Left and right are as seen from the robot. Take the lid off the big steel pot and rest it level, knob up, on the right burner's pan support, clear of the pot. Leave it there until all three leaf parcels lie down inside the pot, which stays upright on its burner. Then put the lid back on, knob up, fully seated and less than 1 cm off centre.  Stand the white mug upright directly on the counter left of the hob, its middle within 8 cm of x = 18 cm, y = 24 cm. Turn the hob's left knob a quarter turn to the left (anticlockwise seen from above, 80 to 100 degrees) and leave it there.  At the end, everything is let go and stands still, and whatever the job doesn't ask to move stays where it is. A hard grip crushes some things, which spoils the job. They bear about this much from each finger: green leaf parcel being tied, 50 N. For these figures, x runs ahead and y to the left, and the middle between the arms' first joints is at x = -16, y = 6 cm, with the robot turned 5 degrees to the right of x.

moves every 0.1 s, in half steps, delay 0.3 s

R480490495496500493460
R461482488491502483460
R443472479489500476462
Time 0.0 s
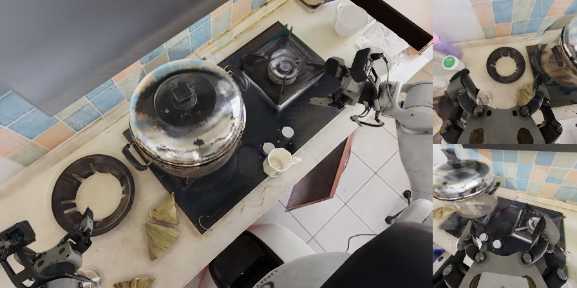C572 R562651346413523544545502589121e631664249 L416645255456555571585499553120e448659149

R437470477489500473481
R447476480494498480493
R447476480492498482500
R441474481488502478500
R443470479494498478500
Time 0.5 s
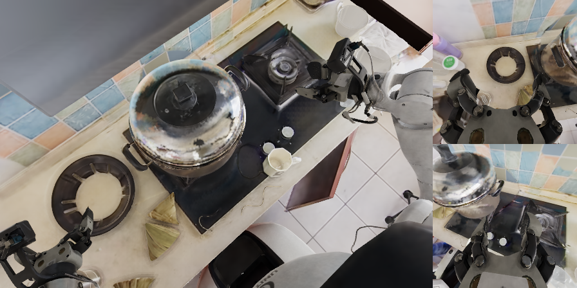C572 R551646344420541543548503588071e635658258 L416645255456555571585499553120e448659149

R443474479494500480500
R438476478492506482500
R434476474494504480500e504372589
R434476474495506482500e498348581
R437480479497510483500
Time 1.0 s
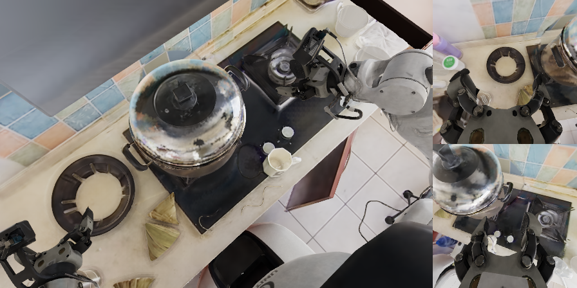C572 R536640339431560541553503585070e638638280 L416645255456555571585499553120e448659149

R439482481495510485500
R440484482498514487500
R440486482500516489500
R437490477498516490500
R463494487500508494500
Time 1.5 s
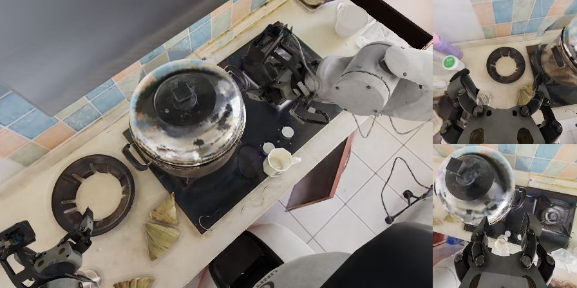C572 R520634333441569542560503580070e634603295 L416645255456555571585499553120e448659149

R460496484501510496500
R444494481499520499500
R431492471501518499500
R433494472501520499500e392398472
R440492476503520500500
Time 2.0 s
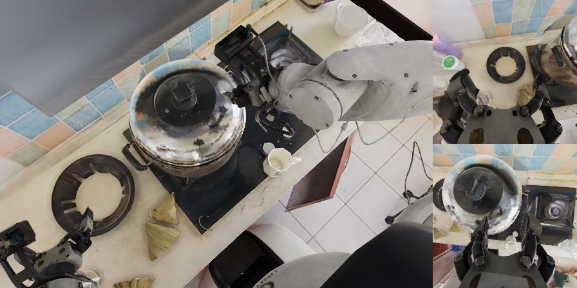C572 R506631328452572550573500568070e614576299 L416645255456555571585499553120e448659149

R451486487507518501500e408414446
R460490490507514498500e426442456
R469492493504512498500
R473494494503510500500
R477496492501506501500e462476470
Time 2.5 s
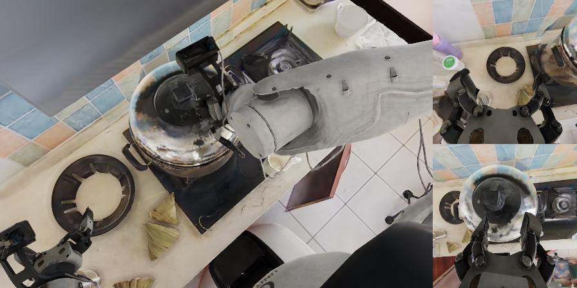C572 R493630322460572557582501557070e593558293 L416645255456555571585499553120e448659149

R483496495501506501500e468474464
R487494499503506500500
R487494499
R486496498501504501500e473478464
R487498496500506500500e469474454
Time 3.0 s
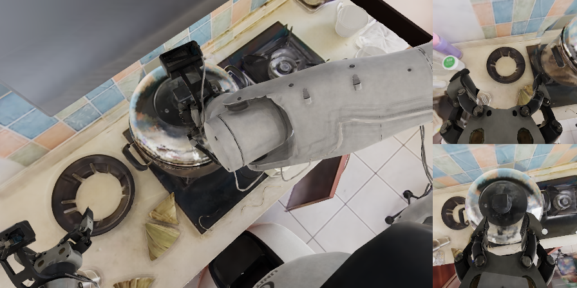C572 R487629320465571561587500550070e581551285 L416645255456555571585499553120e448659149

R492492503504504498500
R496496502
Re494492486
Re495494487
hold
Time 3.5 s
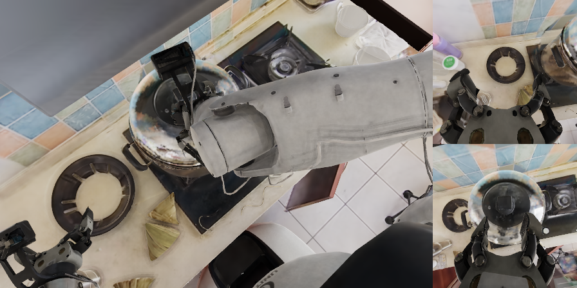C572 R484629319467570563588499548070e576548280 L416645255456555571585499553120e448659149

hold
hold
hold
R493512510
R486524520
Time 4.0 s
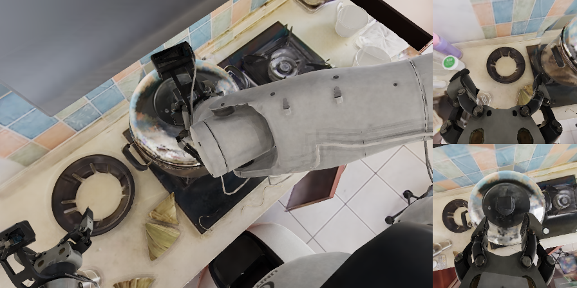C572 R484629319467570563588500547070e575547278 L416645255456555571585499553120e448659149

R485530527500498500500e470498485
R488528524e468492476
R497518524
R496510516
R493510513
R492510512501498501500e481496479
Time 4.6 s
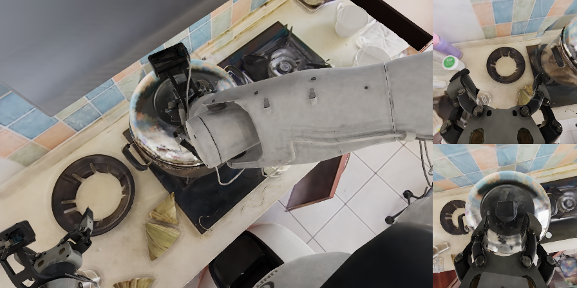C572 R481635323465571562587500549070e570547277 L416645255456555571585499553120e448659149

R495510511e481494477
R499506513
R496508510
R495510509
R497506509
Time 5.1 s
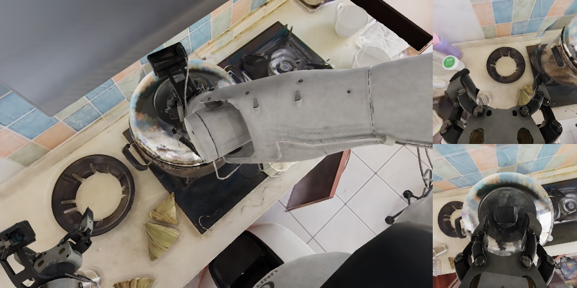C572 R480638326465570562587500549070e566548275 L416645255456555571585499553120e448659149

R497502506
Re495496490
Re495496490
R500496503
hold
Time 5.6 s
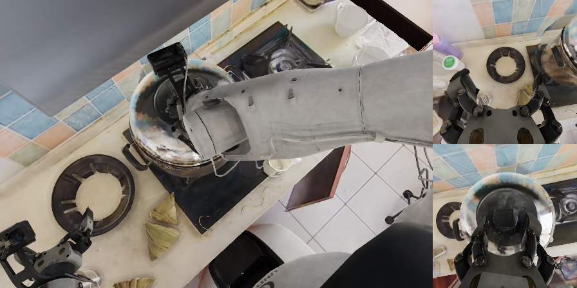C572 R479639327465570562587500549070e565548275 L416645255456555571585499553120e448659149

hold
hold
hold
hold
hold
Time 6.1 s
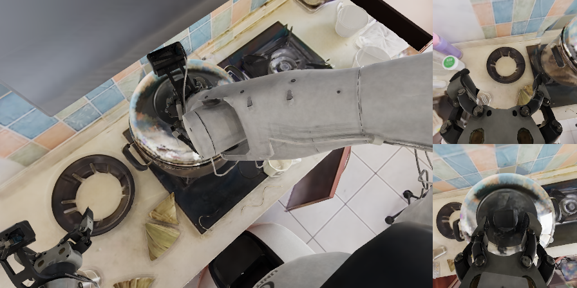C572 R479639328465570562587500549070e564548275 L416645255456555571585499553120e448659149

R500500500500498500460
R500500500500498500460
R501502499500500500460
R501502499499500499460
R501502499499500499460
R501502499500500500460
R501474499
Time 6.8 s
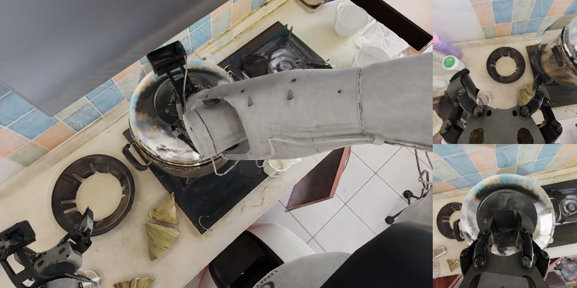C572 R479639328465570562587500550041e565548274 L416645255456555571585499553120e448659149

R500446500
R522430526
R541426555504500504490
R556454563
R554480556
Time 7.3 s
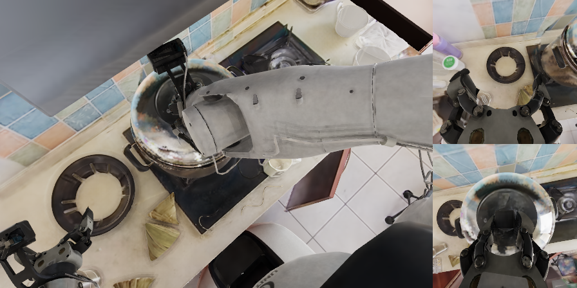C572 R481633328465572560586499551041e569546273 L416645255456555571585499553120e448659149

R554492551
R535490536
R532488536
R541488544
R556488558e549508518
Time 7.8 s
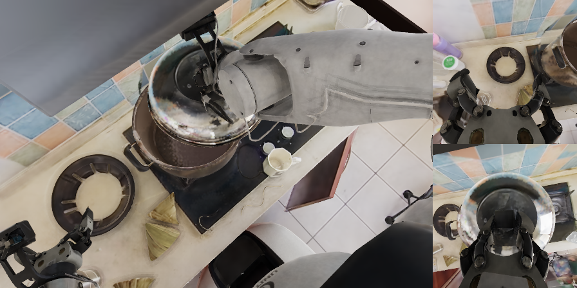C572 R495629340466571561587499549041e580545275 L416645255456555571585499553120e448659149

R534488537e536508514
R531490534
R541490544
R557488556
R534486537
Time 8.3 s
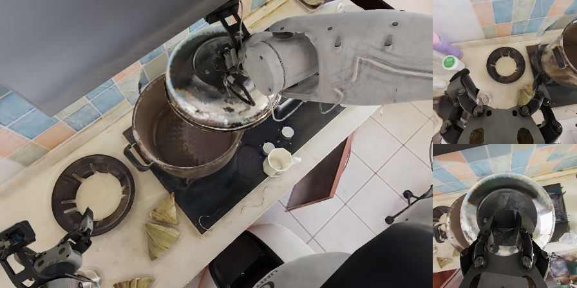C572 R504629349465571560586500551041e588546278 L416645255456555571585499553120e448659149

R532484541
R541486550
R556486560e543514513
R532484539e531512510
R532484539
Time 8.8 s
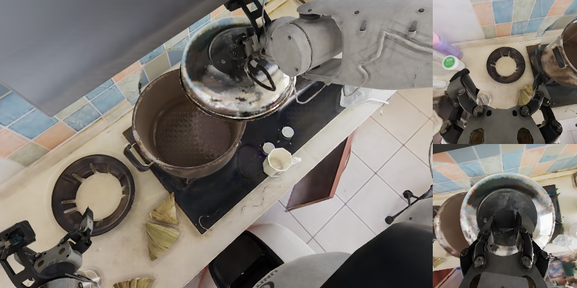C572 R516629359465572560586499550041e595548279 L416645255456555571585499553120e448659149

R543484548
R559486560
R534486540
R534486540
R543486548
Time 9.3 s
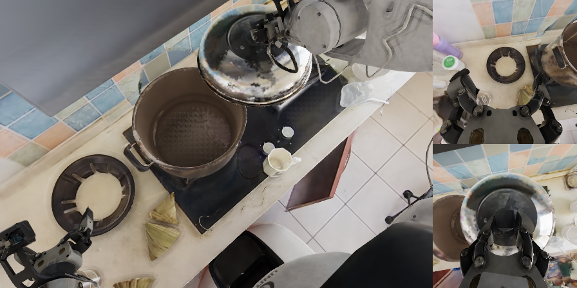C572 R526629368465572560586500551041e601551282 L416645255456555571585499553120e448659149

R559488560e533520515
R537488540e526516510
R532496539
R540502545
R557508556
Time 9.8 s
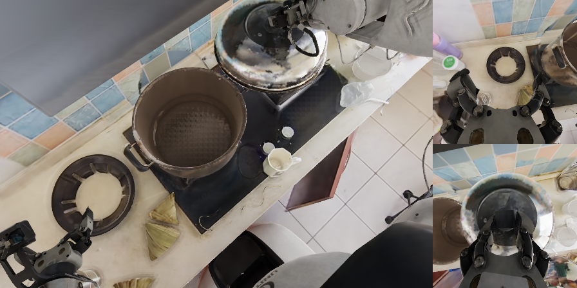C572 R538630378466572561587500550041e606554284 L416645255456555571585499553120e448659149

R537502537
R531512534
R534526540
R548536548
R531518532e515524517
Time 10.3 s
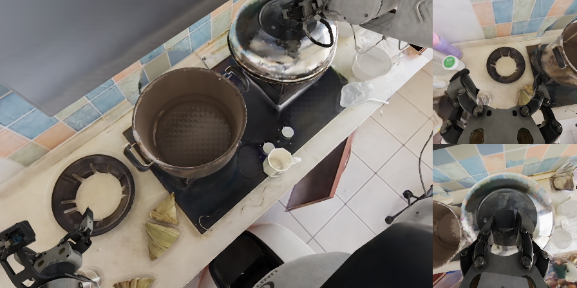C572 R547634387464571560586500551041e610559288 L416645255456555571585499553120e448659149

R524522528e516526518
R521536530503498503490
R529550536
R522530526
R519530523
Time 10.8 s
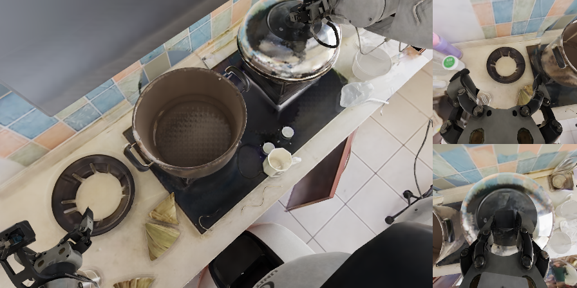C572 R555645394464571560586500551041e612565293 L416645255456555571585499553120e448659149

R521538528
R528554529
R518532522
R510528518
R506530520
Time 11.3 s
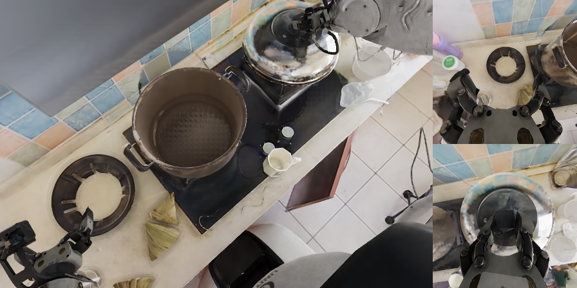C572 R561658399464571560586500551041e613572298 L416645255456555571585499553120e448659149

R509538517e506532517
R506528514e507528512
R502516513
R499512513
R499510510
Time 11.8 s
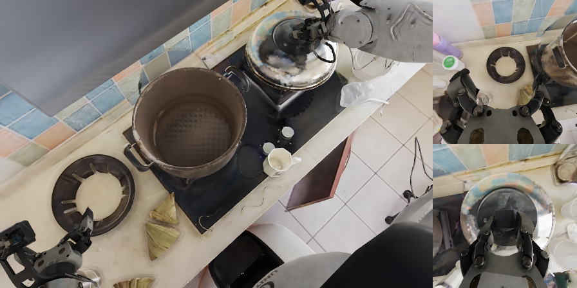C572 R564668401465572560586500551041e613578302 L416645255456555571585499553120e448659149

R499506510
R499502510
R498500511
R498500511
R499500510
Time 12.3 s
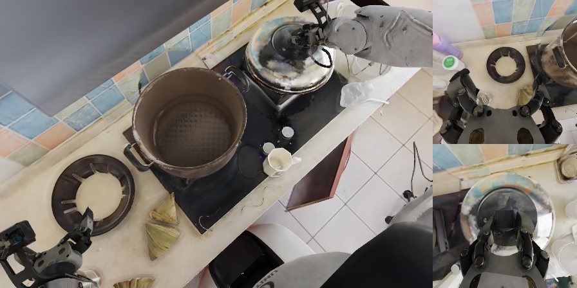C572 R564674401465572560586500551041e612582304 L416645255456555571585499553120e448659149

R500498508
R500498506
R502498504
R502498504
R502498504
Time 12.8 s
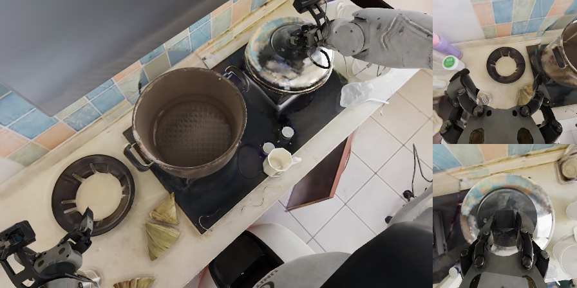C572 R564675402464571561586500551041e612583305 L416645255456555571585499553120e448659149

R502498504
R502498504
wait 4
R500498500500500500530 L513510501496508499500
R500498500500500500530 L524522501491518495500
R500500500500500500525 L532534498487526493500e479470467
R500502497500500500507 L537538496484530493500e470458458
L538542495481530496500
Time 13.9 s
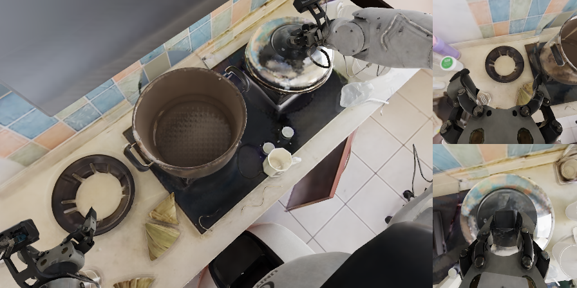C572 R564674402464570561586500551053e612583305 L419646255460557572587499549120e448659148

R500502497 L540542499483530495500
R507490487 L541544500481532496500e471462484
R512478476 L541542500483532498500e463450484
R515466470 L537544499480532501500
R517460467 L538544500480532501500
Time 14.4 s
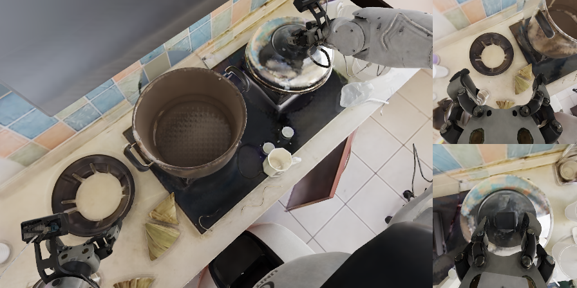C572 R564674402464570562586500550069e613582304 L430656255485569571597499523120e444653143

R519460468 L538544503482532499500e472470515
R516460471 L541546506483532501500e469466518
R508476483 L533550503482532505500
R503492494 L538550506480532503500
L538550509480532503500e480488544
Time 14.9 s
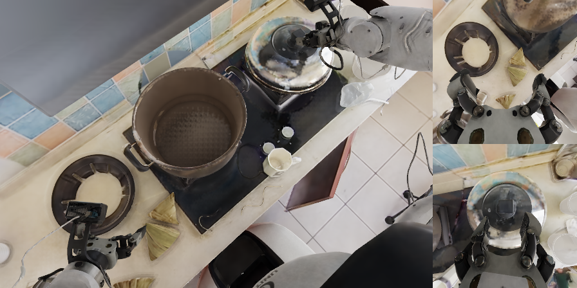C572 R568666395464570561586500550069e618576298 L441667255505580560600499492120e437645144

L539550512482532505500e477482545
L531554510482532508500
L536556512483532509500
L534558513483532509500e492494555
L534558513485530508500e489486556
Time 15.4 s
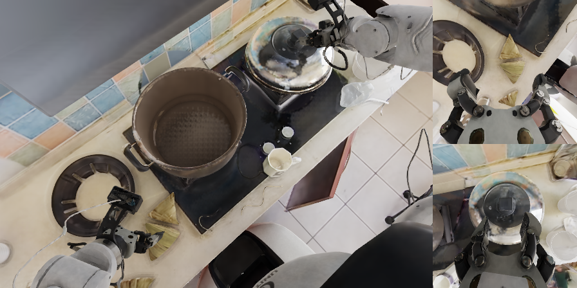C572 R569664393464570561586500550069e620574296 L451682257517590540592500461120e432642155

L516534509489518506500
L516530507492516506500
L516532509493518507500e493484534
L520534508492518506500e488478536
L509524505492514506500
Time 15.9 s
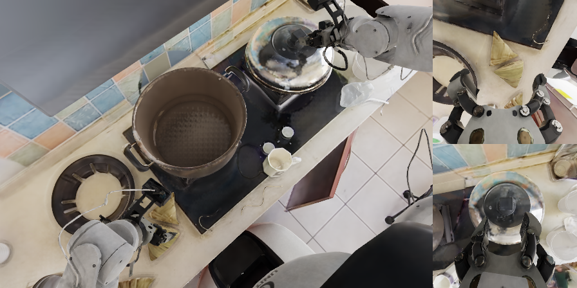C572 R569664393464570561586500550069e620574296 L458694260518595525581500441120e431641167

L510520504493510504500
L510516504496508504500
L510514504497508503500e488470519
L507512504497508503500e484462520
L496512502497506506500
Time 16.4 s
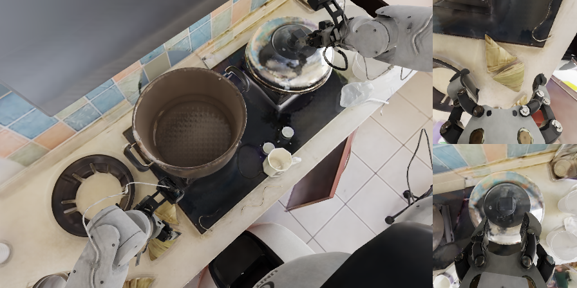C572 R569664393464570561586500550069e620574296 L461701261517597518574500433120e430639174

L501512501497506503500
L506512503497506503500
L503506503e493482513
Le493480507
L494500500
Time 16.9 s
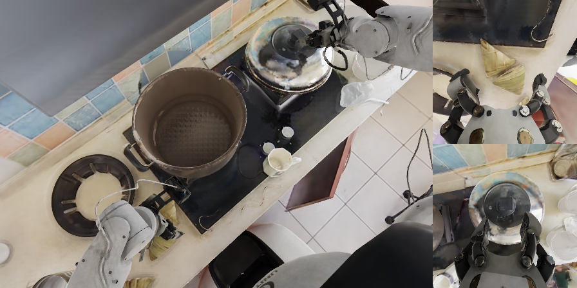C572 R569664393464570561586500550069e620574296 L463704262515598515570500428120e429635177

hold
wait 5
L501524501
L503544503
L508548500
L507540501
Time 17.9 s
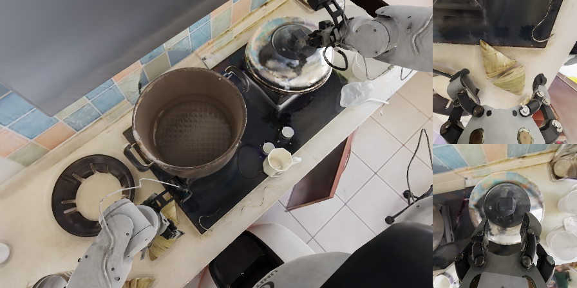C572 R569664393464570561586500550069e620574296 L462705262514598515570501428120e428634179

L506532503e503500511
L507526501e502498510
L504518501
L504516501
L504516501
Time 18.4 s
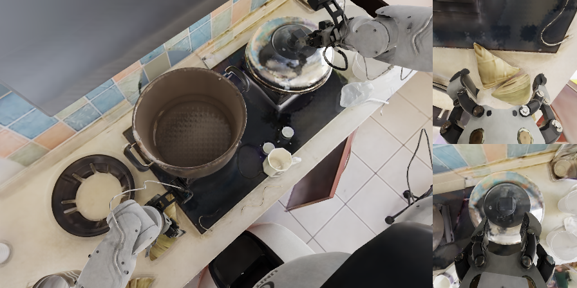C572 R569664393464570561586500550069e620574296 L463715263515598514570500428120e430636180

L504516501
L507514501
L507514501
L506510500
L504506498
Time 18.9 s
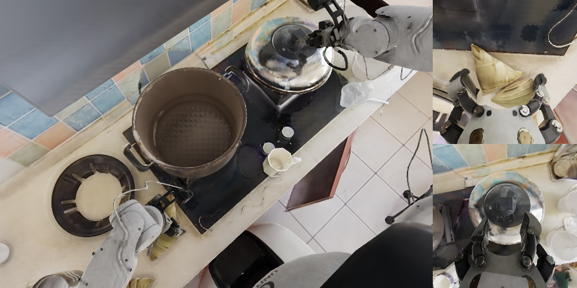C572 R569664393464570561586500550069e620574296 L463718263515598515570500428120e430637181

L504504498
L504502498
L504502498
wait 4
L501500501499502499494
L500500500499502499494
L497498500500500500487
L497498500500500500487
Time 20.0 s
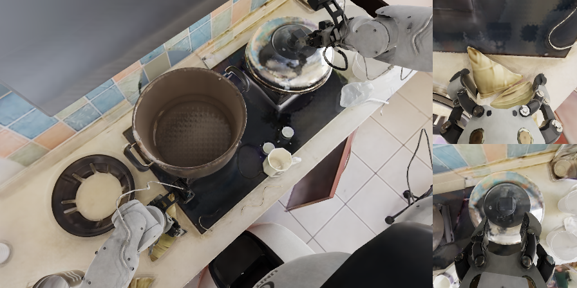C572 R569664393464570561586500550069e620574296 L464720263515598514569500428119e431638181

L497500500500500500487
L497500500500500500487
L499500499500500500487
L499500499500500500487
L500500500500500500487
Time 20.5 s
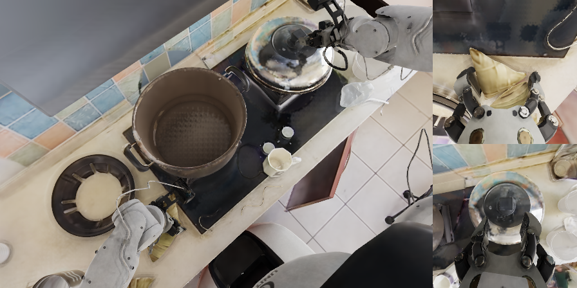C572 R569664393464570561586500550069e620574296 L464719263516598514569499427098e431638181

L500500500500500500487
L500500500500500500487
L500500500500500500494
L500500500500500500494
L511474497500500500494
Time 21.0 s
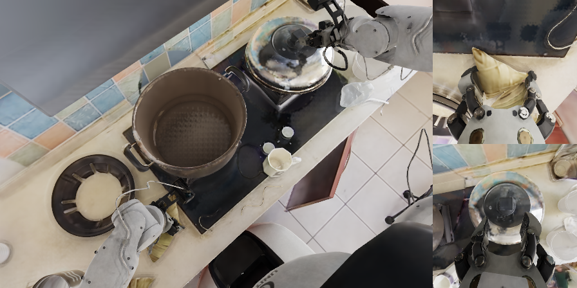C572 R569664393464570561586500550069e620574296 L464719263516598514569499427089e431638181

L522448494500500500504
L531420493507498496500
L532406486510496493500
L529398475517494485500
L527392471523490481500
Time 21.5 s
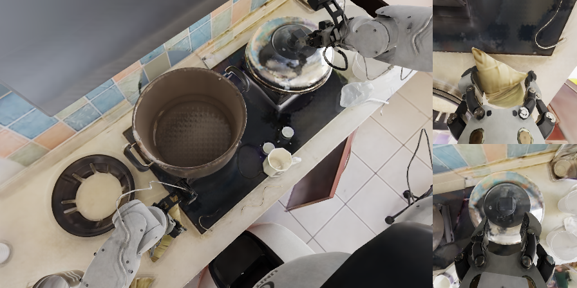C572 R569664393464570561586500550069e620574296 L468711261517598514570499428089e429635178

L525392488521482484500
L531390510518480487500
L530392539511478494500
L526398557507474498500
L531404575506476500500e498462586
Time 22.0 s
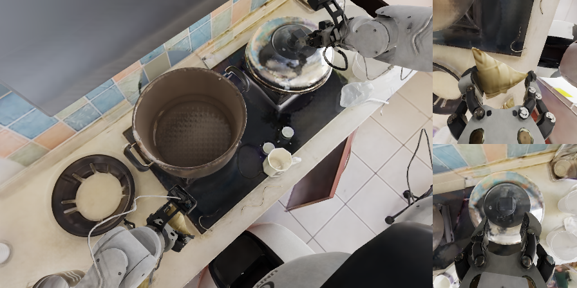C572 R569664393464570561586500550069e620574296 L474687256526592529577498437089e425628168

L528410578503476500500e503448596
L517432576501480501500
L514454570501484501500
L513464567500484500500
L511476544500490500500e510452542
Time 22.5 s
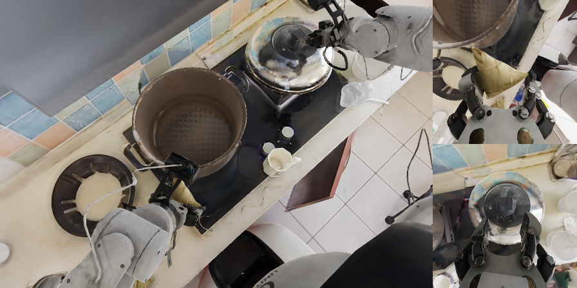C572 R569664393464570561586500550069e620574296 L481663274519590538591498458088e425620184

L509486546501490501504e510448539
L498492564500486503504
L507492572499486501504
L506494547500492500504
L500500500500500500504
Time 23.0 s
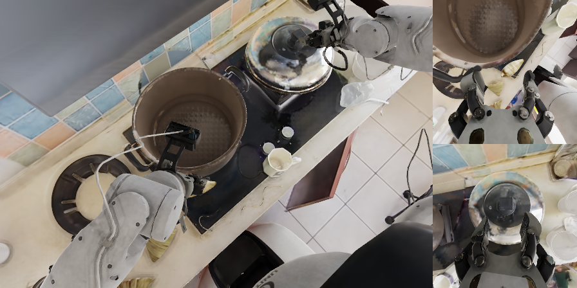C572 R569664393464570561586500550069e620574296 L482658288514590540595498470081e429612197

L500500500500500500504
L503500506500500500504
L506498505500500500504
L503498503500500500504
L503500500500500500504
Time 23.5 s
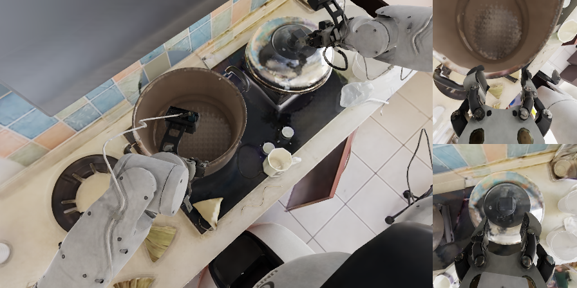C572 R569664393464570561586500550069e620574296 L482658293513591540596498473072e431611202

L503500500500500500504
L503500500500502500504
L503500500500500500504
L503500500500500500504
L500500500500500500504
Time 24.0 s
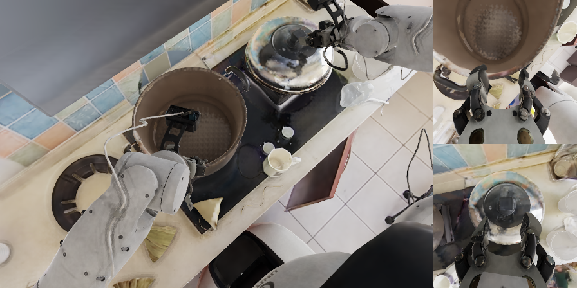C572 R569664393464570561586500550069e620574296 L483658293513591540596498473061e432611203

L500500500500502500504
L500500500500500500504
L500500500500500500504
L500500500500500500504
L500500500500500500504
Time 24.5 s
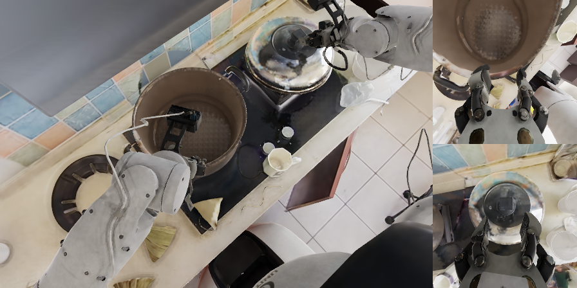C572 R569664393464570561586500550069e620574296 L483658294513591540596498473051e432611203

L500500500500500500504
L500500500500500500504
L500500500500500500504
L500500500500500500504
L500500500500500500504
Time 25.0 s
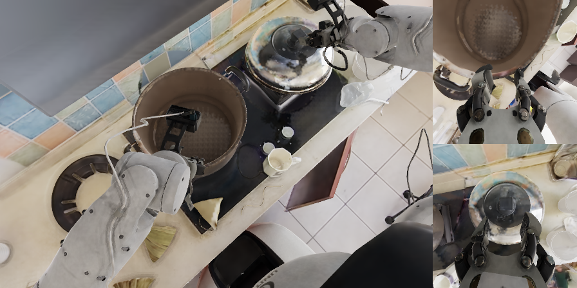C572 R569664393464570561586500550069e620574296 L483658293513591540596498473041e432611203

L500500500500500500504
L500500500500500500504
L500500500500500500504
L500500500500500500504
L500500500500500500504
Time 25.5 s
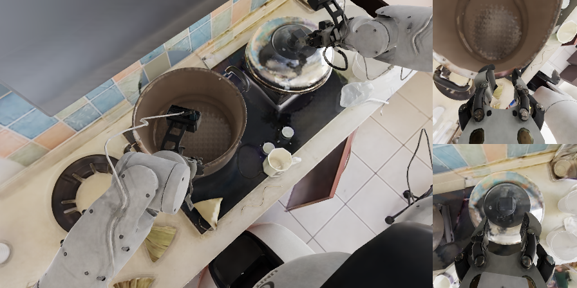C572 R569664393464570561586500550069e620574296 L483658294513591540596498473031e432611203

L500500500500500500504
L500500500500500500504
L500500500500500500504
L500500500500500500504
L500500500500500500504
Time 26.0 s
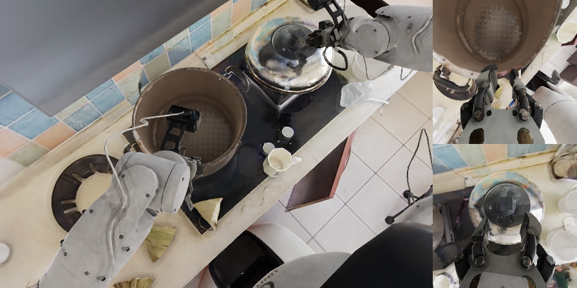C572 R569664393464570561586500550069e620574296 L483658294513591540596498473021e432611203

L500500500500500500504
L500500500500500500504
L500500500500500500504
L500500500500500500504
L500500500500500500504
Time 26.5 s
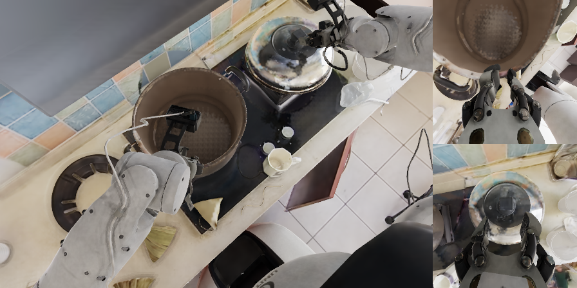C572 R569664393464570561586500550069e620574296 L483658294513591540596498473011e432611203

L500500500500500500504
L500500500500500500504
L500500500500500500504
L500500500500500500504
L500500500500500500504
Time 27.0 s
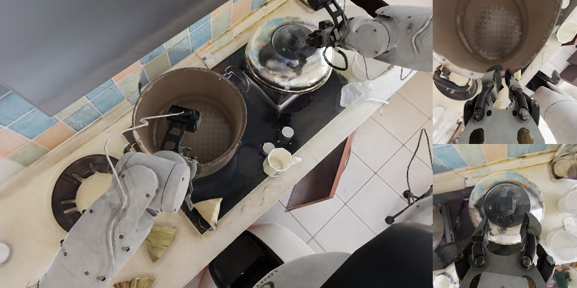C572 R569664393464570561586500550069e620574296 L483658294513591540596498473002e432611203

hold
L511502480497510503540
L520506461494518503540
L527510445492526506540
L528512438490530507540e490466485
L521508454495522506540e491458489
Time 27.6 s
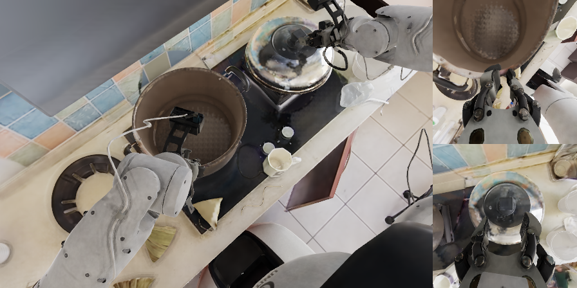C572 R569664393464570561586500550069e620574296 L485658290514592538594499467030e431610202

L513510457496522510540
L522518444492530509540
L517514461495520506533
L513522466496520507518e500470497
L517534456495530509506e500466500
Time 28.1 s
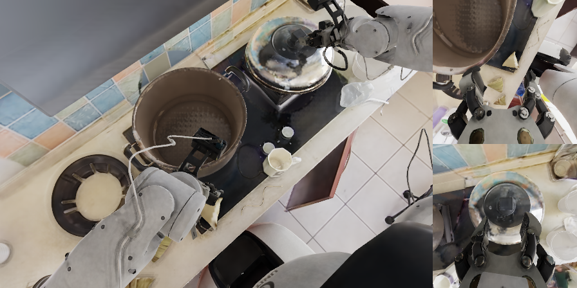C572 R569664393464570561586500550069e620574296 L492661277516594528585501447094e430605200

L514548453493534513500
L513558460493534513500
L511538477496520507500
L505544486496518504500e506494511
L502560489497524509500e509498514
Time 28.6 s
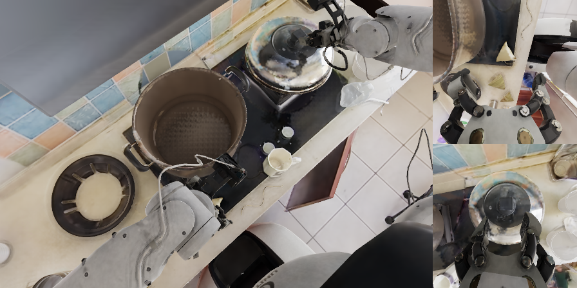C572 R569664393464570561586500550069e620574296 L496671266514597519566505425119e430601201

L498560487496522510500
L498560493497520506500
L494564500497520506500
L496564496497516506500
L499552499499514504500
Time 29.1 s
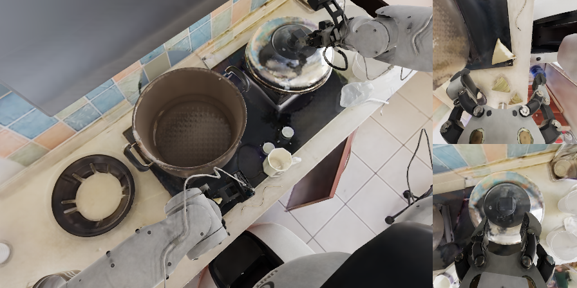C572 R569664393464570561586500550069e620574296 L497684264511598515550507414119e432603204

L500528497497508503500
L499522499499506501500
L497526500499508501500
L499528499499506501500
L500522500500506503500
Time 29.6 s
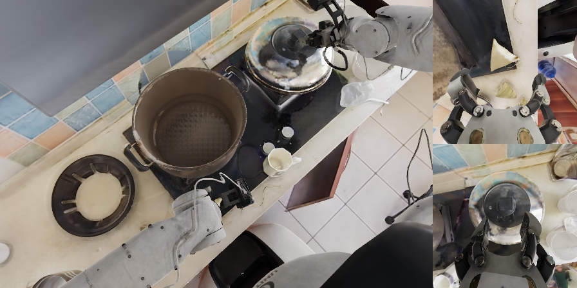C572 R569664393464570561586500550069e620574296 L496694264509599513540508409119e434607207

L500518500
L500516500499504501500
L500516500
L500516500500504500500
L499514499500506500500
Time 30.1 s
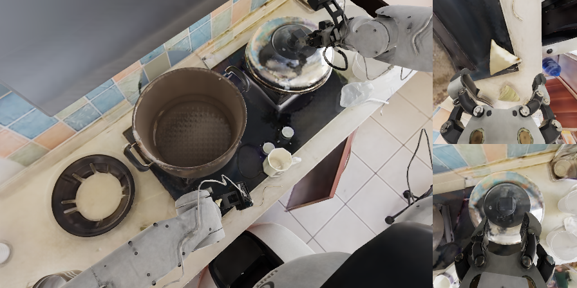C572 R569664393464570561586500550069e620574296 L495699264508599512536508407119e435609208

L500510497
L501504499
hold
hold
hold
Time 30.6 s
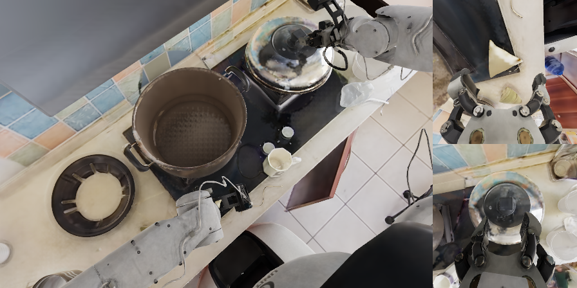C572 R569664393464570561586500550069e620574296 L495702264507599511533508406119e435611208

L504510501503506503500
L506520503506512503500
L507536498504514501500
L503544497503510500500
L503542494501506501500
L501528496
L504522498
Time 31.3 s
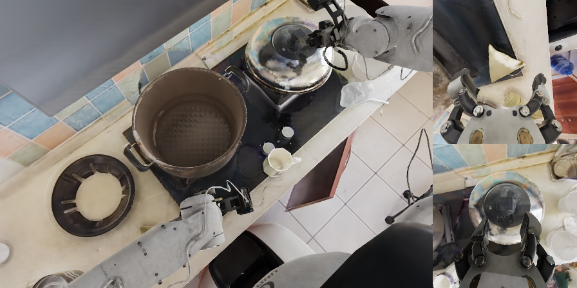C572 R569664393464570561586500550069e620574296 L496708265507599515525513404119e436613209

L500522500
L500520500
L500516500
L500514500e500516494
L500514497e500516494
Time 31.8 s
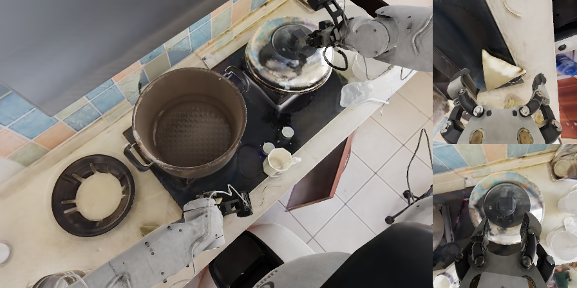C572 R569664393464570561586500550069e620574296 L496714264507599515523513404119e437616210

L501514499
L499510501
L499506499
L500502500
hold
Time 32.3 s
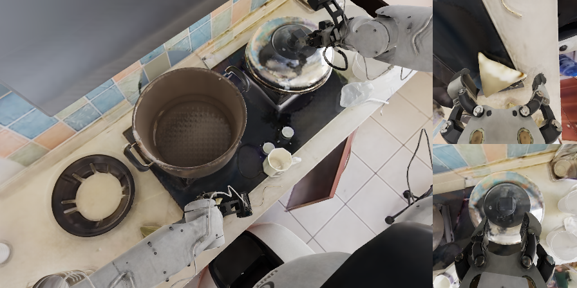C572 R569664393464570561586500550069e620574296 L496718264507599515523513404119e438619210

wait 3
L500502500500502500494
L500502500500502500494
L500500500500500500487
L500500500500500500487
L500500500500500500487
L500500500500500500487
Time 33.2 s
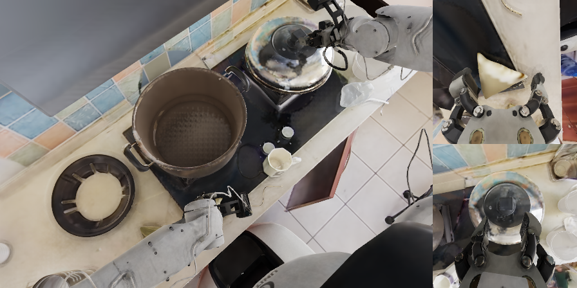C572 R569664393464570561586500550069e620574296 L496718264507599515523513404111e438619210

L500500500500500500487
L500500500500500500487
L500500500500500500487
L500500500500500500487
L500500500500500500487
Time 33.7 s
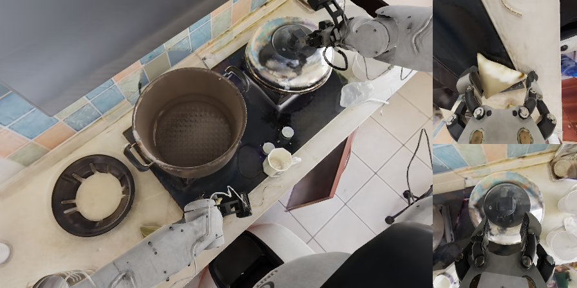C572 R569664393464570561586500550069e620574296 L496718264507599515523513404093e438619210

L500500500500500500487
L500500500500500500494
L500500500500500500494
L500470500500500500494
L500442500500500500504
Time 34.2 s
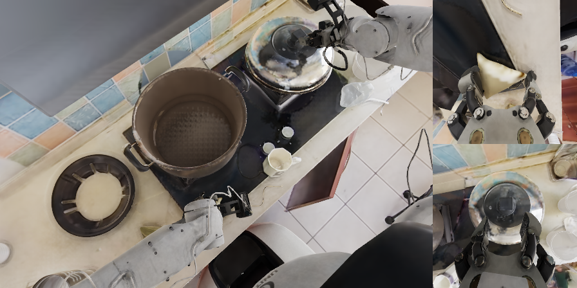C572 R569664393464570561586500550069e620574296 L496718264507599515523513404089e438619209

L499410507503492500500
L499396504503484500504
L500390506501474499504
L502390504501466499504e487464488
L502390507503464500504e491460492
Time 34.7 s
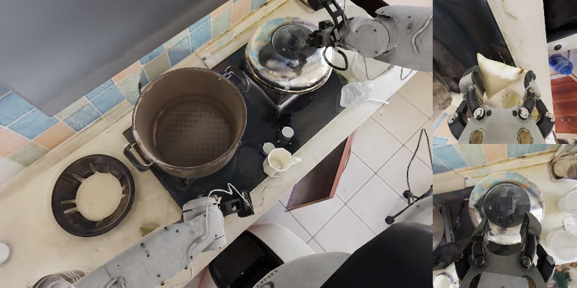C572 R569664393464570561586500550069e620574296 L497703263506599514529512405084e436612208

L503392506503464497504
L500500500500500500504
L500500500500500500504
L500490486493490499504
L500478508503496500504
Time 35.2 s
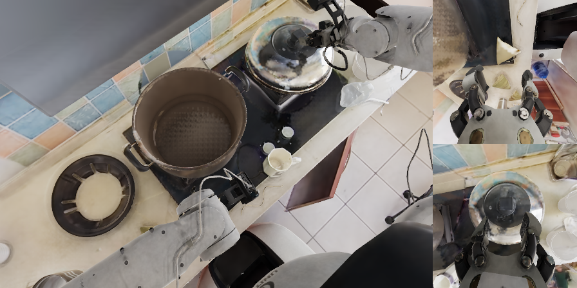C572 R569664393464570561586500550069e620574296 L497683265504599517549513414074e434604207

L497498503501498501504
L499498501501500501504
L499498501500500500504
L500498500500500500504
L499498501500500500504
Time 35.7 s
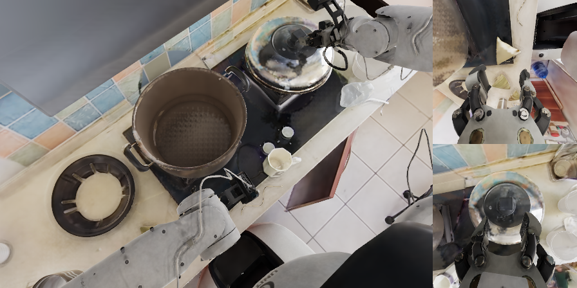C572 R569664393464570561586500550069e620574296 L497682263503599514553510416064e434604207

L499498501500500500504
L500500500500500500504
L500500500501500499504
L500500500501500499504
L500500500500500500504
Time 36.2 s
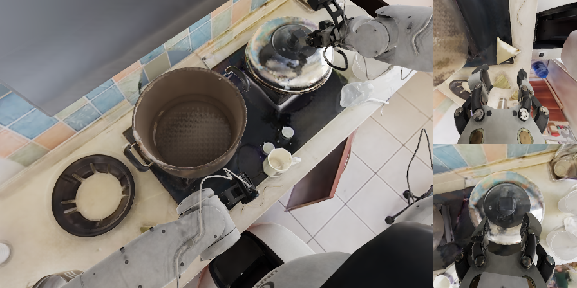C572 R569664393464570561586500550069e620574296 L497682263503599514553510416055e434604207

L500500500500500500504
L500500500500500500504
L500500500500500500504
L500500500500500500504
L500500500500500500504
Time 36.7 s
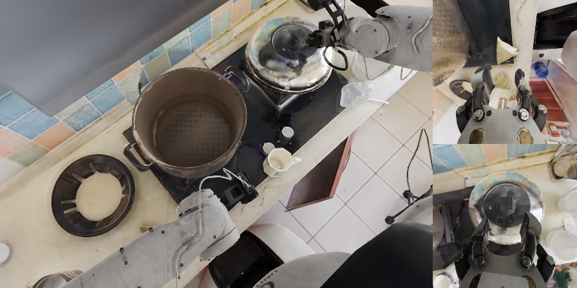C572 R569664393464570561586500550069e620574296 L497682263503599514553510416045e434604207

L500500500500500500504
L500500500500500500504
L500500500500500500504
L500500500500500500504
L500500500500500500504
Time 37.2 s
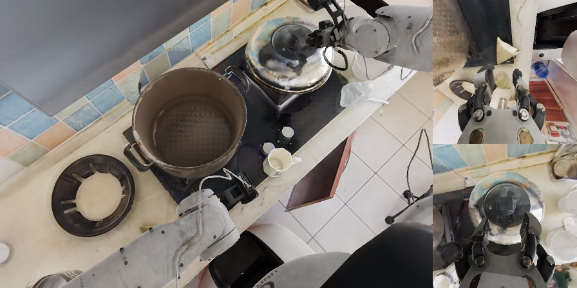C572 R569664393464570561586500550069e620574296 L497682263503599514553510416035e434604207

L500500500500500500504
L500500500500500500504
L500500500500500500504
L500500500500500500504
L500500500500500500504
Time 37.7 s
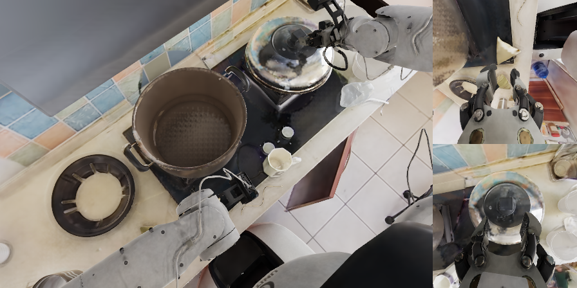C572 R569664393464570561586500550069e620574296 L497682263503599514553510416024e434604207

L500500500500500500504
L500500500500500500504
L500500500500500500504
L500500500500500500504
L500500500500500500504
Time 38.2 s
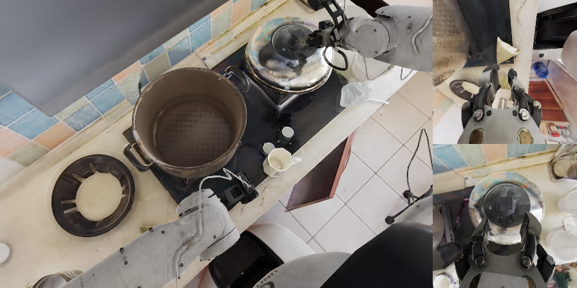C572 R569664393464570561586500550069e620574296 L497682263503599514553510416015e434604207

L500500500500500500504
L500500500500500500504
L500500500500500500504
L500500500500500500504
L500500500500500500504
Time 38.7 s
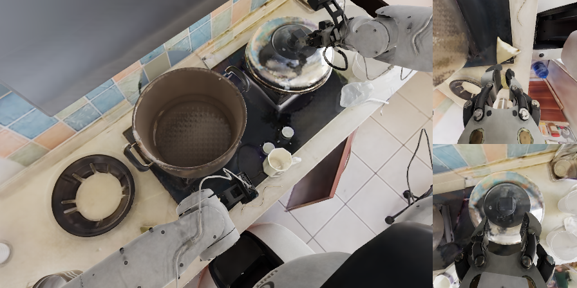C572 R569664393464570561586500550069e620574296 L497682263503599514553510416005e434604207

L500500500500500500504
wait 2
L501526501499502504540
L501550501497504506540
L503564494496504507540
L500556494496502507540e521496525
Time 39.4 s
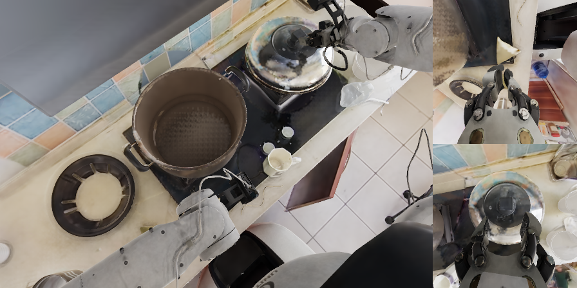C572 R569664393464570561586500550069e620574296 L497683263502599515553511416011e435604208

L501546496495502506540e521488525
L494528500497502506540
L497524500499502504540
L499524499499502504533
L500524497497502503518
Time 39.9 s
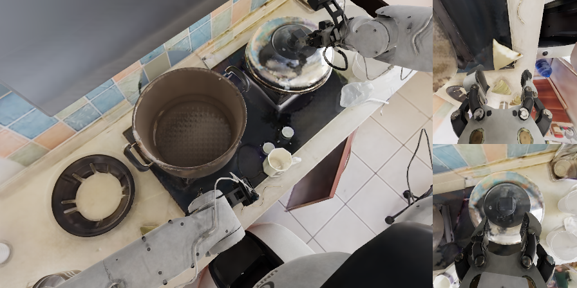C572 R569664393464570561586500550069e620574296 L498695263498599512550511414087e438606212

L501520499499500501506e510492512
L500516500e510488512
L494512500499502504500
L496514499
L499516499
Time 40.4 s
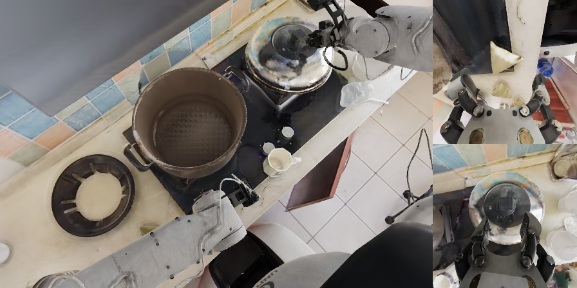C572 R569664393464570561586500550069e620574296 L498700263496599511549511414119e440606215

L499512499
L500506497
hold
hold
hold
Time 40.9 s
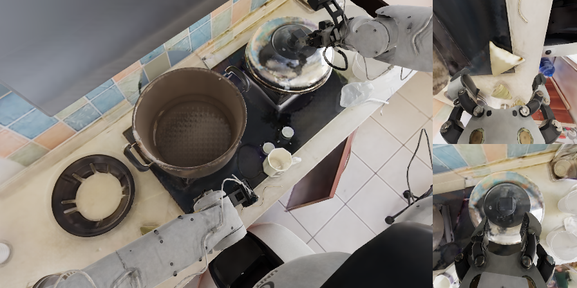C572 R569664393464570561586500550069e620574296 L497702263495599510549511413119e442607216

L501526499496502502494
L501546499493504499494
L500536497494504500494
L499530499
L500532500
L499534499
L499526499
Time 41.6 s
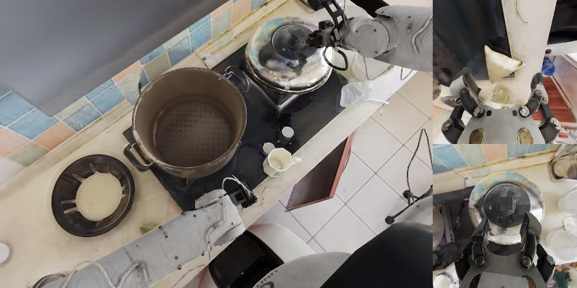C572 R569664393464570561586500550069e620574296 L498709263495600508547509412113e443610217

L499522499
L500516500
L500514500
L500514500
L499514499
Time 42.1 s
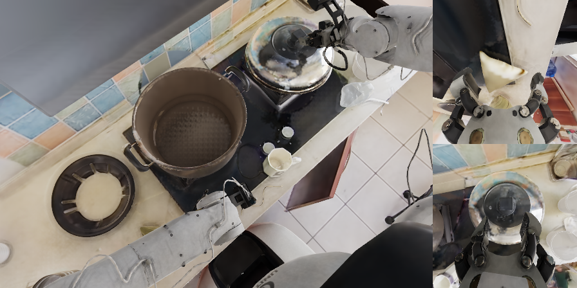C572 R569664393464570561586500550069e620574296 L498716263495600507546509412112e445614218

L499514499
L499510499
L500506500
hold
Le497508494
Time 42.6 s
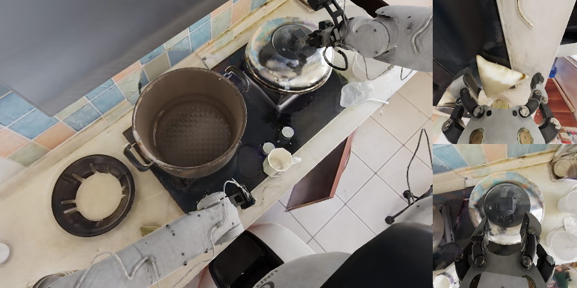C572 R569664393464570561586500550069e620574296 L498718263495600507546509412112e445615218

Le497508494
hold
hold
hold
L497498500499500499495
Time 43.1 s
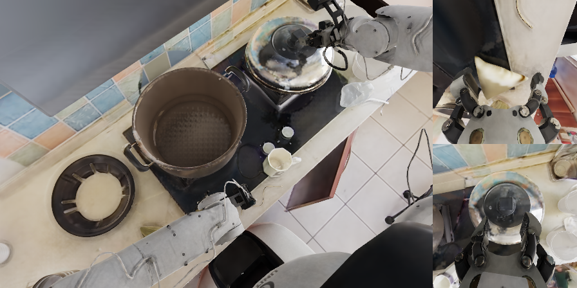C572 R569664393464570561586500550069e620574296 L498719263495600507546509412112e445617218

L497498500499500499495
L500500500500500500495
L501500499500500500495
L501500499500500500495
L501500499500500500495
L501500499500500500495
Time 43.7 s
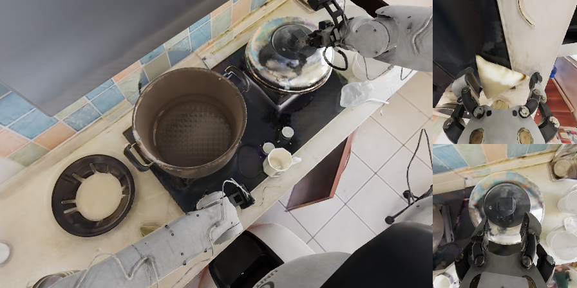C572 R569664393464570561586500550069e620574296 L497719263495600507547508412106e445617218

L501500501500500500495
L501500501500500500495
L500500500500500500495
L500500500500500500495
L500500500500500500495
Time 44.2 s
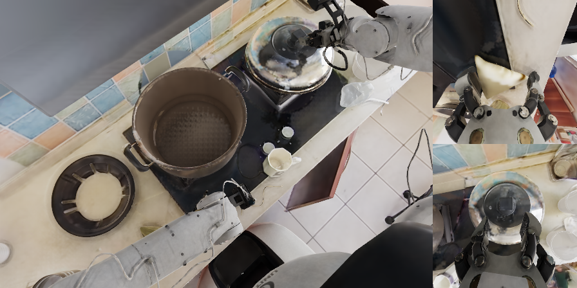C572 R569664393464570561586500550069e620574296 L498719263495600507547508412098e445617218

L500500500500500500495
L500500500500500500495
L500500500500500500508
hold
hold
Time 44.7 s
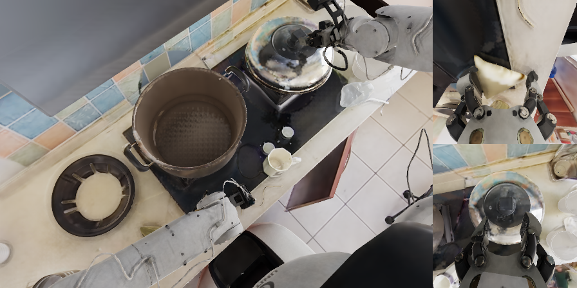C572 R569664393464570561586500550069e620574296 L498719263495600507547508412094e445617218

L500498500
hold
L500496500
L500494500
L499492501
L499488501
L497484503
L497490503
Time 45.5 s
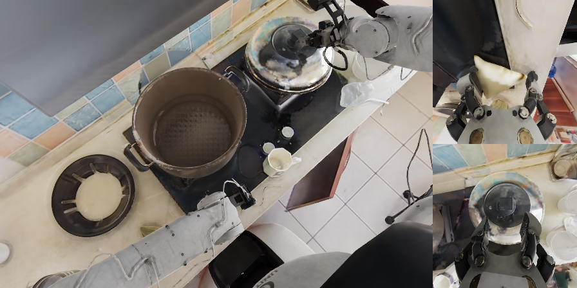C572 R569664393464570561586500550069e620574296 L498718263495600507546508412094e445616218

L497496503
hold
hold
hold
hold
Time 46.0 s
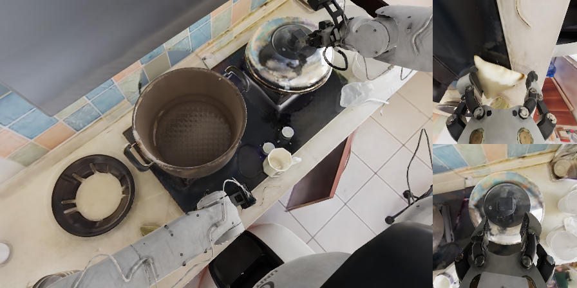C572 R569664393464570561586500550069e620574296 L498716263495600507547508412094e444614217

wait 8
L500470500
L499442499
L499412507503496500500
L502396507503490497500
L503386511503484494500
L502384513503482494500
L501384517504482493500
L501384517504480493500
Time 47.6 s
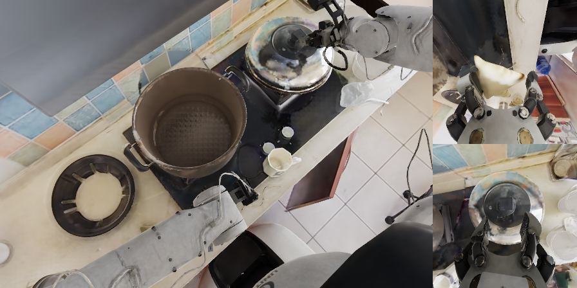C572 R569664393464570561586500550069e620574296 L498695262497600505553506416094e441604215

L494388530501476493500e502428486
L489390544503476491500e510424490
L471408574503474494500
L466430589500472494500
L469462586500474494500
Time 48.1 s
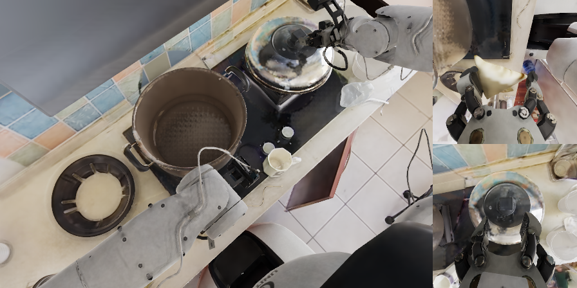C572 R569664393464570561586500550069e620574296 L497666268503600505569502428094e440591212

L474484577500480494500e533480526
L477496569497482494500e539480528
L477496547499488501500
L480508547500488500500
L479518557499486499508
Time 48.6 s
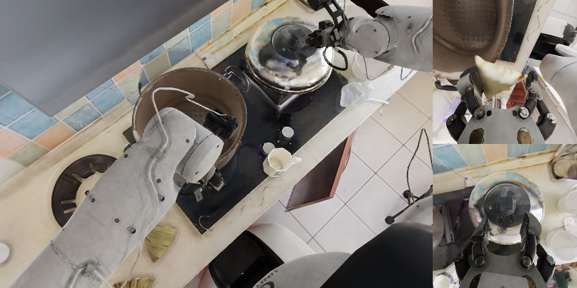C572 R569664393464570561586500550069e620574296 L490656287508600505582496443094e446586216

L475524564497482497500e549508538
L500500500500500500500
L500500500500500500508
L500504508
L500510508
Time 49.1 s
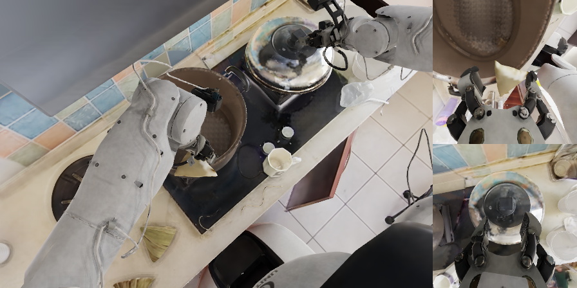C572 R569664393464570561586500550069e620574296 L487657297509599505586495450092e453586222

L501506499500500500508
L501506499
L500504500
L497504500499498501508
hold
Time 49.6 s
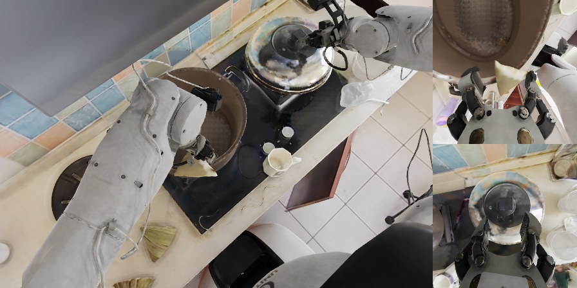C572 R569664393464570561586500550069e620574296 L487657298510599505587494450089e453585222

Le499510501
L501502501500500500508e497510500
L504498501
hold
L499498501500500500508
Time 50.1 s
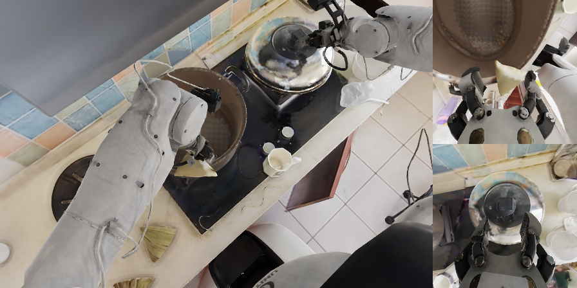C572 R569664393464570561586500550069e620574296 L487658298510599505587494451088e453585222

hold
hold
L501500499500500500508
hold
hold
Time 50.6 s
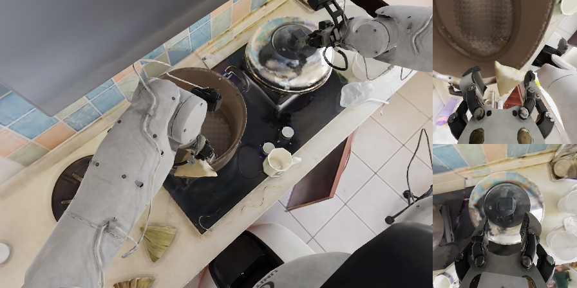C572 R569664393464570561586500550069e620574296 L487658299510599505587494451086e453586222

L499500499500500500508
hold
hold
L500500500500500500508
hold
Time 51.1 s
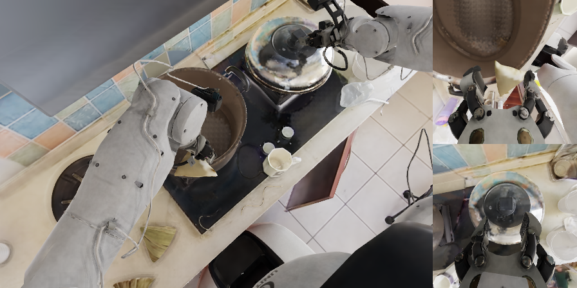C572 R569664393464570561586500550069e620574296 L487658298510599505587494451084e453586222

L503490491499500507537
L504480481500498514538
L506478479502498518525
L504486479502500516507e520448491
L502492483502500513500e524448492
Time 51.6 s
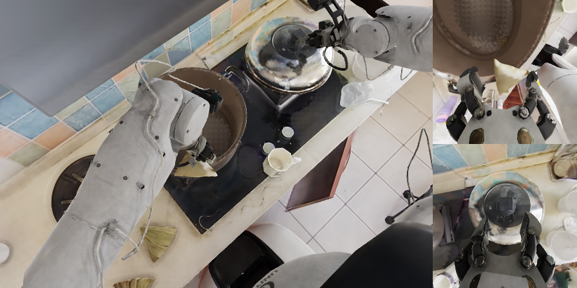C572 R569664393464570561586500550069e620574296 L487656297505600505588498452113e454583222

L495492487500500514500
L501494487500500511500
L504496487500500511500
L504498487500500511500e528466496
L504498487499500510500e531462496
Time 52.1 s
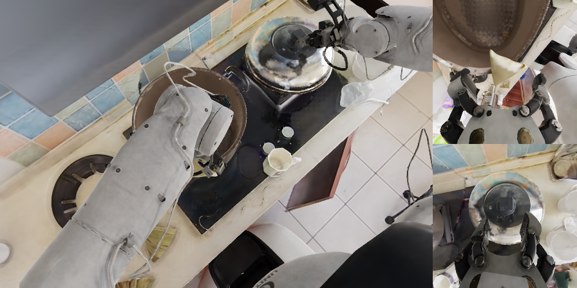C572 R569664393464570561586500550069e620574296 L488653292494600506588508454119e457574220

L496496493500500508500
hold
hold
hold
hold
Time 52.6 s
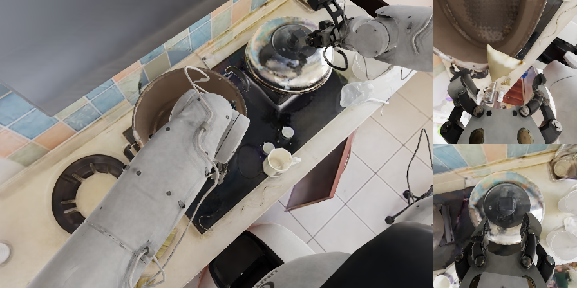C572 R569664393464570561586500550069e620574296 L489653290489599506588513454119e461570219

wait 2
L503522500500500500494
L504540498499500499494
L504534496497502497491
L499528499499500499494
L497528500e506502505
L497530500e509502505
L497522500
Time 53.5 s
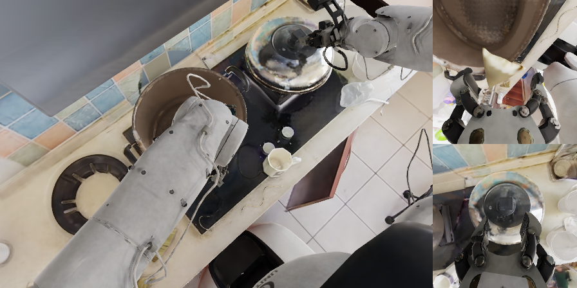C572 R569664393464570561586500550069e620574296 L489658290489599506588512454111e461571220

L497514500
L497514500
L499514501
L500516500
L499514501
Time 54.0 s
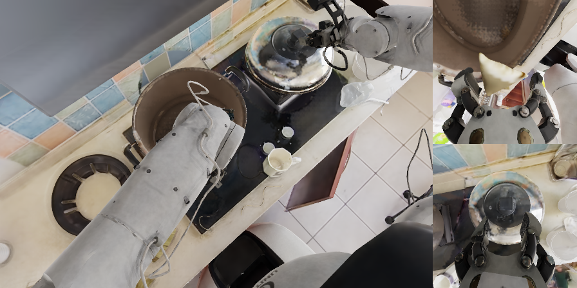C572 R569664393464570561586500550069e620574296 L488664290489599506588512454109e462573221

L497514500
L500508500
hold
hold
hold
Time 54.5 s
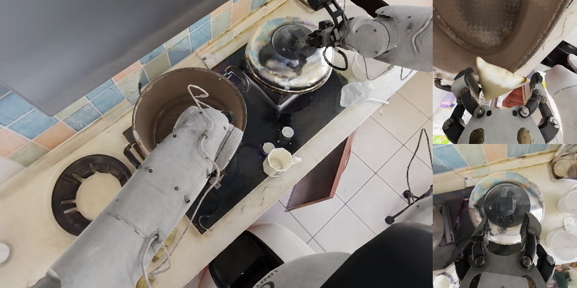C572 R569664393464570561586500550069e620574296 L488667290489599506588512454109e462574222

L500502500500500500511
L500502500500500500511
L500500500500502500507
hold
hold
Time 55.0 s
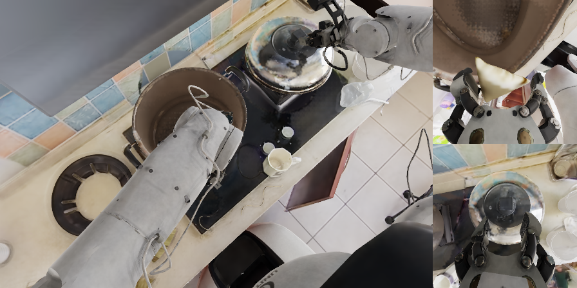C572 R569664393464570561586500550069e620574296 L488667290489599505588512454118e462574222

hold
L499502499494500503500
L497506497489498509500
L499508499486498512500
L499506499486498509500
L499504501490498507500
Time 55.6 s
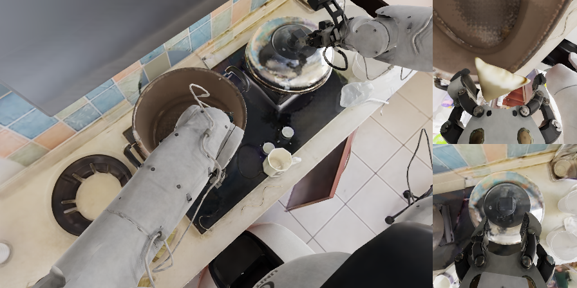C572 R569664393464570561586500550069e620574296 L488667290486599502587513453119e464575224

L499504501492500506500
hold
hold
hold
hold
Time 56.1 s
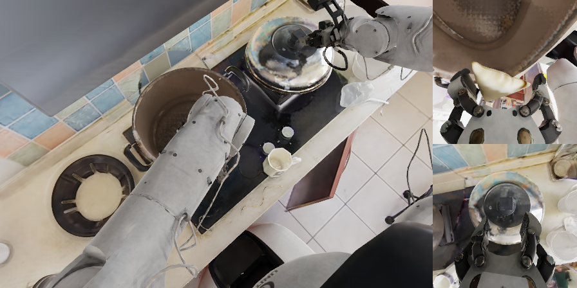C572 R569664393464570561586500550069e620574296 L488668290480598493587514452119e469578227

hold
L499500499500500500494
L499500499500500500494
L500500500500500500487
L499500501500498500487
L499500501500498500487
L500500500500500500487
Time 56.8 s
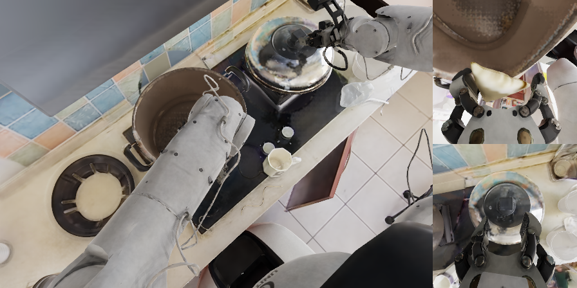C572 R569664393464570561586500550069e620574296 L488669290480598493587514452113e470578228

L500500500500500500487
L500500500500500500487
L500500500500500500487
L500500500500500500487
L500500500500500500494
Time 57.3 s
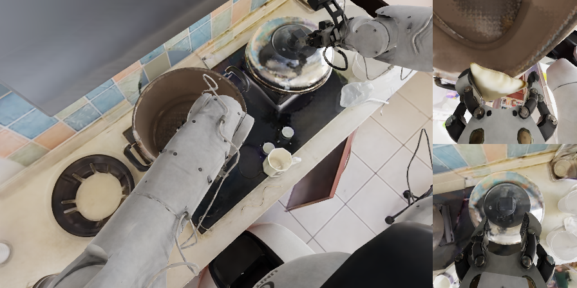C572 R569664393464570561586500550069e620574296 L488668290480598493587514453097e470578228

L500500500500500500494
L500500500500500500494
L500498500500500500504
L500494500
L500490500
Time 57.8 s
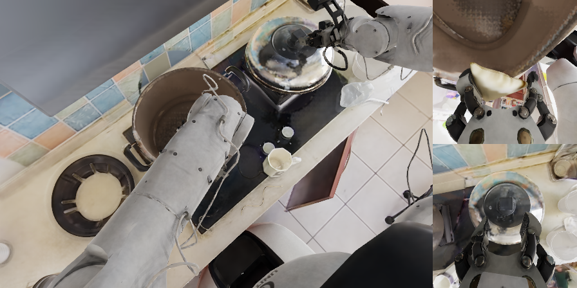C572 R569664393464570561586500550069e620574296 L488668290480598493587514453096e470578228

L500470503503498497500
L500450506505496494500e499466483
L492446526511490491500e497472486
L483452544514486491500
L476470560514484488500
L477488569514486488500
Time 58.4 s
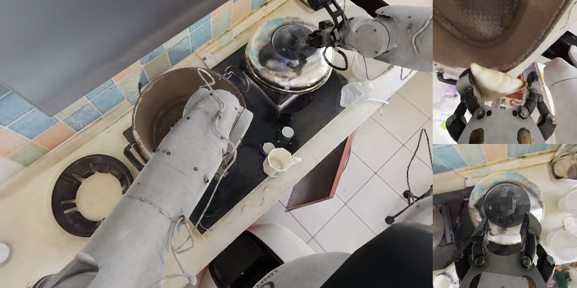C572 R569664393464570561586500550069e620574296 L488661291484599495589512456096e469575226

L484498546508490491500
L486506544507492493500
L481512559511490491500
L483512544508490494500
L488534524507492496500
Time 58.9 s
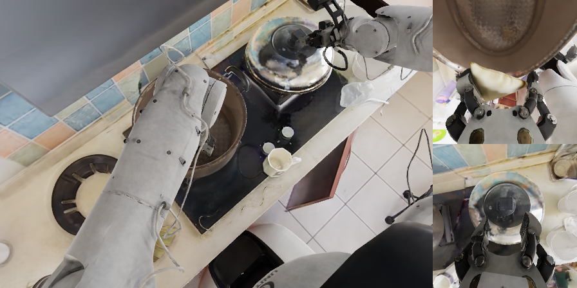C572 R569664393464570561586500550069e620574296 L482657305493600503594508467096e469579228

L494556521508494494500
L495548511504496496500
L494548503503496497500
L497560503506494497500
L498554496
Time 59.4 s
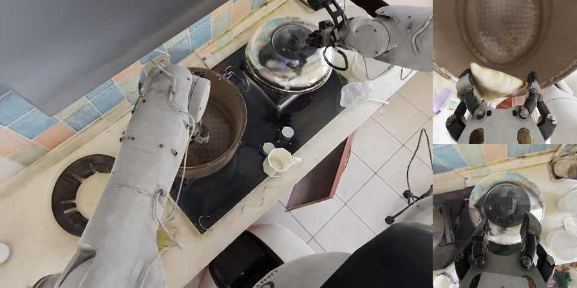C572 R569664393464570561586500550069e620574296 L480667312498600510596505473096e469587230

L498552496501498499500
L497562503504496498500e483546501
L497554497e483544501
L508550497501498493500
L503546503
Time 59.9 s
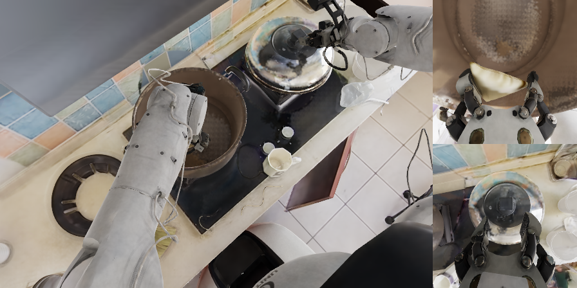C572 R569664393464570561586500550069e620574296 L478681313497599514597506477096e466593231

L499548499
L500532500
L503526500
L500522503e497528500
L501522501e497528500
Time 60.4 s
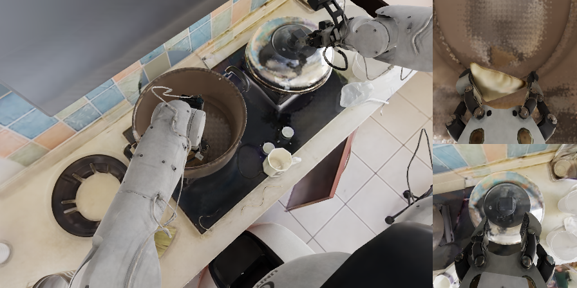C572 R569664393464570561586500550069e620574296 L479691313500599514597503478096e465601231

L507518501
L500512503
L502512504
L501512501
L501514501
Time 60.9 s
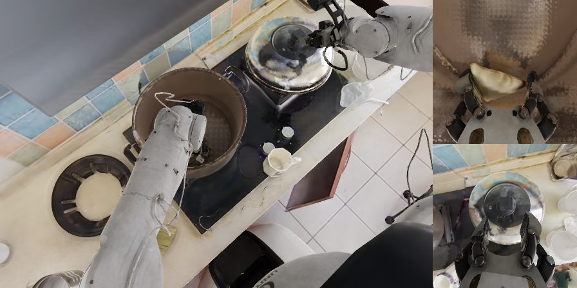C572 R569664393464570561586500550069e620574296 L479697313500599514597503478096e465606231

L501510501
L501504501
Le496510499
Le496508499
hold
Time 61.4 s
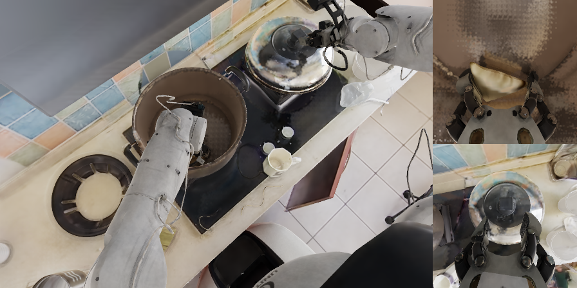C572 R569664393464570561586500550069e620574296 L479700313500599514597503478096e466608232

L497498503
L496498502
hold
hold
hold
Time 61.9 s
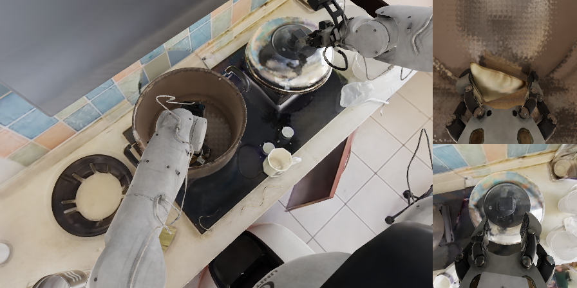C572 R569664393464570561586500550069e620574296 L479700313500599514597504478096e465609231

hold
hold
L500500500500498500514
L500500500500498500513
L500500500500500500509
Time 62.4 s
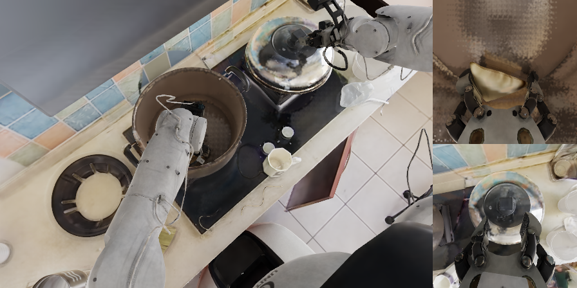C572 R569664393464570561586500550069e620574296 L479700313500599514597503478096e465609231

hold
hold
hold
hold
L500470500
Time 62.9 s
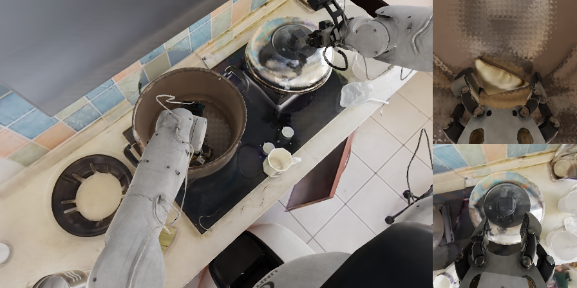C572 R569664393464570561586500550069e620574296 L479700313500599514598504478108e465608231

L500440500
L497404500500504500500
L498388493500508500500
L494382486499512501500e468440478
L492384476497516500500e468442476
L483398460500516497500
L464408445500516500500
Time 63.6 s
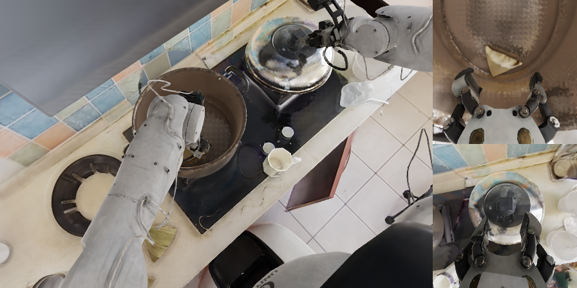C572 R569664393464570561586500550069e620574296 L479681310500599512597503474108e460598228

L460432440500514500500
L466450449503510500500
L467462447501508499500
L479474467
L478478465500506500500e483464462
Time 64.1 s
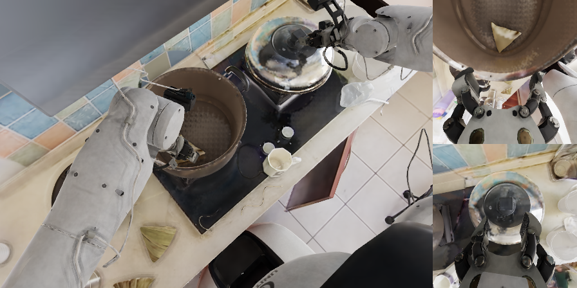C572 R569664393464570561586500550069e620574296 L471658297502599511592502461108e447583216

L473478450500512500500e479460450
L456476442501510501500
L473486461
L479508461501508499500
L480526448501514499500e476492453
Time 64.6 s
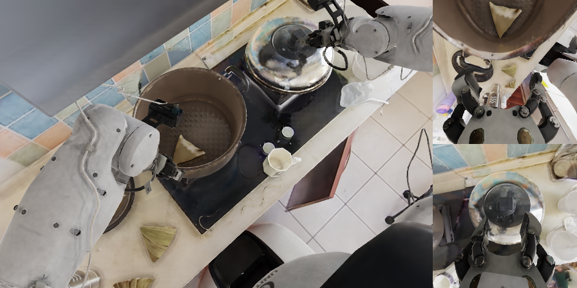C572 R569664393464570561586500550069e620574296 L464652285504599511589501454108e440577204

L474534437499514499500e471494446
L480544445500514500500
L487556455500512500500
L493564455497510497500
L498542470497506497500
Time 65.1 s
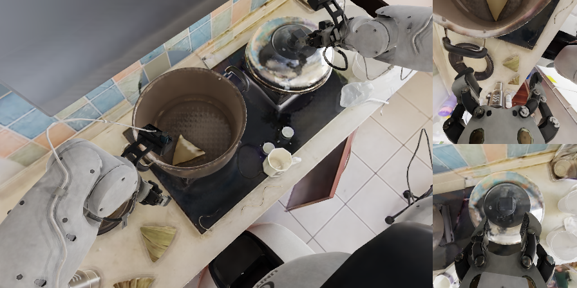C572 R569664393464570561586500550069e620574296 L458657273506599512583501445108e433576193

L496544472499506499500
L495556470500508500500
L494570459497506500500
L498546473
L498544473496504499500e487532491
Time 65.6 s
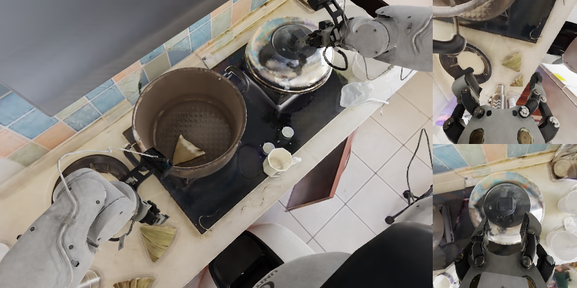C572 R569664393464570561586500550069e620574296 L456671265508599511579501439108e429581188

L495556473497506500500e484540488
L499568463499508499500
L501546476
L499546472496504499500
L496554472497506500500
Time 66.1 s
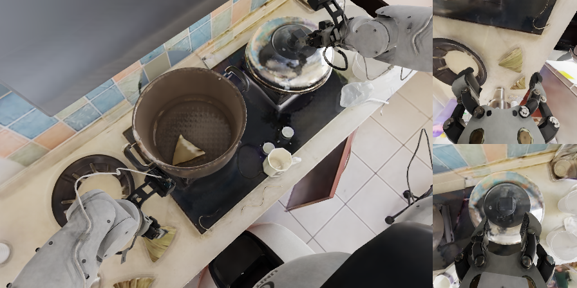C572 R569664393464570561586500550069e620574296 L455685258507599510575501434108e426588185

L498558468
L498548473499504499500
L500526486
L500520486
L498522487500502500500
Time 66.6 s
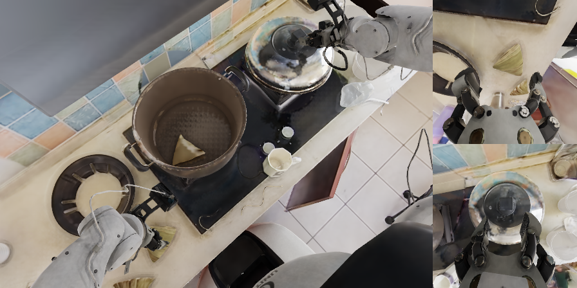C572 R569664393464570561586500550069e620574296 L454697252508599509572500431108e424593184

L498526484e496522493
L500522489497502500500e496520496
L501516493
L498512496
L501512496
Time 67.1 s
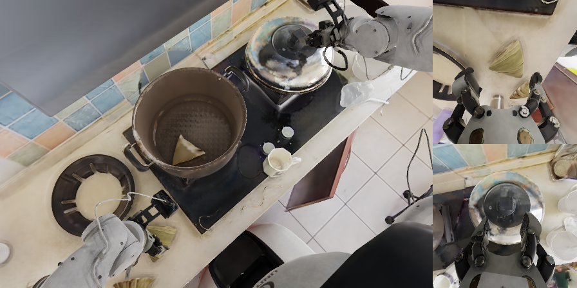C572 R569664393464570561586500550069e620574296 L454702249508599507571499430108e423597182

L498514493500502500500
L498514493
L500508494
L500504497
hold
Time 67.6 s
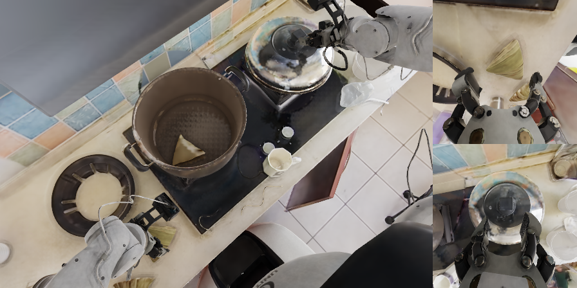C572 R569664393464570561586500550069e620574296 L454704248508599507570500429108e423598182

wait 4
L496504499500494500512
L493508499500486500512
L490514496500478500507
L489520495500474500500
L494534495499480501500
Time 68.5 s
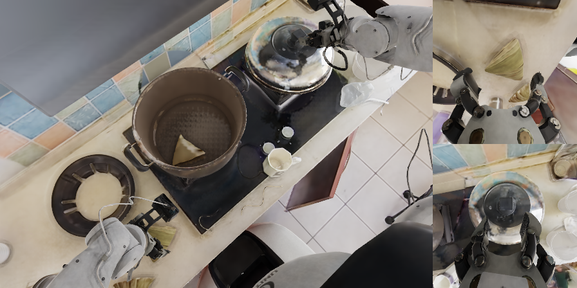C572 R569664393464570561586500550069e620574296 L453706248508599508573500431115e423599182

L499540499499490501500
L503538500499496499500
L500526500
L500522500
L503520503e500520503
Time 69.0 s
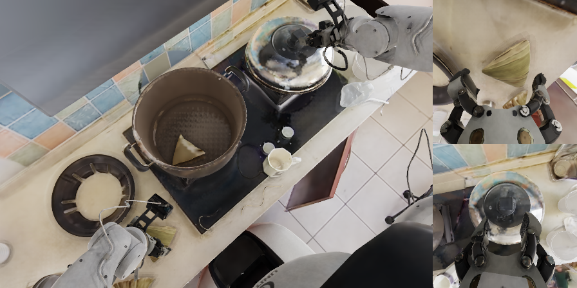C572 R569664393464570561586500550069e620574296 L451714247506599509583500444119e423604182

L504518501e501520501
L504514501
L502512504
L503512506
L503512503
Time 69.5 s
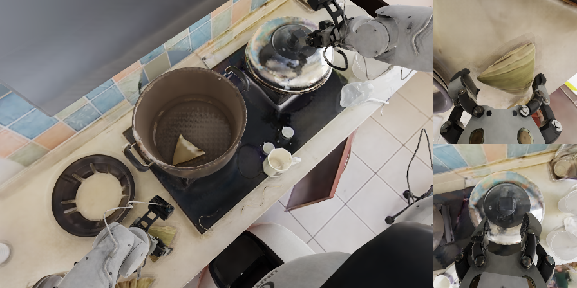C572 R569664393464570561586500550069e620574296 L451719247506599508583499445119e423608183

L501508501
L501504501
hold
hold
hold
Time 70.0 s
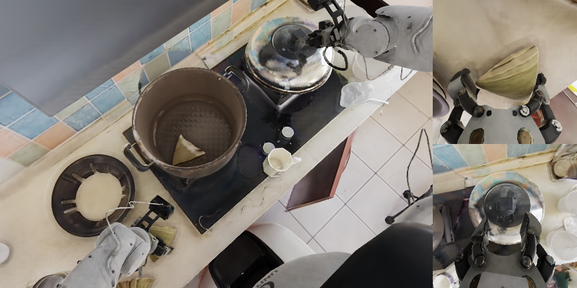C572 R569664393464570561586500550069e620574296 L451721247506599508583499445119e423609184

L501500501500500500494
L501500501500498500494
L501500501500498500487
L503500500500500500487
L501500499500500500487
L501500499500500500487
L501502499500500500487
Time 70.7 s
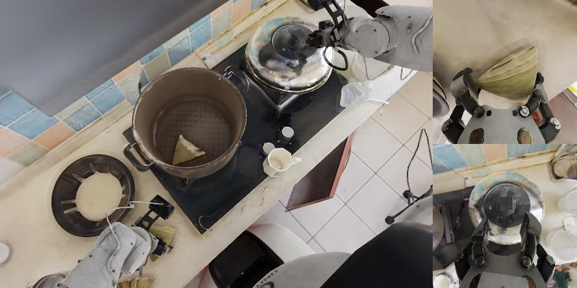C572 R569664393464570561586500550069e620574296 L451721247506599508584500445111e423609184

L501502499500500500494
L501502499500500500494
L501474499500500500494
L501446499500500500504
L500416508
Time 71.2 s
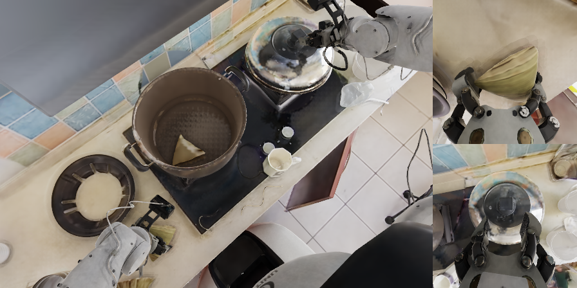C572 R569664393464570561586500550069e620574296 L451721248506599509583500445108e423608184

L500404514504500498500
L504400523508500497500e493468463
L504402525511500497500e495476462
L509402528510502495500
L509402528510502495500
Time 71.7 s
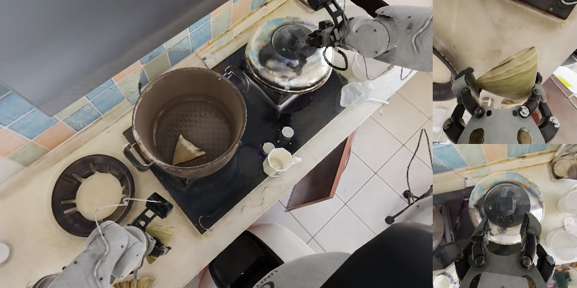C572 R569664393464570561586500550069e620574296 L452705248507599508583499445108e422602180

L508404538511500497500
L511408541510500498500
L514412549508500497500
L517414555508502497500e505486521
L516418562508502500500e508488529
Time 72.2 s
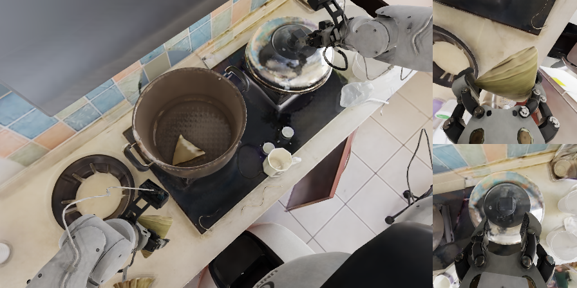C572 R569664393464570561586500550069e620574296 L456680255511598516583499444108e422594176

L522422564508500497500
L523430569508500497500
L525436573507500498500
L531454570507502498500
L531468570507502498500
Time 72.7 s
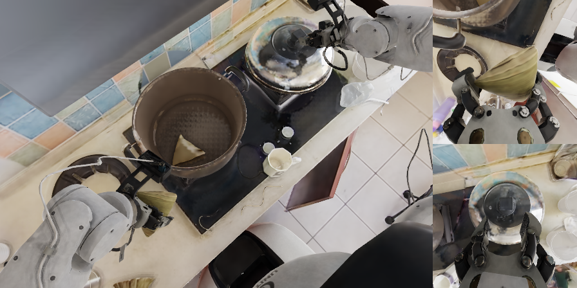C572 R569664393464570561586500550069e620574296 L461661270515597521583500444108e425590183

L526480554
L529492554504502498500
L533502558506502497500
L531504551
L530508553503502497500
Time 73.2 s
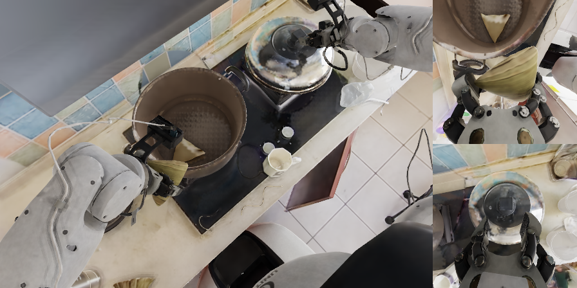C572 R569664393464570561586500550069e620574296 L468655285516596525582501443108e430588196

L534512560
L530514550504502498500
L530516550
L530520556503502497500
L531520549
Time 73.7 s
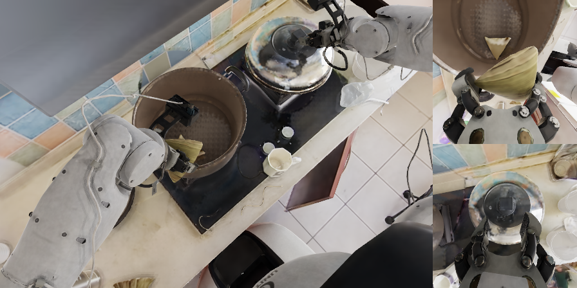C572 R569664393464570561586500550069e620574296 L477658299519594527581501441108e437591209

L526526546
L530532550504500498500
L527530542e532534533
L524538536e532538530
L528544540501500496500
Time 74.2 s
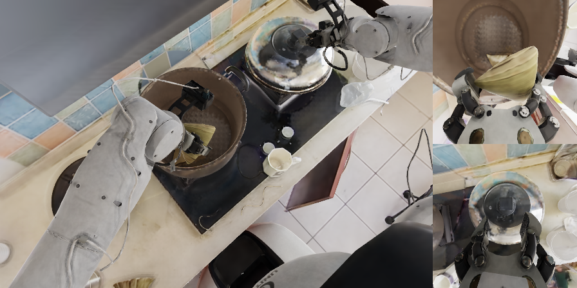C572 R569664393464570561586500550069e620574296 L484663311520594529580501440108e445595218

L527542533
L519548529
L519554532
L519550526501500499500
L512552517
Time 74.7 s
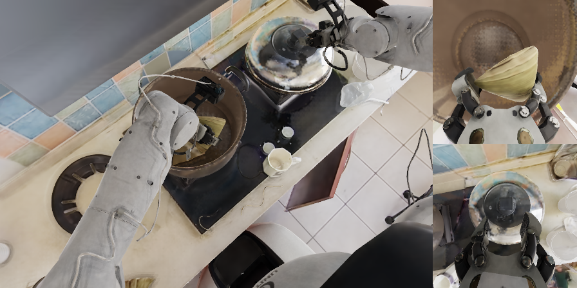C572 R569664393464570561586500550069e620574296 L490675321522593530580501440108e455604226

L506554511
L506550508
L504534507
L500526503
L499524501
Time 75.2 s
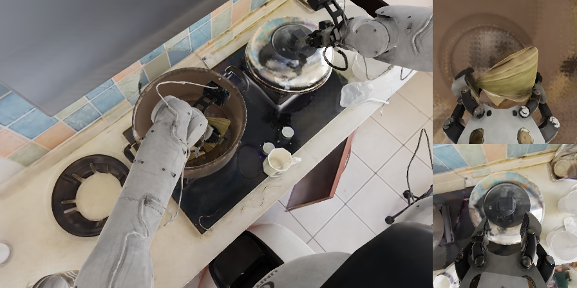C572 R569664393464570561586500550069e620574296 L494689326522592531580501440108e463612230

L499522501e507524498
L500518500e504522498
L506512500
L503510503
L500510503
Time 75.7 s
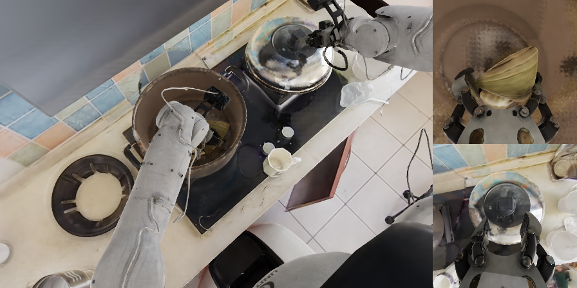C572 R569664393464570561586500550069e620574296 L494695326522593531580501440108e467617231

L500512500
L500510500
hold
hold
hold
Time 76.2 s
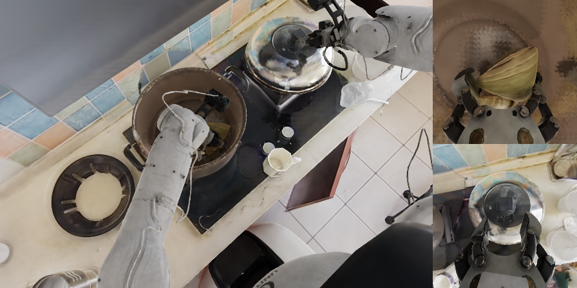C572 R569664393464570561586500550069e620574296 L494698326522593531580501440108e468619231

hold
L499498501500500500514
L499498501500500500512
L500498500500500500509
hold
hold
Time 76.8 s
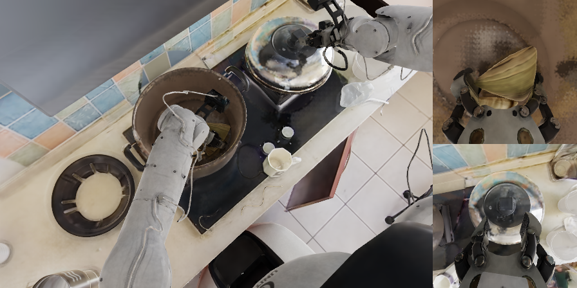C572 R569664393464570561586500550069e620574296 L494698326522593531580501440118e468619231

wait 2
L497468500
L497436500
L481406494500492503500
L467396480499484504500
L452396466496478504500
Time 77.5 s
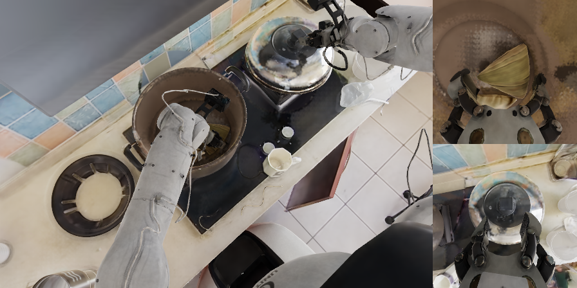C572 R569664393464570561586500550069e620574296 L494692326522593530580500440119e464615230

L449402455494474503500
L450414439496474504500e431464451
L452422425495474506500e430466446
L469442427496480502500
L478456438499486501500
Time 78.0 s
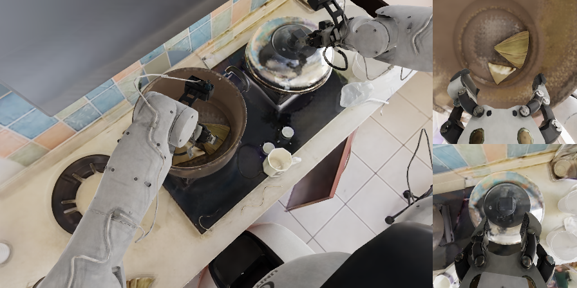C572 R569664393464570561586500550069e620574296 L481668315511595529592502460119e450603222

L481468438496488502500
L486476459497492503500
L485484458499490501500e479464467
L481486441497486500500e472460454
L468486432497486506500
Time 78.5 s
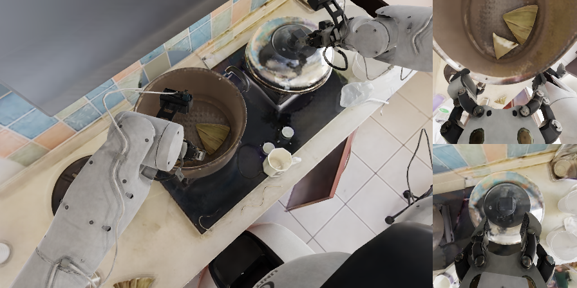C572 R569664393464570561586500550069e620574296 L475658299505596526597502474119e438597210

L482492452497492503500
L484506452496490502500
L478514441496484502500e479482455
L475518430496484502500e476480447
L479512453500490503500
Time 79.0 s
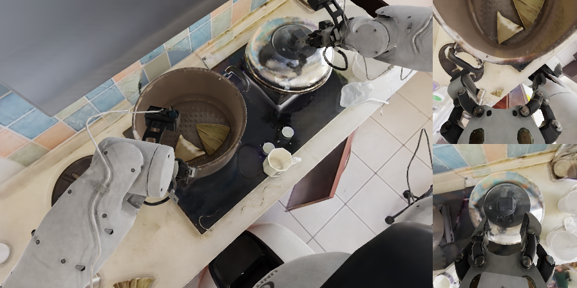C572 R569664393464570561586500550069e620574296 L470656286501597525599503486119e432591201

L484522455499490501500
L481532447497486500500
L478540438497484500500
L486530457497490500500e491498469
L487530455497490500500e492498471
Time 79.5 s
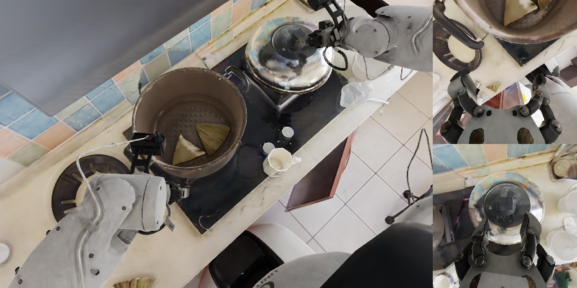C572 R569664393464570561586500550069e620574296 L465661272497597523600503499119e427589191

L479534450497486503500
L477542440496484502500
L486532457497490500500
L487532455497490497500
L483538448497486500500
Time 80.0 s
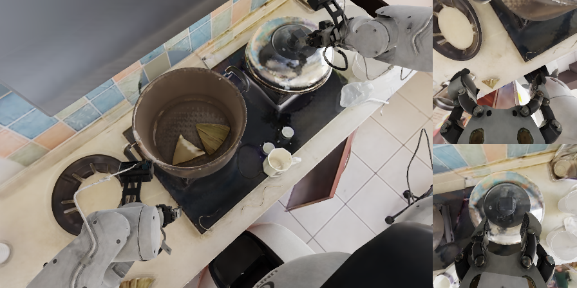C572 R569664393464570561586500550069e620574296 L460668261494598521599504510119e424591182

L480544440496484499500
L489532456496490499500
L487532455497488500500
L483538448497486500500
L481546438494484497500
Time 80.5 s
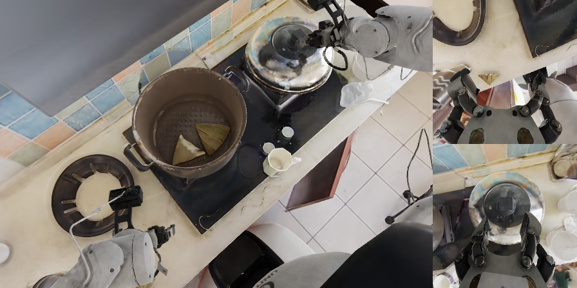C572 R569664393464570561586500550069e620574296 L455677248492598517597504523119e421595171

L489532456496488499500
L489532456496488499500
L484538450499486499500
L481546438496484499500
L490534455496488499500
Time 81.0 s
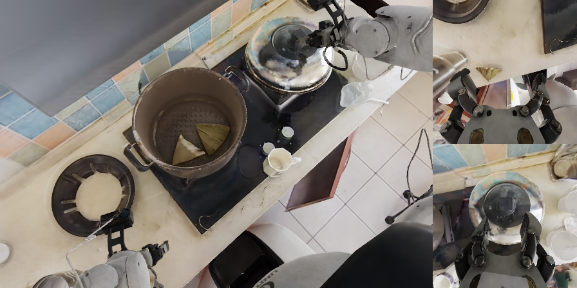C572 R569664393464570561586500550069e620574296 L451685236490599514594505534119e421599161

L489532456497488497500
L484538450497486497500
L486540445494486497500
L490534455496488499500
L495518476499494499500
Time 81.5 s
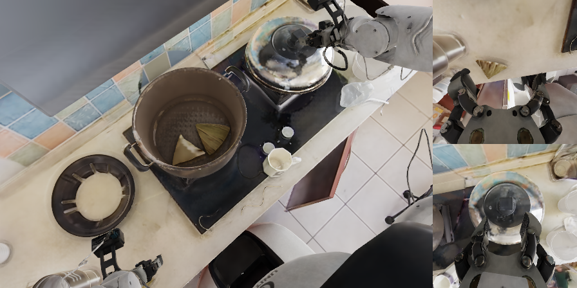C572 R569664393464570561586500550069e620574296 L446694224490599511589504546119e422603152

L496516477499496499500
L494516478499494499500
L496518475497494497500
L497514480499496499500
L495512485499496499500
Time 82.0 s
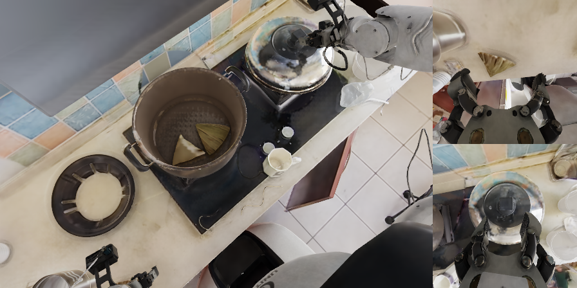C572 R569664393464570561586500550069e620574296 L444700216490599508585505553119e423605145

L498510487
L498510487500496500500
L498512487
L500510486499496499500
L498508490
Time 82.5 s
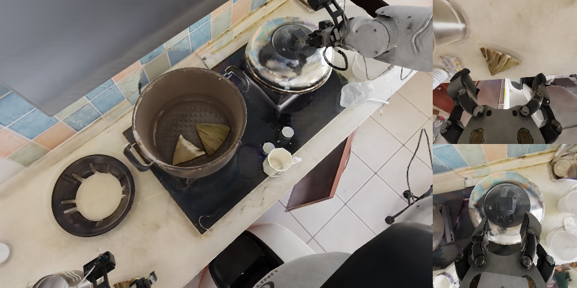C572 R569664393464570561586500550069e620574296 L442702213490599507583504556119e424605142

L500504494
L500502497
hold
hold
hold
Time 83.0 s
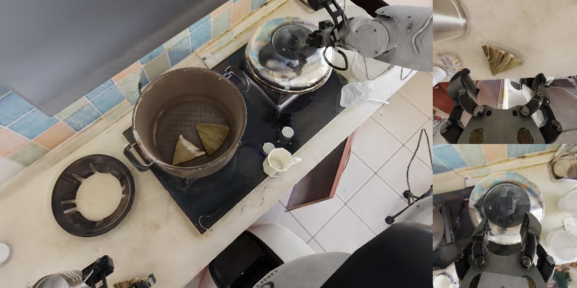C572 R569664393464570561586500550069e620574296 L442703212490599507582504557119e425606141

L503520497
L504536496497502500500
L505546494
L503542500
L501538499
L503528500
L503524500
L501520501
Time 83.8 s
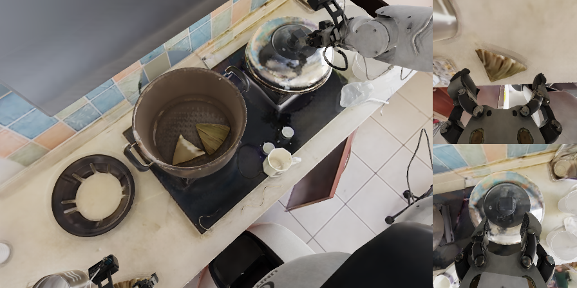C572 R569664393464570561586500550069e620574296 L442713211490599506582505556119e424609144

L501516501
L501514501
L501514501
L501514501
L503512503
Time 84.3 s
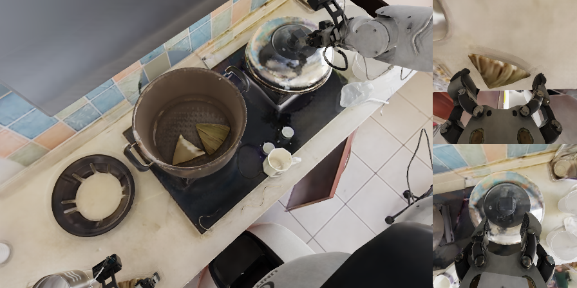C572 R569664393464570561586500550069e620574296 L442718211490599505582505556119e423611147

L503506503
hold
hold
hold
hold
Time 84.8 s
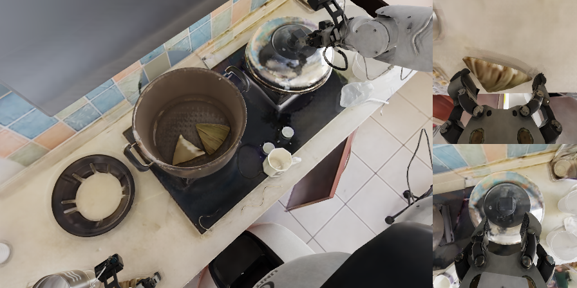C572 R569664393464570561586500550069e620574296 L442720211490599505582505556119e423613148

hold
hold
hold
L500500503500494500500
L500498506500490500500
L500498506500494500500
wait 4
L499500499500500500494
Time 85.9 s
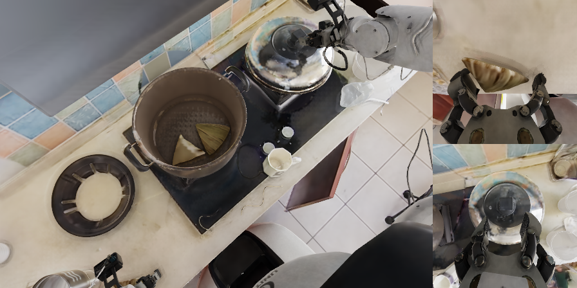C572 R569664393464570561586500550069e620574296 L443720212490599505580505560119e423613148

L499500499500500500494
L499500499500500500487
L499500499500500500487
L499500499500500500487
L500500500500500500487
L500500500500500500487
L500500500500500500487
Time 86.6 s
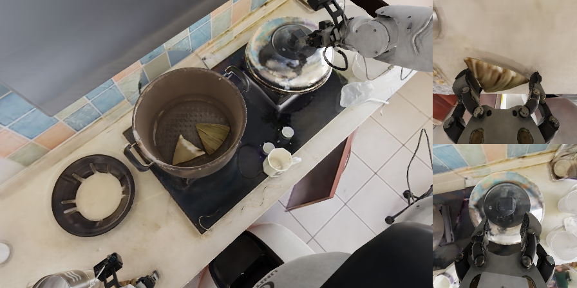C572 R569664393464570561586500550069e620574296 L442720212490599505580505560105e423613148

L500500500500500500487
L500500500500500500494
L500500500500500500494
L500498500500500500494
L500496500500500500504
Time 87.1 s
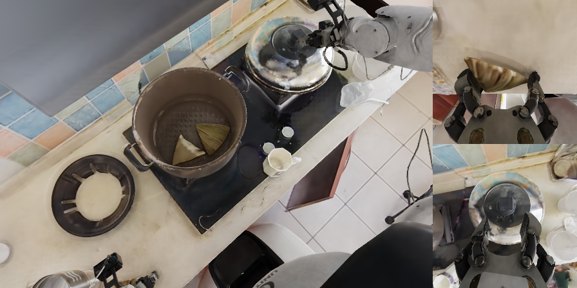C572 R569664393464570561586500550069e620574296 L442719212490599505580505560101e423613148

L500494500
L500490500
L500492500
hold
hold
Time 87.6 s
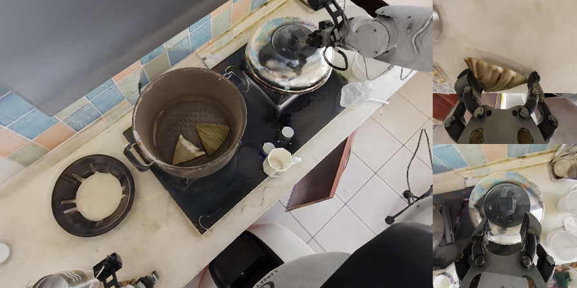C572 R569664393464570561586500550069e620574296 L442719212491599505580505560101e423613148

hold
L500476500
L500452500
L499464504
L499488504
hold
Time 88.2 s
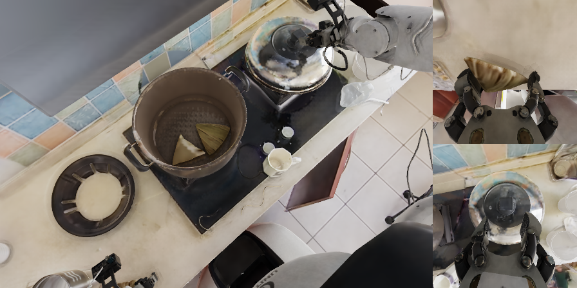C572 R569664393464570561586500550069e620574296 L443715212491599504580505560101e423611147

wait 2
L503474508
L505448515
L506434544506502503500
L508436562509502505500
L514438570510504504500
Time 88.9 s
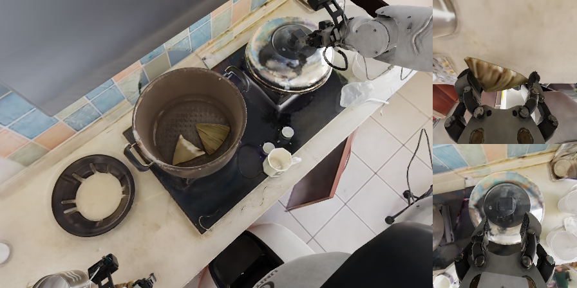C572 R569664393464570561586500550069e620574296 L443709212491600504580505560101e423608146

L514438570507506504500
L508438568507506507500
L501436569509504508500
L505438568507504507500
L506440569507504507500
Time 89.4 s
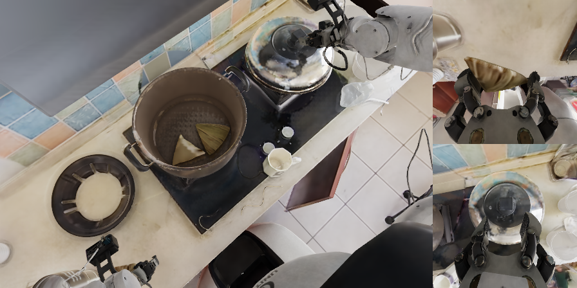C572 R569664393464570561586500550069e620574296 L447692228489599510581503559101e422596158

L509440569506504505500
L508438570507504504500
L511440573509504505500
L516444573507504504500e524454550
L518448577507506504500
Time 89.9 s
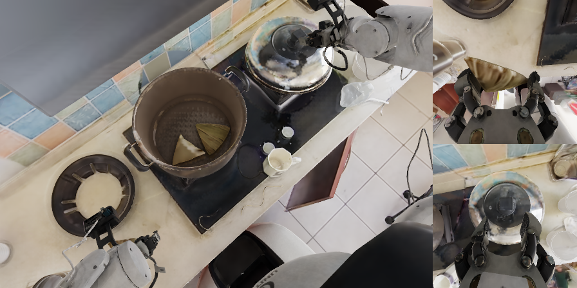C572 R569664393464570561586500550069e620574296 L450677244486598515582503557101e425582172

L518450580509504503500
L522458573507504501500
L522462570506504503500e536464550
L517474552e537460540
L513474553506502503500
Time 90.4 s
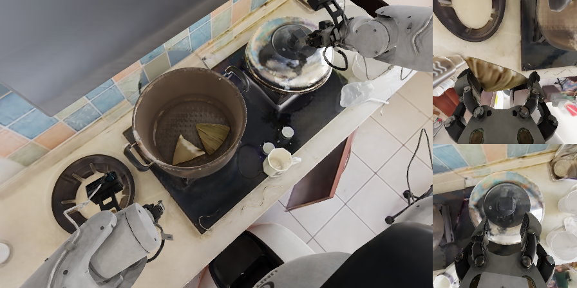C572 R569664393464570561586500550069e620574296 L454666260485597521584502555101e430574183

L517476560506502503500
L520478552
L523480552503502500500e541472538
L525478561506502500500e549468544
L512478555506502505500
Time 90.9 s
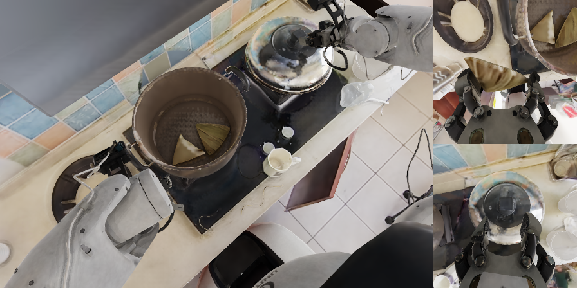C572 R569664393464570561586500550069e620574296 L459659276483595525585501553101e438568194

L514482552503502503500
L520482560504504501500
L519484553506504500500e542486531
L520492555506504500500e545488534
L515490566507504504500
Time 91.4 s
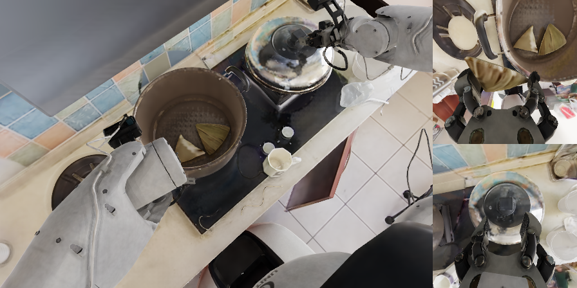C572 R569664393464570561586500550069e620574296 L464654289483594528586500551101e448564203

L514494555506504503500
L517504555504504501500
L520510566507506501500
L519512553506506500500
L513520551506504500500
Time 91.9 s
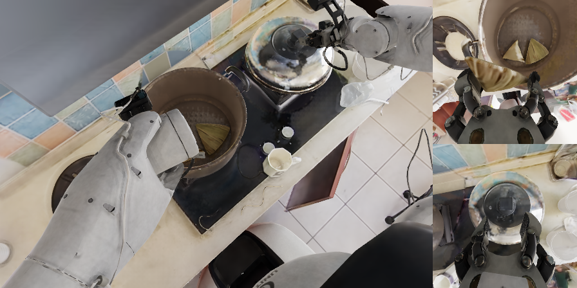C572 R569664393464570561586500550069e620574296 L468652303484593533588498548101e456565212

L510530559509504503500e528532537
L509530546506504503500e525528532
L504536542506506503500
L500544552509506503500
L504542539504504501500
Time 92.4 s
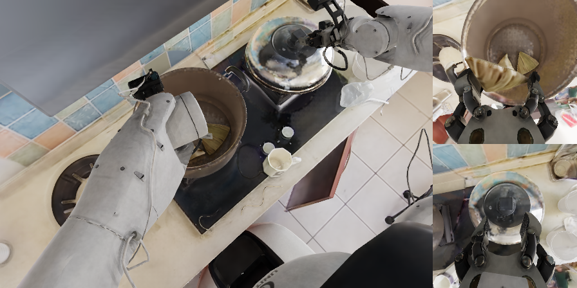C572 R569664393464570561586500550069e620574296 L471658317484591539590497544100e462572221

L503542538506502503500
L499548545509504503500
L501546534504504501500e501556520
L498548534506502503500e502562518
L504554542508502500500
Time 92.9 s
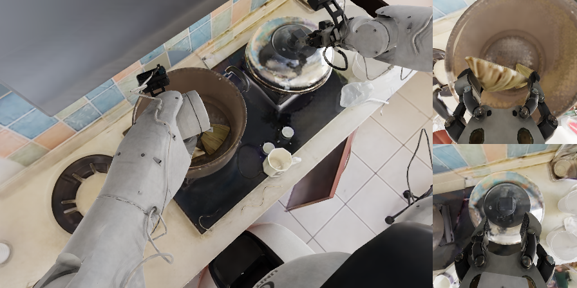C572 R569664393464570561586500550069e620574296 L471666327483587545591496540100e465581227

L507548531506504500500
L502550521
L499550518503500500500
L503552511503502500500e503554506
L503534508e499542501
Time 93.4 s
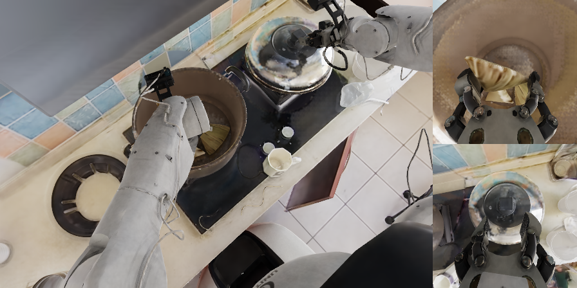C572 R569664393464570561586500550069e620574296 L470679336483584551593496538100e467596232

L506530503
L503526503
L507524501
L506520500
L504516501
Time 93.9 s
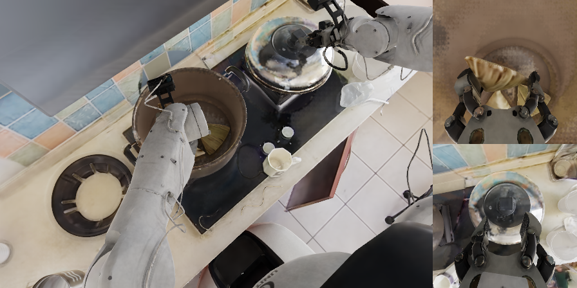C572 R569664393464570561586500550069e620574296 L469688338483584552593496537100e469605233

L504514501
L504514501e499524499
L503514503e499526499
L506514500
L504506501
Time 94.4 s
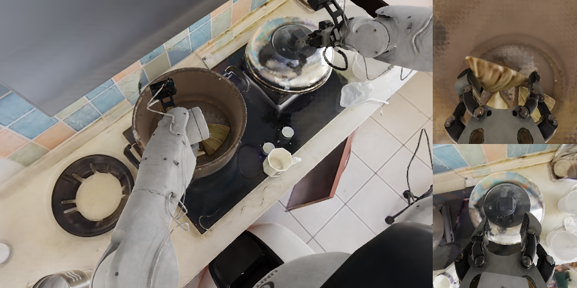C572 R569664393464570561586500550069e620574296 L469692338482583552593498536100e469608233

L504502501
L503500503
L506500503
L504500501
L506500503
L504500501
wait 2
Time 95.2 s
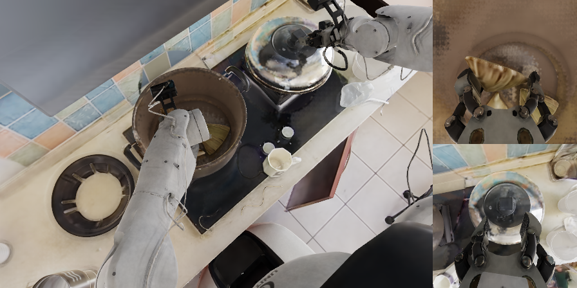C572 R569664393464570561586500550069e620574296 L470694338483584552593496537100e469611233

hold
hold
L499500501500500500514
L500500500500500500513
L500500500500500500509
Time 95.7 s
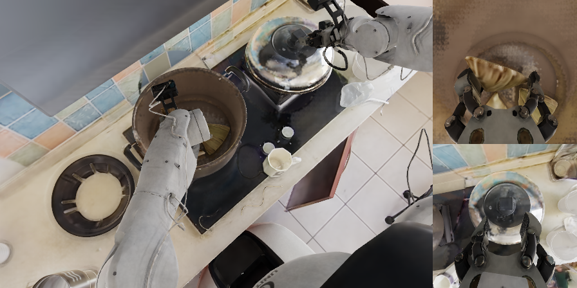C572 R569664393464570561586500550069e620574296 L470694338483584552593496537100e469611233

hold
hold
hold
hold
L500470500
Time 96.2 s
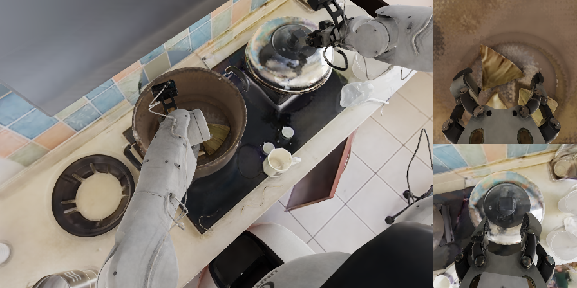C572 R569664393464570561586500550069e620574296 L470694338483584552593496537112e469609233

L501438499
L518410492503506503500
L539402482503514503500
L565410468504524501500e452438472
L575418461506528503500e452448469
L592432455504530498500
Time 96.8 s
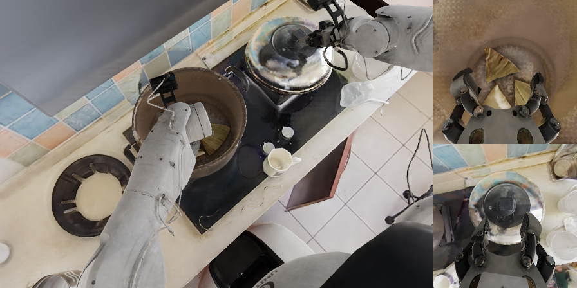C572 R569664393464570561586500550069e620574296 L473681336484584552594497534112e465601231

L592436455506530500500
L575448461506526503500
L563458468504522501500
L557462471504520501500
L536474482504514501500
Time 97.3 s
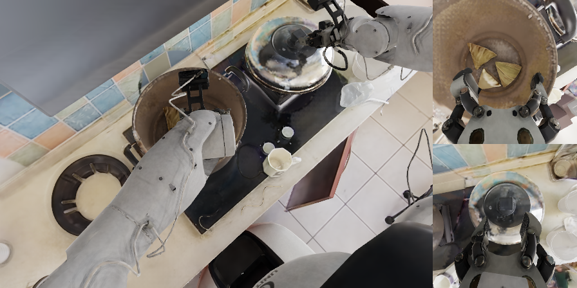C572 R569664393464570561586500550069e620574296 L495662325498581559600497508112e456587225

L538476480503514500500e493494493
L549472474503516500500
L561470470503520500500
L539478479503514500500
L539486479503514500500
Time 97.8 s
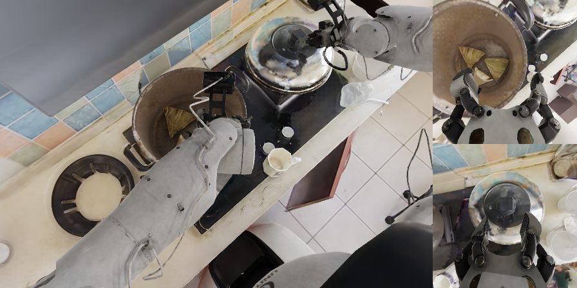C572 R569664393464570561586500550069e620574296 L508655319507579561600497493112e455582222

L554492471504520501500
L568492465506524500500
L546496477503516500500e497508503
L543510480503514500500e499518507
L554526474504518498500
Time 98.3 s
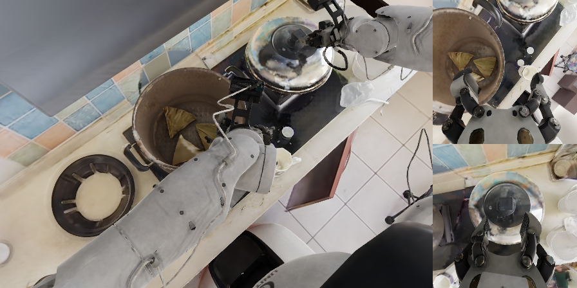C572 R569664393464570561586500550069e620574296 L519651313515577562598498478112e455580222

L565534465503524500500
L542526476500516500500
L533536479501514499500
L538550480504518498500
L546564472500522500500
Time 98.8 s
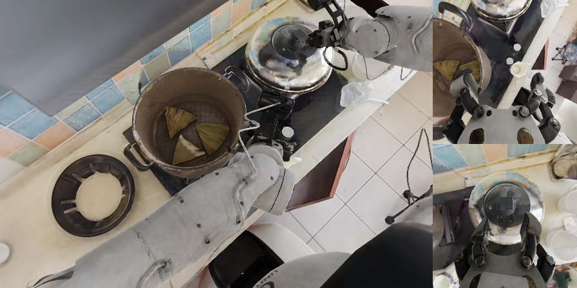C572 R569664393464570561586500550069e620574296 L533655307526575561592499462112e456584224

L529544481500514500500e503534511
L519548488501512499500e497542509
L521558489503516497500
L518564490501516499500
L515554492500512500500
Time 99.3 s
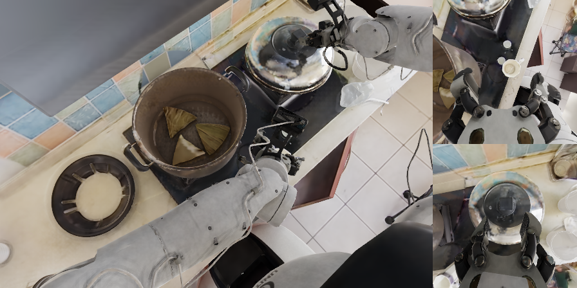C572 R569664393464570561586500550069e620574296 L541665304535573559586500449112e457590226

L507530496500506500500
L504526496500506500500e497524500
L504528498500508500500e496528502
L503530497
L499524499500504500500
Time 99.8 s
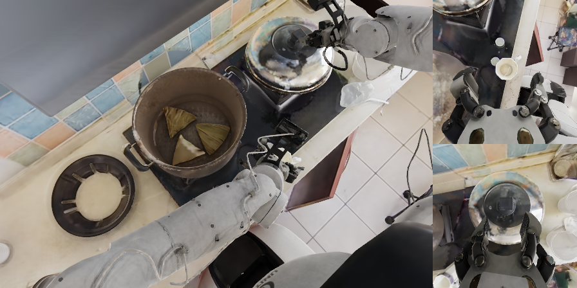C572 R569664393464570561586500550069e620574296 L545676302542571556580501439112e458597228

L503520497
L501518499500504500500
L503516497
L503518497500502500500
L503518497501504499500e496522499
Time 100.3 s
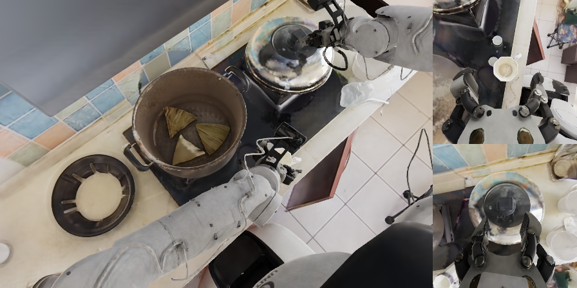C572 R569664393464570561586500550069e620574296 L546681302545571554577500436112e458602228

L503512497e494520497
L499506499
hold
hold
hold
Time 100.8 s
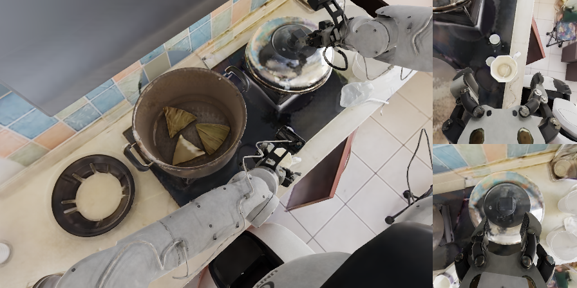C572 R569664393464570561586500550069e620574296 L546684301547570554575500434112e458605228

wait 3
L503522506499500501494
L506540511499500501494
L510546507499502501493
L509538505
L507532504e507536501
L507526504e504536498
L509520503
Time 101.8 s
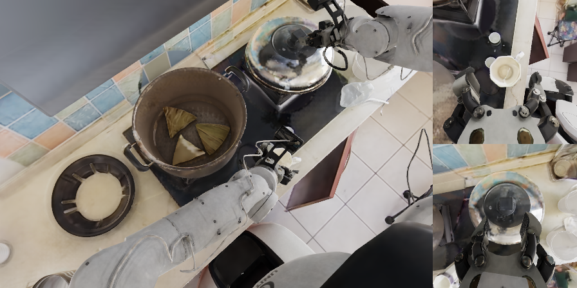C572 R569664393464570561586500550069e620574296 L547690304546571554576500435105e460609229

L506514503
L507514501
L506516500
L506516500
L506514500e501524496
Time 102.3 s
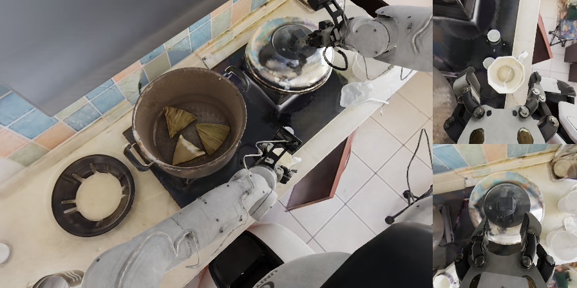C572 R569664393464570561586500550069e620574296 L548696305546571553576500435104e462615229

L504508498e498520496
L504502498
hold
hold
hold
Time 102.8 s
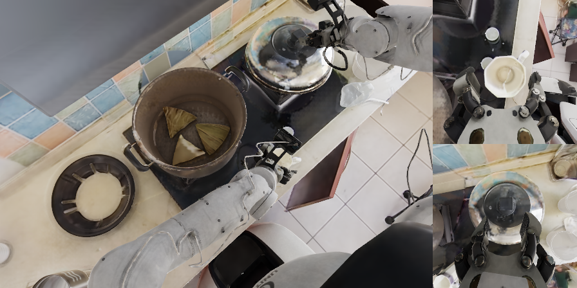C572 R569664393464570561586500550069e620574296 L549698306546571553575500434104e463618229

hold
L501500499499500499460
L501500499499500499460
L500500500500500500460
L497500500500500500460
L499500501500500500460
L499500501500500500460
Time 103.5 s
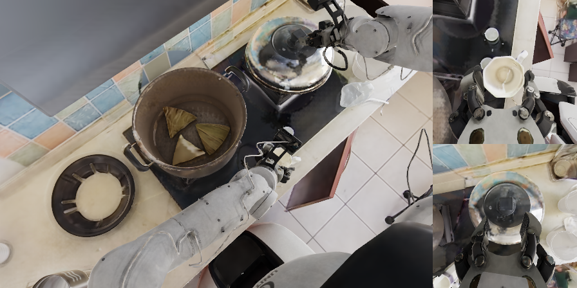C572 R569664393464570561586500550069e620574296 L549698306547571553575500434082e462618229

L496476493
L493450488500498500490
L474452478503494500490
L454472468503494500490
L442488459501494499490e436502460
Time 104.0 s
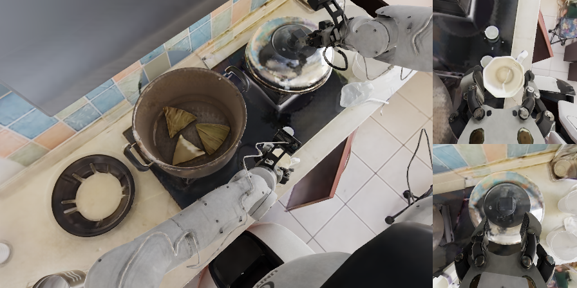C572 R569664393464570561586500550069e620574296 L547695304545572553576499435082e459617227

L442490462501492499490e439506457
L446492458500492497490
L448490459501494499490
L467494477
L464494477500496500490
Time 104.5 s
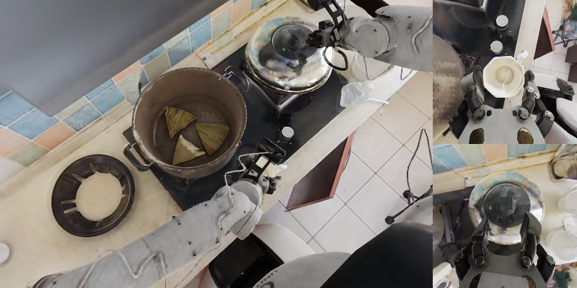C572 R569664393464570561586500550069e620574296 L533691294542571556580500441082e447614219

L454492468501494499490
L438494464501492499490e452502444
L465494476e470506461
L467494474500494500490
L457492467503494500490
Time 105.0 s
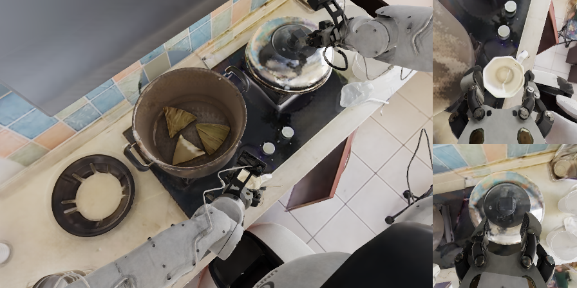C572 R569664393464570561586500550069e620574296 L520690286539571559584500445082e437612209

L441494464501492499490
L464496477
L467494477501496501490
L454494468503496500490
L439496462500492500490e471500426
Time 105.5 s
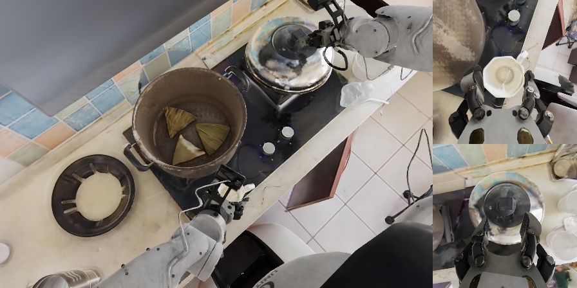C572 R569664393464570561586500550069e620574296 L510690279535571560587499450082e429612198

L464496477e483506451
L470496477501496499490
L455494469504496498490
L438500461501492499490
L464498477
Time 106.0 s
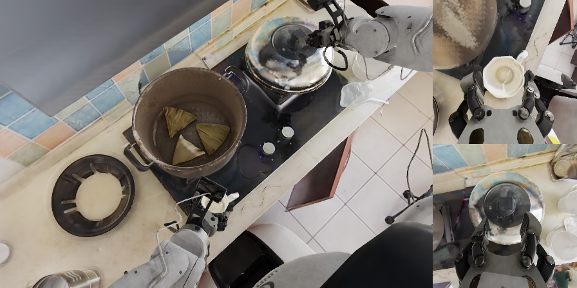C572 R569664393464570561586500550069e620574296 L499690272532571562589500454082e424610185

L465496478500494500490
L452496469501494501490
L439498462501492501490
L465496478e498502446
L465498478501496499490e501506446
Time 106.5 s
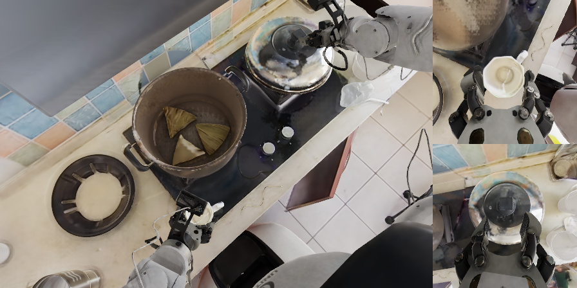C572 R569664393464570561586500550069e620574296 L485691263528571564592500460082e421608171

L454498470501494499490
L438500464500490500490
L465498478
L464498480503496500490
L451498470503494500490
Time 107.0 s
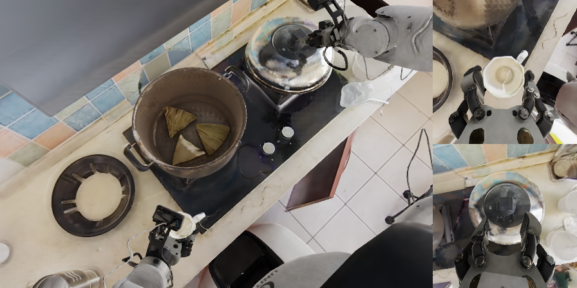C572 R569664393464570561586500550069e620574296 L473691255525572565594500465082e422607155

L437502462500490500490
L461498480
L463502481503494500490
L458504477
L454508473500494500490
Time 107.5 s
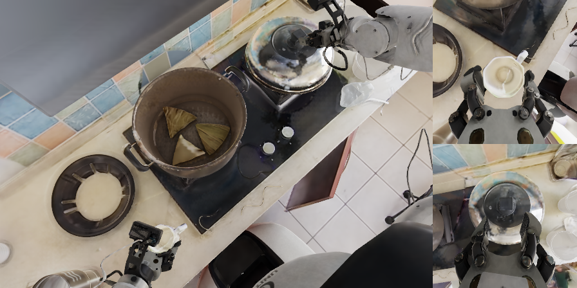C572 R569664393464570561586500550069e620574296 L461692248521572566595500470082e424606142

L464504480500494500490
L478500491
L489508498
L496516502
L499520499
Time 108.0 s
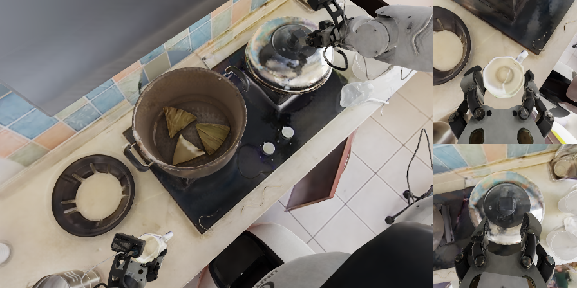C572 R569664393464570561586500550069e620574296 L453694242519572567597499474082e427606135

L501516499e500512500
L500512500e500512500
L500510500
L499510501503498500490
L500510503
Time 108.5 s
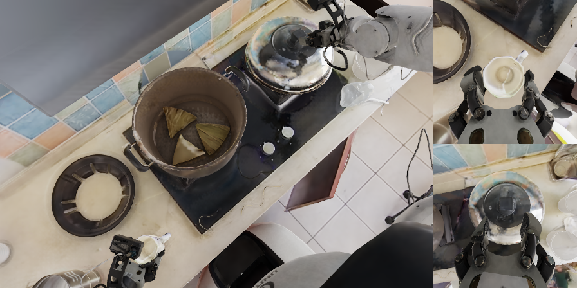C572 R569664393464570561586500550069e620574296 L452698242519572567597499474082e427607135

L503508500
hold
hold
hold
hold
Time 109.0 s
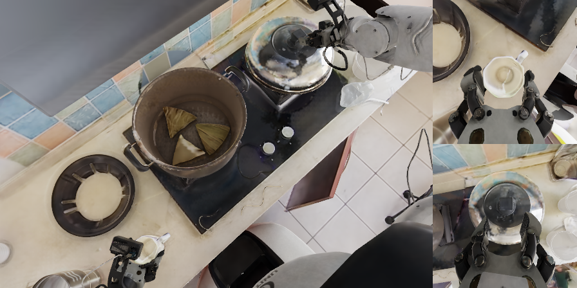C572 R569664393464570561586500550069e620574296 L451700242518571568597500475082e427608136

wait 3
R495512511 L500500500500500500522
R488524522 L500500500500500500522
R487536529 L500500500500500500519
R487540532
R488540530
R488538527
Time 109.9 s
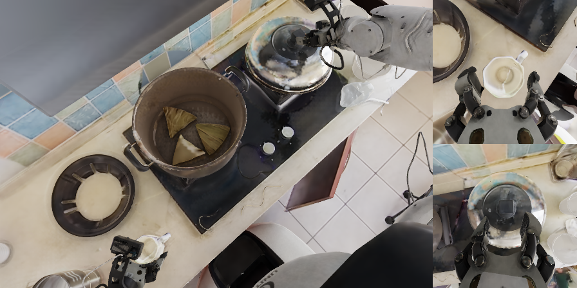C572 R567667396464570561586500551069e618577298 L451700242518571569597500475101e427608136

R493522516 L498476490
R499508504 L495452482
L490432485
L491432489
L493440493
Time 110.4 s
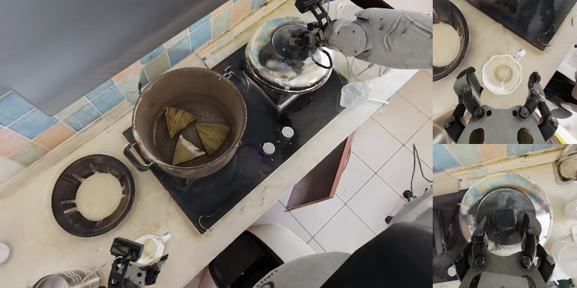C572 R565674402464570561586500551069e613583304 L451696239519571568597499474103e429607132

L493450493
L494470497
L494476500
L496476499
L494472500
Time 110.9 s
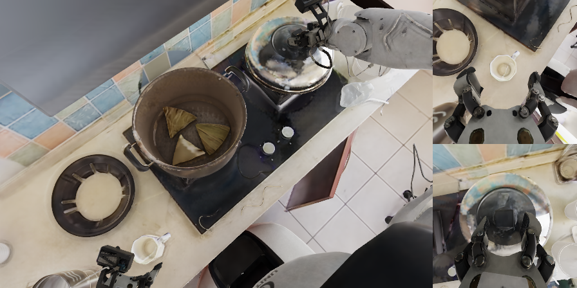C572 R565674402464570561586500551069e613583304 L450684237518571568597500475103e435604122

L497476500
L497480500
L497482500
L496482499
L497482500
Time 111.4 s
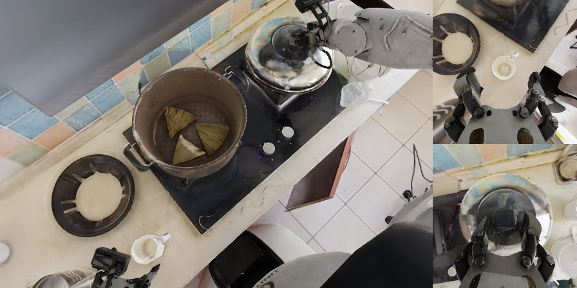C572 R565674402464570561586500551069e613583304 L450680236518571568597499475103e437604120

L497486500
L497492500
L497494500
L497496500
L497496503
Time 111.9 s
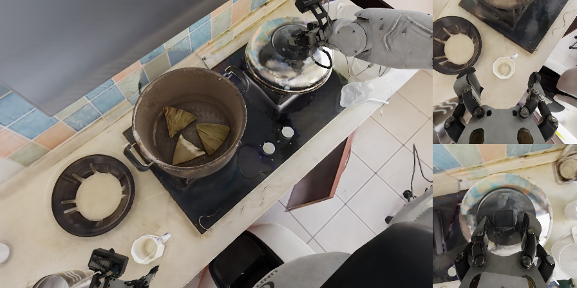C572 R565674402464570561586500551069e613583304 L450677236518571568597499475103e438604118

L497496503
L497496500
L497498500
hold
hold
hold
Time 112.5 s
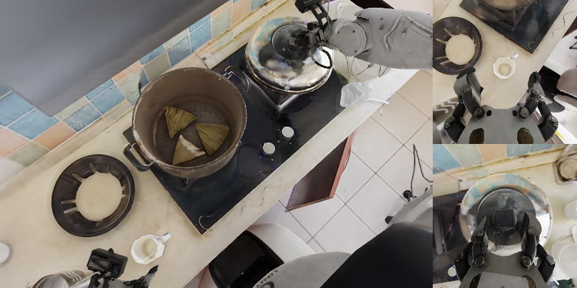C572 R565674402464570561586500551069e613583304 L449676236518571569597500475103e438604118

R500500500500502500460
R500500500500502500460
R499502499500500500460
R499502499499500499460
R499502499499500499460
R500502500500500500460
R501474499
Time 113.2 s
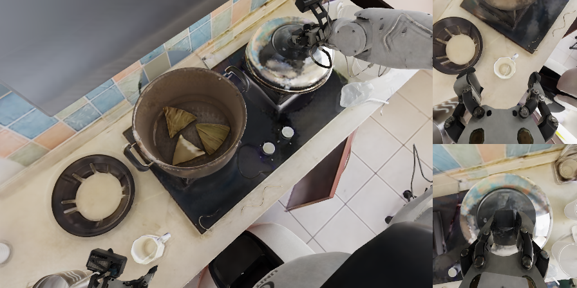C572 R565674402465570562587500550041e614582304 L449676236518571569597500475103e438604118

R500444497
R486406498
R473382497
R463380484
R458382477e516458463
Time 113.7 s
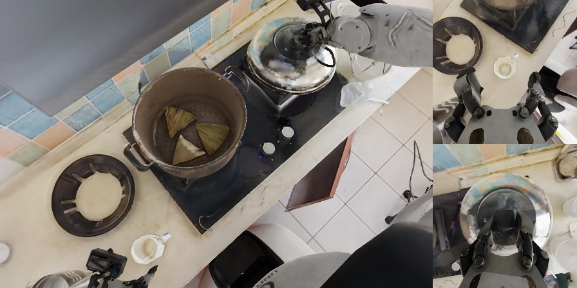C572 R565667400466572560587500550041e615579301 L449676236518571569597500475103e438604118

R452384469e514462461
R445382468
R435394458
R429408450
R432436450
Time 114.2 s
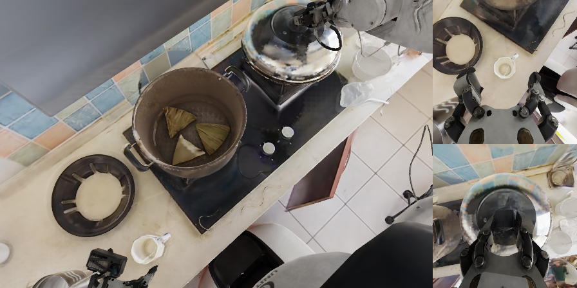C572 R555642392466572560587500549041e617568293 L449676236518571569597500475103e438604118

R439454457
R443466458e494490492
R461472474e500496497
R458478472503498500490
R454484465
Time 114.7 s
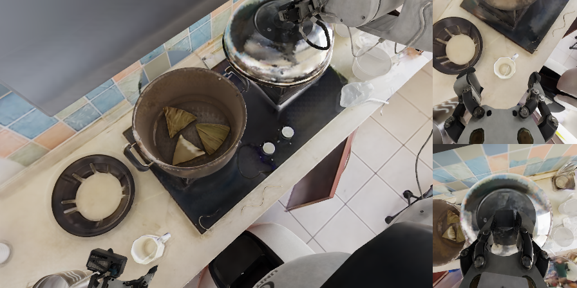C572 R541629380466572561587500549041e614560287 L449676236518571569597500475103e438604118

R438484452
R460486473
R460488473e493500504
R452488466e486498506
R435488453
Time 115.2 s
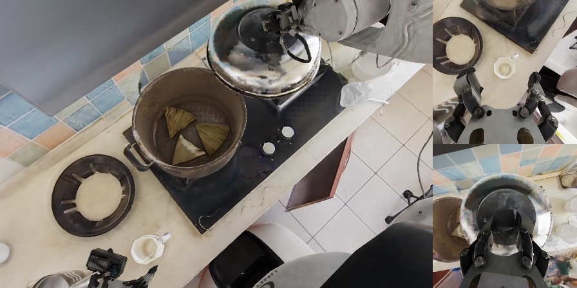C572 R531628371466572561587499550041e611558287 L449676236518571569597500475103e438604118

R458488472
R460490473
R452490466
R438490452
R459490470
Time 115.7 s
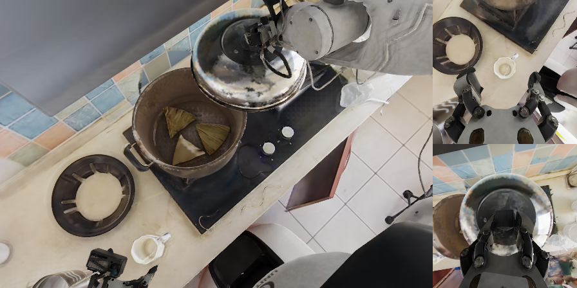C572 R520628362467572561587499549041e606557288 L449676236518571569597500475103e438604118

R459490470
R451488465
R436488454
R460490473504498498490
R460492473
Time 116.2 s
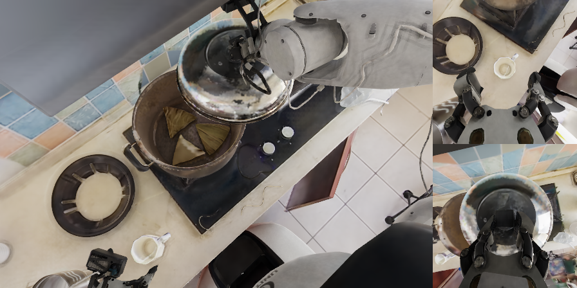C572 R508628351466572561587499549041e599555288 L449676236518571569597500475103e438604118

R451490465e453478480
R436486454e443474474
R460484476506498503490
R460486479
R451488468e448482471
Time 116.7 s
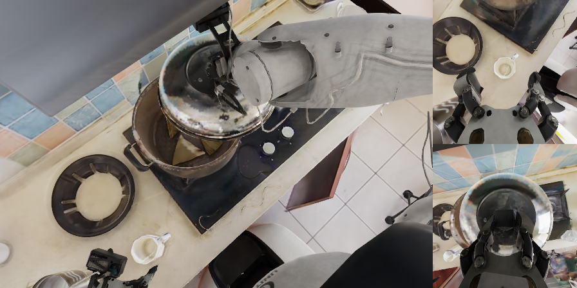C572 R498629342467573560587498549041e590552286 L449676236518571569597500475103e438604118

R436488454e436476460
R460484476
R466498484
R467514483e455494477
R465518478e451492468
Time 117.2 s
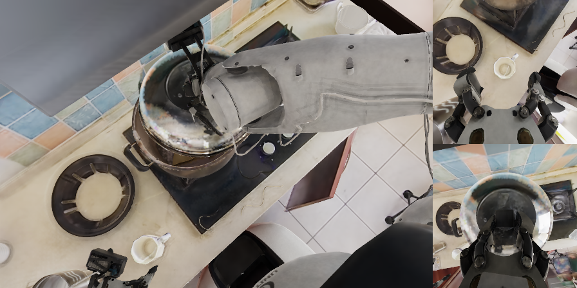C572 R487628332466572561586498550041e577548280 L449676236518571569597500475103e438604118

R477506489
R486504500
R492510503
R493510504e480496481
R497510503e479494475
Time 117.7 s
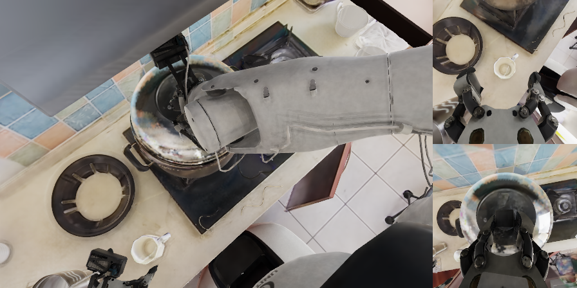C572 R481634327466572561587498550041e569547276 L449676236518571569597500475103e438604118

R499502507
R497500506
R496506502
R496510502
R499508501e488498489
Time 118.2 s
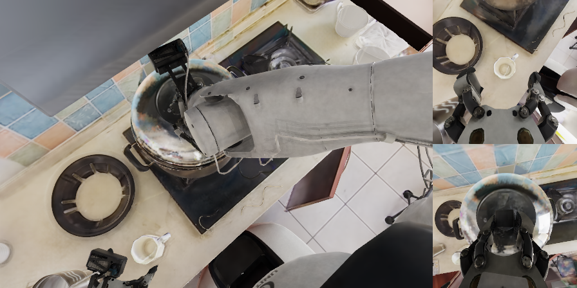C572 R481637328466571562587498550041e566547274 L449676236518571569597500475103e438604118

Re491496486
hold
hold
hold
R503502500500500497526
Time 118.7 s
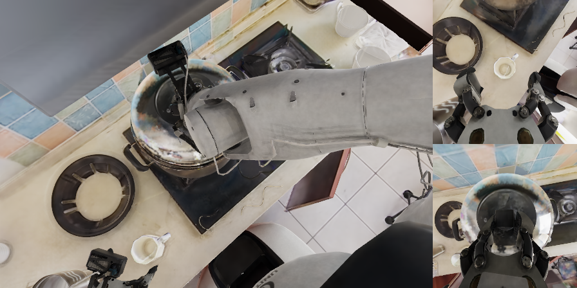C572 R480638328465570562586498550041e565547273 L449676236518571569597500475103e438604118

R503502500500500497526
R500500500501500499522
R497498500500500500505
hold
hold
hold
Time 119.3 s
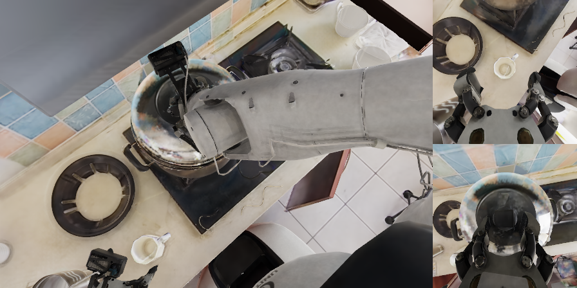C572 R481639328466571562586497550065e565547273 L449676236518571569597500475103e438604118

R511480483
R522462465
R540468461496486499500
R558484464491472495500
R548494482494484495500
R542504490494482495500
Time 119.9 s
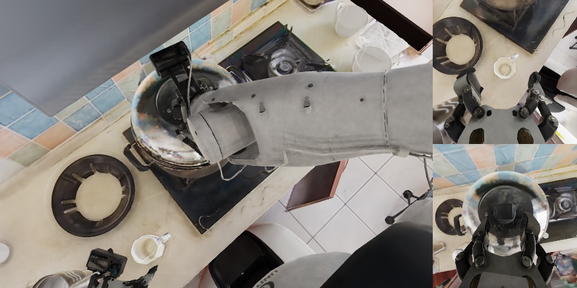C572 R484634322464572559584498554065e571545270 L449676236518571569597500475103e438604118

R553518487491470492500
R568522489487470491500
R566520488488470489500
R565518489491470489500
R566520488491470489500
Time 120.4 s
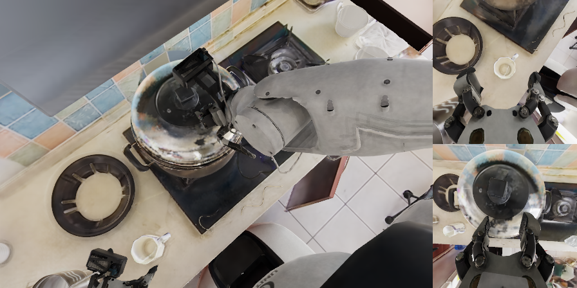C572 R498636318456579543567497574065e588543270 L449676236518571569597500475103e438604118

R565522489491470489500e563518509
R563522488493470490500e558520511
R560526485493468490500
R560528485493468488500
R559534487494470486500
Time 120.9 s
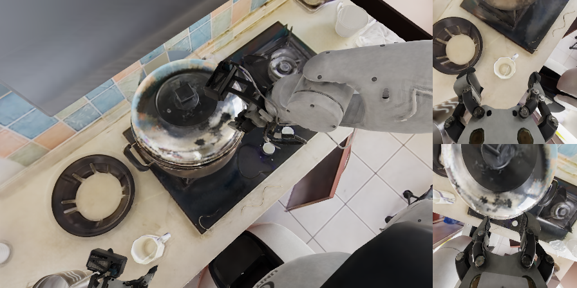C572 R514641315455586523542497591065e603546272 L449676236518571569597500475103e438604118

R558536488497470486500
R556542487497468486500
R553544487497468489500e526522522
R552550486498470487500e524526528
R550554484497470486500
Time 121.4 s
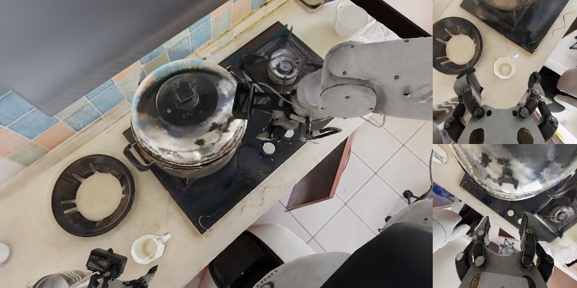C572 R527649312461592509515497599065e610549274 L449676236518571569597500475103e438604118

R531536488497482492500
R527538489498482493500
R535552489500470489500
R525540488497482492500
R520542494498482493500
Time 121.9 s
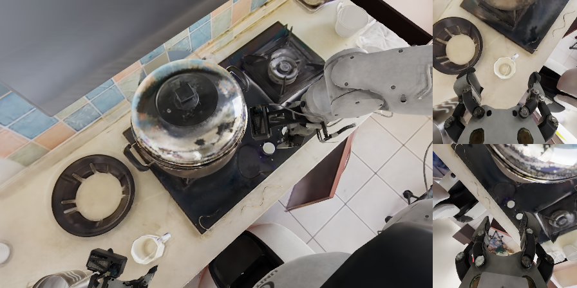C572 R539660310470595500489497599065e614554279 L449676236518571569597500475103e438604118

R523558499502470489500
R520570502502468486500
R513570507502468486500e475540559
R505570513502470486500e467544559
R498570517504470487500
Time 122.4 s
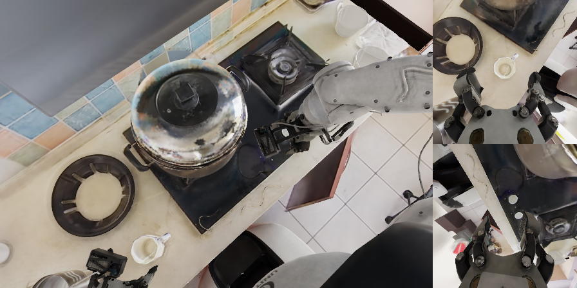C572 R546675310481598496462497593065e611560288 L449676236518571569597500475103e438604118

R496546510503480491500
R497540509501484493500
R493540516504482493500
R496540513504484493500
R495532509503488494500
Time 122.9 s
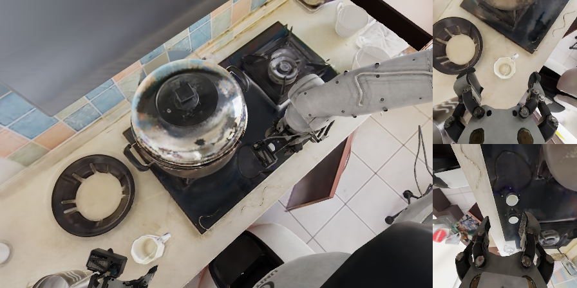C572 R546688313491600496443498582065e603567299 L449676236518571569597500475103e438604118

R496526507503490494500
R496520507503490497500
R497516506501492499500e492516512
R497514506501496499500
R499514504501496496500
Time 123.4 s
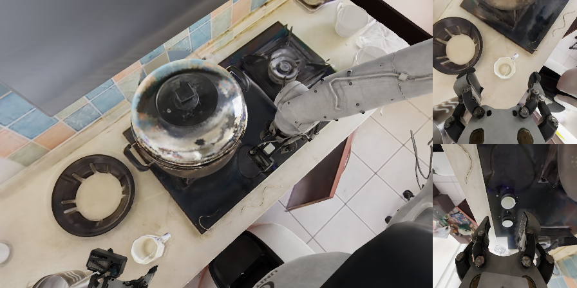C572 R545696317497600499433499575065e595572304 L449676236518571569597500475103e438604118

R499514504501494496500
R497512506503494497500
R499508504
R499504501
hold
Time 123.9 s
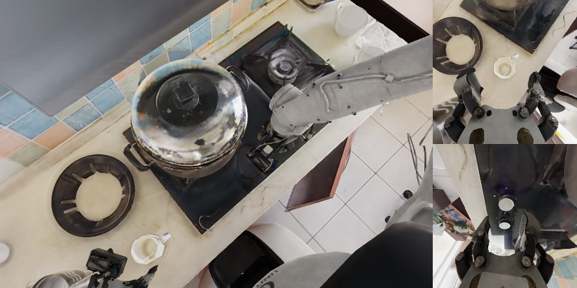C572 R544699318499600501430499571065e592574306 L449676236518571569597500475103e438604118

hold
hold
R497524500
R497542500
R503544497497498500500
R500536497
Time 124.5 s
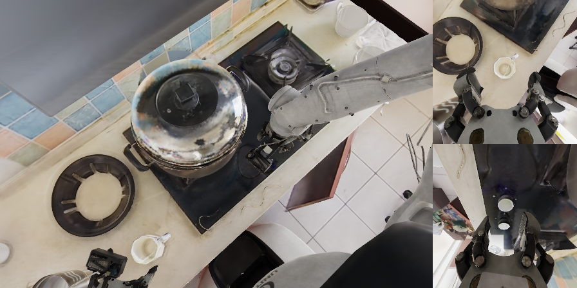C572 R543702319499600502429498570065e590576307 L449676236518571569597500475103e438604118

R500530497
R500524497
R500520500
R500516500
R500514500
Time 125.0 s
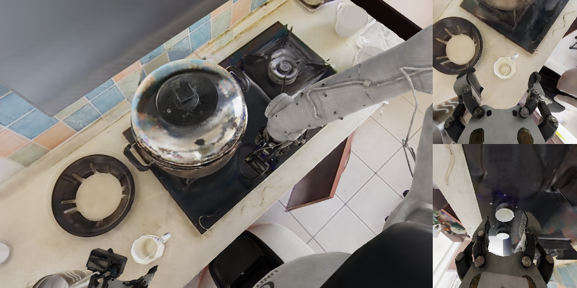C572 R543711318499600501429499570065e587581310 L449676236518571569597500475103e438604118

R499514499
R499514499499500499500
R500512500
R500506500e507510504
Re509506503
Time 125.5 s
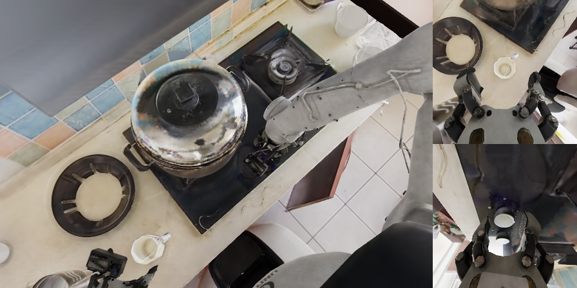C572 R543714318499600500429499570065e585584311 L449676236518571569597500475103e438604118

hold
hold
hold
R501500499500500500460
R501500499500500500460
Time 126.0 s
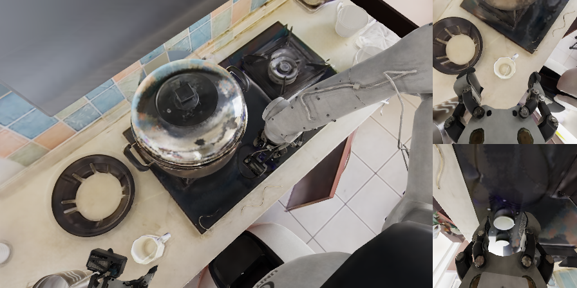C572 R543715318499600500428500570065e586585312 L449676236518571569597500475103e438604118

R501500499500500500460
R499500501500500500460
R499500501500500500460
R499500501500500500460
R499500501500492500490
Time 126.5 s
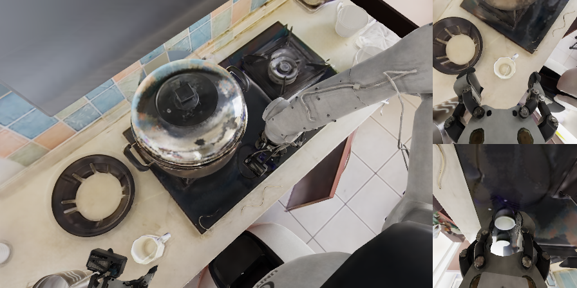C572 R543715318500600500428500570046e586585312 L449676236518571569597500475103e438604118

R499500501500484500490
R499500501500474500490
R499500501499466501490
R499500501499462501490
R499500501501464501490
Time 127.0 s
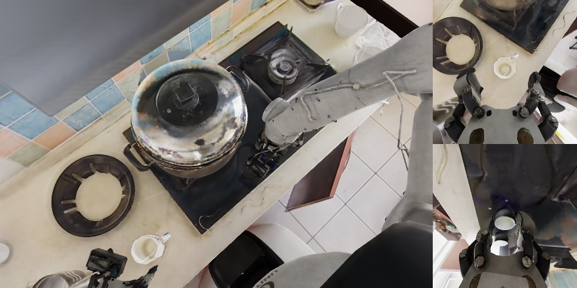C572 R543715318500600500421500561046e585585311 L449676236518571569597500475103e438604118

R499500501501464501490
R499500501500462500490
R499500501500462500490
R499500501500464500490e504502501
R499500501500464500490e504502501
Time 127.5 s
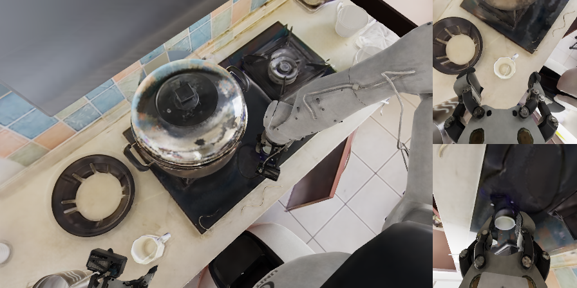C572 R543715318500600499404500529046e584584311 L449676236518571569597500475103e438604118

R499500501501462501490
R499500501501462501490
R499498501500464500490
R499498501500462500490
R499500501500462500490
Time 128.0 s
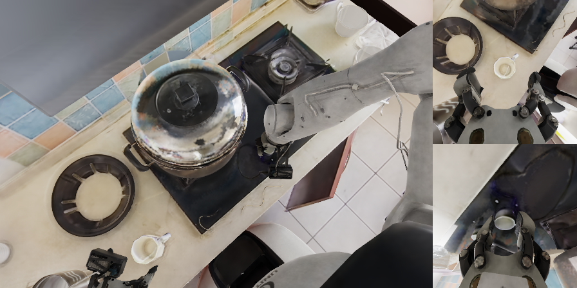C572 R543715318500600499400500497046e583584311 L449676236518571569597500475103e438604118

R499500501500464500490
R499498501501464501490
R499498501501462501490
R499498501500462500490
R499498501501462499490
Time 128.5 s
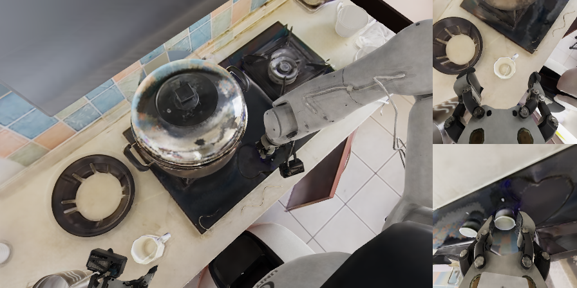C572 R543715318500600499407500463046e579581310 L449676236518571569597500475103e438604118

R499498501501462499490
R499498501500470500490e494496497
R499498501501480501490e500498500
R499498501501490501490
hold
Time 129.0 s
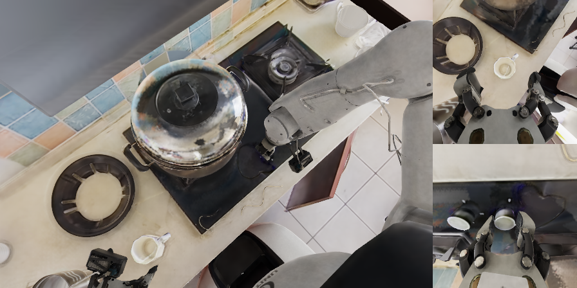C572 R543715318501600499427500432046e574579308 L449676236518571569597500475103e438604118

hold
hold
R499498501500500500520
R499498501500500500520
R500500503500500500517
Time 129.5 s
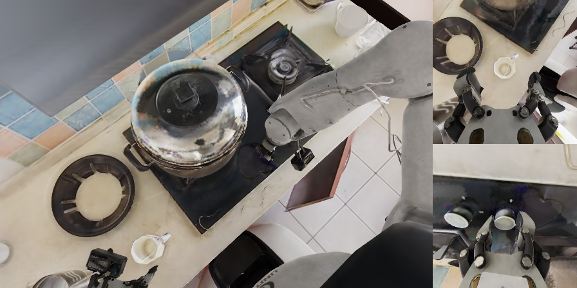C572 R543715318500600499430500429046e574579308 L449676236518571569597500475103e438604118

hold
hold
hold
hold
R501478499
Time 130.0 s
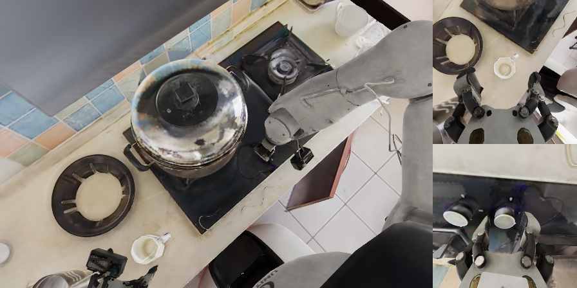C572 R542715318500600499430500428065e575578307 L449676236518571569597500475103e438604118

R501456499
R497428500
R499412501
R497418503
R496430502
R497462500
R497488500
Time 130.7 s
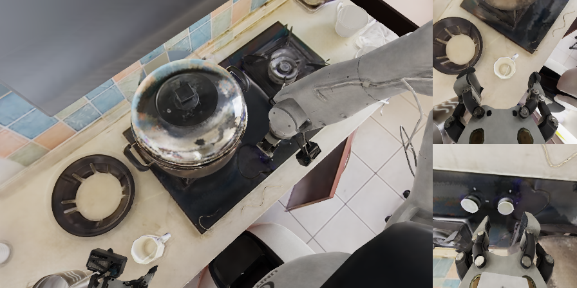C572 R543699318501600499430500429065e580568302 L449676236518571569597500475103e438604118

hold
hold
hold
hold
hold
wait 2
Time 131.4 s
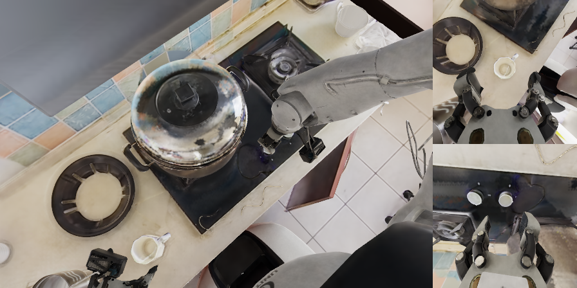C572 R543694318500600499430500428065e582564299 L449676236518571569597500475103e438604118

hold
hold
hold
hold
hold
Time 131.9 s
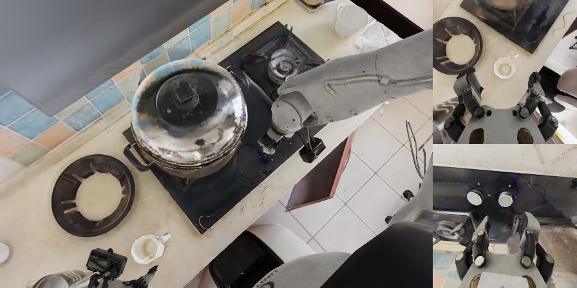C572 R543694318500600499430500428065e582563299 L449676236518571569597500475103e438604118

hold
hold
hold
hold
hold
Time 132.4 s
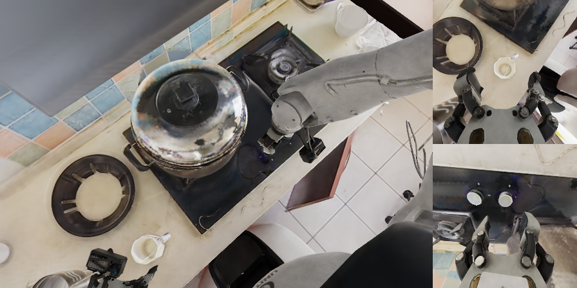C572 R543694318500600499430500428065e582563299 L449676236518571569597500475103e438604118

done
